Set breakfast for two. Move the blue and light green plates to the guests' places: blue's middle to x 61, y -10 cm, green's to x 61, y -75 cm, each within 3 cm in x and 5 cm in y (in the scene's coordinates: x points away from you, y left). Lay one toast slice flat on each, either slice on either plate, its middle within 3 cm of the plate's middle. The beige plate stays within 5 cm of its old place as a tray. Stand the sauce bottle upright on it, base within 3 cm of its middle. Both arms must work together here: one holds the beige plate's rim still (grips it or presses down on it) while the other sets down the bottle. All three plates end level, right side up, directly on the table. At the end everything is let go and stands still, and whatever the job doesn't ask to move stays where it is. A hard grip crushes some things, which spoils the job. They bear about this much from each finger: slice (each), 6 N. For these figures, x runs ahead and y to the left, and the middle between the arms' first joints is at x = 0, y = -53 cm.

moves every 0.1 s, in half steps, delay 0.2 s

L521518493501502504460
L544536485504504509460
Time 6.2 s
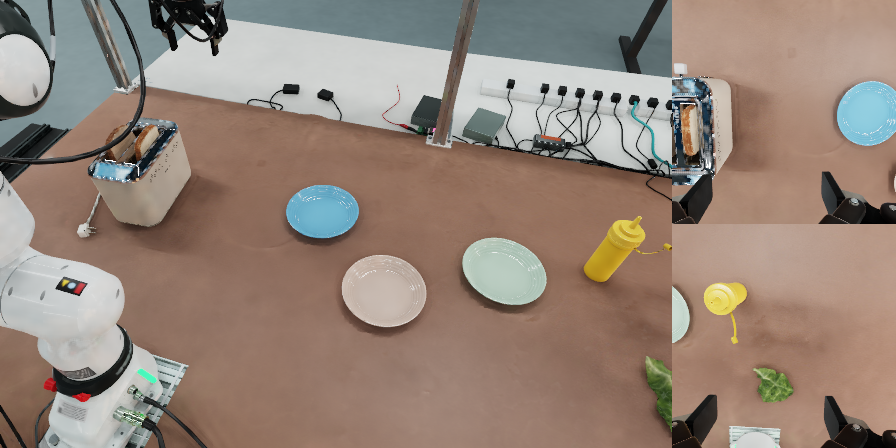C549 R690618387499598482598497481088e653556287 L425615468496600496598503482089e398556355

L579564471508508516460
L603586459510510524462
L618600447513512528479
L622604444516512529484
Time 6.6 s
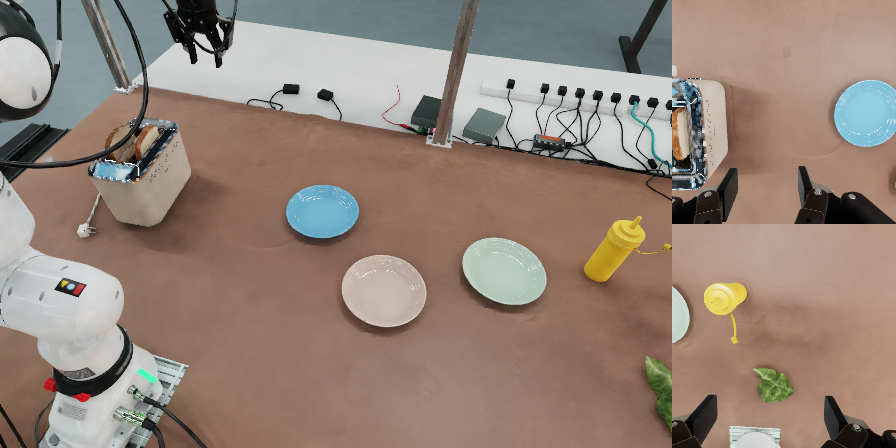C549 R690618387499598482598497481088e653556287 L432621466493600497598506480051e400556355

L616604445516512531500
L613602450516512531500
L613602457516514529500
L616604462516514529500
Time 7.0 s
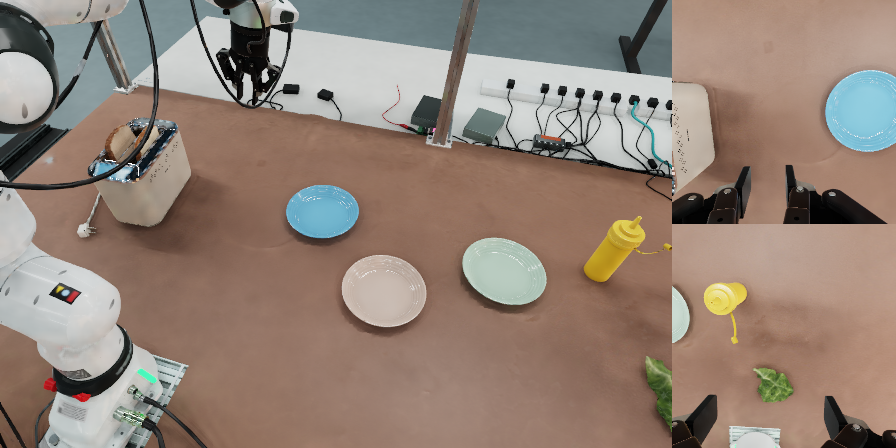C549 R690618387499598482598497481088e653556287 L453637457479598504594521474032e405556354

L619606465515514527500
L623606466515512527500
L628606469515512527500
L631602472515512527500
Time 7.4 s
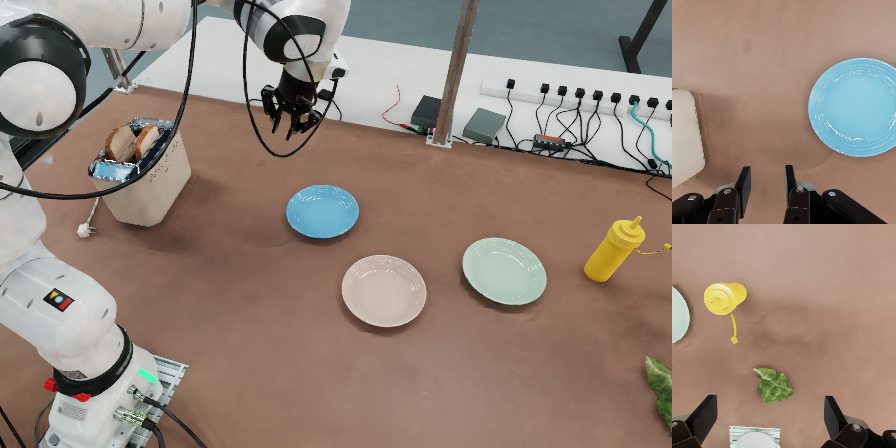C549 R690618387499598482598497481088e653556287 L471653448465593512588537469032e413559358

L636600475515512527500
L636598475516512529500
L636600475516512529500
L634602476516510529500
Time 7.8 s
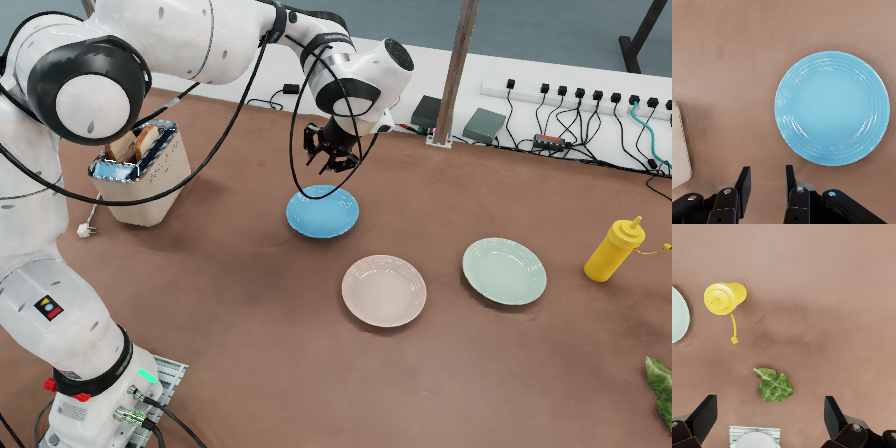C549 R690618387499598482598497481088e653556287 L490670440454587521579550465032e426568366

L629608479516510529500
L622614485516510529500
L591616499515508525500
L561616511514506521500
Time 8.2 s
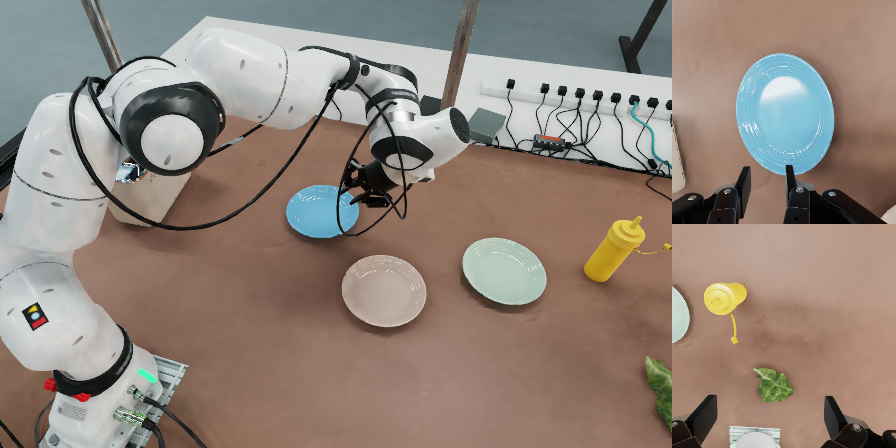C549 R690618387499598482598497481088e653556287 L509687433445578530568563463032e445585370

L531592523512502515500
L510566530509500512500
L504528530508500506500
L504498524507500504500
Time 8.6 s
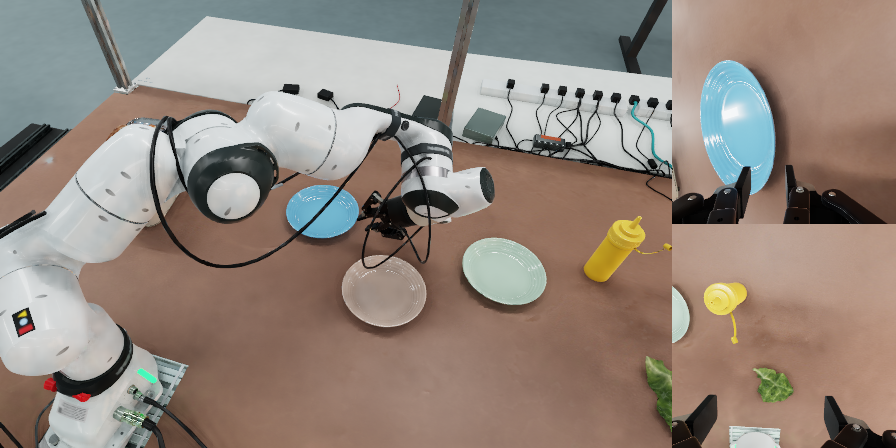C549 R690618387499598482598497481088e653556287 L517705430439571535560571462032e458603370

L507482519507500502500
L508476514507502502500
L507480511507502502500
L504484509505502503500
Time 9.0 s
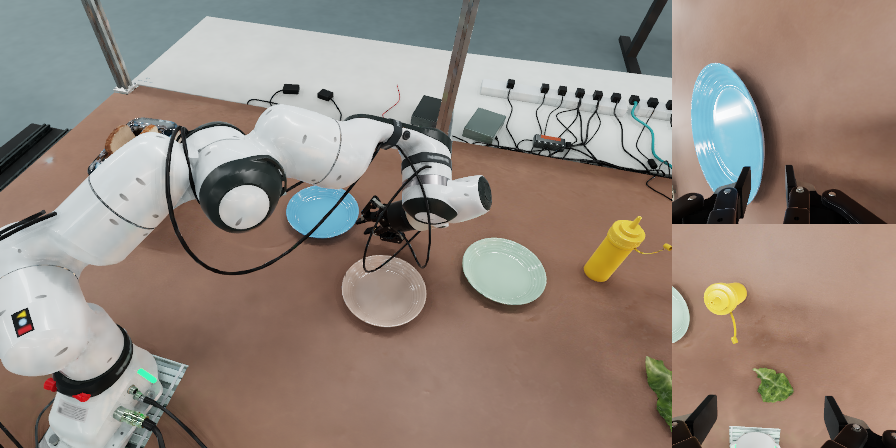C549 R690618387499598482598497481088e653556287 L517710432437569536559572464032e460609371

L503488505
L501492506
L501498504
L499502504
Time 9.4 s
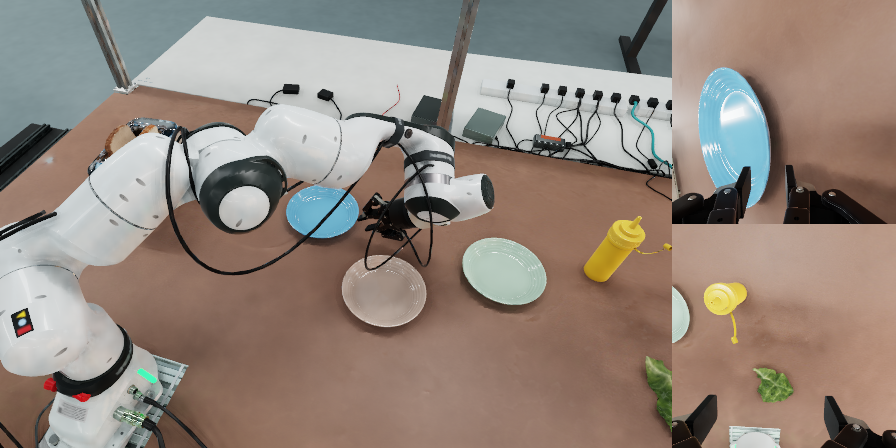C549 R690618387499598482598497481088e653556287 L518708433437568537558573465032e461609370

L499504502
hold
hold
hold
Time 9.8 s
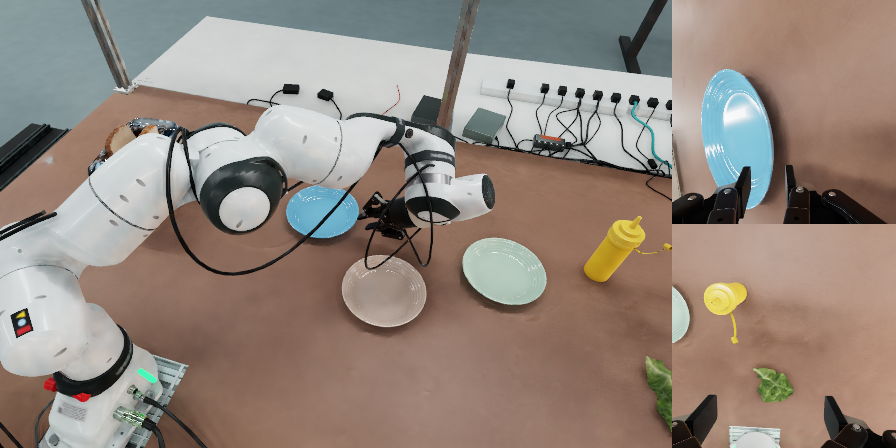C549 R690618387499598482598497481088e653556287 L518708434436567538558574466032e461610370

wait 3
L488512509
L476522519
L469526523
L467532523
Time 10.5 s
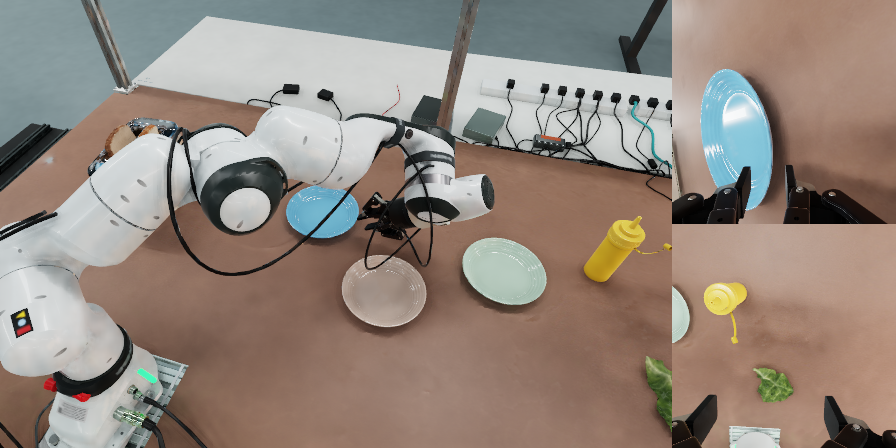C549 R690618387499598482598497481088e653556287 L517708434436567538558574466032e461610370

L465530517
L470526512
L477518506
L480514503
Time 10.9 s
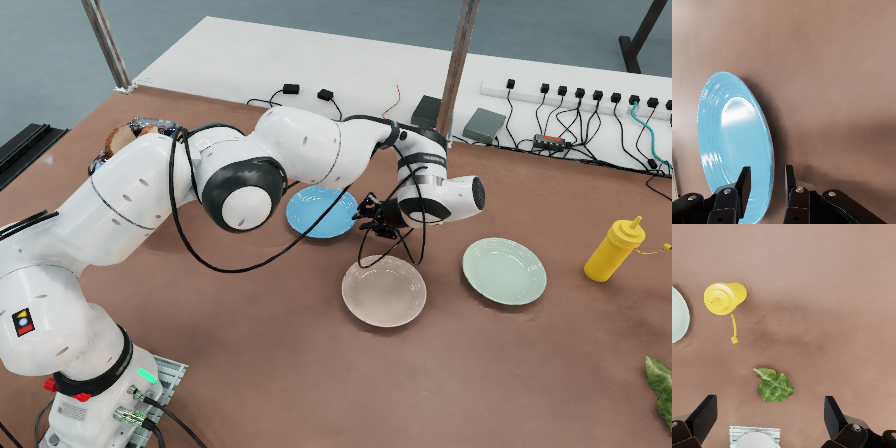C549 R690618387499598482598497481088e653556287 L514712438436567538557574466032e460611372

L480512503
L478514504
L477514506
L477514506
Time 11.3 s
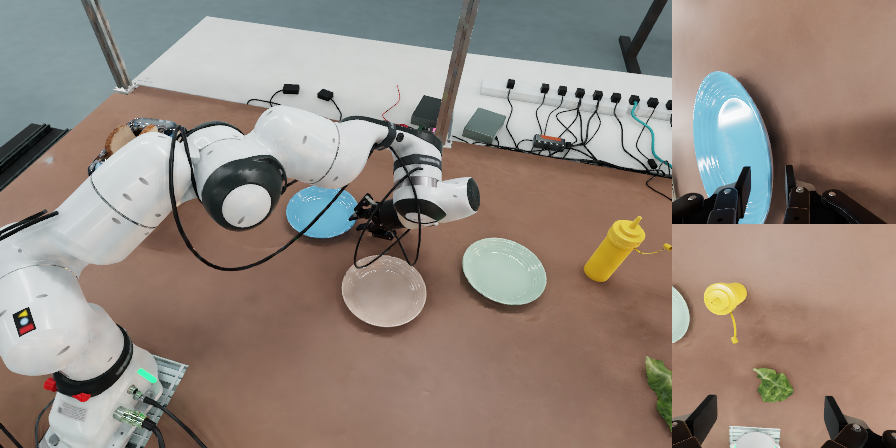C549 R690618387499598482598497481088e653556287 L512714439436567538557574465032e460611373

L480510503
L484506500
L487504497
L489502497
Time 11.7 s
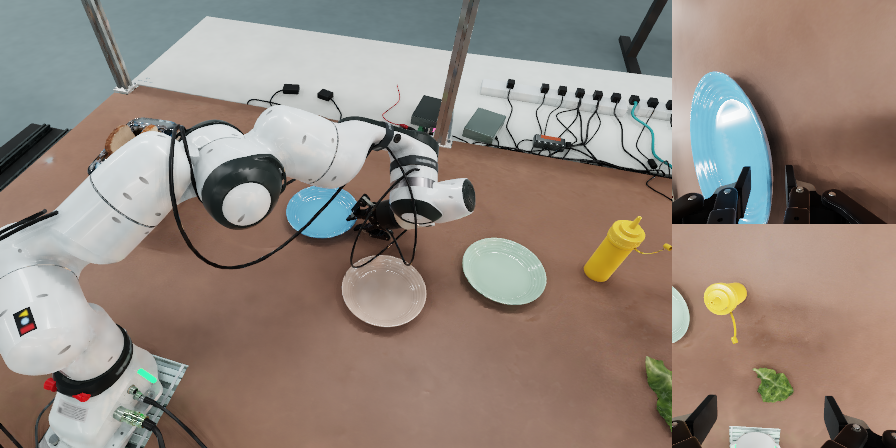C549 R690618387499598482598497481088e653556287 L511716440436567538557575465032e459611373

L488500495
L488498493
L490496492
L492496492
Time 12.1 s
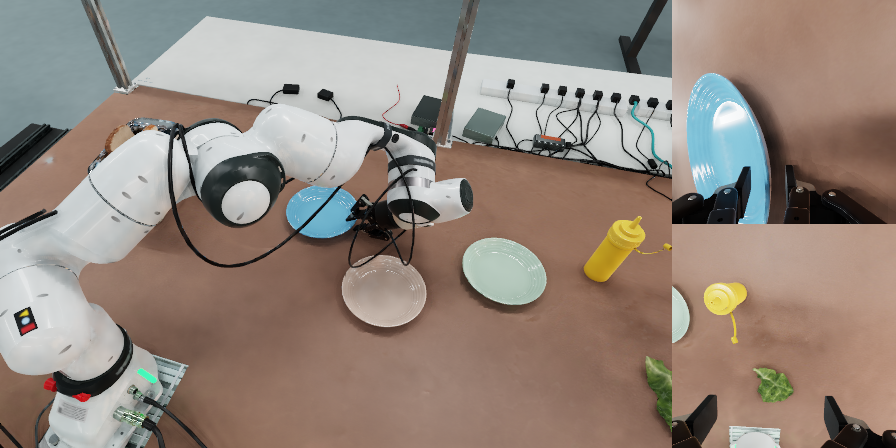C549 R690618387499598482598497481088e653556287 L510717440437567538557574465032e459610374

L496498493
L501500496
hold
L502504501
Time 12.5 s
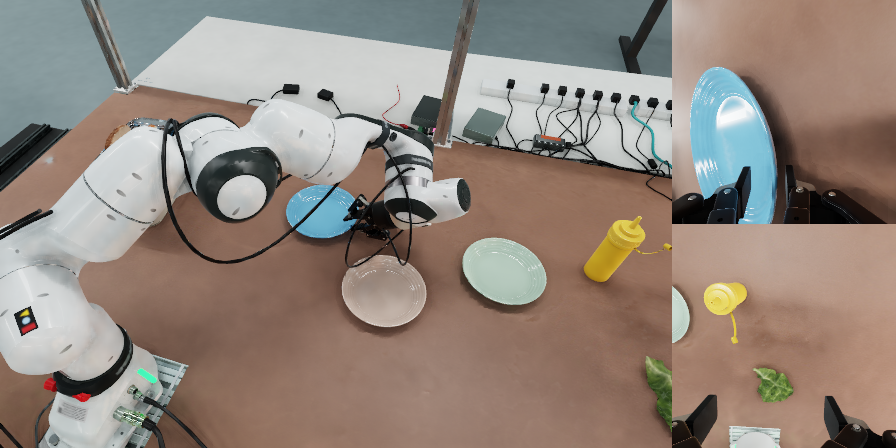C549 R690618387499598482598497481088e653556287 L509716439437567538558574465032e458608374

L502504501
L502504501
L502504501
L502504501
L502504501
L502504501
L502504501
R479516497503494495460 L502504501500500500468
R456530497504490493460 L502504501500500500468
R419554492509482485460 L502502501500500500470
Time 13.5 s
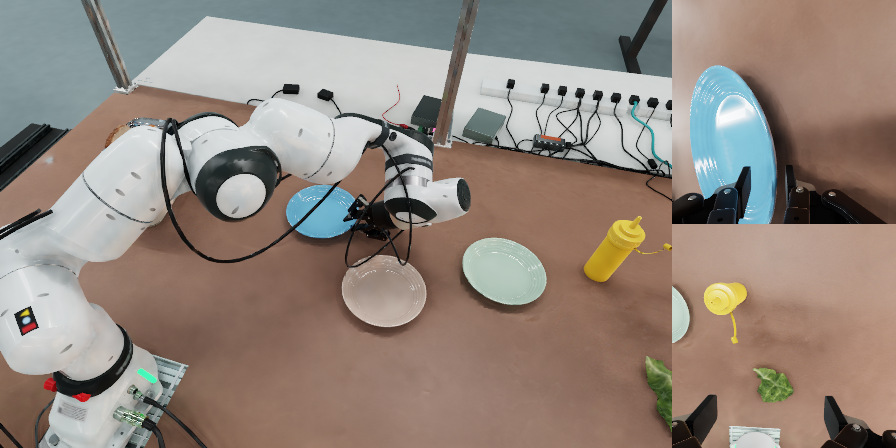C549 R690618387500598482598497481088e653556287 L509716439437568538558574465032e458607374

R392568480511476479460 L502502501500500500487
R370578469513472472475 L502476501500500500495
R361582459515470469484 L503450503500500500495
R362584455517468469495 L502434501500500500495
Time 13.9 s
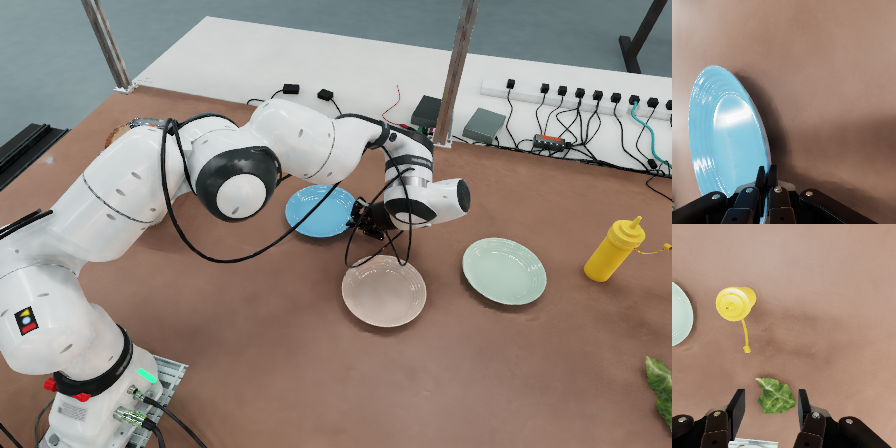C549 R678627390505599485599493490043e650554284 L509716439437568538558574465006e458607374

R369584455517468469500 L498420500
R376584460519468468500 L493432498
R379584463519470468500 L490450494
R379584469519470470500 L488470493497502505495
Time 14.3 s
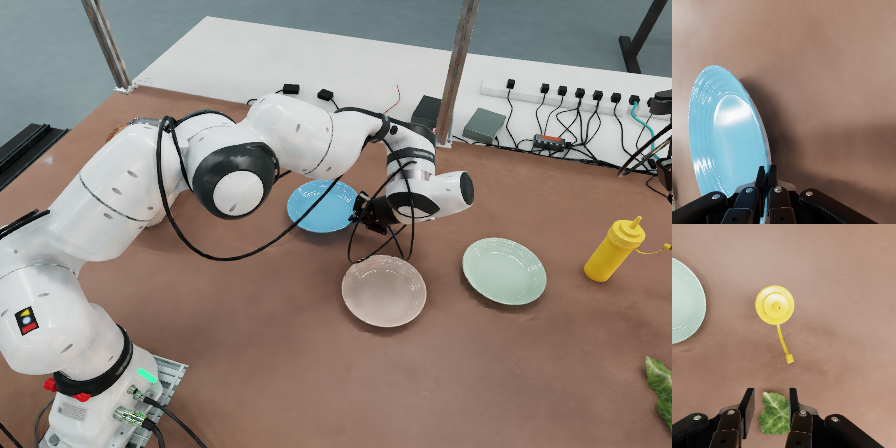C549 R655641387520598494598480507032e644552274 L511711440438568538559573467006e457606374

R378582474519468470500 L483482492495502505495
R379582478519468470500 L485486491495502505495
R378580482520468472500 L488488493
R375584487518468473500 L492490494
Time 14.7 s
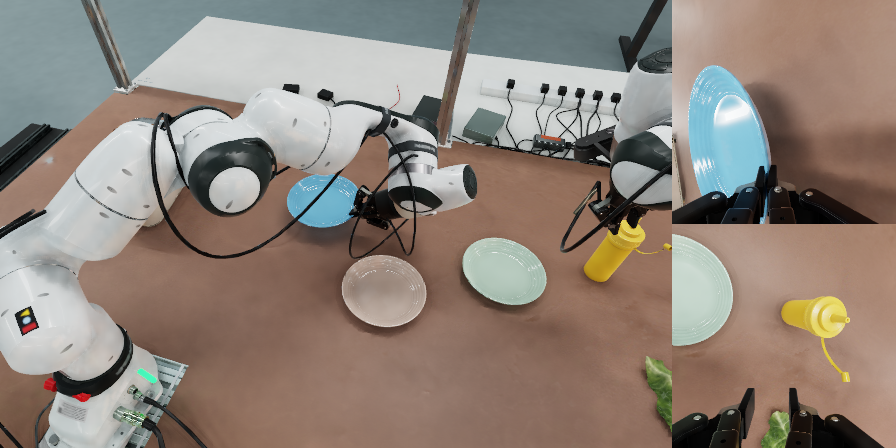C549 R634656383534594506592466521032e640552270 L510707440437568539559574466006e456604373

R370590494516468475500 L497494495
R368596499516468475500 L497498497
R362602502514470476500
R361606505514470476500 L500504498
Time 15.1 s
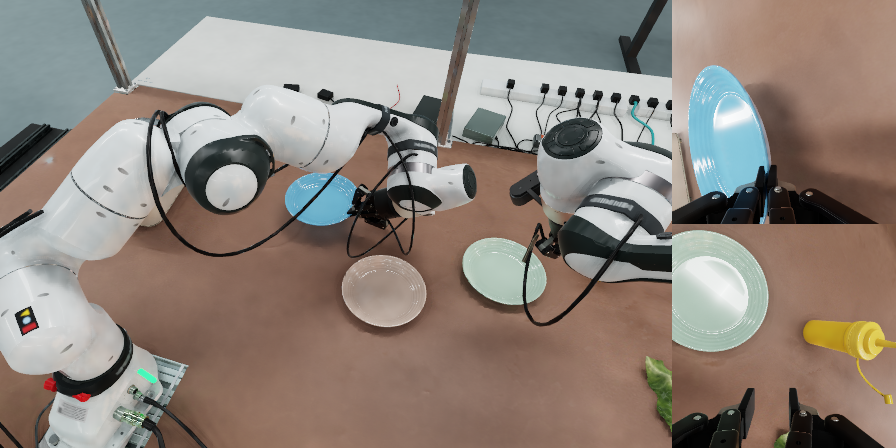C549 R614668379545587521581451533032e636553274 L509705440437567539557574465006e456602373

R358606510514470476500 L501504498
R363610515514470476500 L502504500
R369616519514470476500 L502502501
R403620525512476481500 L502502501
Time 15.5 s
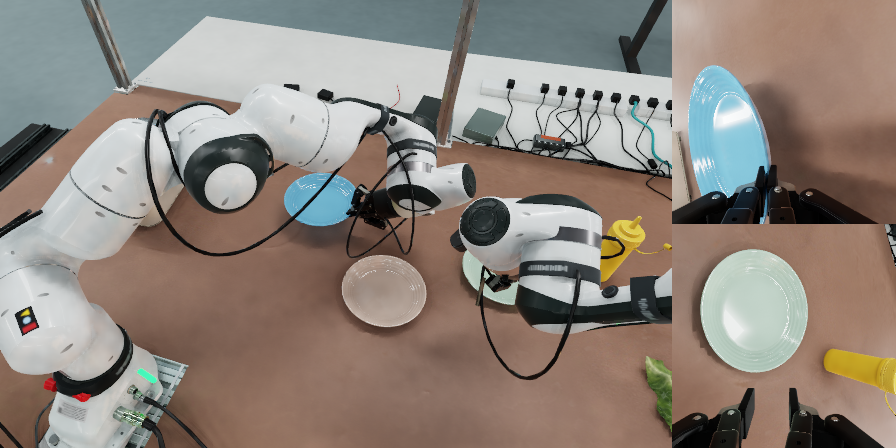C549 R595683377551578536566438542032e630557288 L509706439436567538557574465006e456602373

R435620529510480483500 L502502501
R469598533509486487500 L504502501
R490576534508492490500 L504502501
R497540530509496494500 L504502501
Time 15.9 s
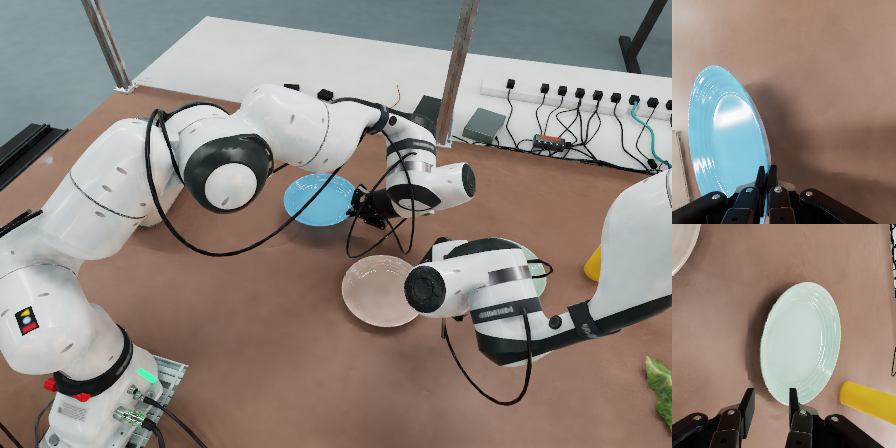C549 R581701377553571547553430548032e621567304 L509706439436567537558574465006e456602373

R494512524508498498500 L504502501
R491494521508498498500 L504502501
R490488517508498500500 L504502501
R492488517508498500500
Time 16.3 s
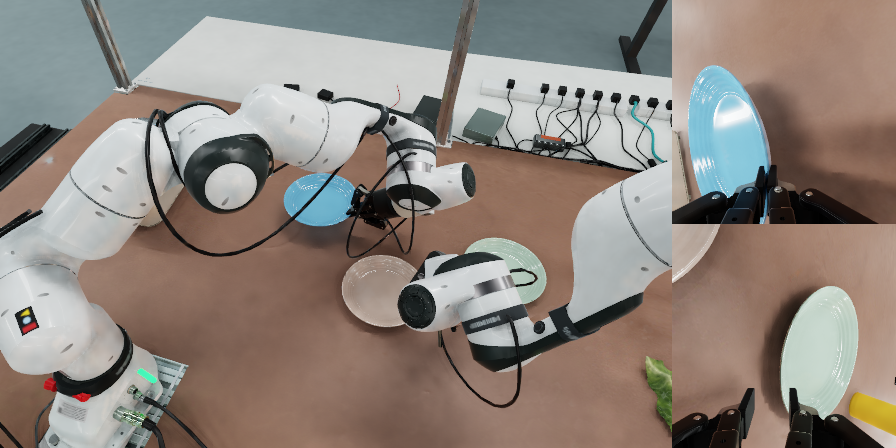C549 R581709378554569548549428549032e617573311 L509706439436567538558574465006e456602373

R495490514508498498500
R497492511506500499500
R498496507
R499500504
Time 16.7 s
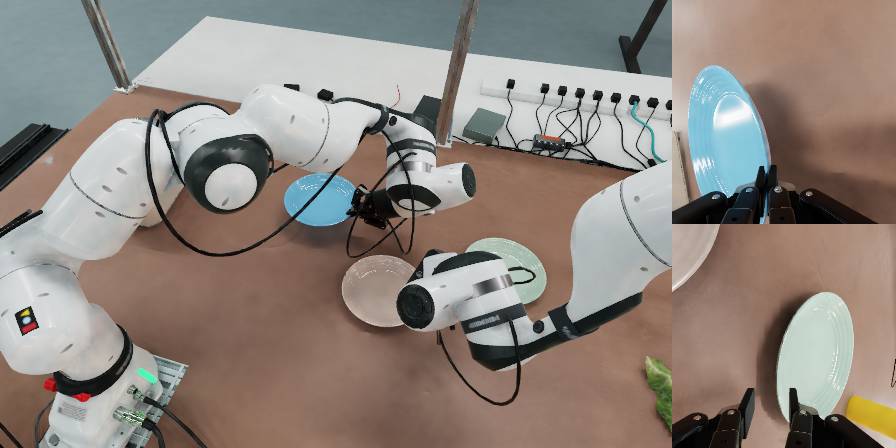C549 R580708380553569550549427548032e617573311 L509706439437567538558574465006e456602373

hold
hold
hold
R500504498
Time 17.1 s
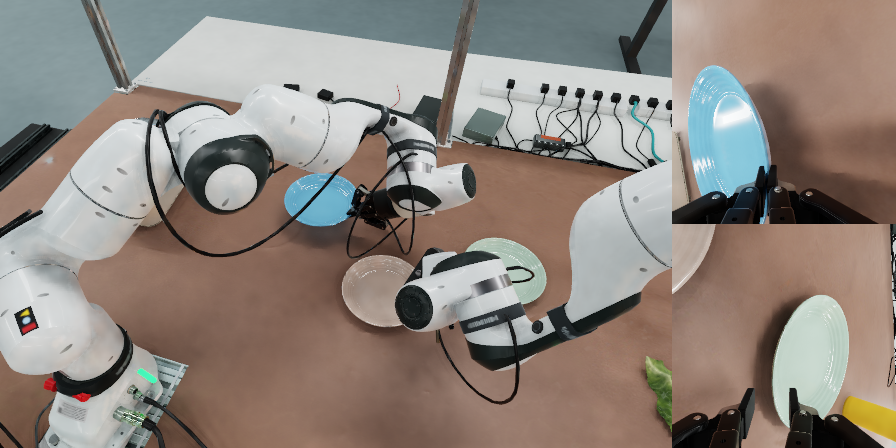C549 R580707381554567551549426547032e617573310 L509706439437567538558574465006e456602373

R500504498
R498504499
hold
hold
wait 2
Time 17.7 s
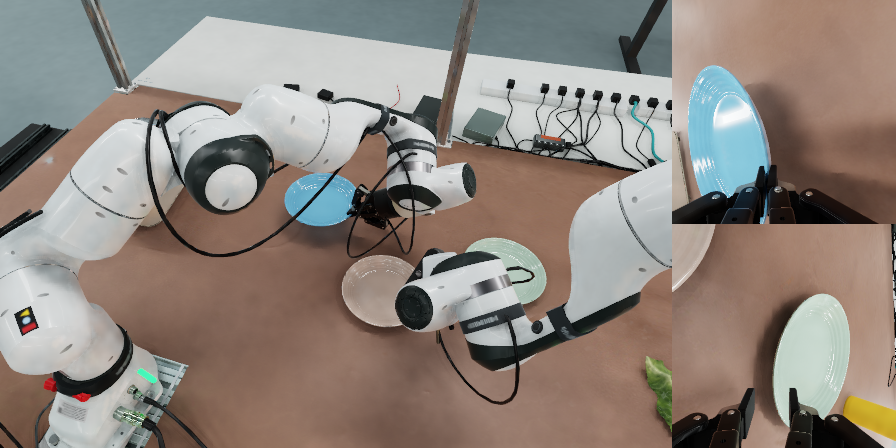C549 R580708380554567551549426547032e617574311 L509706439437567538558574465006e456602373

hold
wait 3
R516514513 L479498514
R532528527 L457498527
R538536534 L424498550
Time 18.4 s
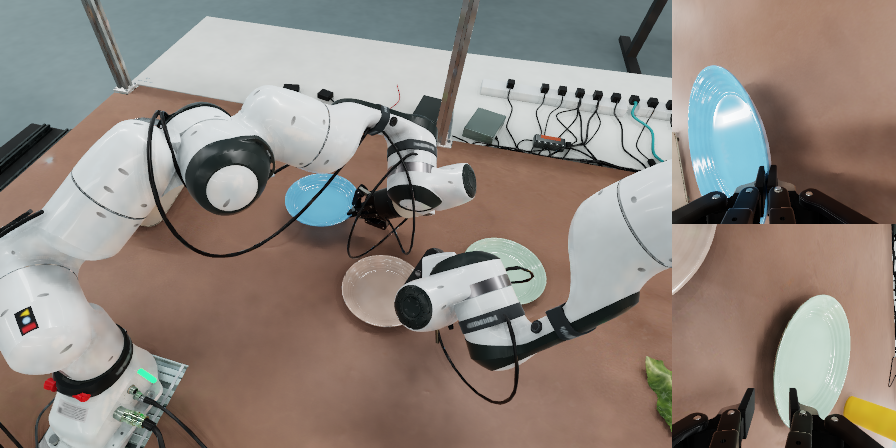C549 R580708381554567551549426547032e616574311 L509706440437567538558574465006e456602373

R538542534 L395500566
R530544529 L373496576
R523540527 L359488580
R515528519 L364484574
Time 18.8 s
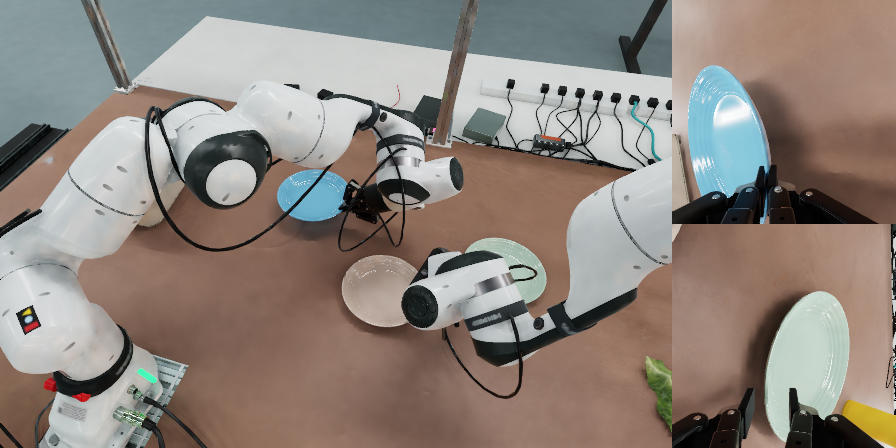C549 R585712385555566551547425546032e617576313 L502708447436567536558574466006e453601376

R507518511 L372484566504508501495
R501508506 L402502544504508501495
R499504502 L428520525504510501495
L459532509504510501495
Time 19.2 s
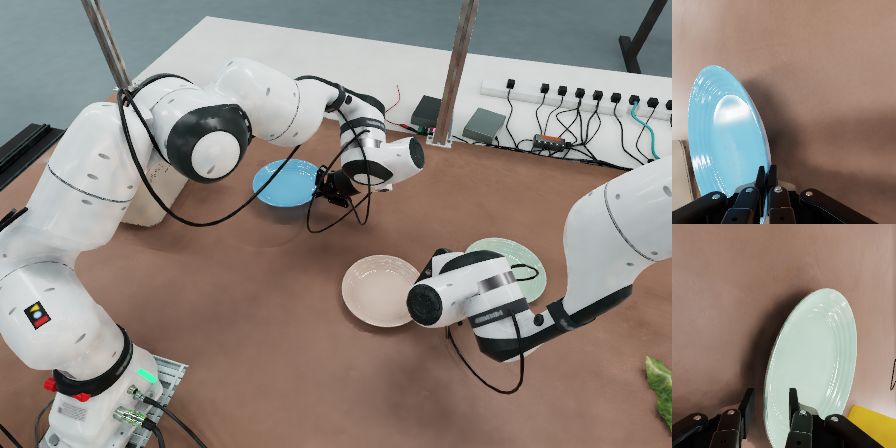C549 R588716387555566551548425546032e617578316 L484709460435568534560573466006e446595381

L477538500504510501495
L487532497504508501495
L492530500506506500495
L492520502509506502495
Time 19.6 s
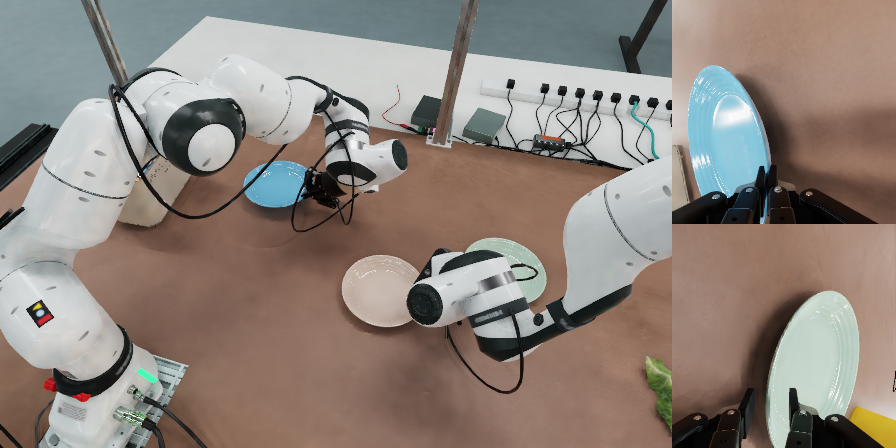C549 R587716388554567551548426546032e617578316 L477713462436569534559572464006e443594382

L493510504508504500495
R501496498 L493504506508504500495
R499496496 L495502505508504500495
R499496496 L495502505508504500495
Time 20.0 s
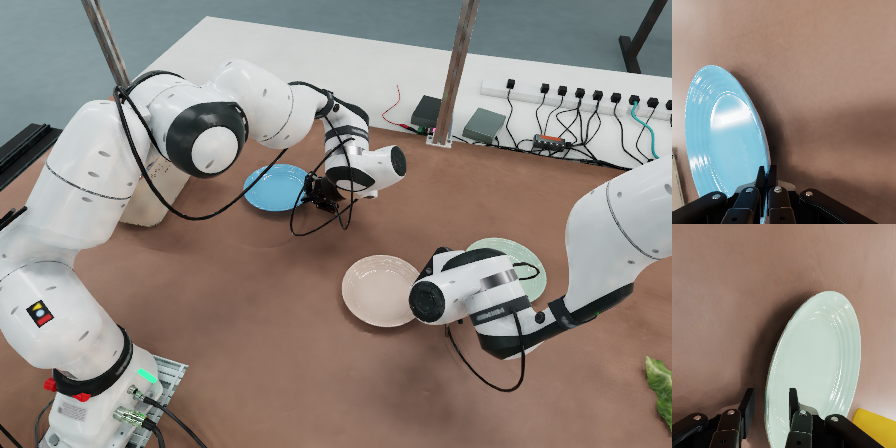C549 R588717388554568550549426547032e618578317 L477716461436569534558573463005e444595383

R501496496 L495502505508504500495
R501496496 L494502501508502500495
R501496496 L493502498
R501496496 L495498497
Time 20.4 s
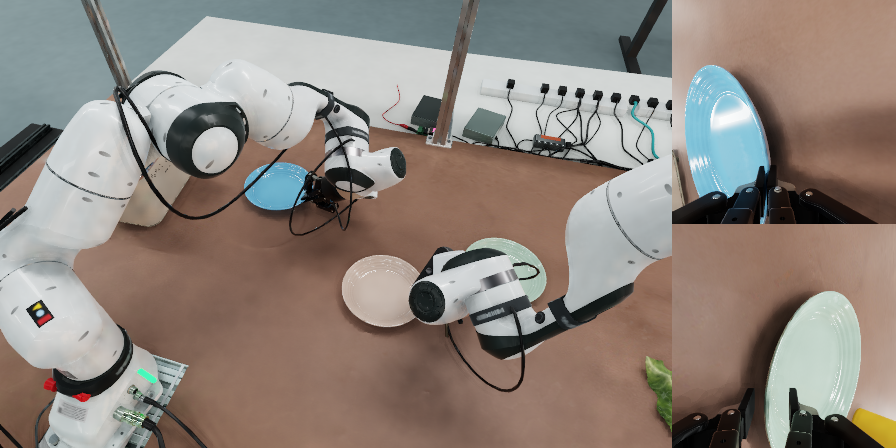C549 R588717388554568550549426547032e618578317 L477717462436568537558573464005e444595383

R501496496 L497496497
R501496498 L497496497
R501496498 L497496497
R502496500 L497496497
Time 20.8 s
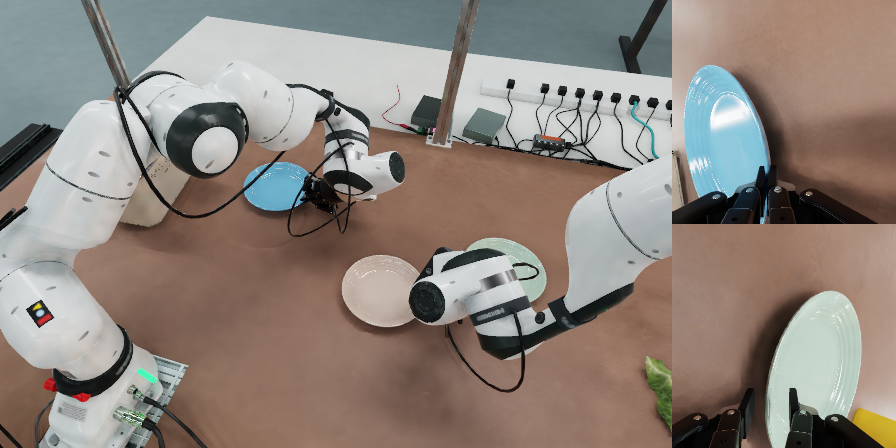C549 R588717388554568550549426547032e618578317 L477717462436567538557574466005e444595383

R500496500 L497496497
R500494500 L498496499
R500494500 L500496498
R500496500 L500496500
R502496500
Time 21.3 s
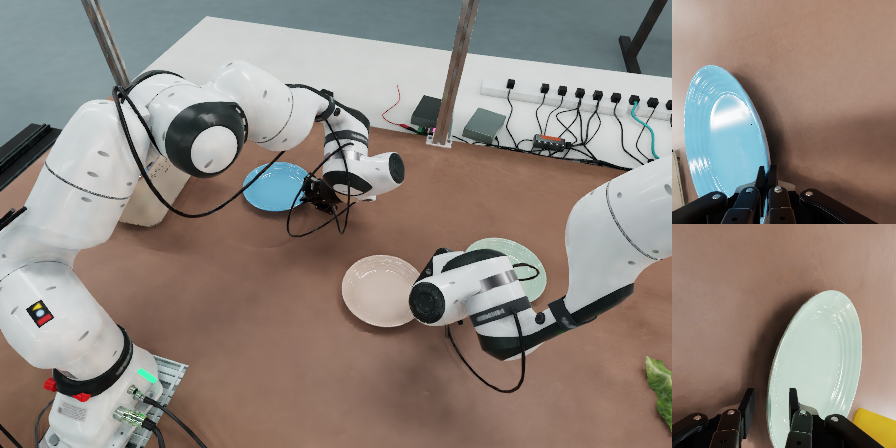C549 R588717388554568550549426547032e618578317 L476717462436567538557574466005e444595383

hold
hold
hold
hold
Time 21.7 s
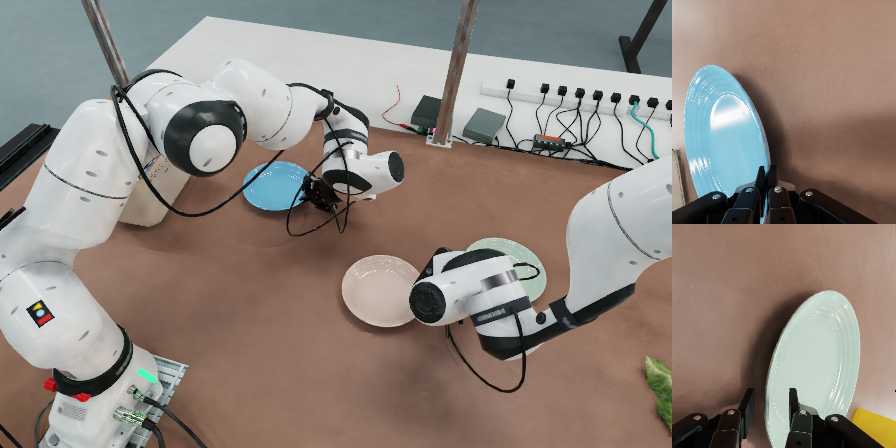C549 R588716388554568551549426547032e618578316 L476716462436567538558574466005e443594383

hold
R500500500500500500467 L502502500498500500517
R500500500500500500467 L500500500498500500517
R500500500500500500468 L516484492498500500517
R500500500500500500483 L530468482498500500505
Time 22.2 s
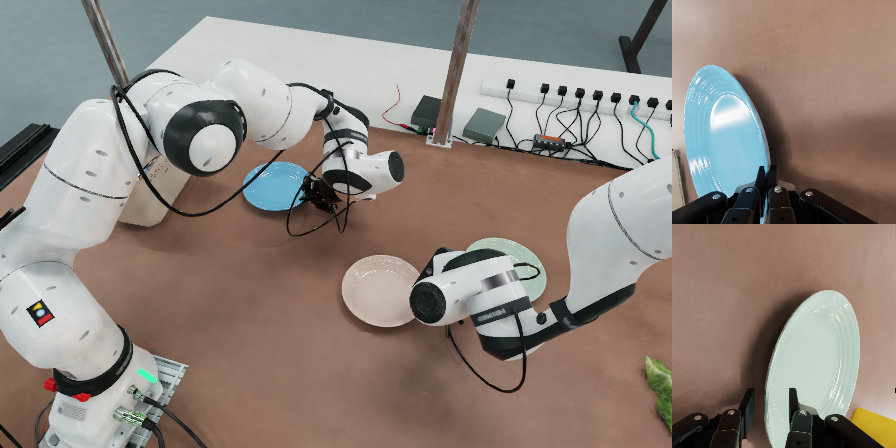C549 R588716388554568551549426547025e618578316 L476716462436567538558574466011e443594383

R500476500500500500495 L533442475497498497500
R500450502500500500495 L527422470497496495500
R500434500500500500495 L478400479493492487500
R501428498 L428386485487488483500
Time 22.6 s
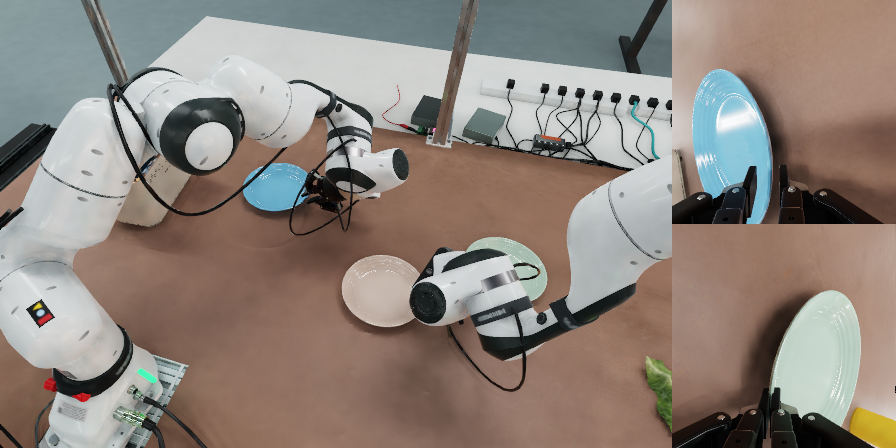C549 R588715388553567551549426547005e618577315 L480712461438568539559573466022e442592381

R506448490 L384378493483486475500
R509470487496504499495 L363374496480486470500
R511490487494504500495 L356376494481486468500
R511502487494506500495 L361378488481486468500
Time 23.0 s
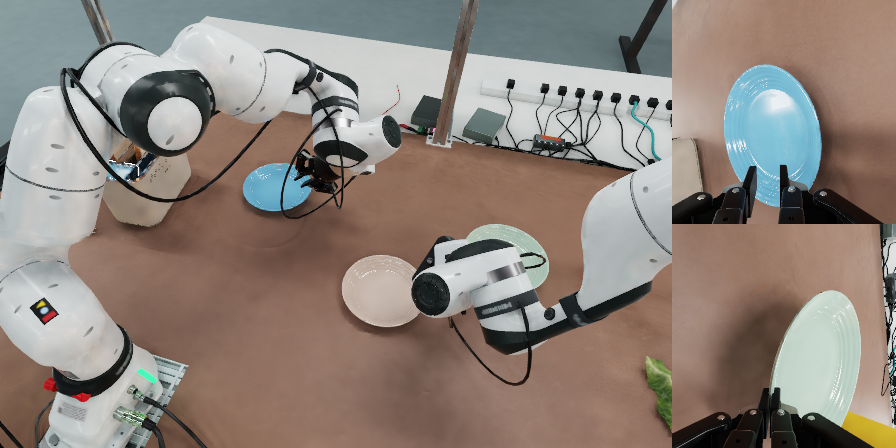C549 R586706389552566554548425546005e619573311 L473696461442574534566568468022e433579377

R507506488494506500495 L366388485483488467500
R506504490494506501495 L370396486483488467500
R502502493494504501495 L366408491485490467500
L361418497485488465500
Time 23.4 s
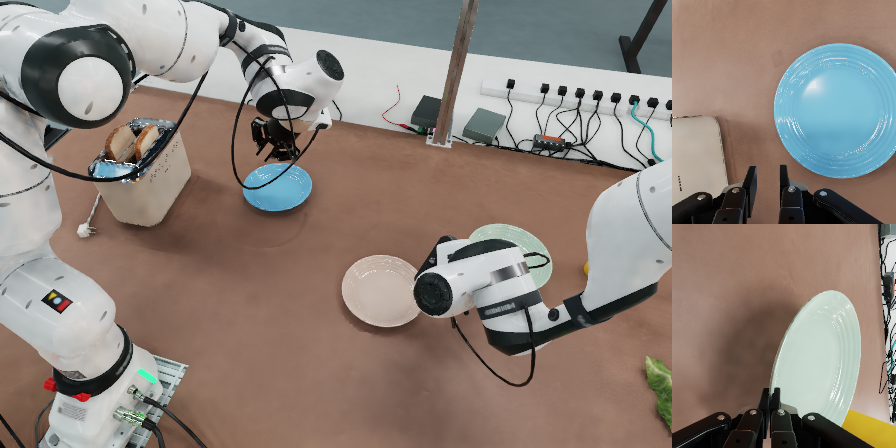C549 R587705388553566553548425546005e620572310 L450677463451584524578554470022e414563367

L356430502485488465500
L353440505487488464500
R497498503 L352454509487490464500
R497498503 L353464513489490464500
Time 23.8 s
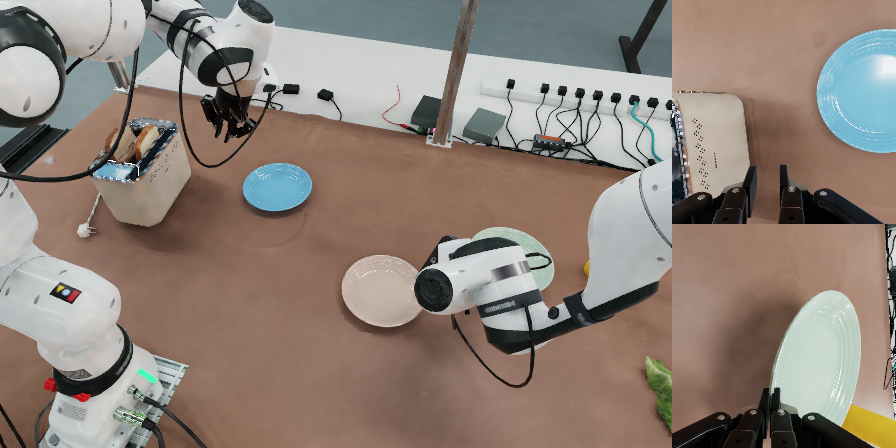C549 R588706387553568551549426547005e621572310 L426664464463592515588540473022e402556355

R497498503 L353472515489490464500
R497498503 L354476519489490464500
L371480521492492467500
L389478525492492469500
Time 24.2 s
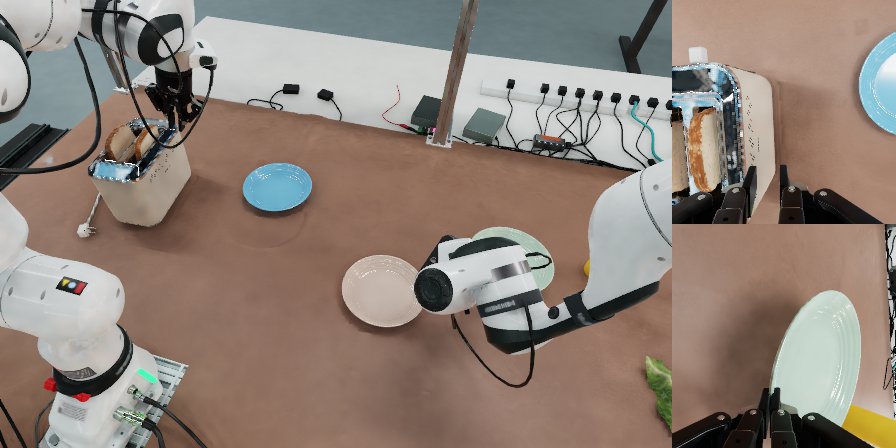C549 R588706387553568551549426547005e621572310 L400658465477597506595524478022e395554349

L422478526494496475500
L447480528495498479500
L478486528497500486500
L499492529496502491500
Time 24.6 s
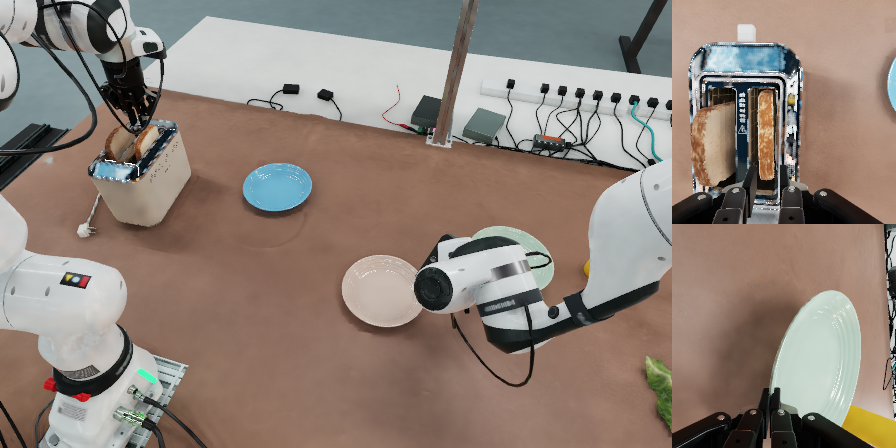C549 R588705388553568551549426547005e621571310 L380656465489599502598511483022e391554348

L511496528496504493500
L515498527496504493500
L515498527496504493500
L515498527496504493500
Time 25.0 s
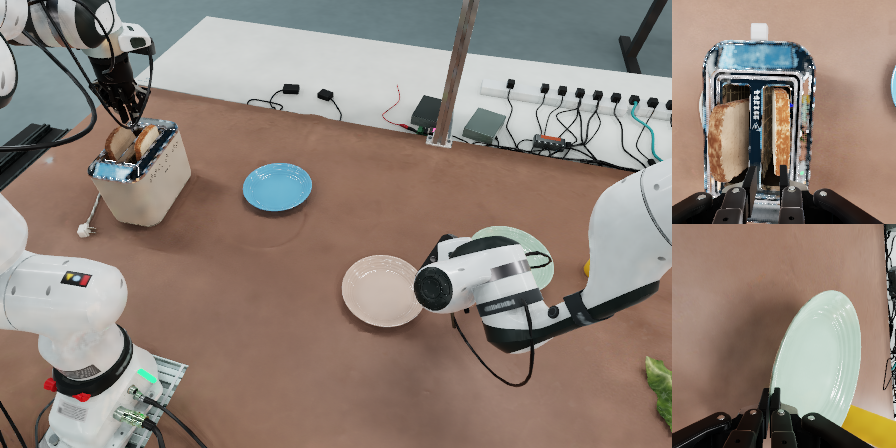C549 R588705388553568551549426547005e621571310 L377655465491600502598509484022e390554349

L511496526499504494500
L508494523
L504494515
L500494506
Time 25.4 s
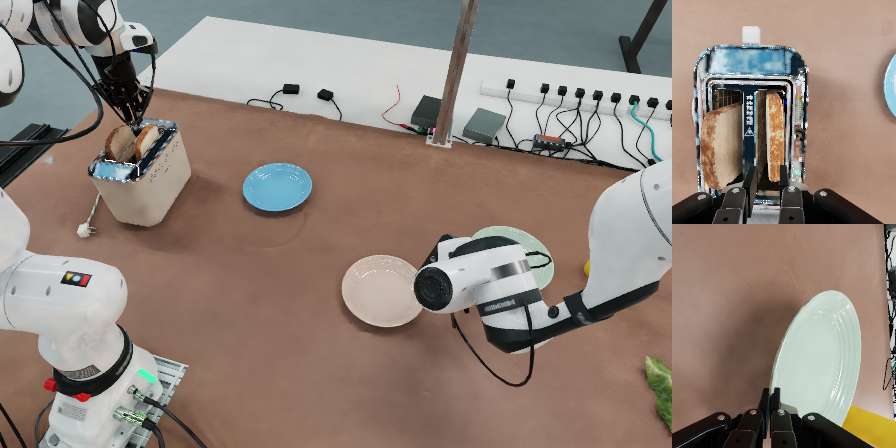C549 R588705388553568551549426547005e621571310 L378655467494600500598506483022e391554351

L498494499
L497496495
L499498494
L500498494
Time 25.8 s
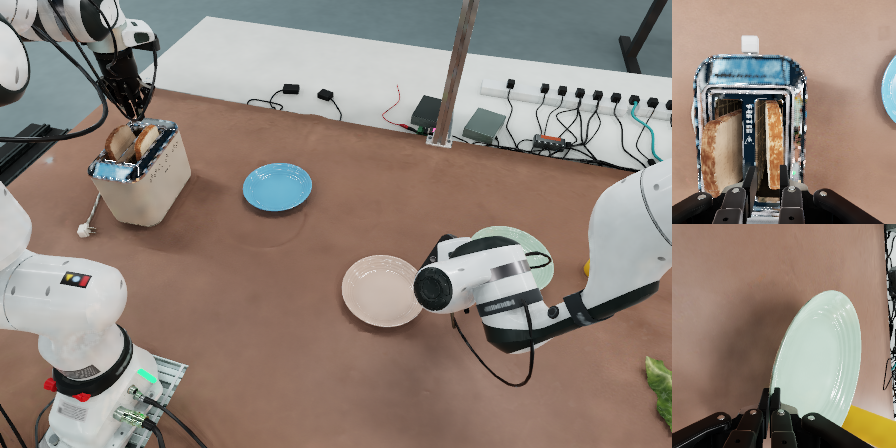C549 R588705388553568551549426547005e621571310 L379655469494600501598506482022e391555353

L502498493
L502498493
L502498493
L500498494
L500498494
L500498494
L500500494
L500502494
L501502496
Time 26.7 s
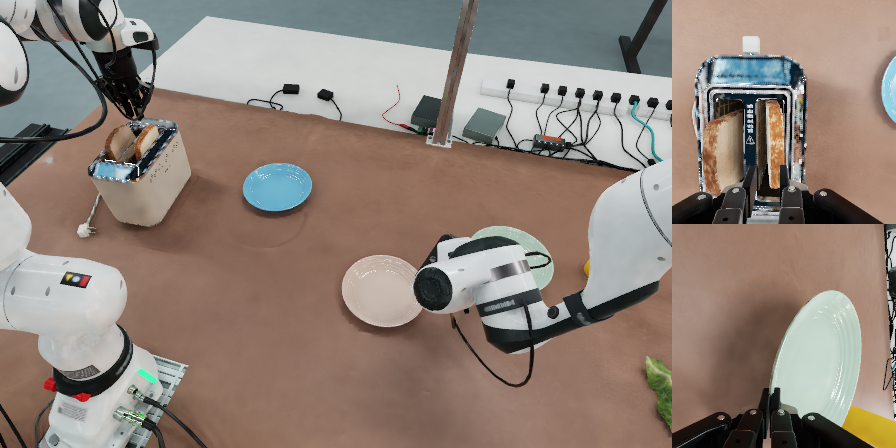C549 R588705388553568551549426547005e621571310 L378654469495600501598506482022e391555353

hold
hold
hold
hold
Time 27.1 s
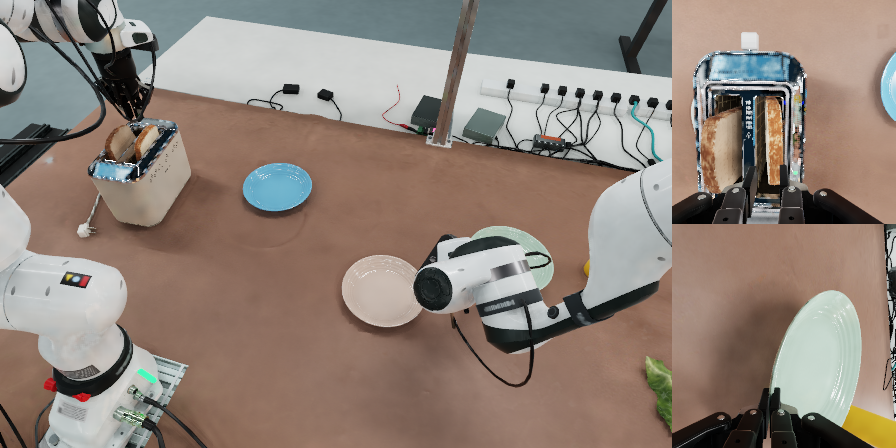C549 R588705388553568551549426547005e621571310 L379655468495600501598505482022e391555352

R510502524 L501526510500498500522
R522502544 L500550516500496500522
R537504579 L498574517500496500521
R546506608 L497590519500496500507
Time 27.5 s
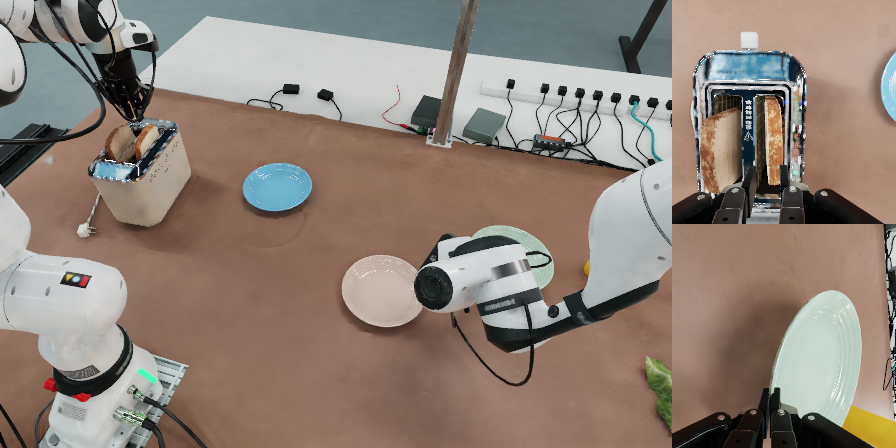C549 R588705389553568551549426547005e621572311 L379655468495600501598505482030e391555352

R552512621 L494594518
R551518625 L494592516
R536538600 L494564516
R521554573 L493540514
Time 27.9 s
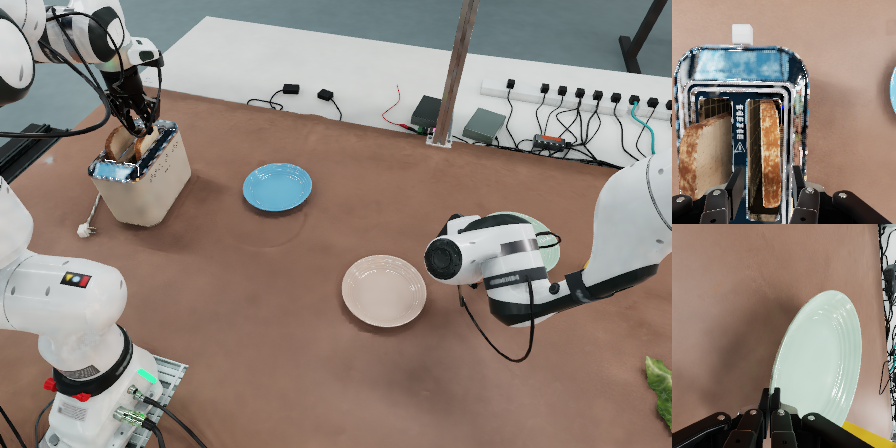C549 R595704402554568549550427546005e623574314 L379666468495600501598505483044e391556355

R505560542503494497495 L495518514
R494560524503494497495 L495508514
R492548517504494499495 L495506514
R492536517506496500495 L495506514
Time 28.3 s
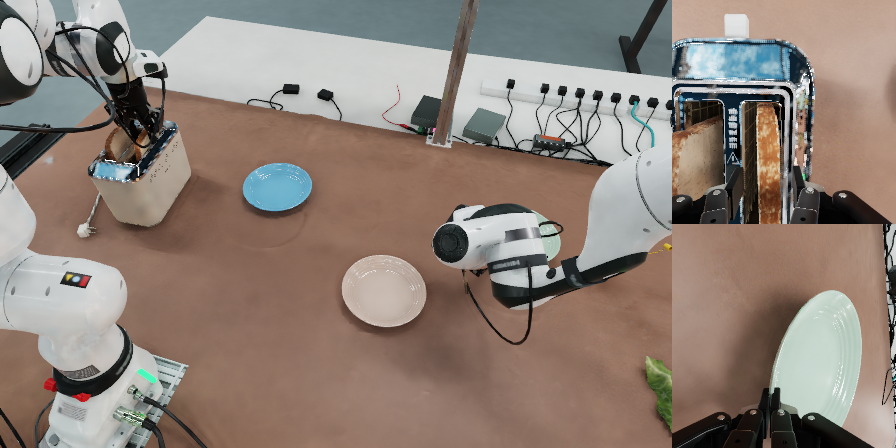C549 R600711411554569548550428548005e624579320 L379672468495600500598505483044e391556359

R494518516508496500495 L495506512
R494508518510496499495 L497508511
R496504516508496500495 L496506509
R495504514508498500495 L498504509
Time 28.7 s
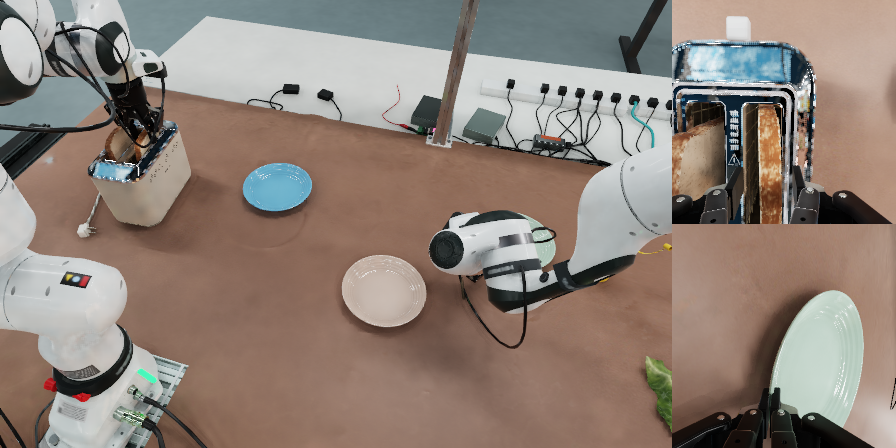C549 R600716411554569547549428549005e623583323 L378672469495600501598505483044e391557359

R497502513508498500495 L500500506
R497502513508498500495 L501498506
R499502511508498500495 L500498502
R500502506
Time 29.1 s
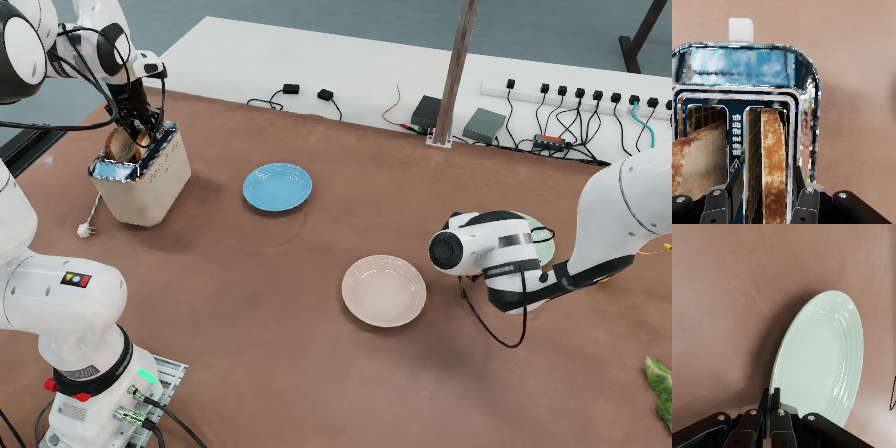C549 R599716412554569549549427548005e623583323 L378673470495600501599505484044e391557360

L501498498
L501498496
L501498496
L501498496
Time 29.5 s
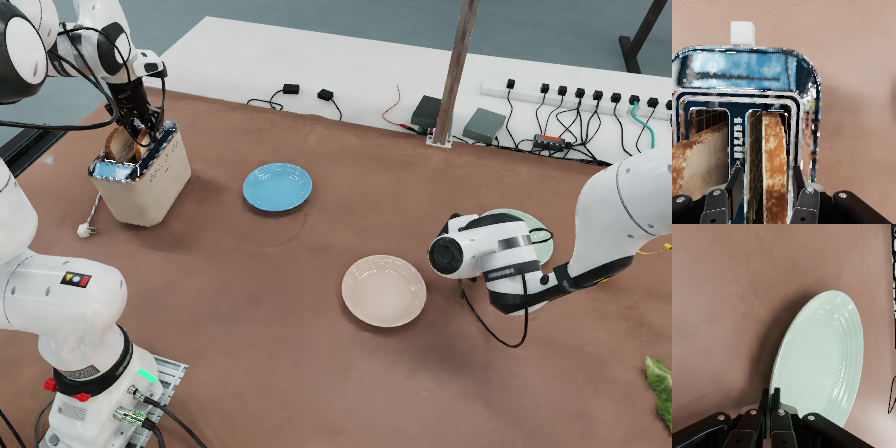C549 R599717413553568551549426546005e623584324 L378673471495600501599505484044e391557360

L501498496
L501498496
L501498496
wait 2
R500498500500500500517 L500498498500500500469
R500498500500500500517 L500498498500500500469
R486484487500500500517 L500498500500500500471
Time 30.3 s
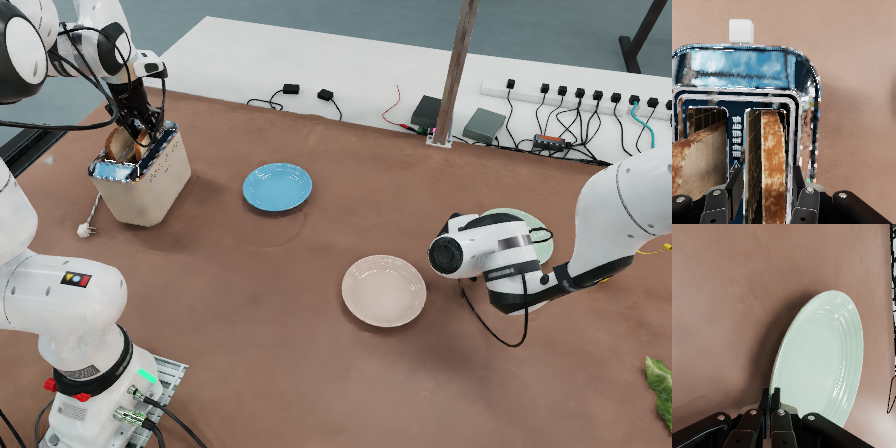C549 R599717413554567551549426546005e623584324 L378673470495600501599505484044e391557360

R475468475498500500507 L500498500500500500488
R470444462499502504500
R471420450498506507500 L502498500
R513388447497518521500 L502476500
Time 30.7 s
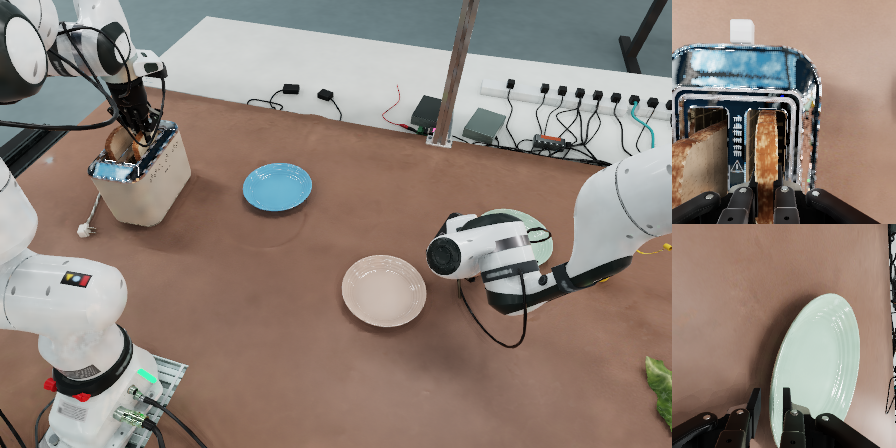C549 R597715413553567552548426546022e622583323 L378673470495600500599505484013e391557360

R556364446498526532500 L502454500
R594346449496532542500 L500420500
R615340450496532549500 L500394498
R624344445496532550500 L500378498
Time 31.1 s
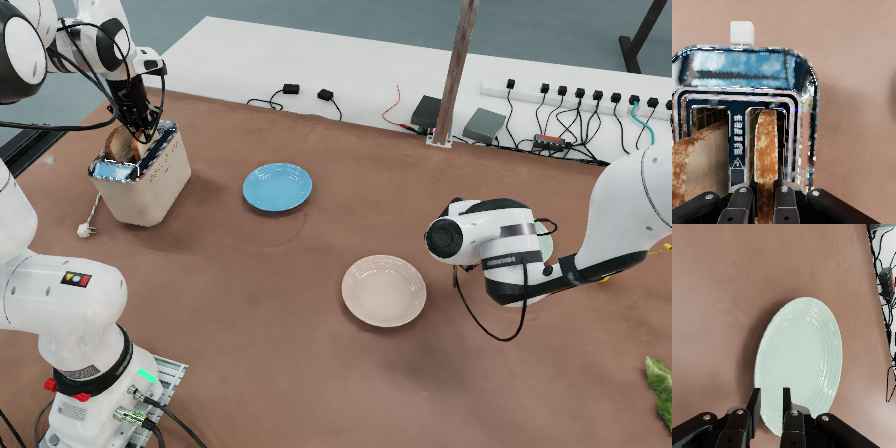C549 R596702411551571549559430540022e625575316 L378670470495600500599505484014e391557359

R621350442498532550500 L499374496
R619366440500534549500 L497396497
R617382441502534549500 L496420499
R626404445502534549500 L494458501
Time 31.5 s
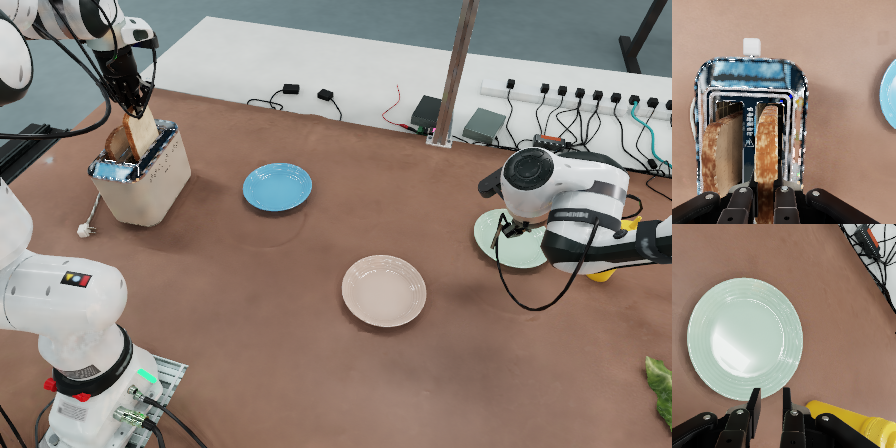C549 R613679409540582540581448526022e637560297 L379652470496600500599504484014e391555354

R635424449505534550500 L495484503
R649450453505532550500 L495500503
R656470456507532550500 L494506501
R643486461508530546500 L494506501
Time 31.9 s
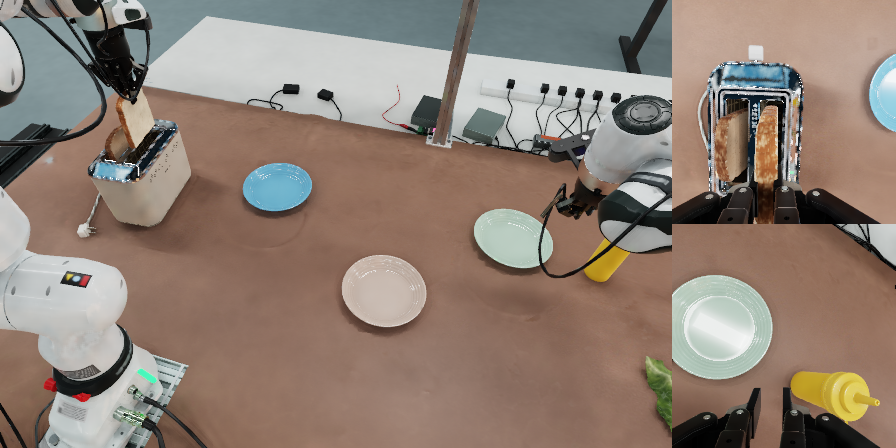C549 R633665404526591533595470509022e641553279 L379644470496600501599504484014e390554351

R627494465508528539500 L493504504
R592494472508520531500 L493504504
R564492477508516525500 L493504504
R533488483508508516500 L493504504
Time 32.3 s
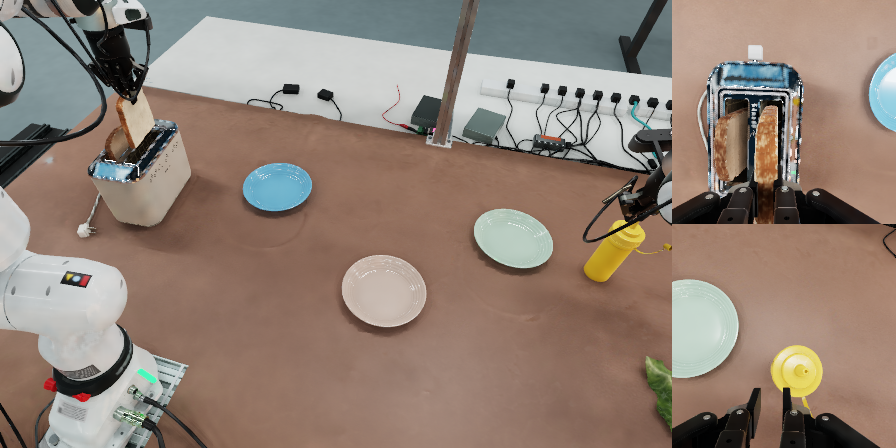C549 R656664400511595531599491493022e645552273 L379644470496600501599504484014e390554351

R511486487509504510500 L493504504
R499484490508500506500 L495504503
R496484491508500506500 L495502503
R496484491508500506500 L497500503
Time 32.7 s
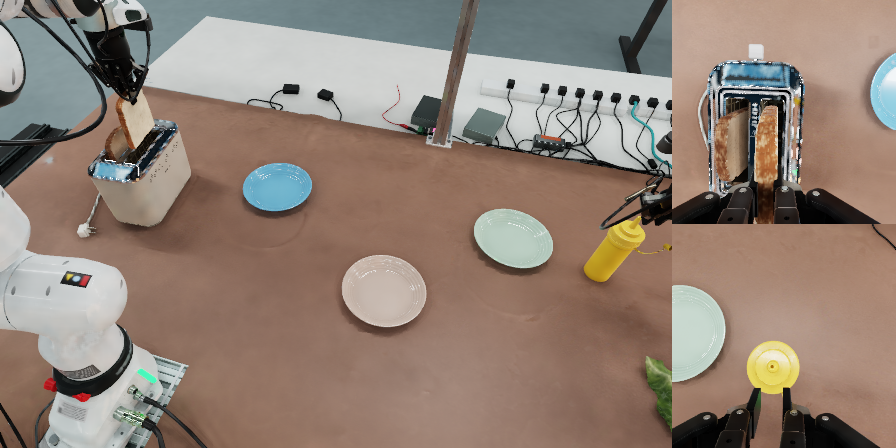C549 R662665399507595531599497488022e646552272 L379645470496600500599504484014e391554351

R496484491508500506500 L499498504
R497484488505500505500 L499498504
R499488490 L501498504
R502492493
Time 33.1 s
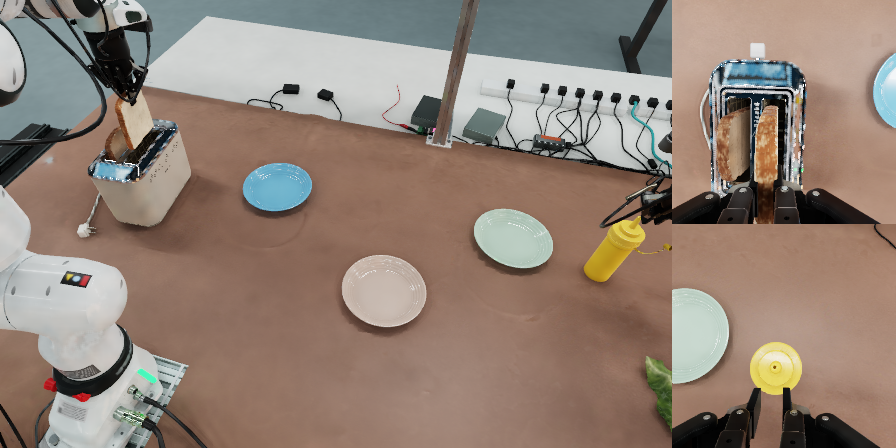C549 R662664398505594532599499488022e646552271 L378645470495600500599505484014e391555352

R503498497
R504502501
R505504503
R503504505
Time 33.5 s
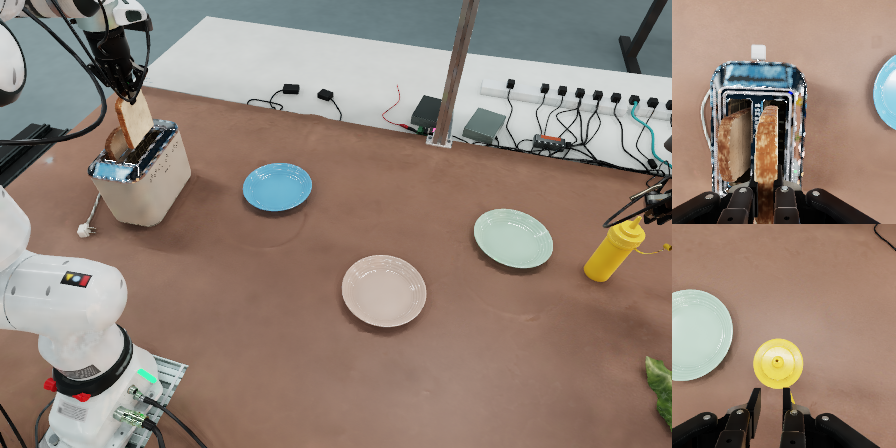C549 R661662397504594534599500488022e646552268 L378645470495600500599505484014e391555352

R501504506
R501504506
R501504506
R500504506
R500504506
R500504506
R500504506500500500540 L525500500504504507500
R500504506500500500540 L553502499506506515500
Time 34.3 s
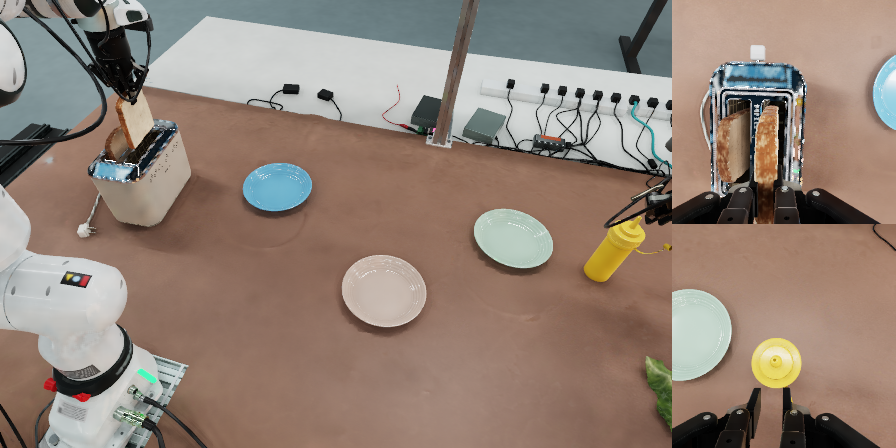C549 R662662397504594534599500487022e646552268 L378645470495600501599505484014e391555352

R500504506500500500540 L602504496511512526500
R499502504500500500540 L642506488515516535500
R499502504500500500540 L665514482519520541500
R501498504500500500529 L671518475519522543500
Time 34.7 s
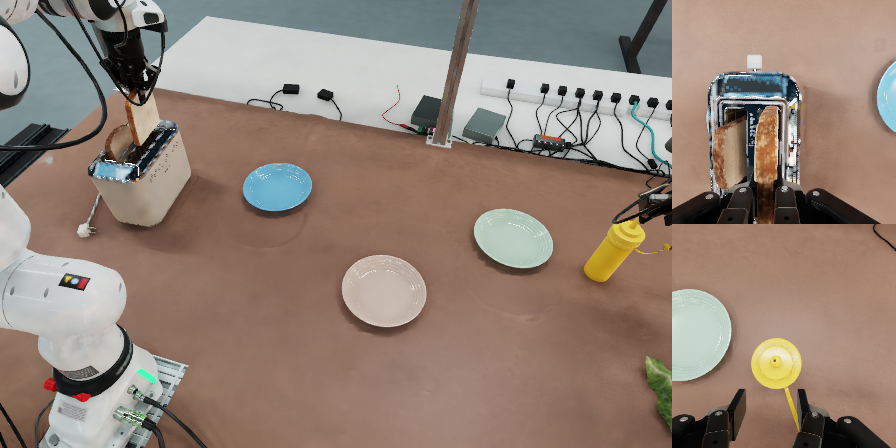C549 R662663397504594534599500487053e646552268 L386645473485599504597515481014e393555352

R501498504500500500517 L660534471520522544500
R501498504500500500505 L648548472520522546500
R500498502 L636574482520522546500
L629594487518522545500
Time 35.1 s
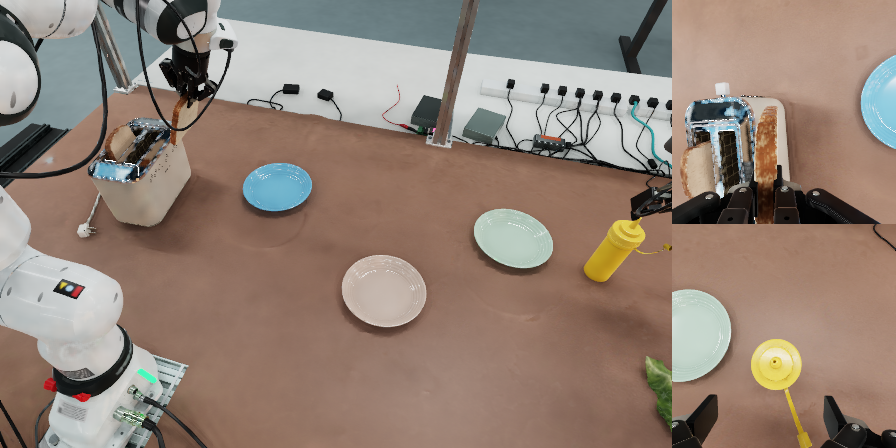C549 R662663397504594534599500487088e646552269 L413647472462591517587541474014e399555352

L620612492516520545500
L614622493514518548500
L611622498514516548500
L613622504516516547500
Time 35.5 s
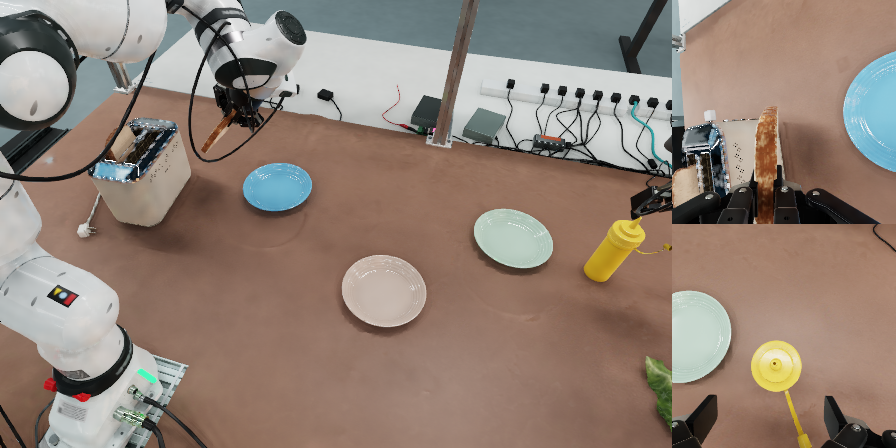C549 R662663397504594534599500487088e646552269 L435660470445576534571564471014e408559359

L607618508515514544500
L601616509515514542500
L581606508511510536500
L562598509507506529500
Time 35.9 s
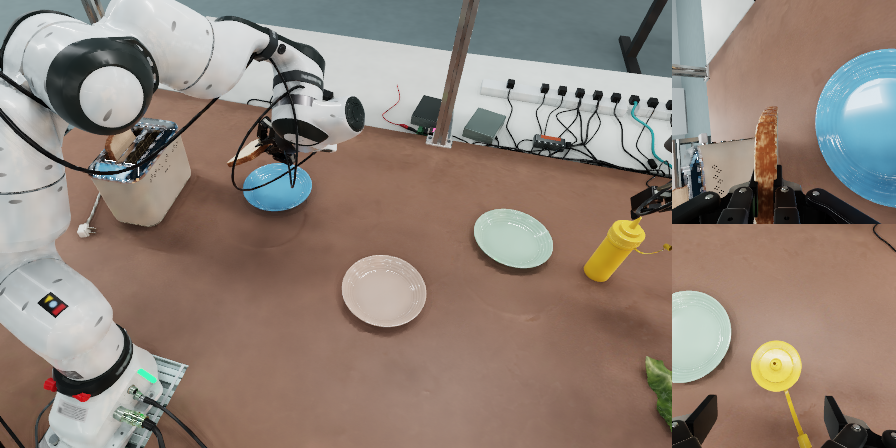C549 R662663397504594534599500487088e646552269 L453679469433558547550582472014e424570372

L534586510505502519500
L512576514503498512500
L495558512500496506500
L490544509
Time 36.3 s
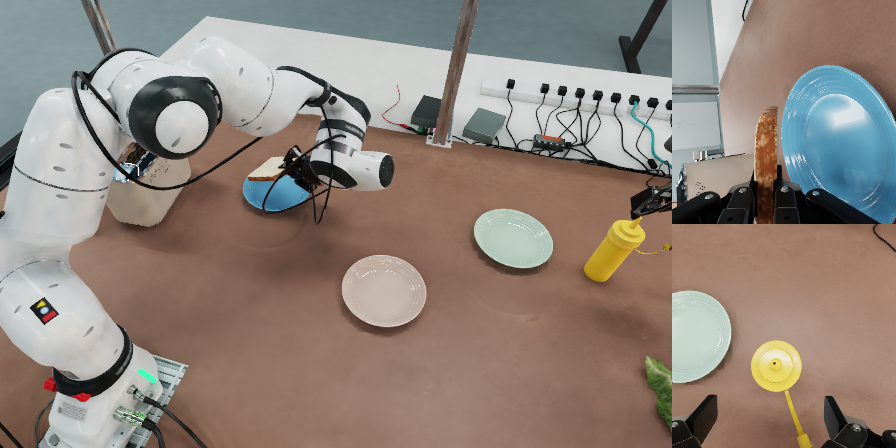C549 R662663397504594534599500487088e646552269 L464695468429545554537589474014e437585380

L489532505
L492524502
L494514500
L493508498
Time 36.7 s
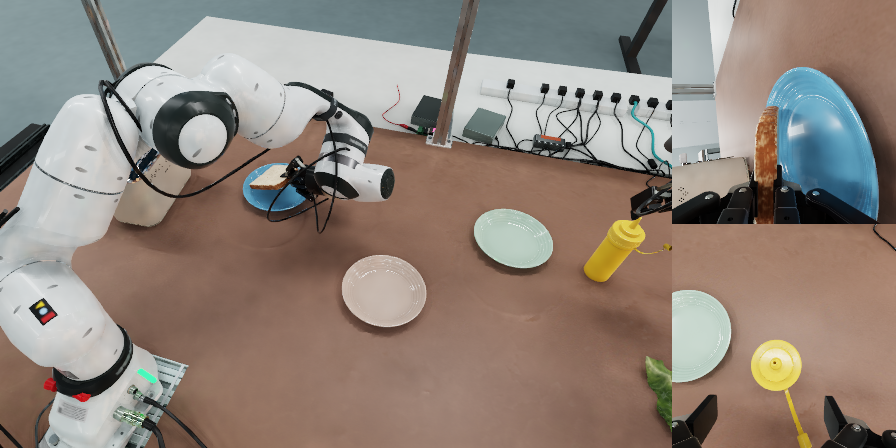C549 R662663397504594534599500487088e646552269 L464704470428544553536590474014e441592383

L493502498
L493498498
L493498498
L493498498
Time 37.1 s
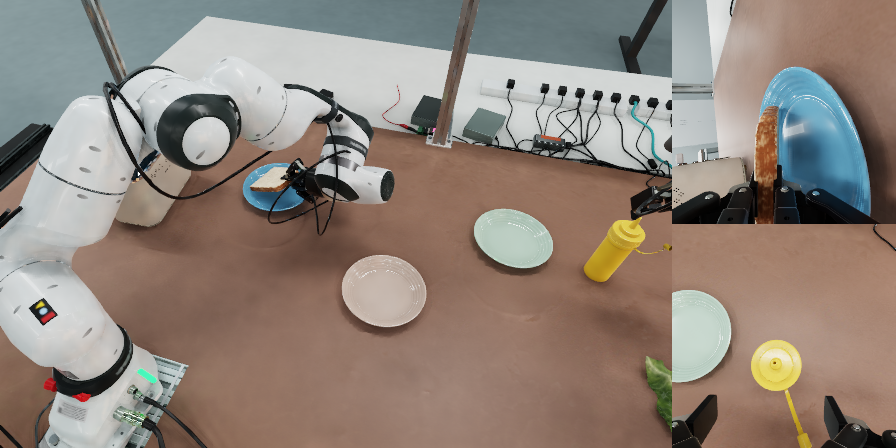C549 R662663397504594534599500487088e646552269 L464705470427544553536590475014e441593384

L493498498
L493498498
L493498498
L495498497
L495500497
L497500497
L497500497
L497500497
L497500497
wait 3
L499502496
L499500496
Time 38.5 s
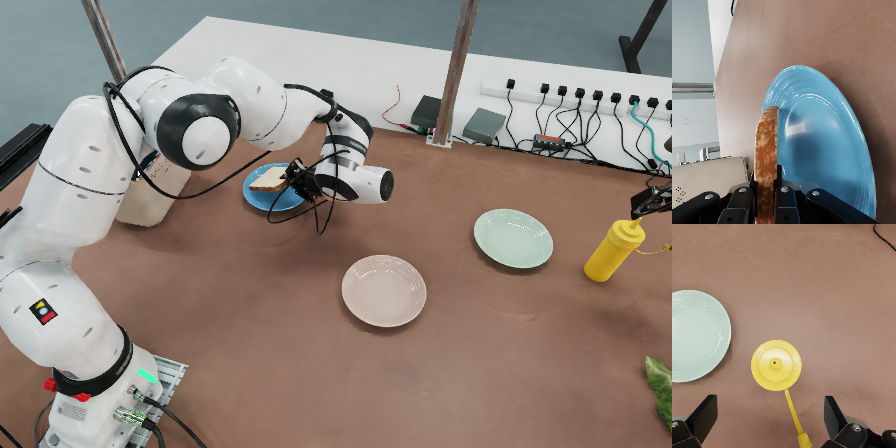C549 R662663397504594534599500487088e646552269 L463705470427544553535590475014e441593384

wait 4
L500498498500500500523
L500498498500500500523
L500498498500500500522
L500498498500500500508
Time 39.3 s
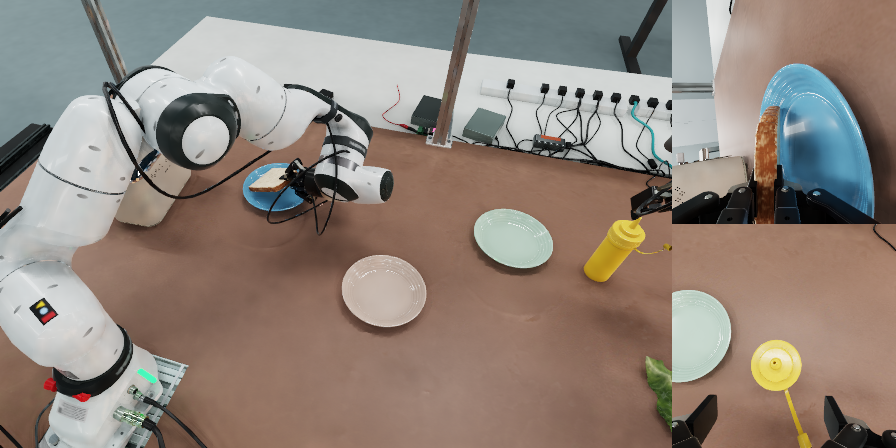C549 R662663397504594534599500487088e646552269 L463705470427544553535590474014e441593384

L503504497496500491500
L509510494490500484500
L512518491483500475500
L511522487477500469500
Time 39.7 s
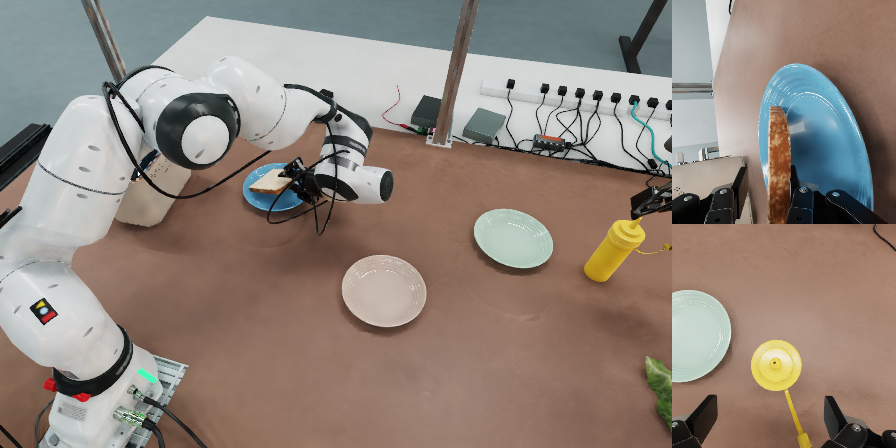C549 R662663397504594534599500487088e646552269 L463706470428545552536589473037e440592384

L514518484478500471500
L515512480481498474500
L526506473485498481500
L537502466488498485500
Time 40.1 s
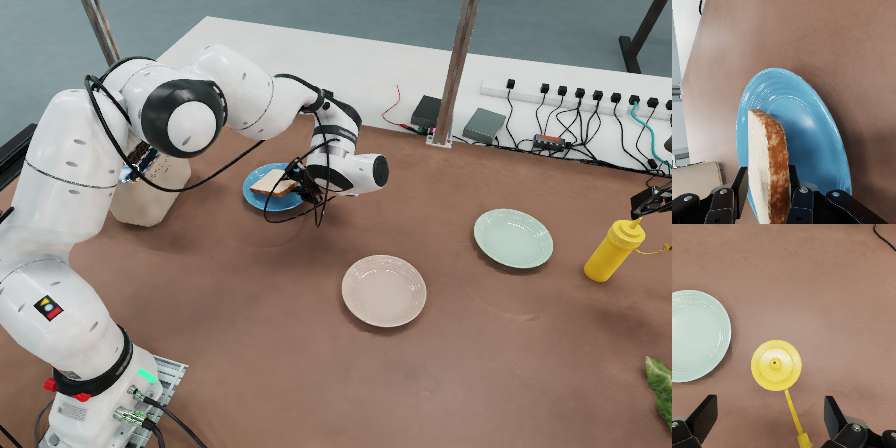C549 R662663397504594534599500487088e646552269 L466708469435558548547581465037e436589385

L551484456491500490500
L558466452494500491500
L517434461493496487500
L472408470492490484500
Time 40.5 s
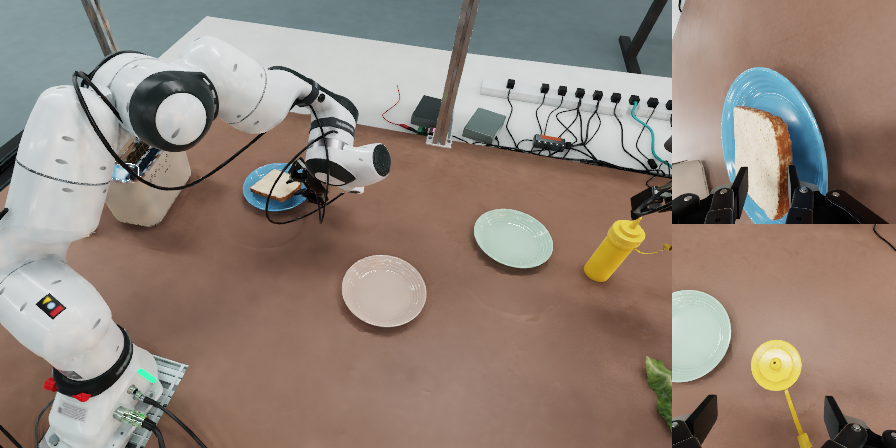C549 R662663397504594534599500487088e646552269 L470708465438565545552576462037e434586384

L415390485490486476500
L375384497488484470500
L354386501485482465500
L347390498485482465500
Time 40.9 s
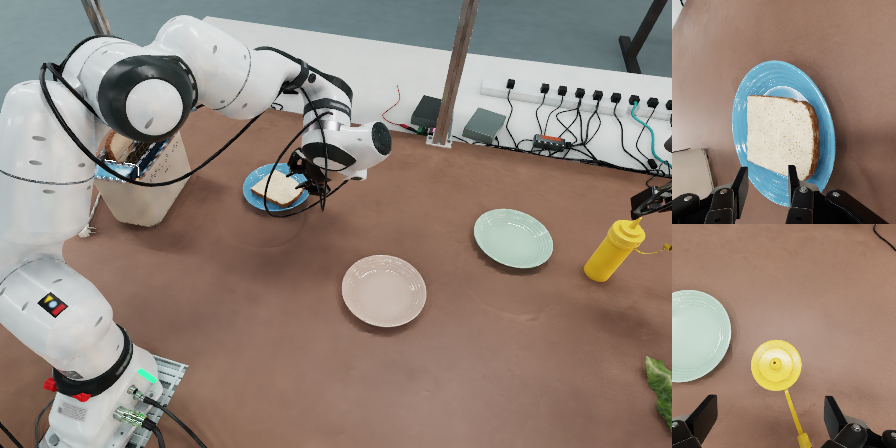C549 R662663397504594534599500487088e646552269 L471698461442570541558571461037e430579380

L350396495487484464500
L358404493489484464500
L360412495489484464500
L359420499489484464500
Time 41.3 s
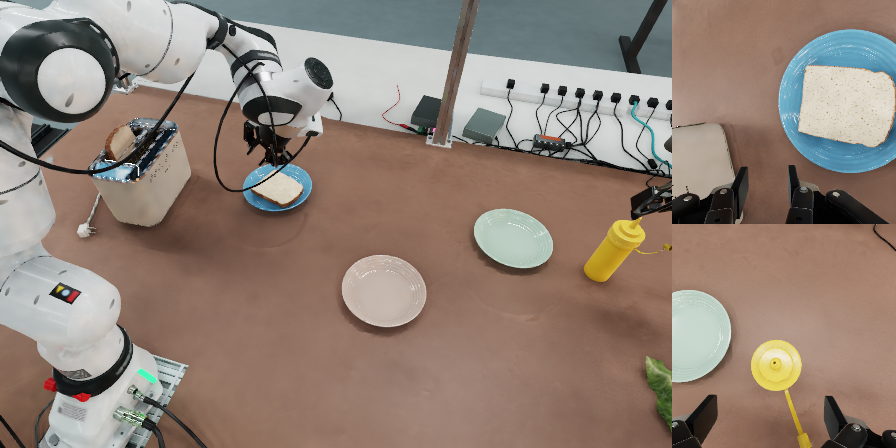C549 R662663397504594534599500487088e646552269 L445678463452583528574555462037e410562366

L355428504491484463500
L352436509491484463500
L350446512491484463500
L349454516491484463500
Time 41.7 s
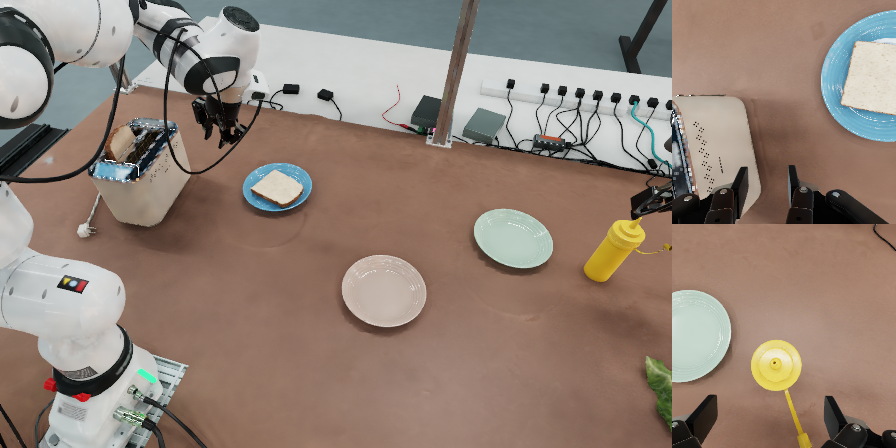C549 R662663397504594534599500487088e646552269 L425667463463591518584541464037e401555353

L350464518492482463500
L348472520491482465500
L349476522491482465500
L350474528489484466500
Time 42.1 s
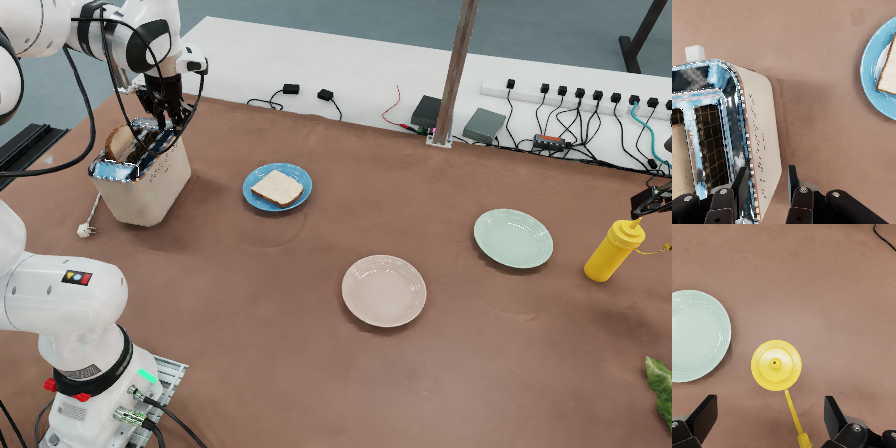C549 R662663397504594534599500487088e646552269 L396660463481598508593521471037e394553346

L364474533490486470500
L378478540491486473500
L408488544493490479500
L431494545494492483500
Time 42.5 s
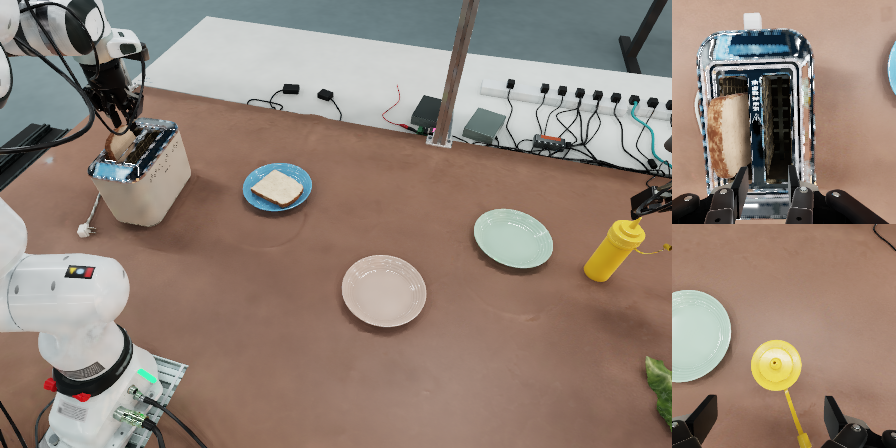C549 R662663397504594534599500487088e646552269 L372656462496600502598504478037e390553346

L463500542495496489500
L483500539496498493500
L497500536499498494500
L500498531
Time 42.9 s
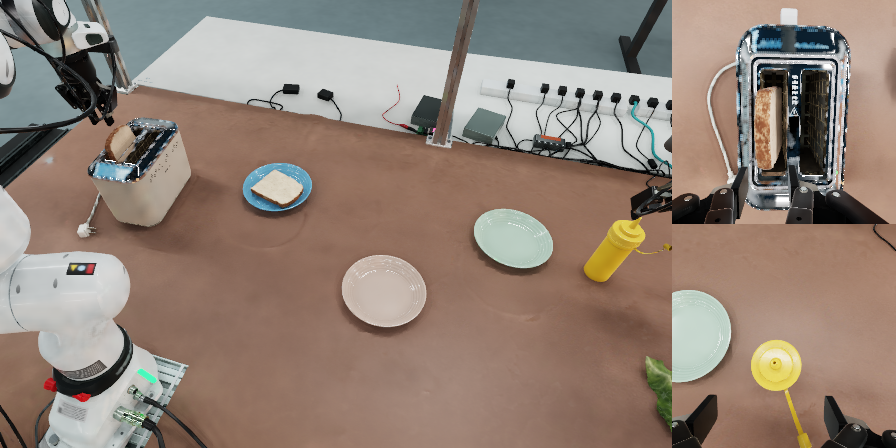C549 R662663397504594534599500487088e646552269 L361655463503600499598497482037e387554351

L499498529
L499498527
L496498526
L495500520
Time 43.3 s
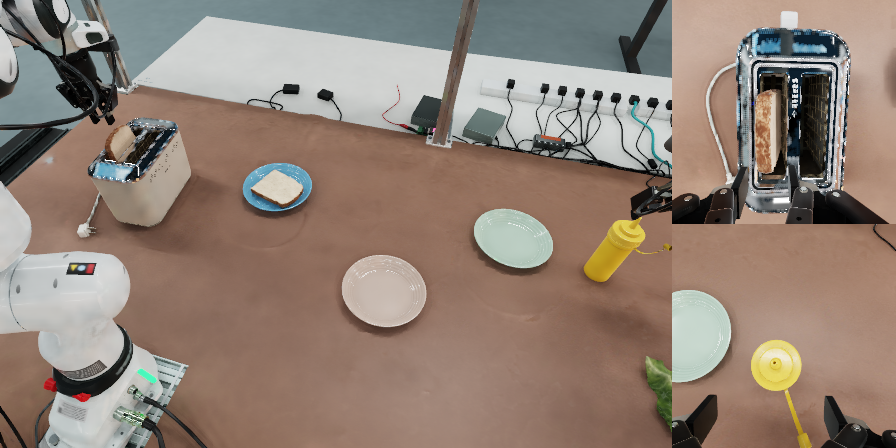C549 R662663397504594534599500487088e646552269 L361655464504600499598496482037e387555353

L497500513
L500500506
hold
L503496497
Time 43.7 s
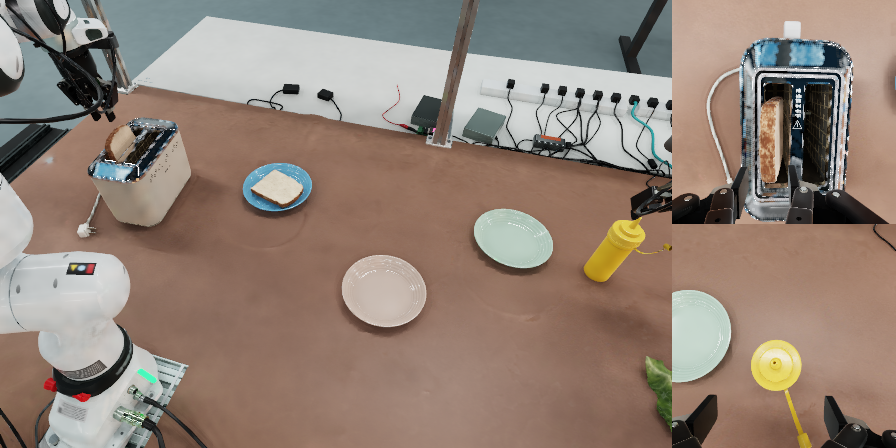C549 R662663397504594534599500487088e646552269 L360655468505600499598495483037e387556356

L503496495
L503498495
L500498494
L500498494
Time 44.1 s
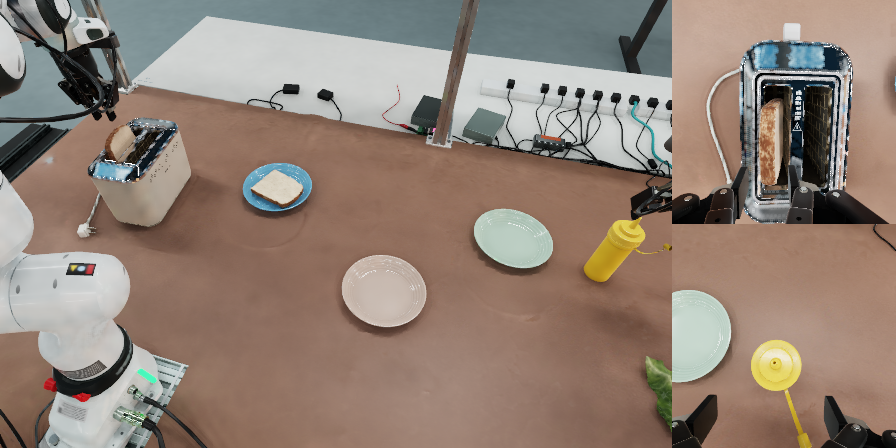C549 R662663397504594534599500487088e646552269 L360655468505600499598495483037e387556356

L500498494
L502498493
L503498495
R501524510 L505518497500502500508
R503546518 L506540500500502500508
R504574530 L509560502500502500507
R506594540 L506570507
R507596542 L502568510
R506592540 L501564510
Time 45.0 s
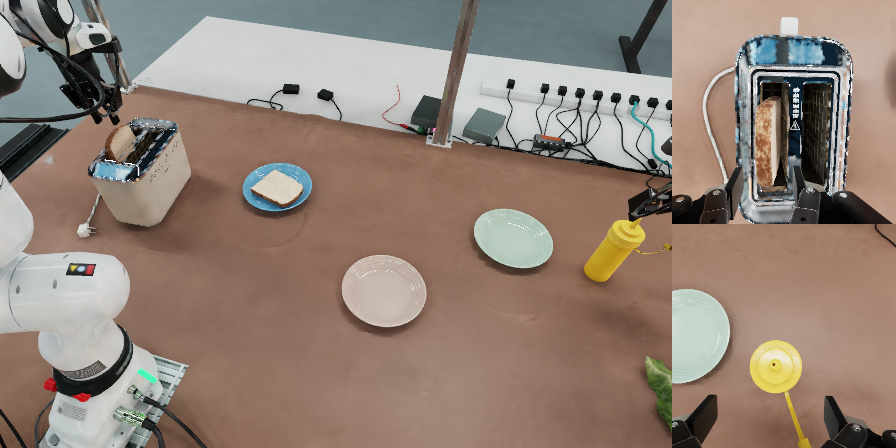C549 R662666398504594533599500487088e646552272 L361658467506600498598494482045e387556357

R504576538 L499558513
R504560538 L499552513
R503542534 L501542512
R504536532 L501530512
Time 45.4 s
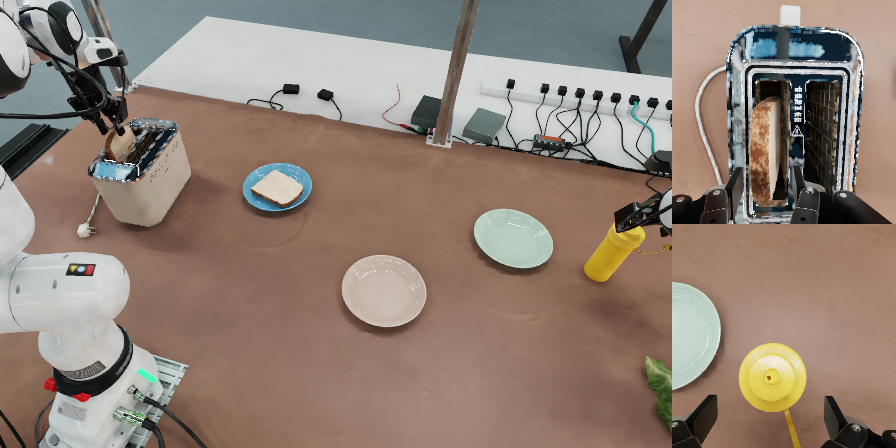C549 R662678401504594533599500487088e648554282 L362666467506600498598494482044e387557359

R503532528 L501520510
R503532526 L499516511
R503534526 L499514511
R503534526 L499514511
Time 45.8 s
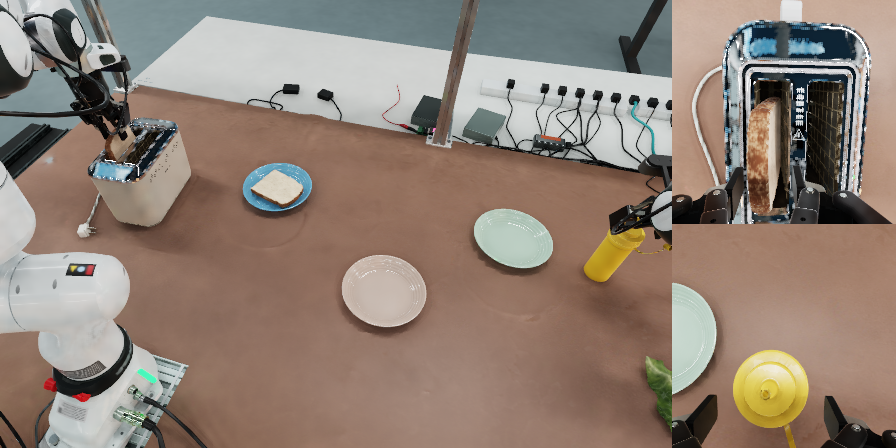C549 R663682403504594533599500487088e648555287 L362669467506600498598494482044e387557360

R503534526 L500514508
R502532524 L500512506
R502526522 L501508504
R501522520 L501502504
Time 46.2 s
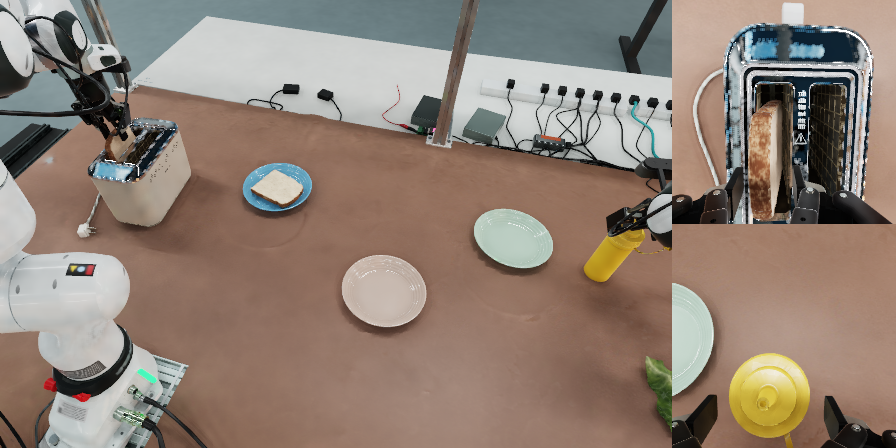C549 R663685404504594533599500487088e649556289 L362670468505600499598495482044e387557361

R501518518
R501516518 L500496502
R501514518 L498496500
R501514518 L498496500
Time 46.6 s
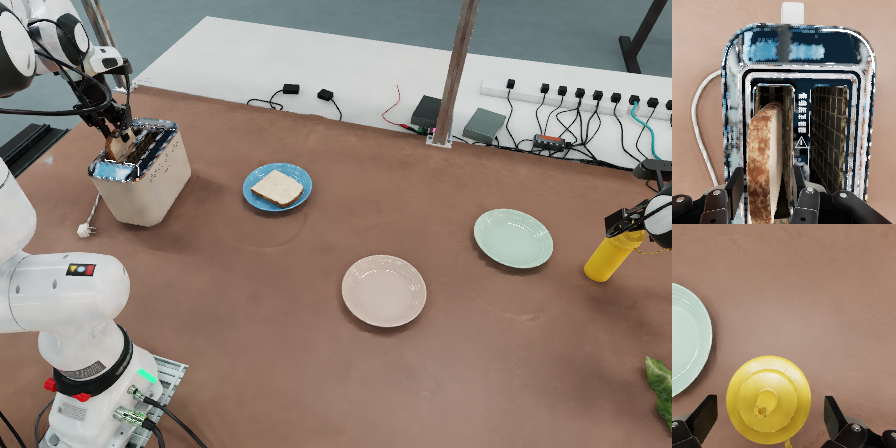C549 R663686405504594533599500487088e649556291 L362671468505600499598495482044e386558361

R500514515 L498496500
R499512511 L498496500
R500508506 L498496500
L498496500
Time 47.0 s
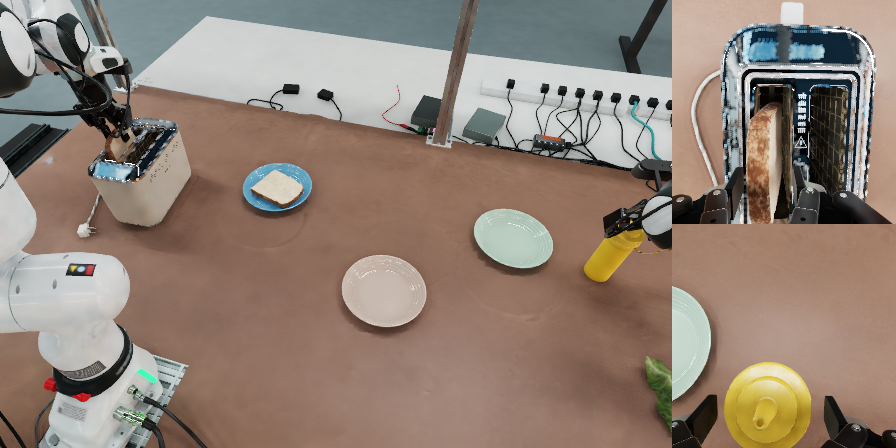C549 R663687406504594533599500487088e649557292 L362671468505600499598495482044e386558361

R498496500 L498496500
R498494499
R497494497
R497496495
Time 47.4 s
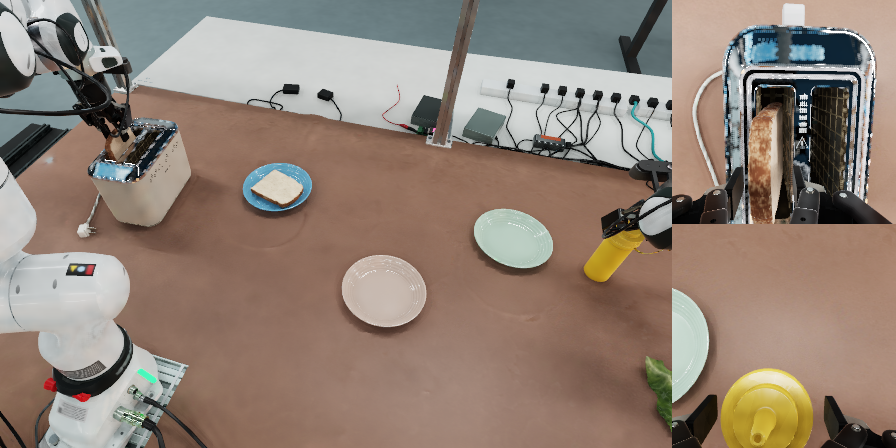C549 R663688407504594534599500487088e649558294 L362671468505600499598495482044e386558361

R497496495
R497496495
R497496495
R497496495
R497496495
R499496494500500500460 L501500498500502500471
R499496494500500500460 L501498498500502500471
R499496494500500500460 L501498498500502500472
R499496494500500500460 L500498498498500500489
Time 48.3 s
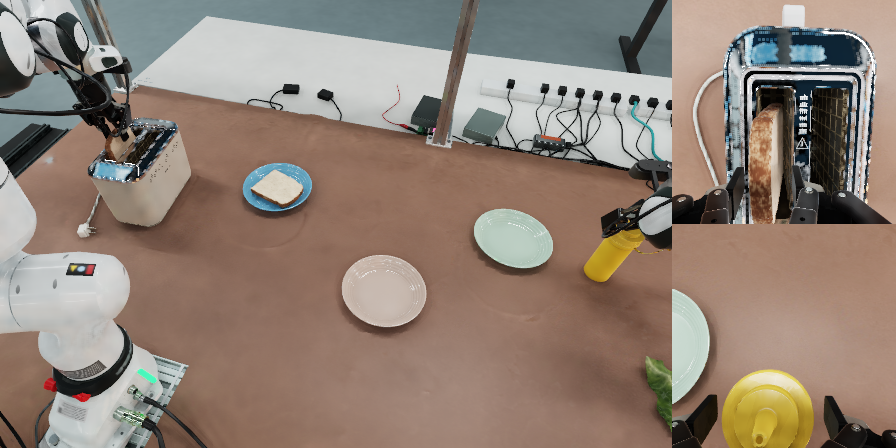C549 R663688407504594534599500487080e649558294 L362671469505600499598495482034e386558361

R499496494500500500460
R499496494500500500460
R500476494500500500460 L500476500
R500456494 L500456500
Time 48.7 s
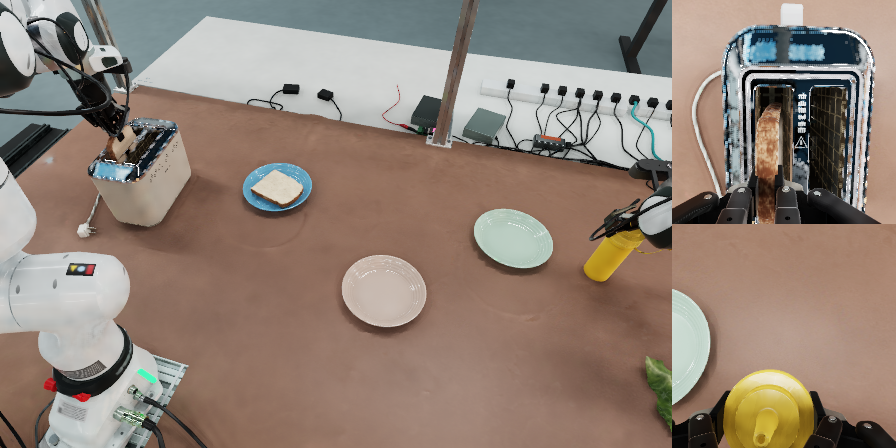C549 R663688408504594534599500488066e649558293 L362670468505600499598494481015e386558361

R501434496 L498422500
R501418496 L498396500
R501424498 L498382499
R500434500 L495378497
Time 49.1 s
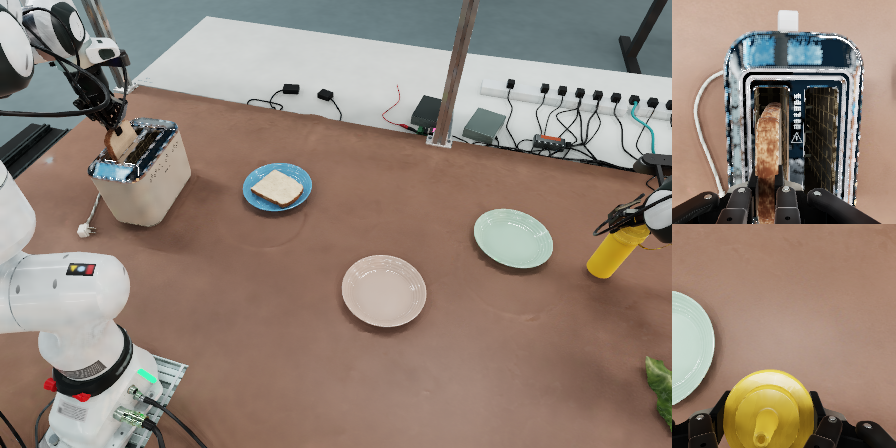C549 R663682407504594534599500488066e649556290 L362664468506600498598494481015e387557360

R501462504 L493398498
R502484508 L489422499
R502498510 L488458501500496506500
R502504510 L486486502500496506500
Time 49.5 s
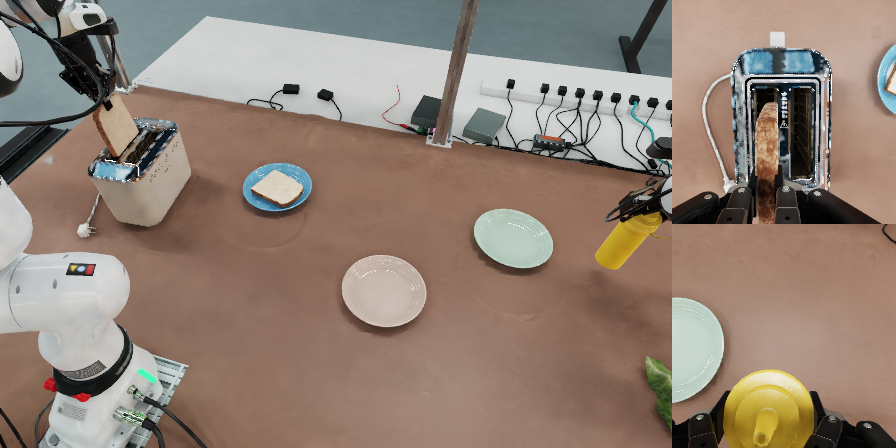C549 R663672406504594534599500488066e648554282 L363646468508600499598492480015e387555354

R502504510 L486502502498496507500
R502504510 L487508499498496507500
R503504512 L488508501498496507500
R503504512 L488508501498496507500
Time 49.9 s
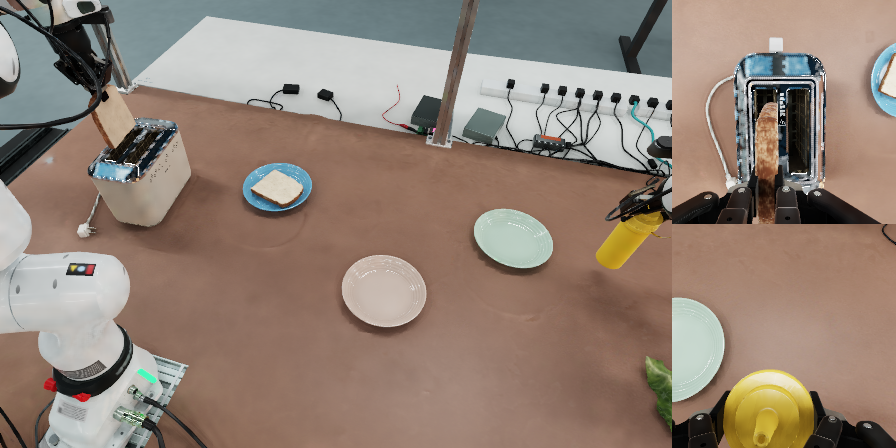C549 R663672405504594534599500488066e648554282 L363642468508600500598492479015e387555353

R503504512 L488508501498496507500
R503504512 L490506501497496505500
R502506510 L492506502
R502508508 L497506503
R503508505 L499504504
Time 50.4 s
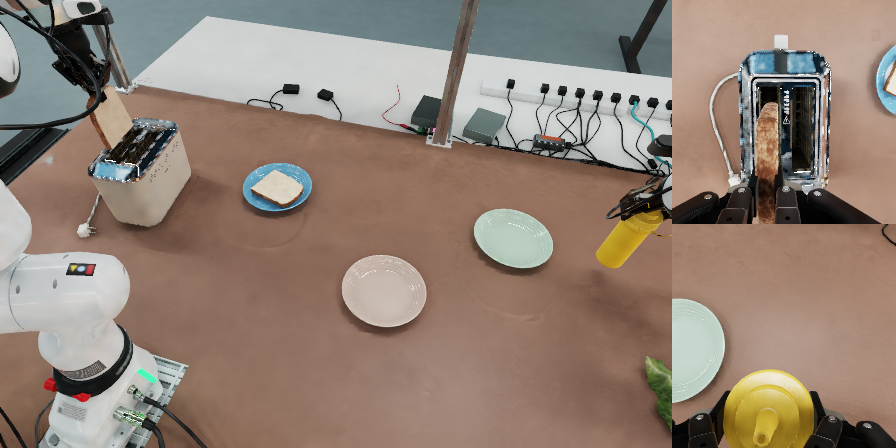C549 R663672406504594534599500488066e648554282 L362642468506600499598494481015e387555353

R502504501 L499500504
L499498504
L499496504
R502496500 L499496504
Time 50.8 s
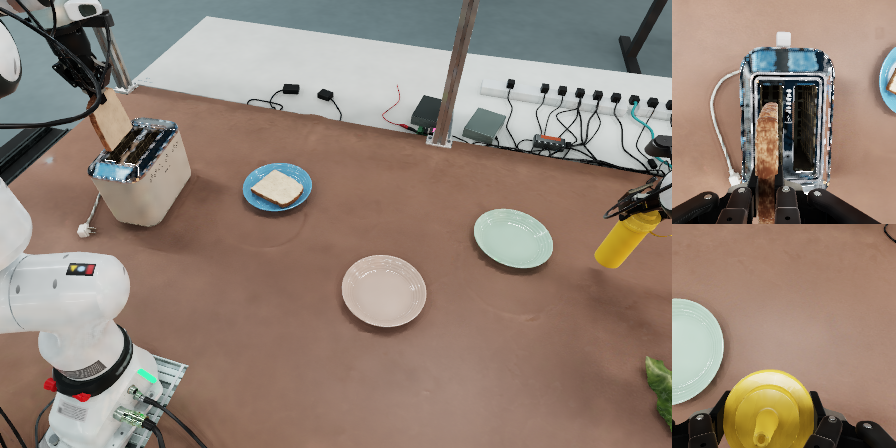C549 R663673407504594533599500488066e648554284 L362643468505600498598494482015e387555354

R502496500 L501498504
hold
hold
hold
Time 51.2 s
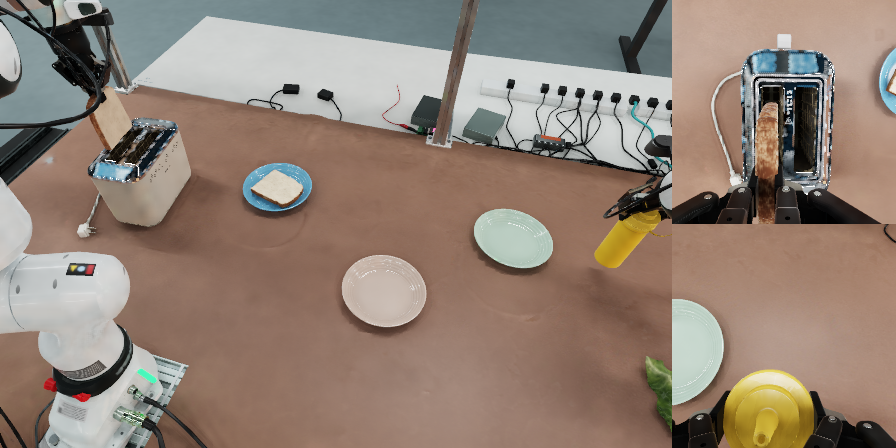C549 R663673407504594534599500488066e648554284 L362642468505600498598495482015e387555354

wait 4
L530500494501500496500
L559500489500498494500
L612502479500498485500
R499498496 L655504468499496480500
R499498496 L687506456499496473500
R499498496 L697508445501494471500
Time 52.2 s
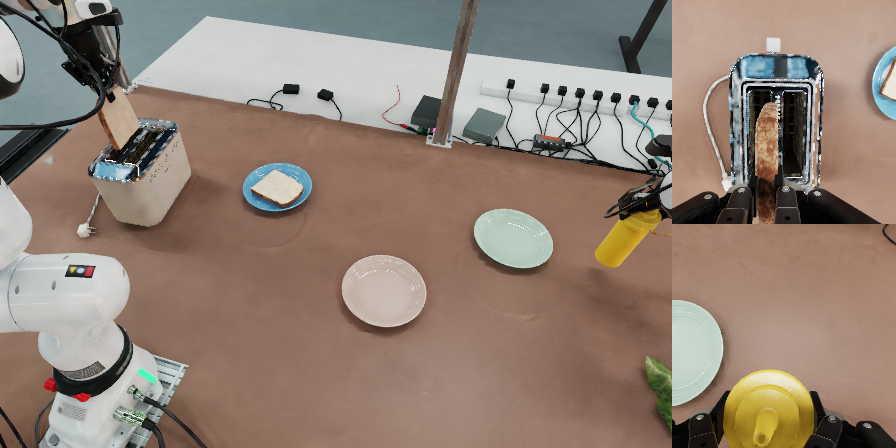C549 R663673407504594534599500488066e648554284 L369643469506600498598493482015e388555354

R499498496 L696510441501494471500
R499498496 L691514440503492470500
R499498496 L686520444503492470500
R499498496 L684526446503492470500
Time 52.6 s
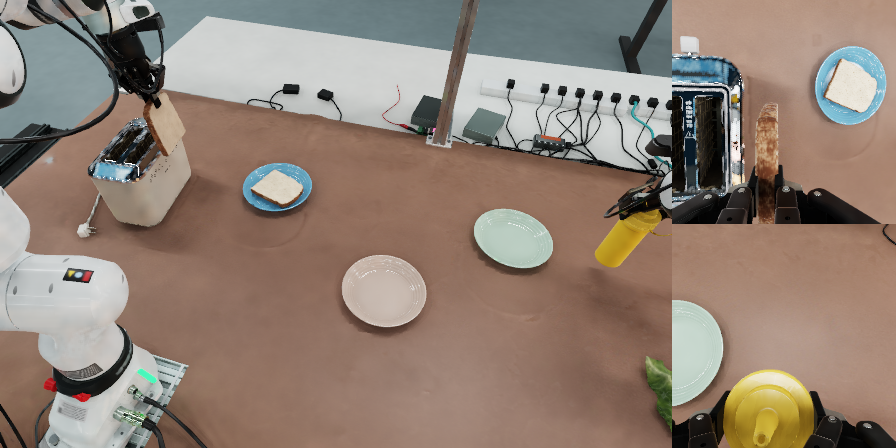C549 R663673407504594534599500488066e648554284 L398645465517598496597482484015e391554351

R499500496 L683530447503492472500
R499500496 L681532449503490472500
R499500496 L679534450503490472500
R499502496 L675534449503490472500
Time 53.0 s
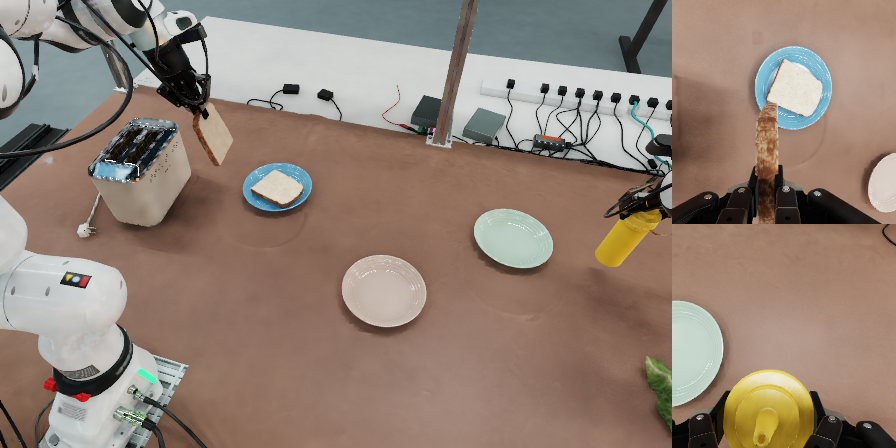C549 R663673407504594534599500488066e648554284 L426649460529595496594470486015e394554347

R499502496 L671534450501490473500
R499502496 L670534454501490473500
L669538459499490473500
L670542462499488473500
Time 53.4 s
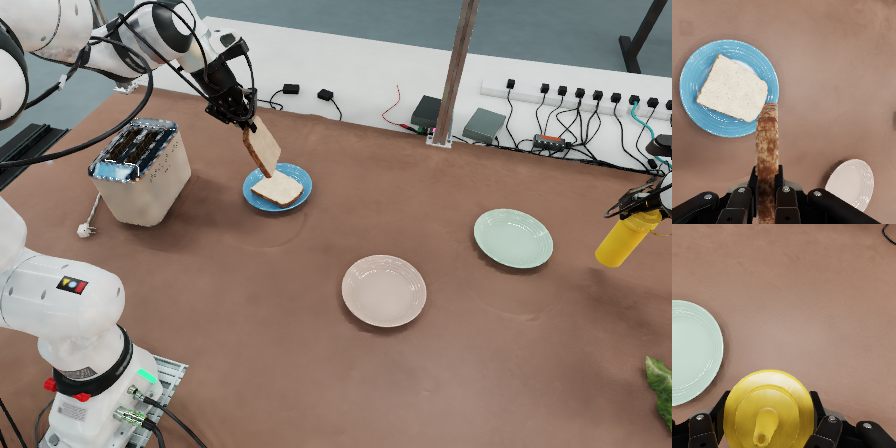C549 R663673407504594534599500488066e648554283 L454654454541591497590459488015e397554347

L669546467497488474500
L670548469497488474500
L668548471498490476500
L669544475498490476500
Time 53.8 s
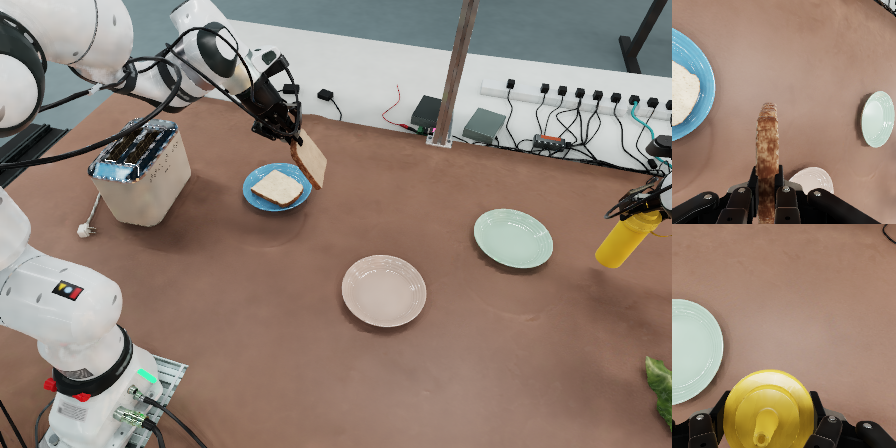C549 R663673407504594534599500488066e648554283 L482659448552585498585448491015e402555350

L673540480499490473500
L674538484499490473500
L674540486499492473500
L675542488501494473500
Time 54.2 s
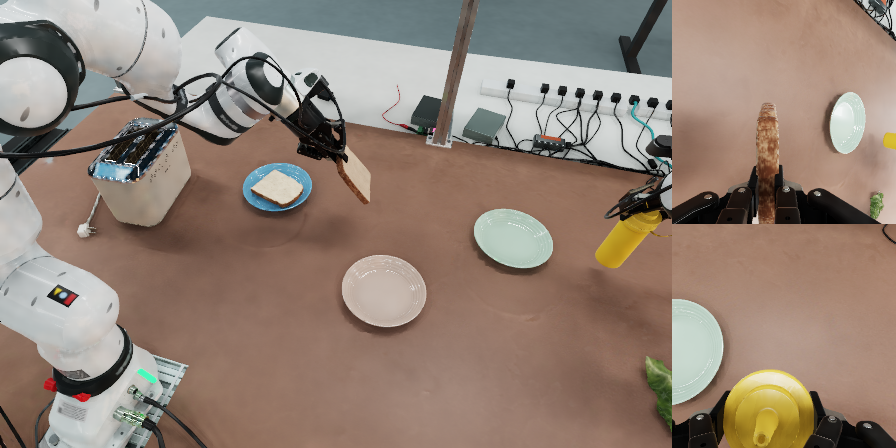C549 R663673407504594534599500488066e648554283 L508666442561579499579439495015e409558357

L675542490501494473500
L676542492501492473500
L676542492501492473500
L678542493501492473500
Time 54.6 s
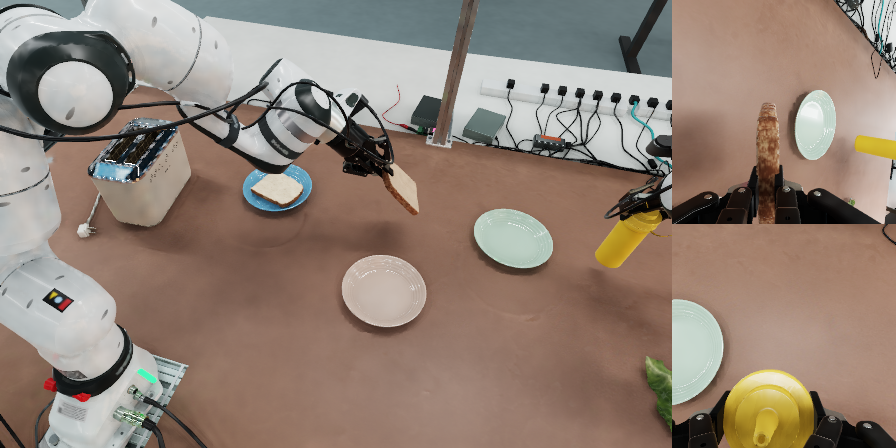C549 R663673407504594534599500488066e648554283 L535672437570571499571430497015e420565367

L678540493501490473500
L678540495499490473500
L679540497499490473500
L677538498499488473500
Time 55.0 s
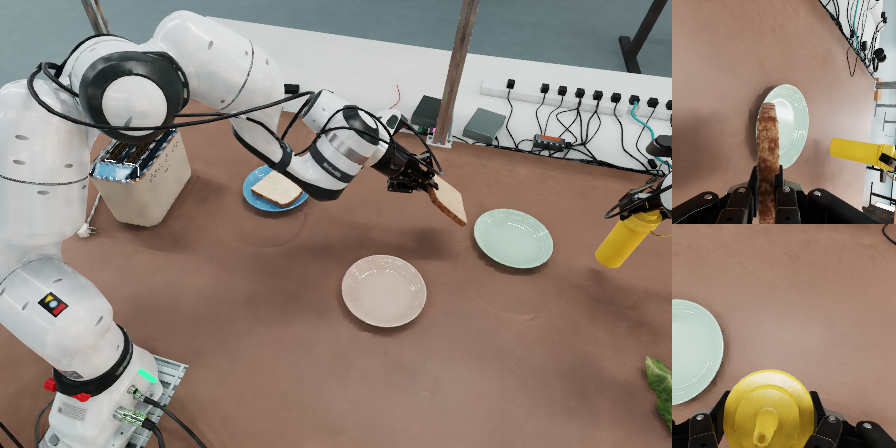C549 R663673407504594534599500488066e648554283 L562678432578563500563422499015e432578376

L670536502502488475500
L664534503502486475500
L647540508500486477500
L631546512500486477500
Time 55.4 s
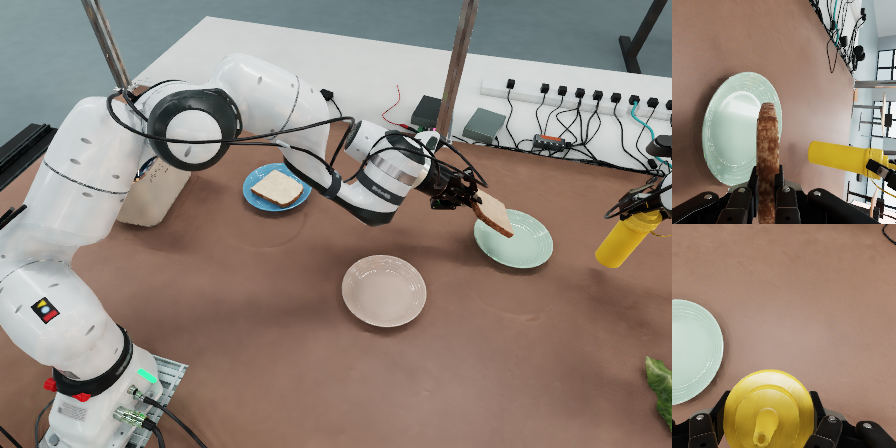C549 R663673407504594534599500488066e648554283 L588684427584554500554416501015e447596380

L592560520502488483500
L557570529503490487500
L525564535504490493500
L509552537505492495500
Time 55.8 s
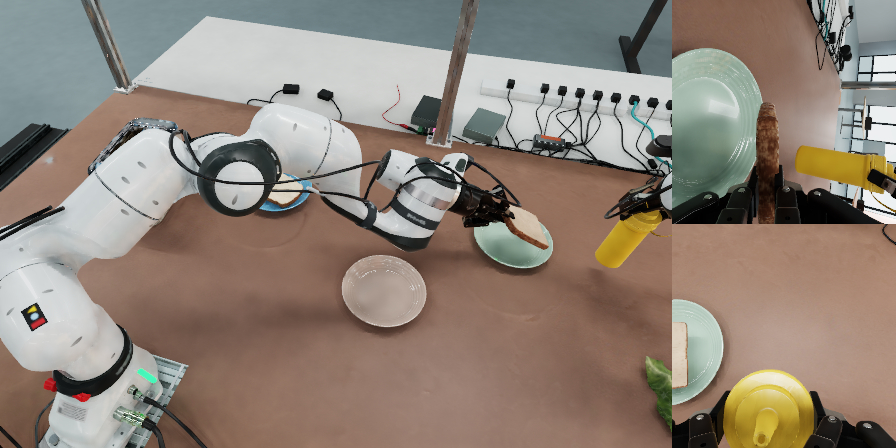C549 R663673407504594534599500488066e648554283 L606693423588547502547412503015e458616377

L502532532503494495500
L503520526503494495500
L503506518503496497500
L503496514
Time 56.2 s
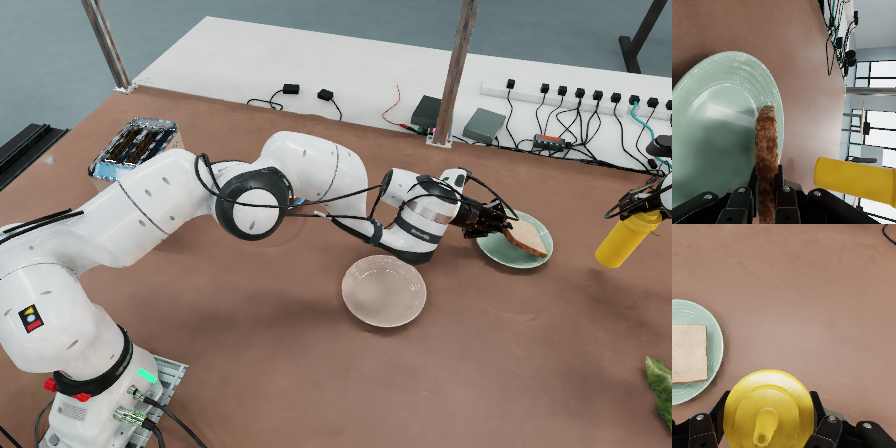C549 R663673407504594534599500488066e648554283 L608704425589546504546411504015e461628376

L502492510
L501492510
L499492511
L497494511
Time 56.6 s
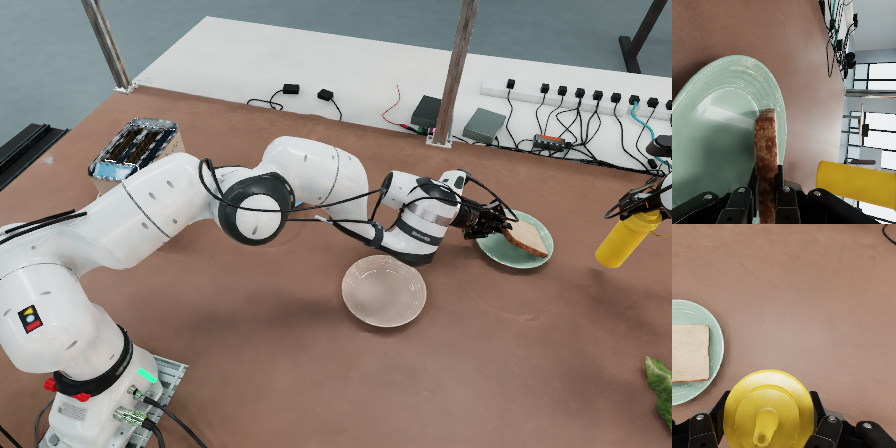C549 R663673407504594534599500488066e648554283 L609705426589545505545411504015e462630375

L497496511
L496498509
L496498507
L497498505
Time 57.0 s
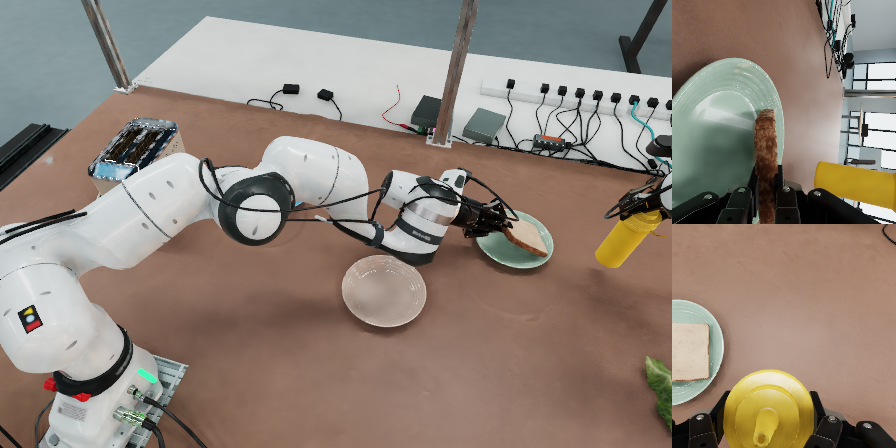C549 R663673407504594534599500488066e648554283 L609704427589545505545411503015e462630375

hold
hold
hold
hold
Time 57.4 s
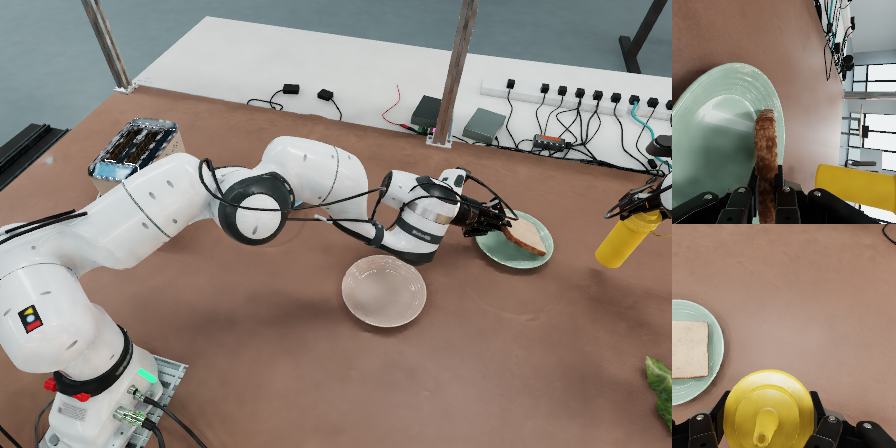C549 R663673407504594534599500488066e648554283 L608704427589545506545411503015e462630375

hold
hold
hold
L500500498500500500521
L500500498500500500521
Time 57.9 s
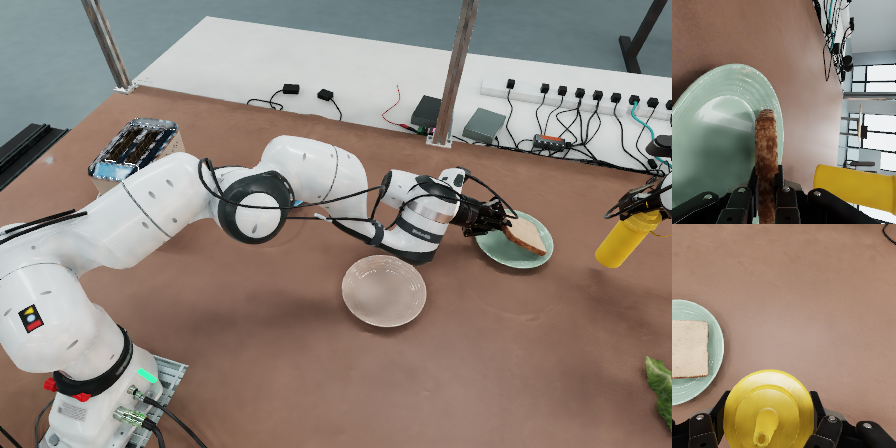C549 R663673407504594534599500488066e648554283 L608704428589545506544410503015e462630375

L500500498500500500520
L500500498500500500507
L498506499498500509500
L496514499498500515500
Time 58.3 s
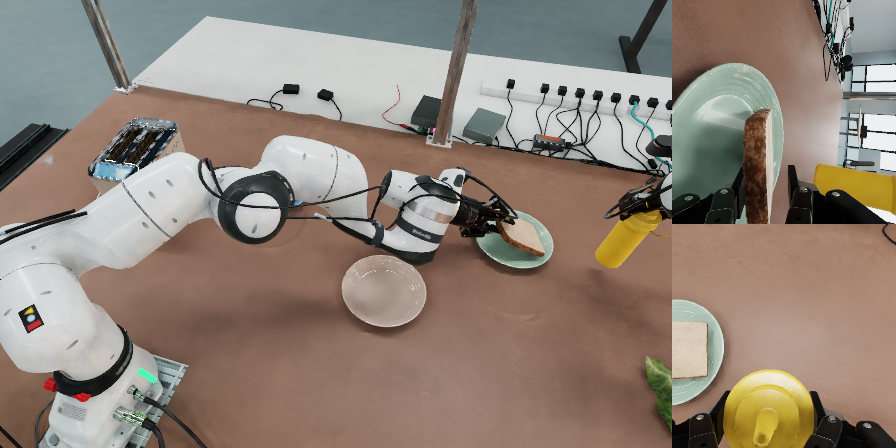C549 R663673407504594534599500488066e648554283 L608704427589544506544410503036e462630375

L496520499498500525500
L497518495498502532500
L496514493498502533500
L494510493498502533500
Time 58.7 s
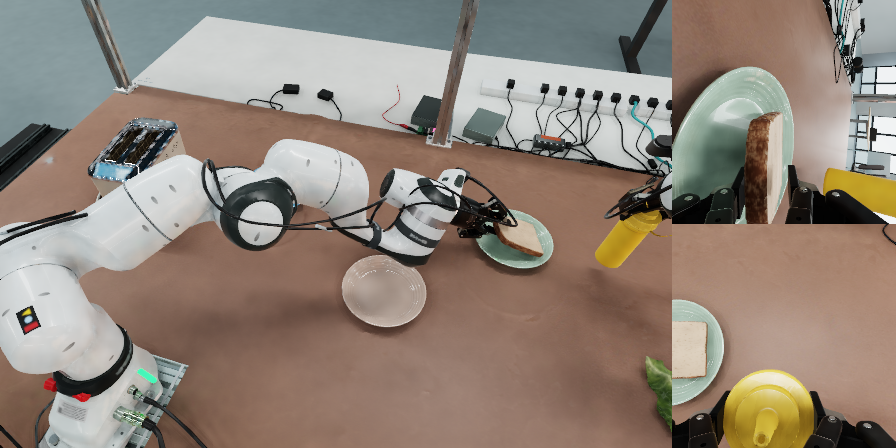C549 R663673407504594534599500488066e648554283 L607707428586550506550413504036e463630373

R474500496 L480504493499502529500
R447500493 L464500495498500525500
R401498486500504500490 L443484496499500519500
R369496480500506498490 L422472493497500519500
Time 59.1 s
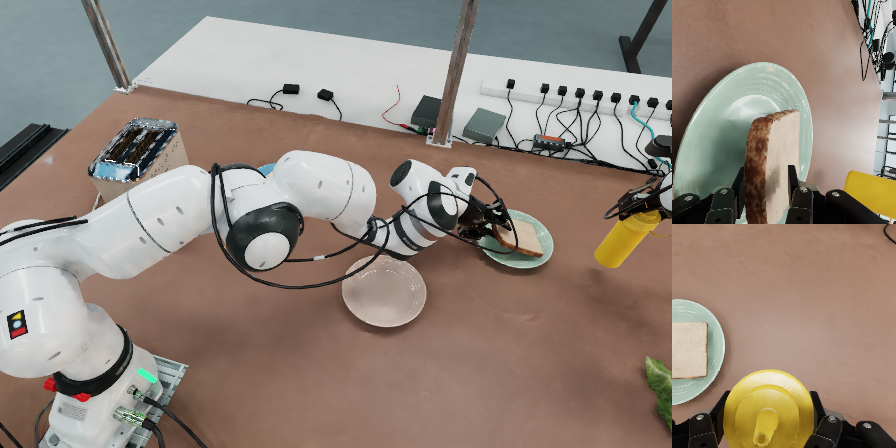C549 R662673407504594534599500488066e647554283 L607709427579560506560420504036e465629369

R348492473500508498490 L396454490498502515500
R343488468501508498490 L375442480497504513500
R346486465501508498490 L350450462499510511500
R352486464499508496490 L329462445499516511500
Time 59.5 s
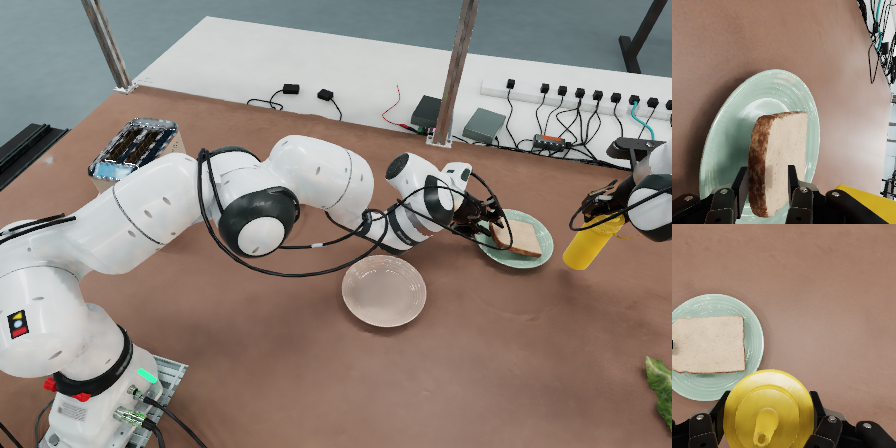C549 R641674406504594534599501486066e645554283 L600707428577564506564423505036e463619370

R354486463499508496490 L307476432499520511500
R357486467499508496490 L293482427499522513500
R357484475499510496490 L283486428499522513500
R355482482499510494490 L279486429499522511500
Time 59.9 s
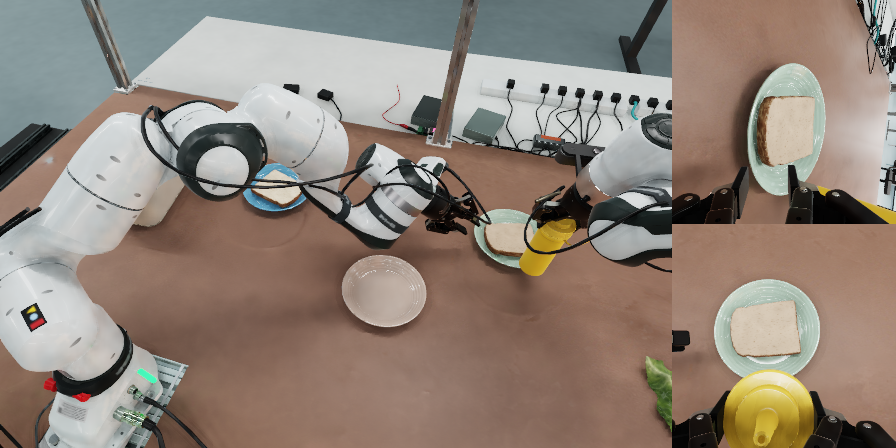C549 R614674400504594534599502483066e641554281 L582701423576564502564424501036e451599376

R353484490499510494490 L281486426498522509500
R348490496499510496490 L281486428498520507500
R343500501499508496490 L283490428498520507500
R340506506499508496490 L286492429498518507500
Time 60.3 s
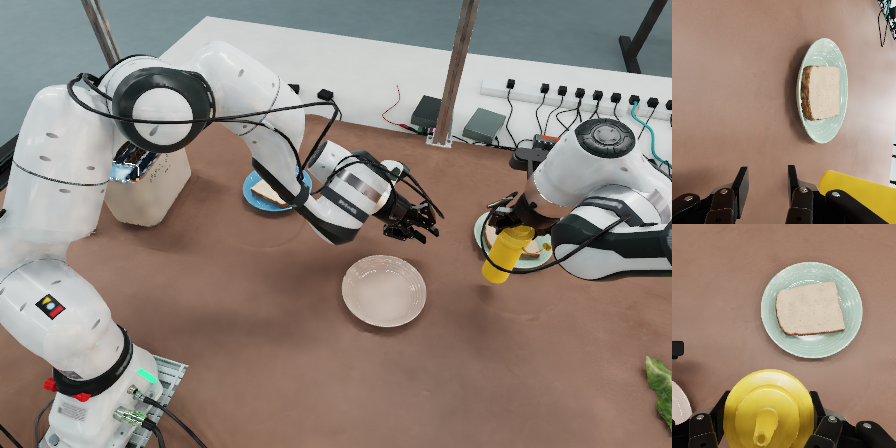C549 R590671394506594534598501480066e637554281 L555701415574567494566426493036e435582378

R339510508497510497490 L290502430498518507500
R335510509497510497490 L292510432497516505500
R336508511498510499490 L313516439497514505500
R336508511500510498490 L329520447497512503500
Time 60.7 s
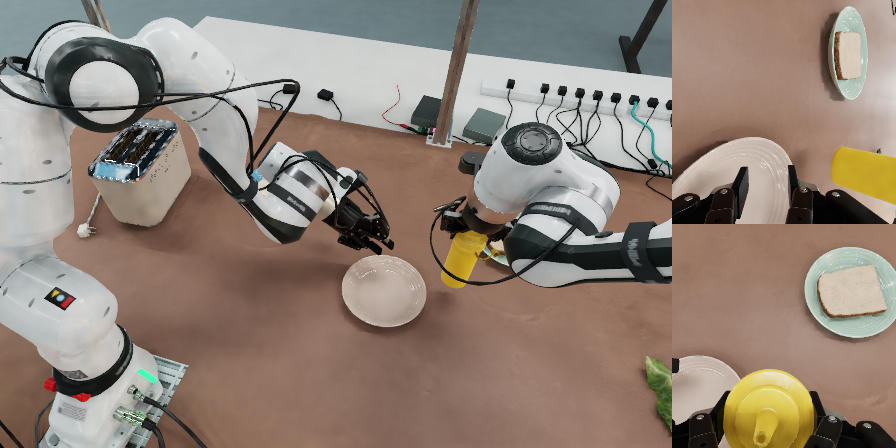C549 R566671389507594534597501477066e631556286 L528702405572568486567427486036e423570373

R353508515499510496490 L365514458497508503500
R368508515499510496490 L395508467496506501500
R398508520499508496490 L432498478
R422506524501506496490 L457492486
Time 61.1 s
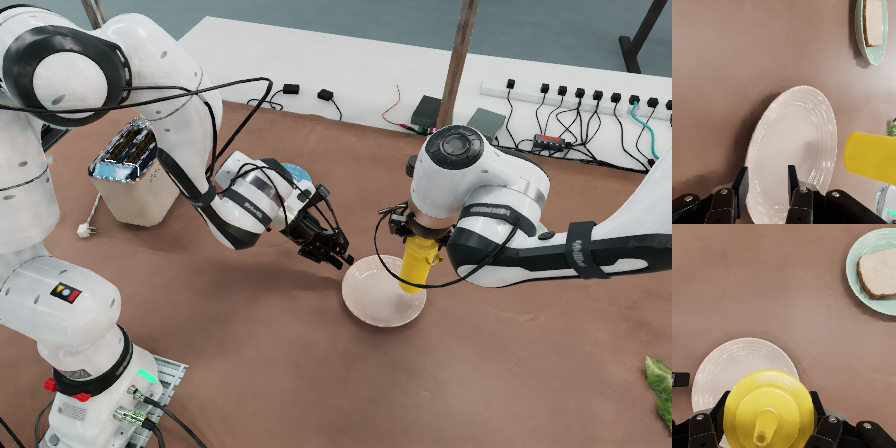C549 R542671386508594533597501474066e624561295 L506707398569569481567428481036e416564369

R456506528501506496490 L471488493
R478504528501506498490 L476488496
R494502526501506498490 L476488496
R500500525503504495490 L476488496
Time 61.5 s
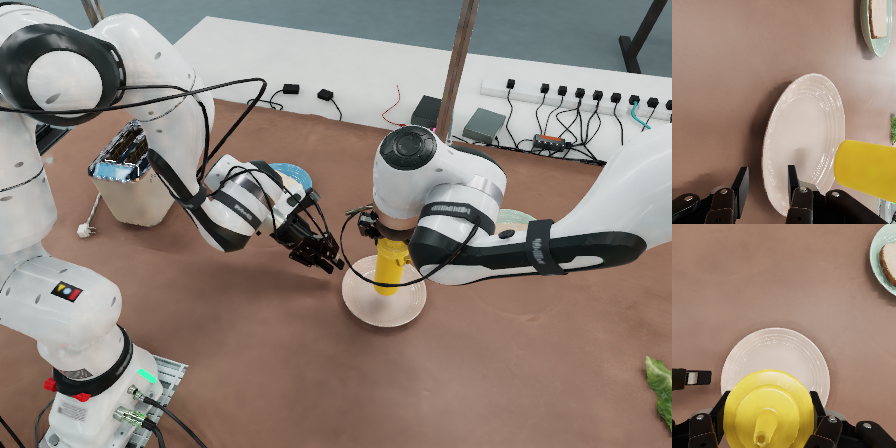C549 R530671386508594532596501473066e618566301 L502708397569569480566428480036e414563368

R504500522503504495490 L478488495
R504500522503504495490 L483490496
R500502516 L491494496
R497504511 L497498495
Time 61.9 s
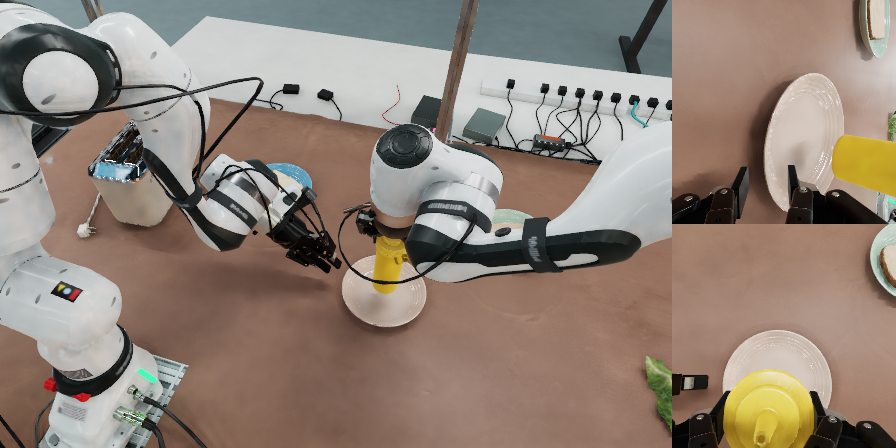C549 R530671387509594532596501472066e617567302 L500707397570569480566427481036e413562366

R495504505
R496502501 L504504499
L504504499
R501498496 L504504501
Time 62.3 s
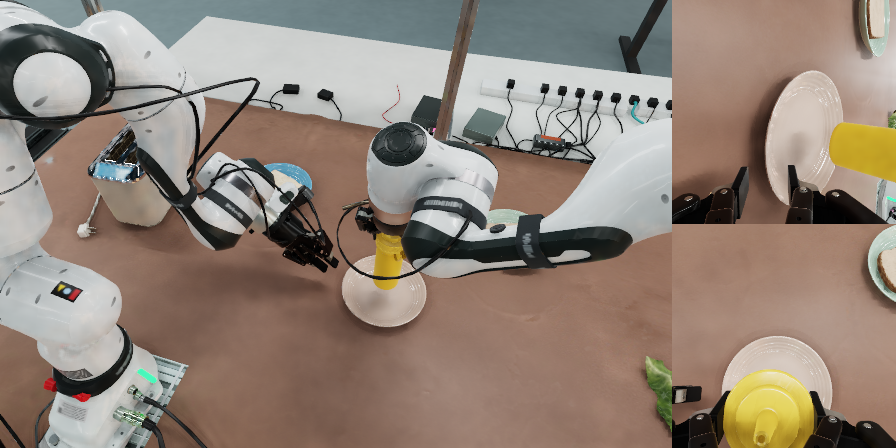C549 R530672389510594533596500470066e616568303 L498706396569569480566428481036e413561364

R501498498 L504504501
R503498497 L504504501
R504498499 L504504501
R504498499 L503504503
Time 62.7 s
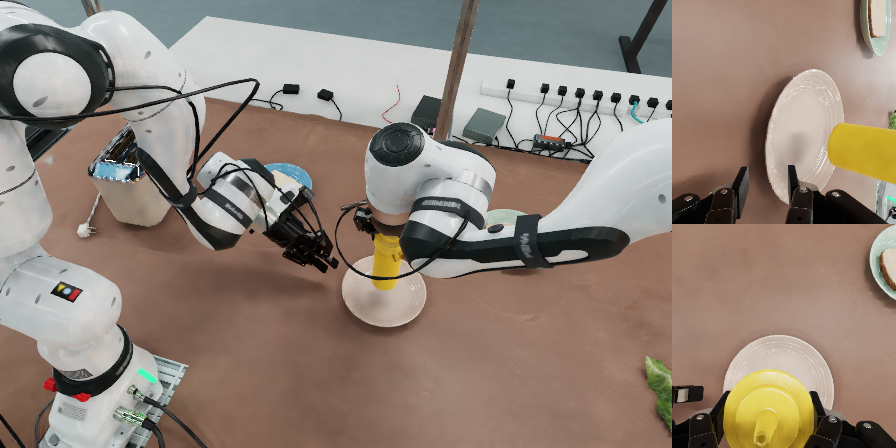C549 R529672389510594533596500471066e616569303 L499706396569569479567428481036e413562365

R504498499 L503504503
R504498499 L503504505
R504498499 L503504503
R504498499 L519518501
R504498499 L531530498
R504498499 L536538497
R504498499 L538542496
R504498499 L537540499
R504498499 L532534502
R504498499 L524526504505498497500
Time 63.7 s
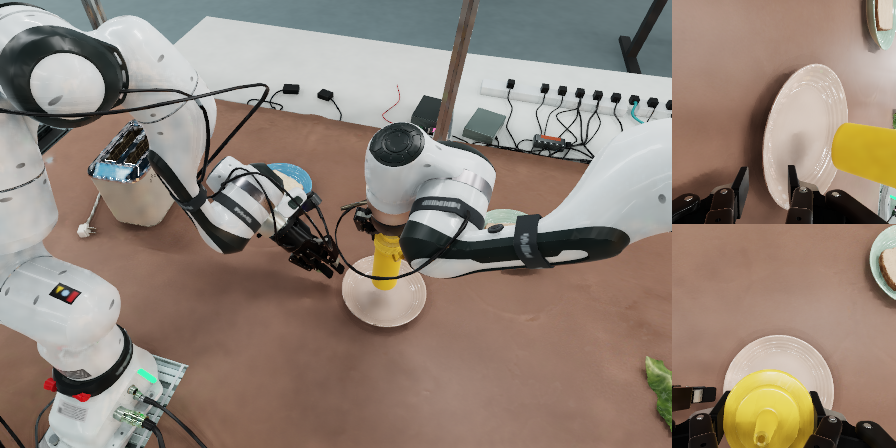C549 R529672389510594533596500470066e616569303 L502710394568570478567428482036e415564368

R503498497 L520520505505498497500
R503498497 L520518505505498497500
R503498497 L520518505506496499500
R503498497 L522518505506496499500
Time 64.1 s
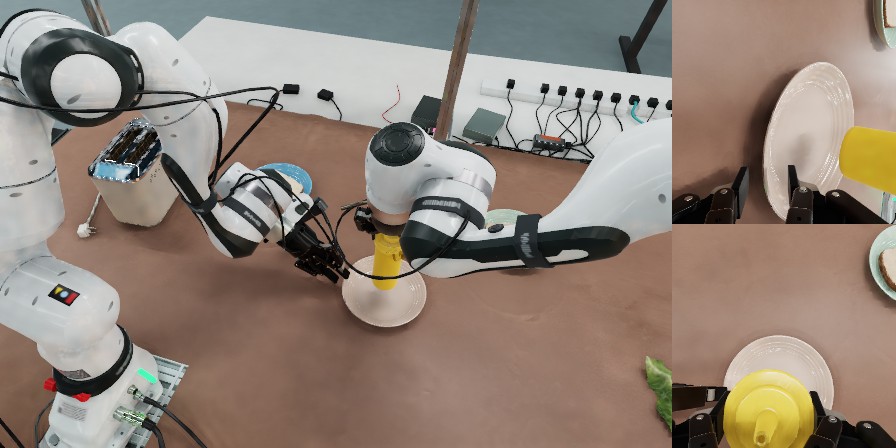C549 R529672389510594533596500470066e616569303 L505713393568570477567428482036e418567372

R503498497 L521518503505496497500
R503500497 L517514502505498497500
L512512505505498497500
L508508506505498497500
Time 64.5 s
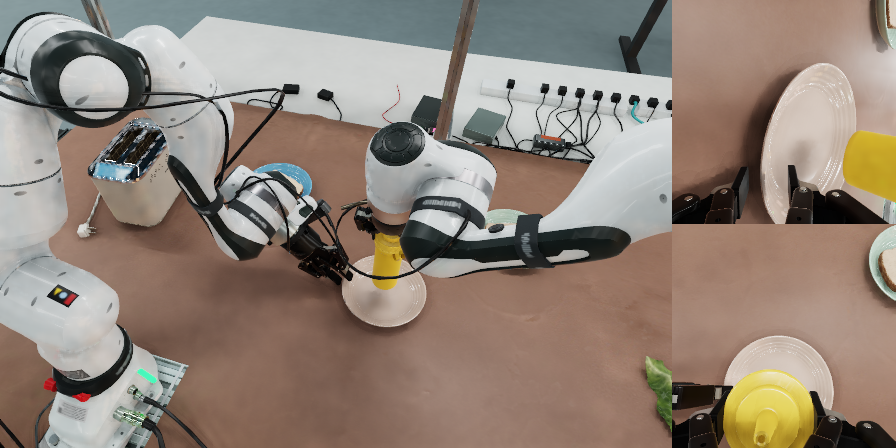C549 R529672389510594533596500470066e616568303 L507715393568570477568429482036e419568373

L506506507505498497500
L506504507505498497500
L506504507505496497500
L503504505
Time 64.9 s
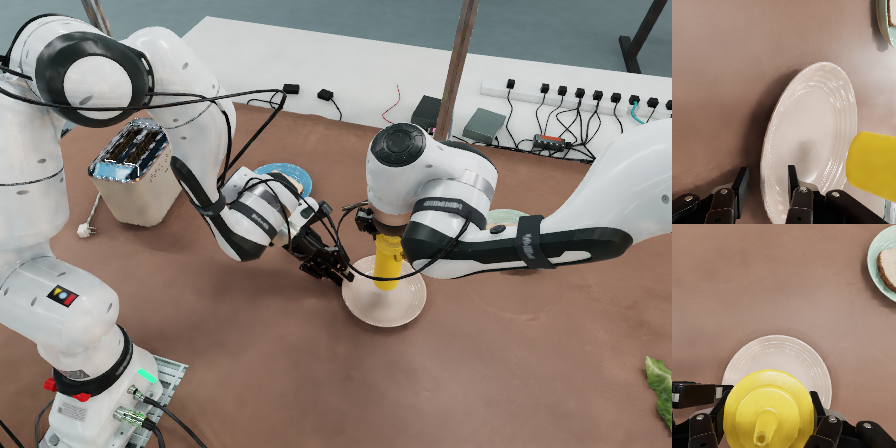C549 R530672389511594533596500471066e616568303 L508715393568570477567428482036e420569374

L503504503
hold
hold
hold
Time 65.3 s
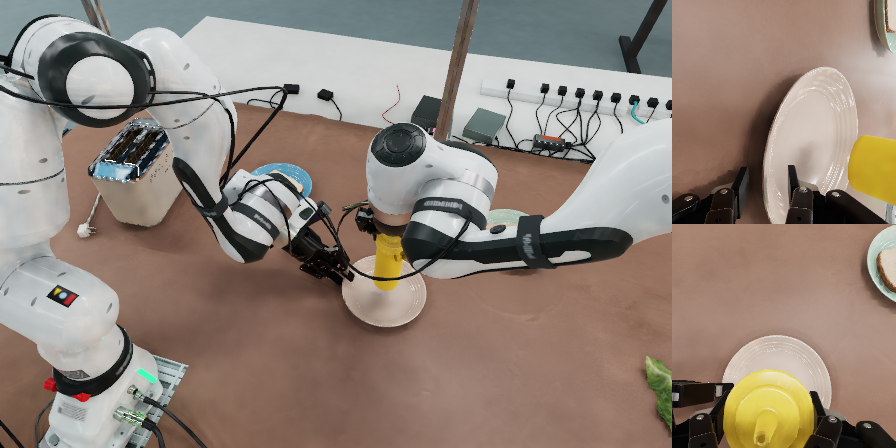C549 R530672389511594533596500470066e617568303 L508716394569569480567428482036e420569374

hold
hold
hold
hold
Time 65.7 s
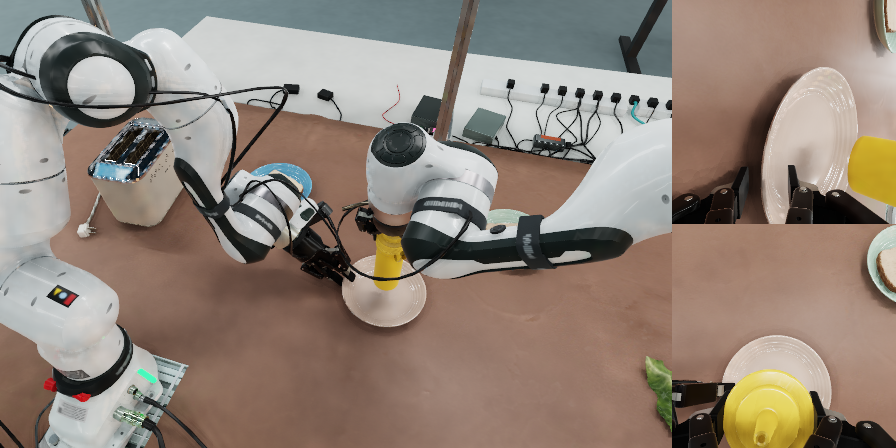C549 R530672389511594533596500470066e617568303 L509716394569569480567428481036e420570374

L498498500500500500464
L498498500500500500464
L498498500500500500465
R498500500 L498498500500500500482
R499520504 L500498498500500500495
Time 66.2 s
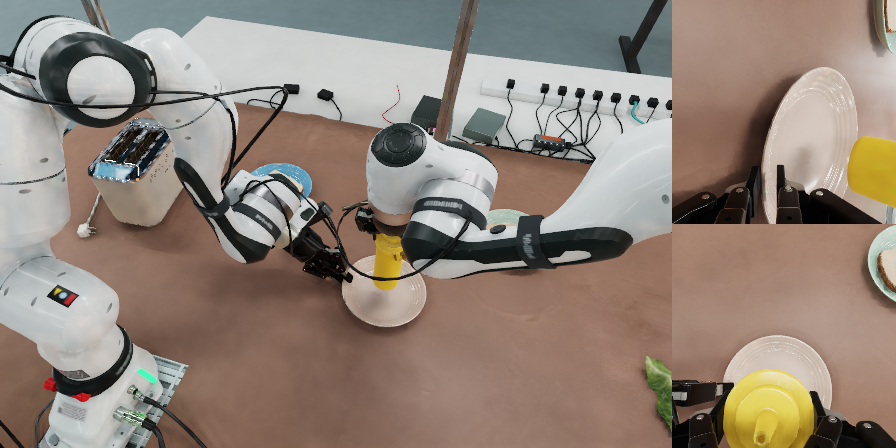C549 R530672389510594533596500471066e617568303 L508716394569569480567428481012e420570374

R498542507 L500498498500502500495
R497562511 L500498498500502500495
R496580516
R492578517
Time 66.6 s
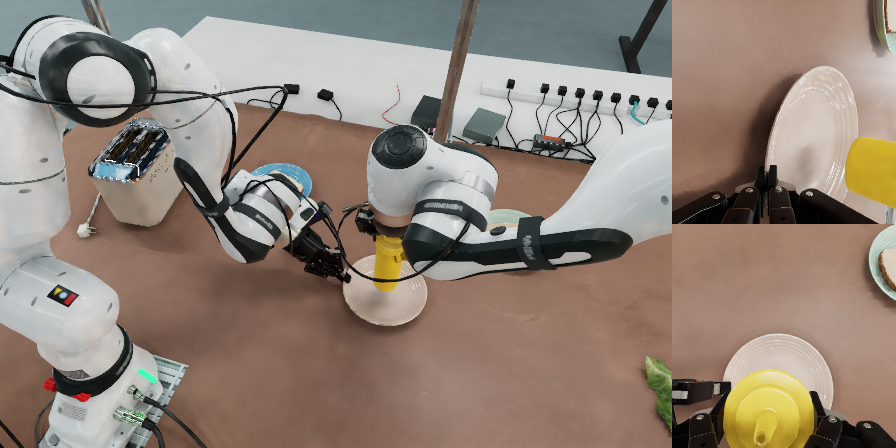C549 R530673389510594533596500471066e616568303 L508716394569569480567428481006e420570375

R489570515
R486556512
R486544510
R487530507
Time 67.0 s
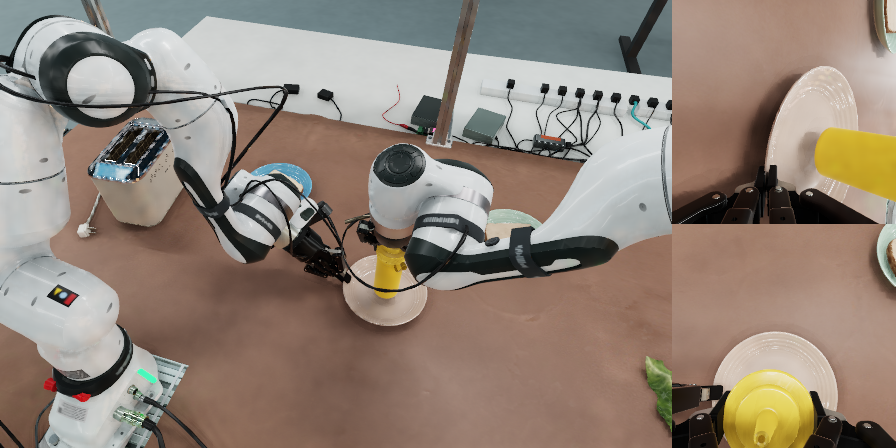C549 R531682390510594532596500471066e615571306 L508716394569569480567428481006e420570375

R487522507
R488516509
R488514509
R490514509
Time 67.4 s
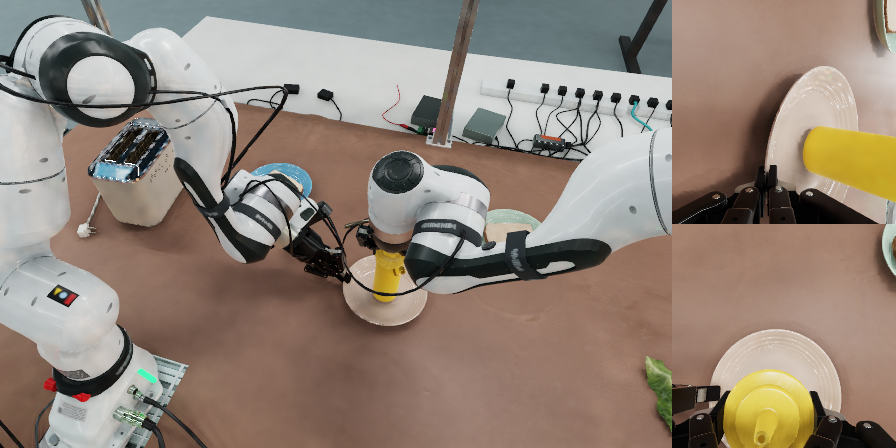C549 R531685390510594532596500471066e615572308 L508716394569569480567428481006e420570375

R490514509
R488514509
R489512507
R490506509
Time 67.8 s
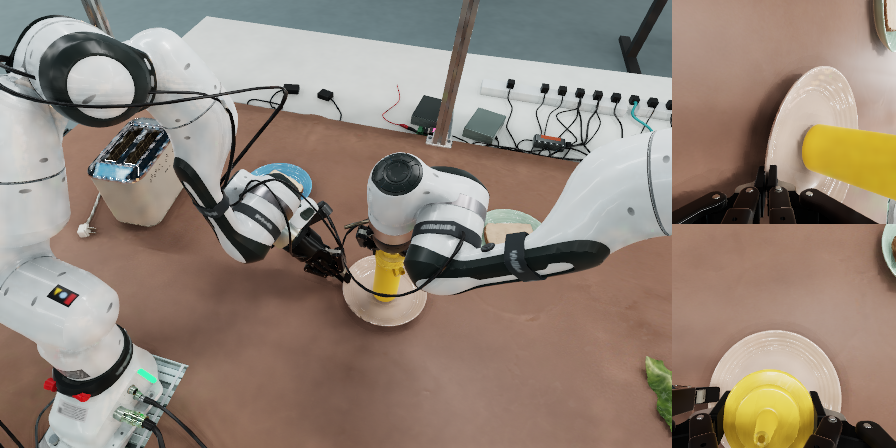C549 R530686390510594533596500471066e614572308 L508716394569570480567428480006e420570375

R494502508
R495502503
hold
hold
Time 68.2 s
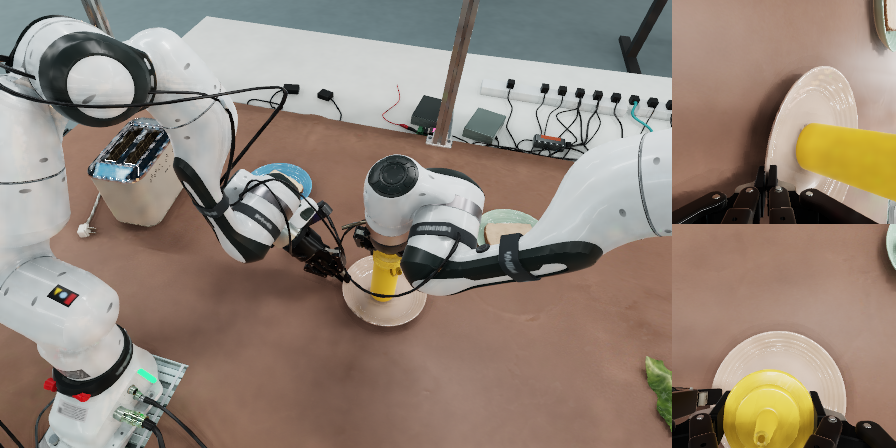C549 R529687391510594533596500471066e613573308 L508716394569570480567428480006e420570375

hold
hold
R501500498498500500523
R501500498498500500523
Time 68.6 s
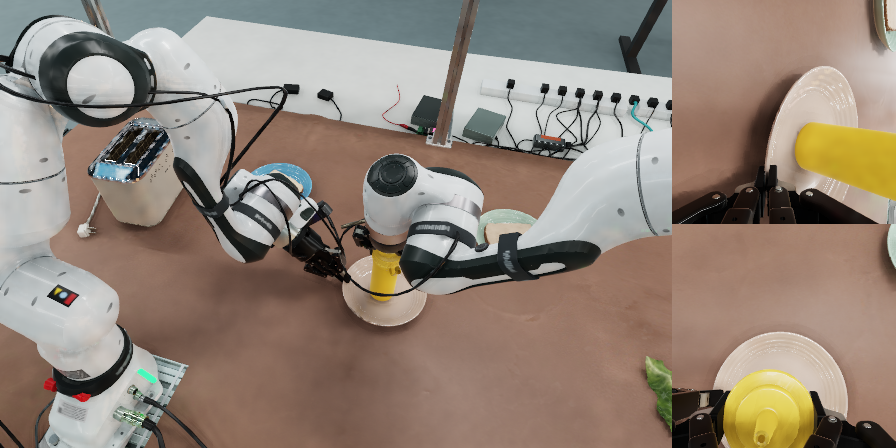C549 R529687391510594533596500471066e613574309 L508716394569570480567428480006e420570375

R501500498498500500523
R501500498498500500518
R499476490498500500505
R496452483
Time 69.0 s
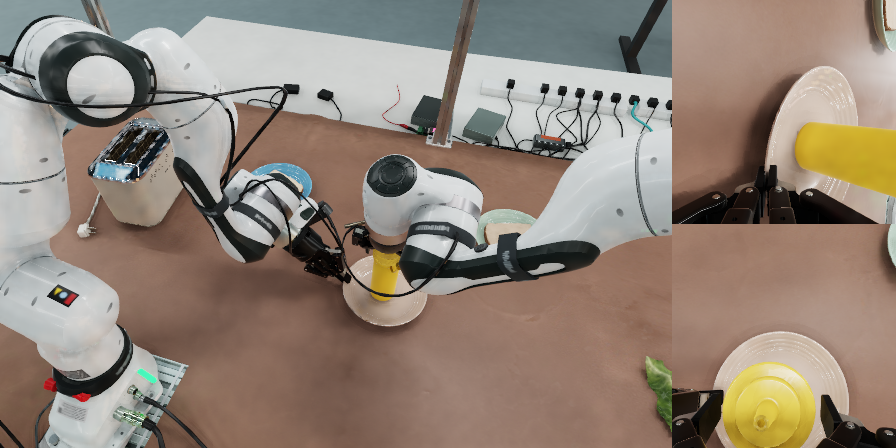C549 R529687391510594533596500471086e613574309 L509716394569569479567428481006e420570375

R494416470
R497386455
R501374448
R506374445
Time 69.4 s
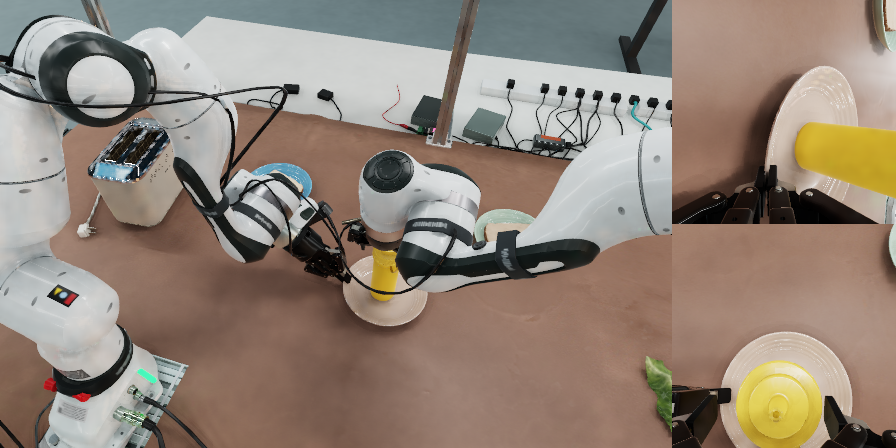C549 R527683391510594533595501470088e613573308 L509716394569569479567428481006e420570375

R512396451
R514422457
R516454467
R516476475
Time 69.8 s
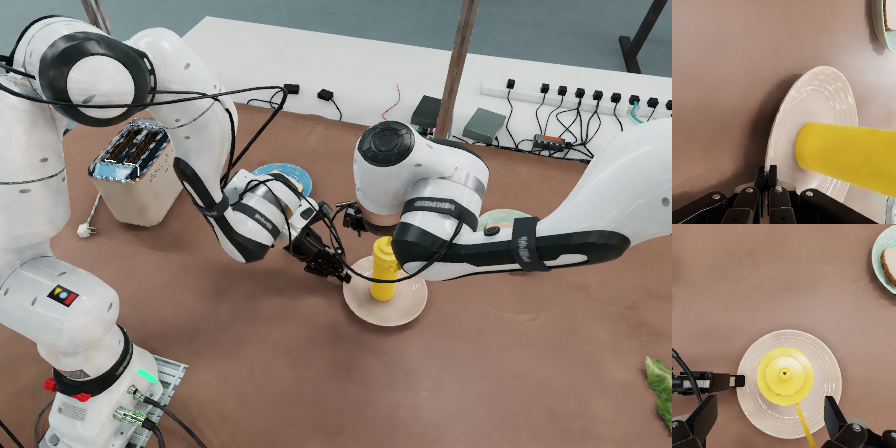C549 R524667386510593534595501469088e615568302 L509716394569569479567428481006e420570375

R517488477496498499500
R515490480496498499500
R515490480496498499500
R515490480496498499500
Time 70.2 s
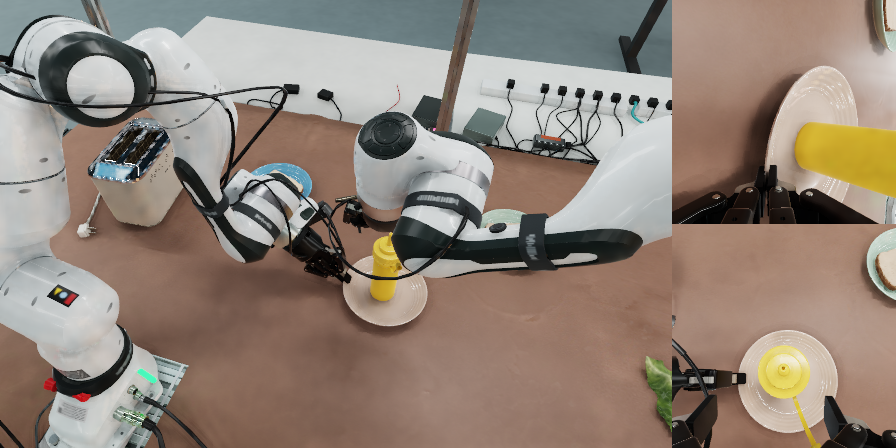C549 R524663385510593535595501469088e616567300 L509716394569569479567428481006e420570375

R516490481
R516490483
R515492488
R513496495
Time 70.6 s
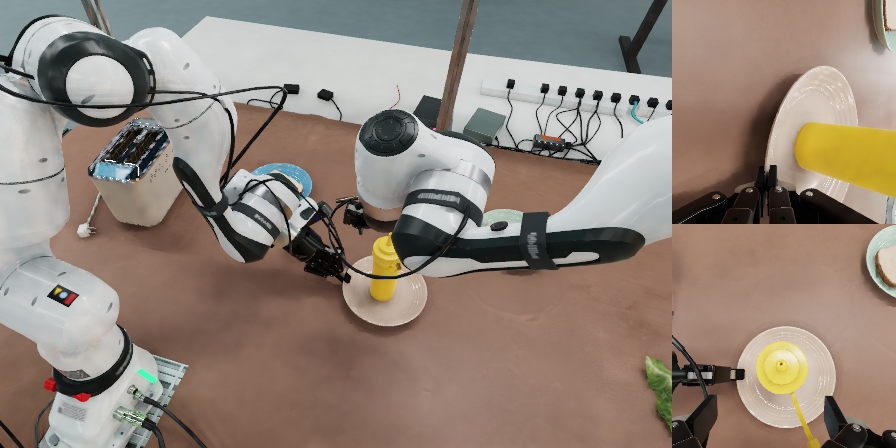C549 R525663383510594533595501470088e616566299 L508716394569569479567428481006e420569374

R508500500
R503504505
R498504507
R495504505
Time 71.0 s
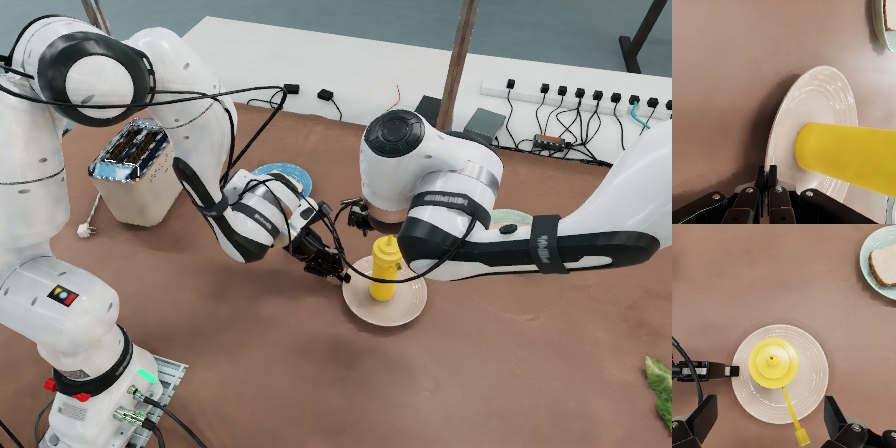C549 R527662381511594533595500470088e617564297 L508716394569569479567428481006e420569374

R493502504
R491502504
R490502502
R492504502
R494504501
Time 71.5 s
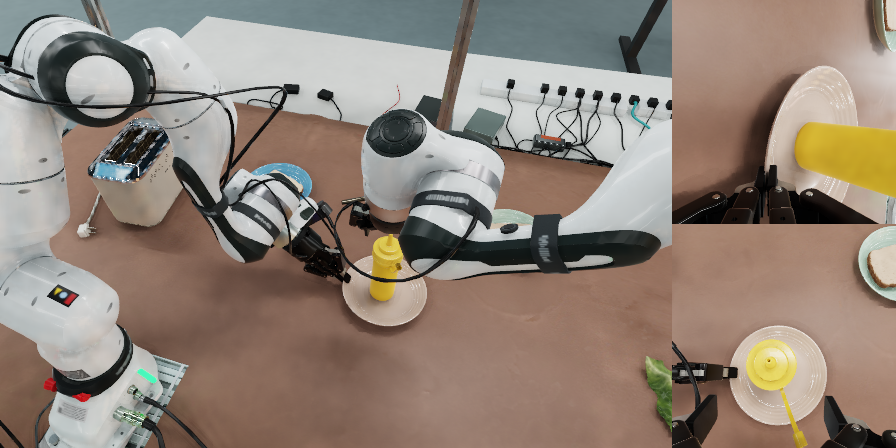C549 R527662382511594533595500470088e618564297 L508716394569569480567428481006e420569374

R494504501
R496504501
R496504501
R496504501 L500500500500498500516
R496504501 L500500500500498500516
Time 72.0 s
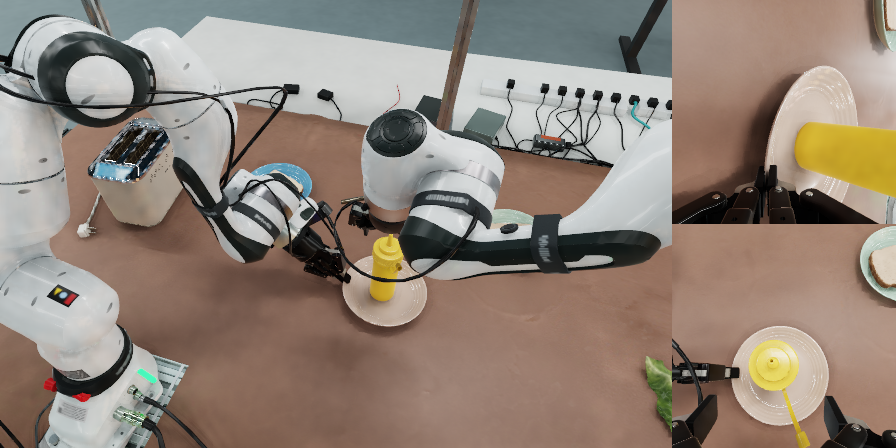C549 R527662382510594533595500470088e618564297 L508716394569570479567428481006e420569374

R497504503 L500500500500500500516
R497502503 L500500500500500500505
R497500503 L486488503
R497498503 L473476507
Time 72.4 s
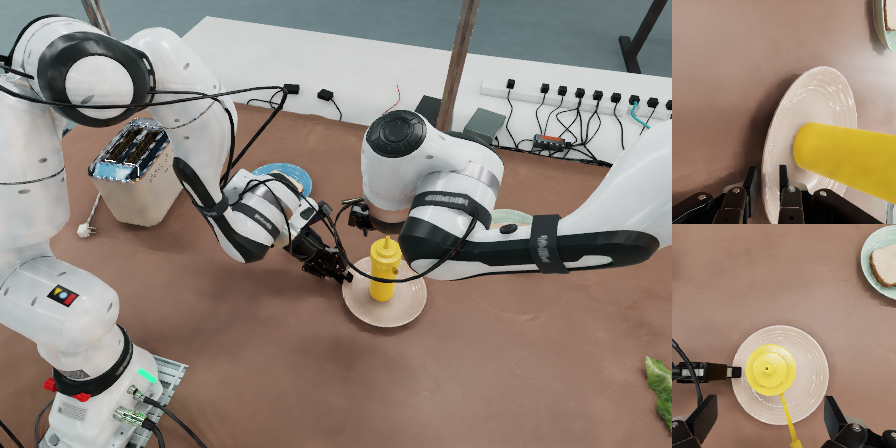C549 R527662382510594533596500470088e618565297 L508716394569570480567428481022e420569374

R497498503 L455458511
R497498503 L440444515
R497498503 L430434516
L425430515
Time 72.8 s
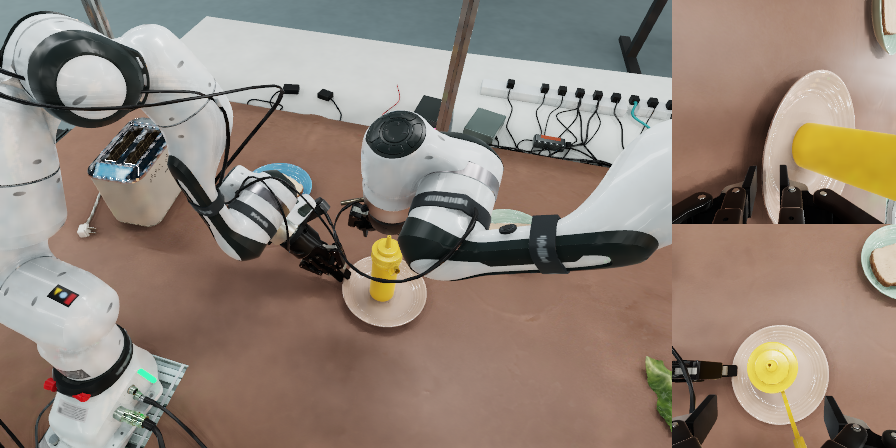C549 R527662382510594533596500470088e617565298 L506713395569570480568429481022e418567371

L434440509
L443452504
L463472499
L478486495
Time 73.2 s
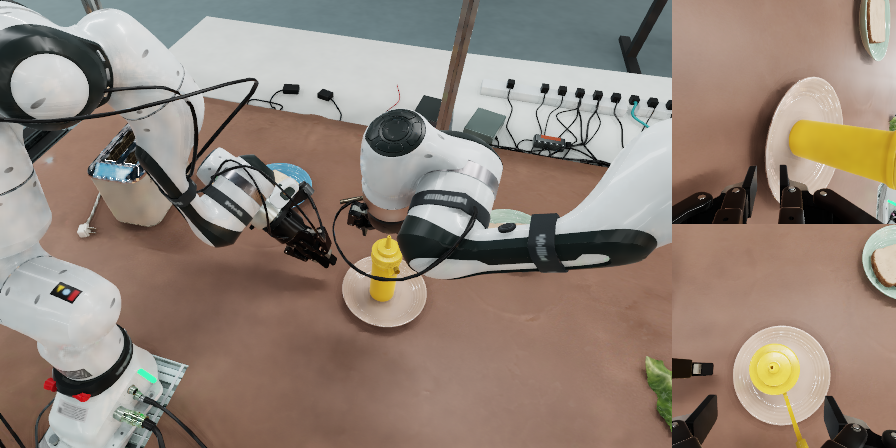C549 R526662382510594533595501470088e617565298 L497704398569570481567429481022e412561363

L488496495
L493502498
L494502500
L494502500
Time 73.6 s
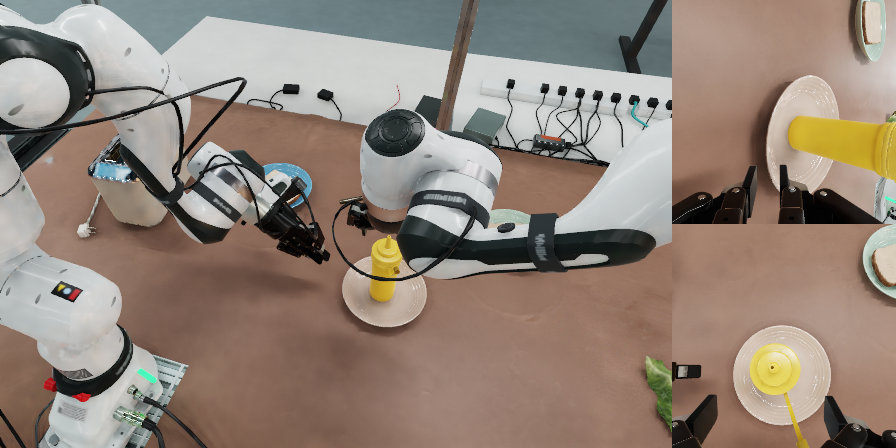C549 R526662382510594533595501470088e617565298 L494701398569570482568429481022e410558358

L494502501
L496502501
hold
hold
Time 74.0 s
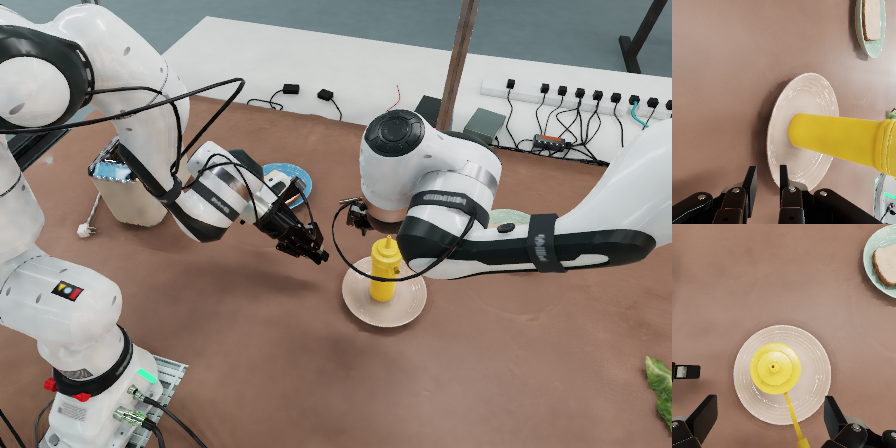C549 R526662382510594533596501470088e617565298 L494701398569570480567428481022e410558358

hold
hold
hold
hold
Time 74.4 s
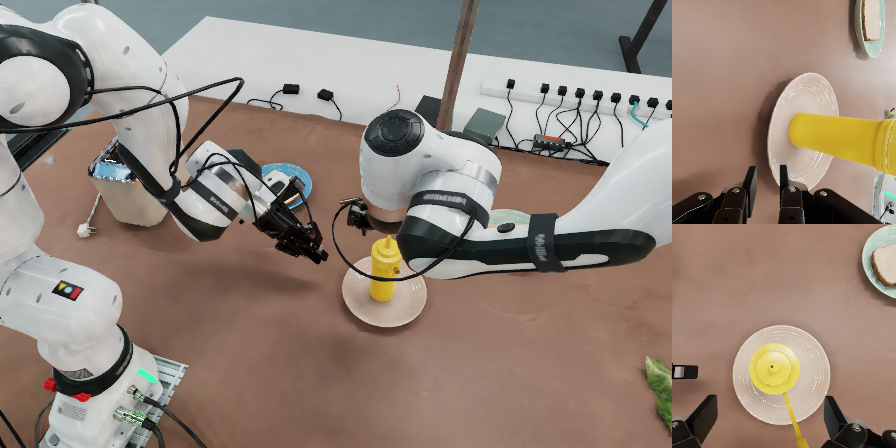C549 R526662382510594533595500470088e617565298 L493701398569570480567428481022e409558358

hold
hold
hold
hold
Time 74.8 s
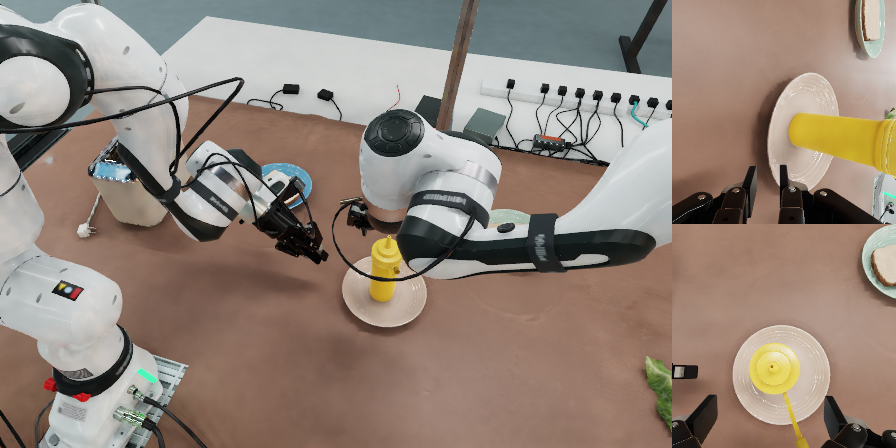C549 R526662382510594533595500470088e617565298 L493701398569570480567428481022e409558358

hold
hold
hold
hold
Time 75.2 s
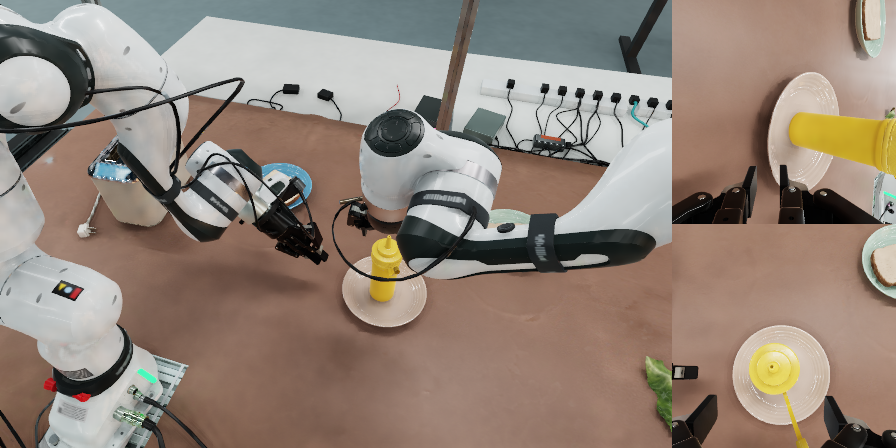C549 R526662382510594533595500470088e617565298 L493701398569570479567428481022e410558358

hold
L501500504
L501500504
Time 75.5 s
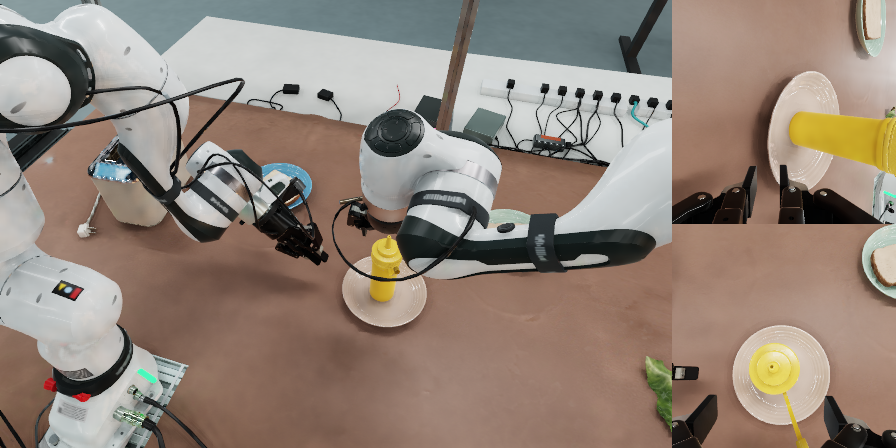C549 R526662382510594533595500470088e617565298 L494701398569570479567428481022e410558359

L501500504
L501500504
done
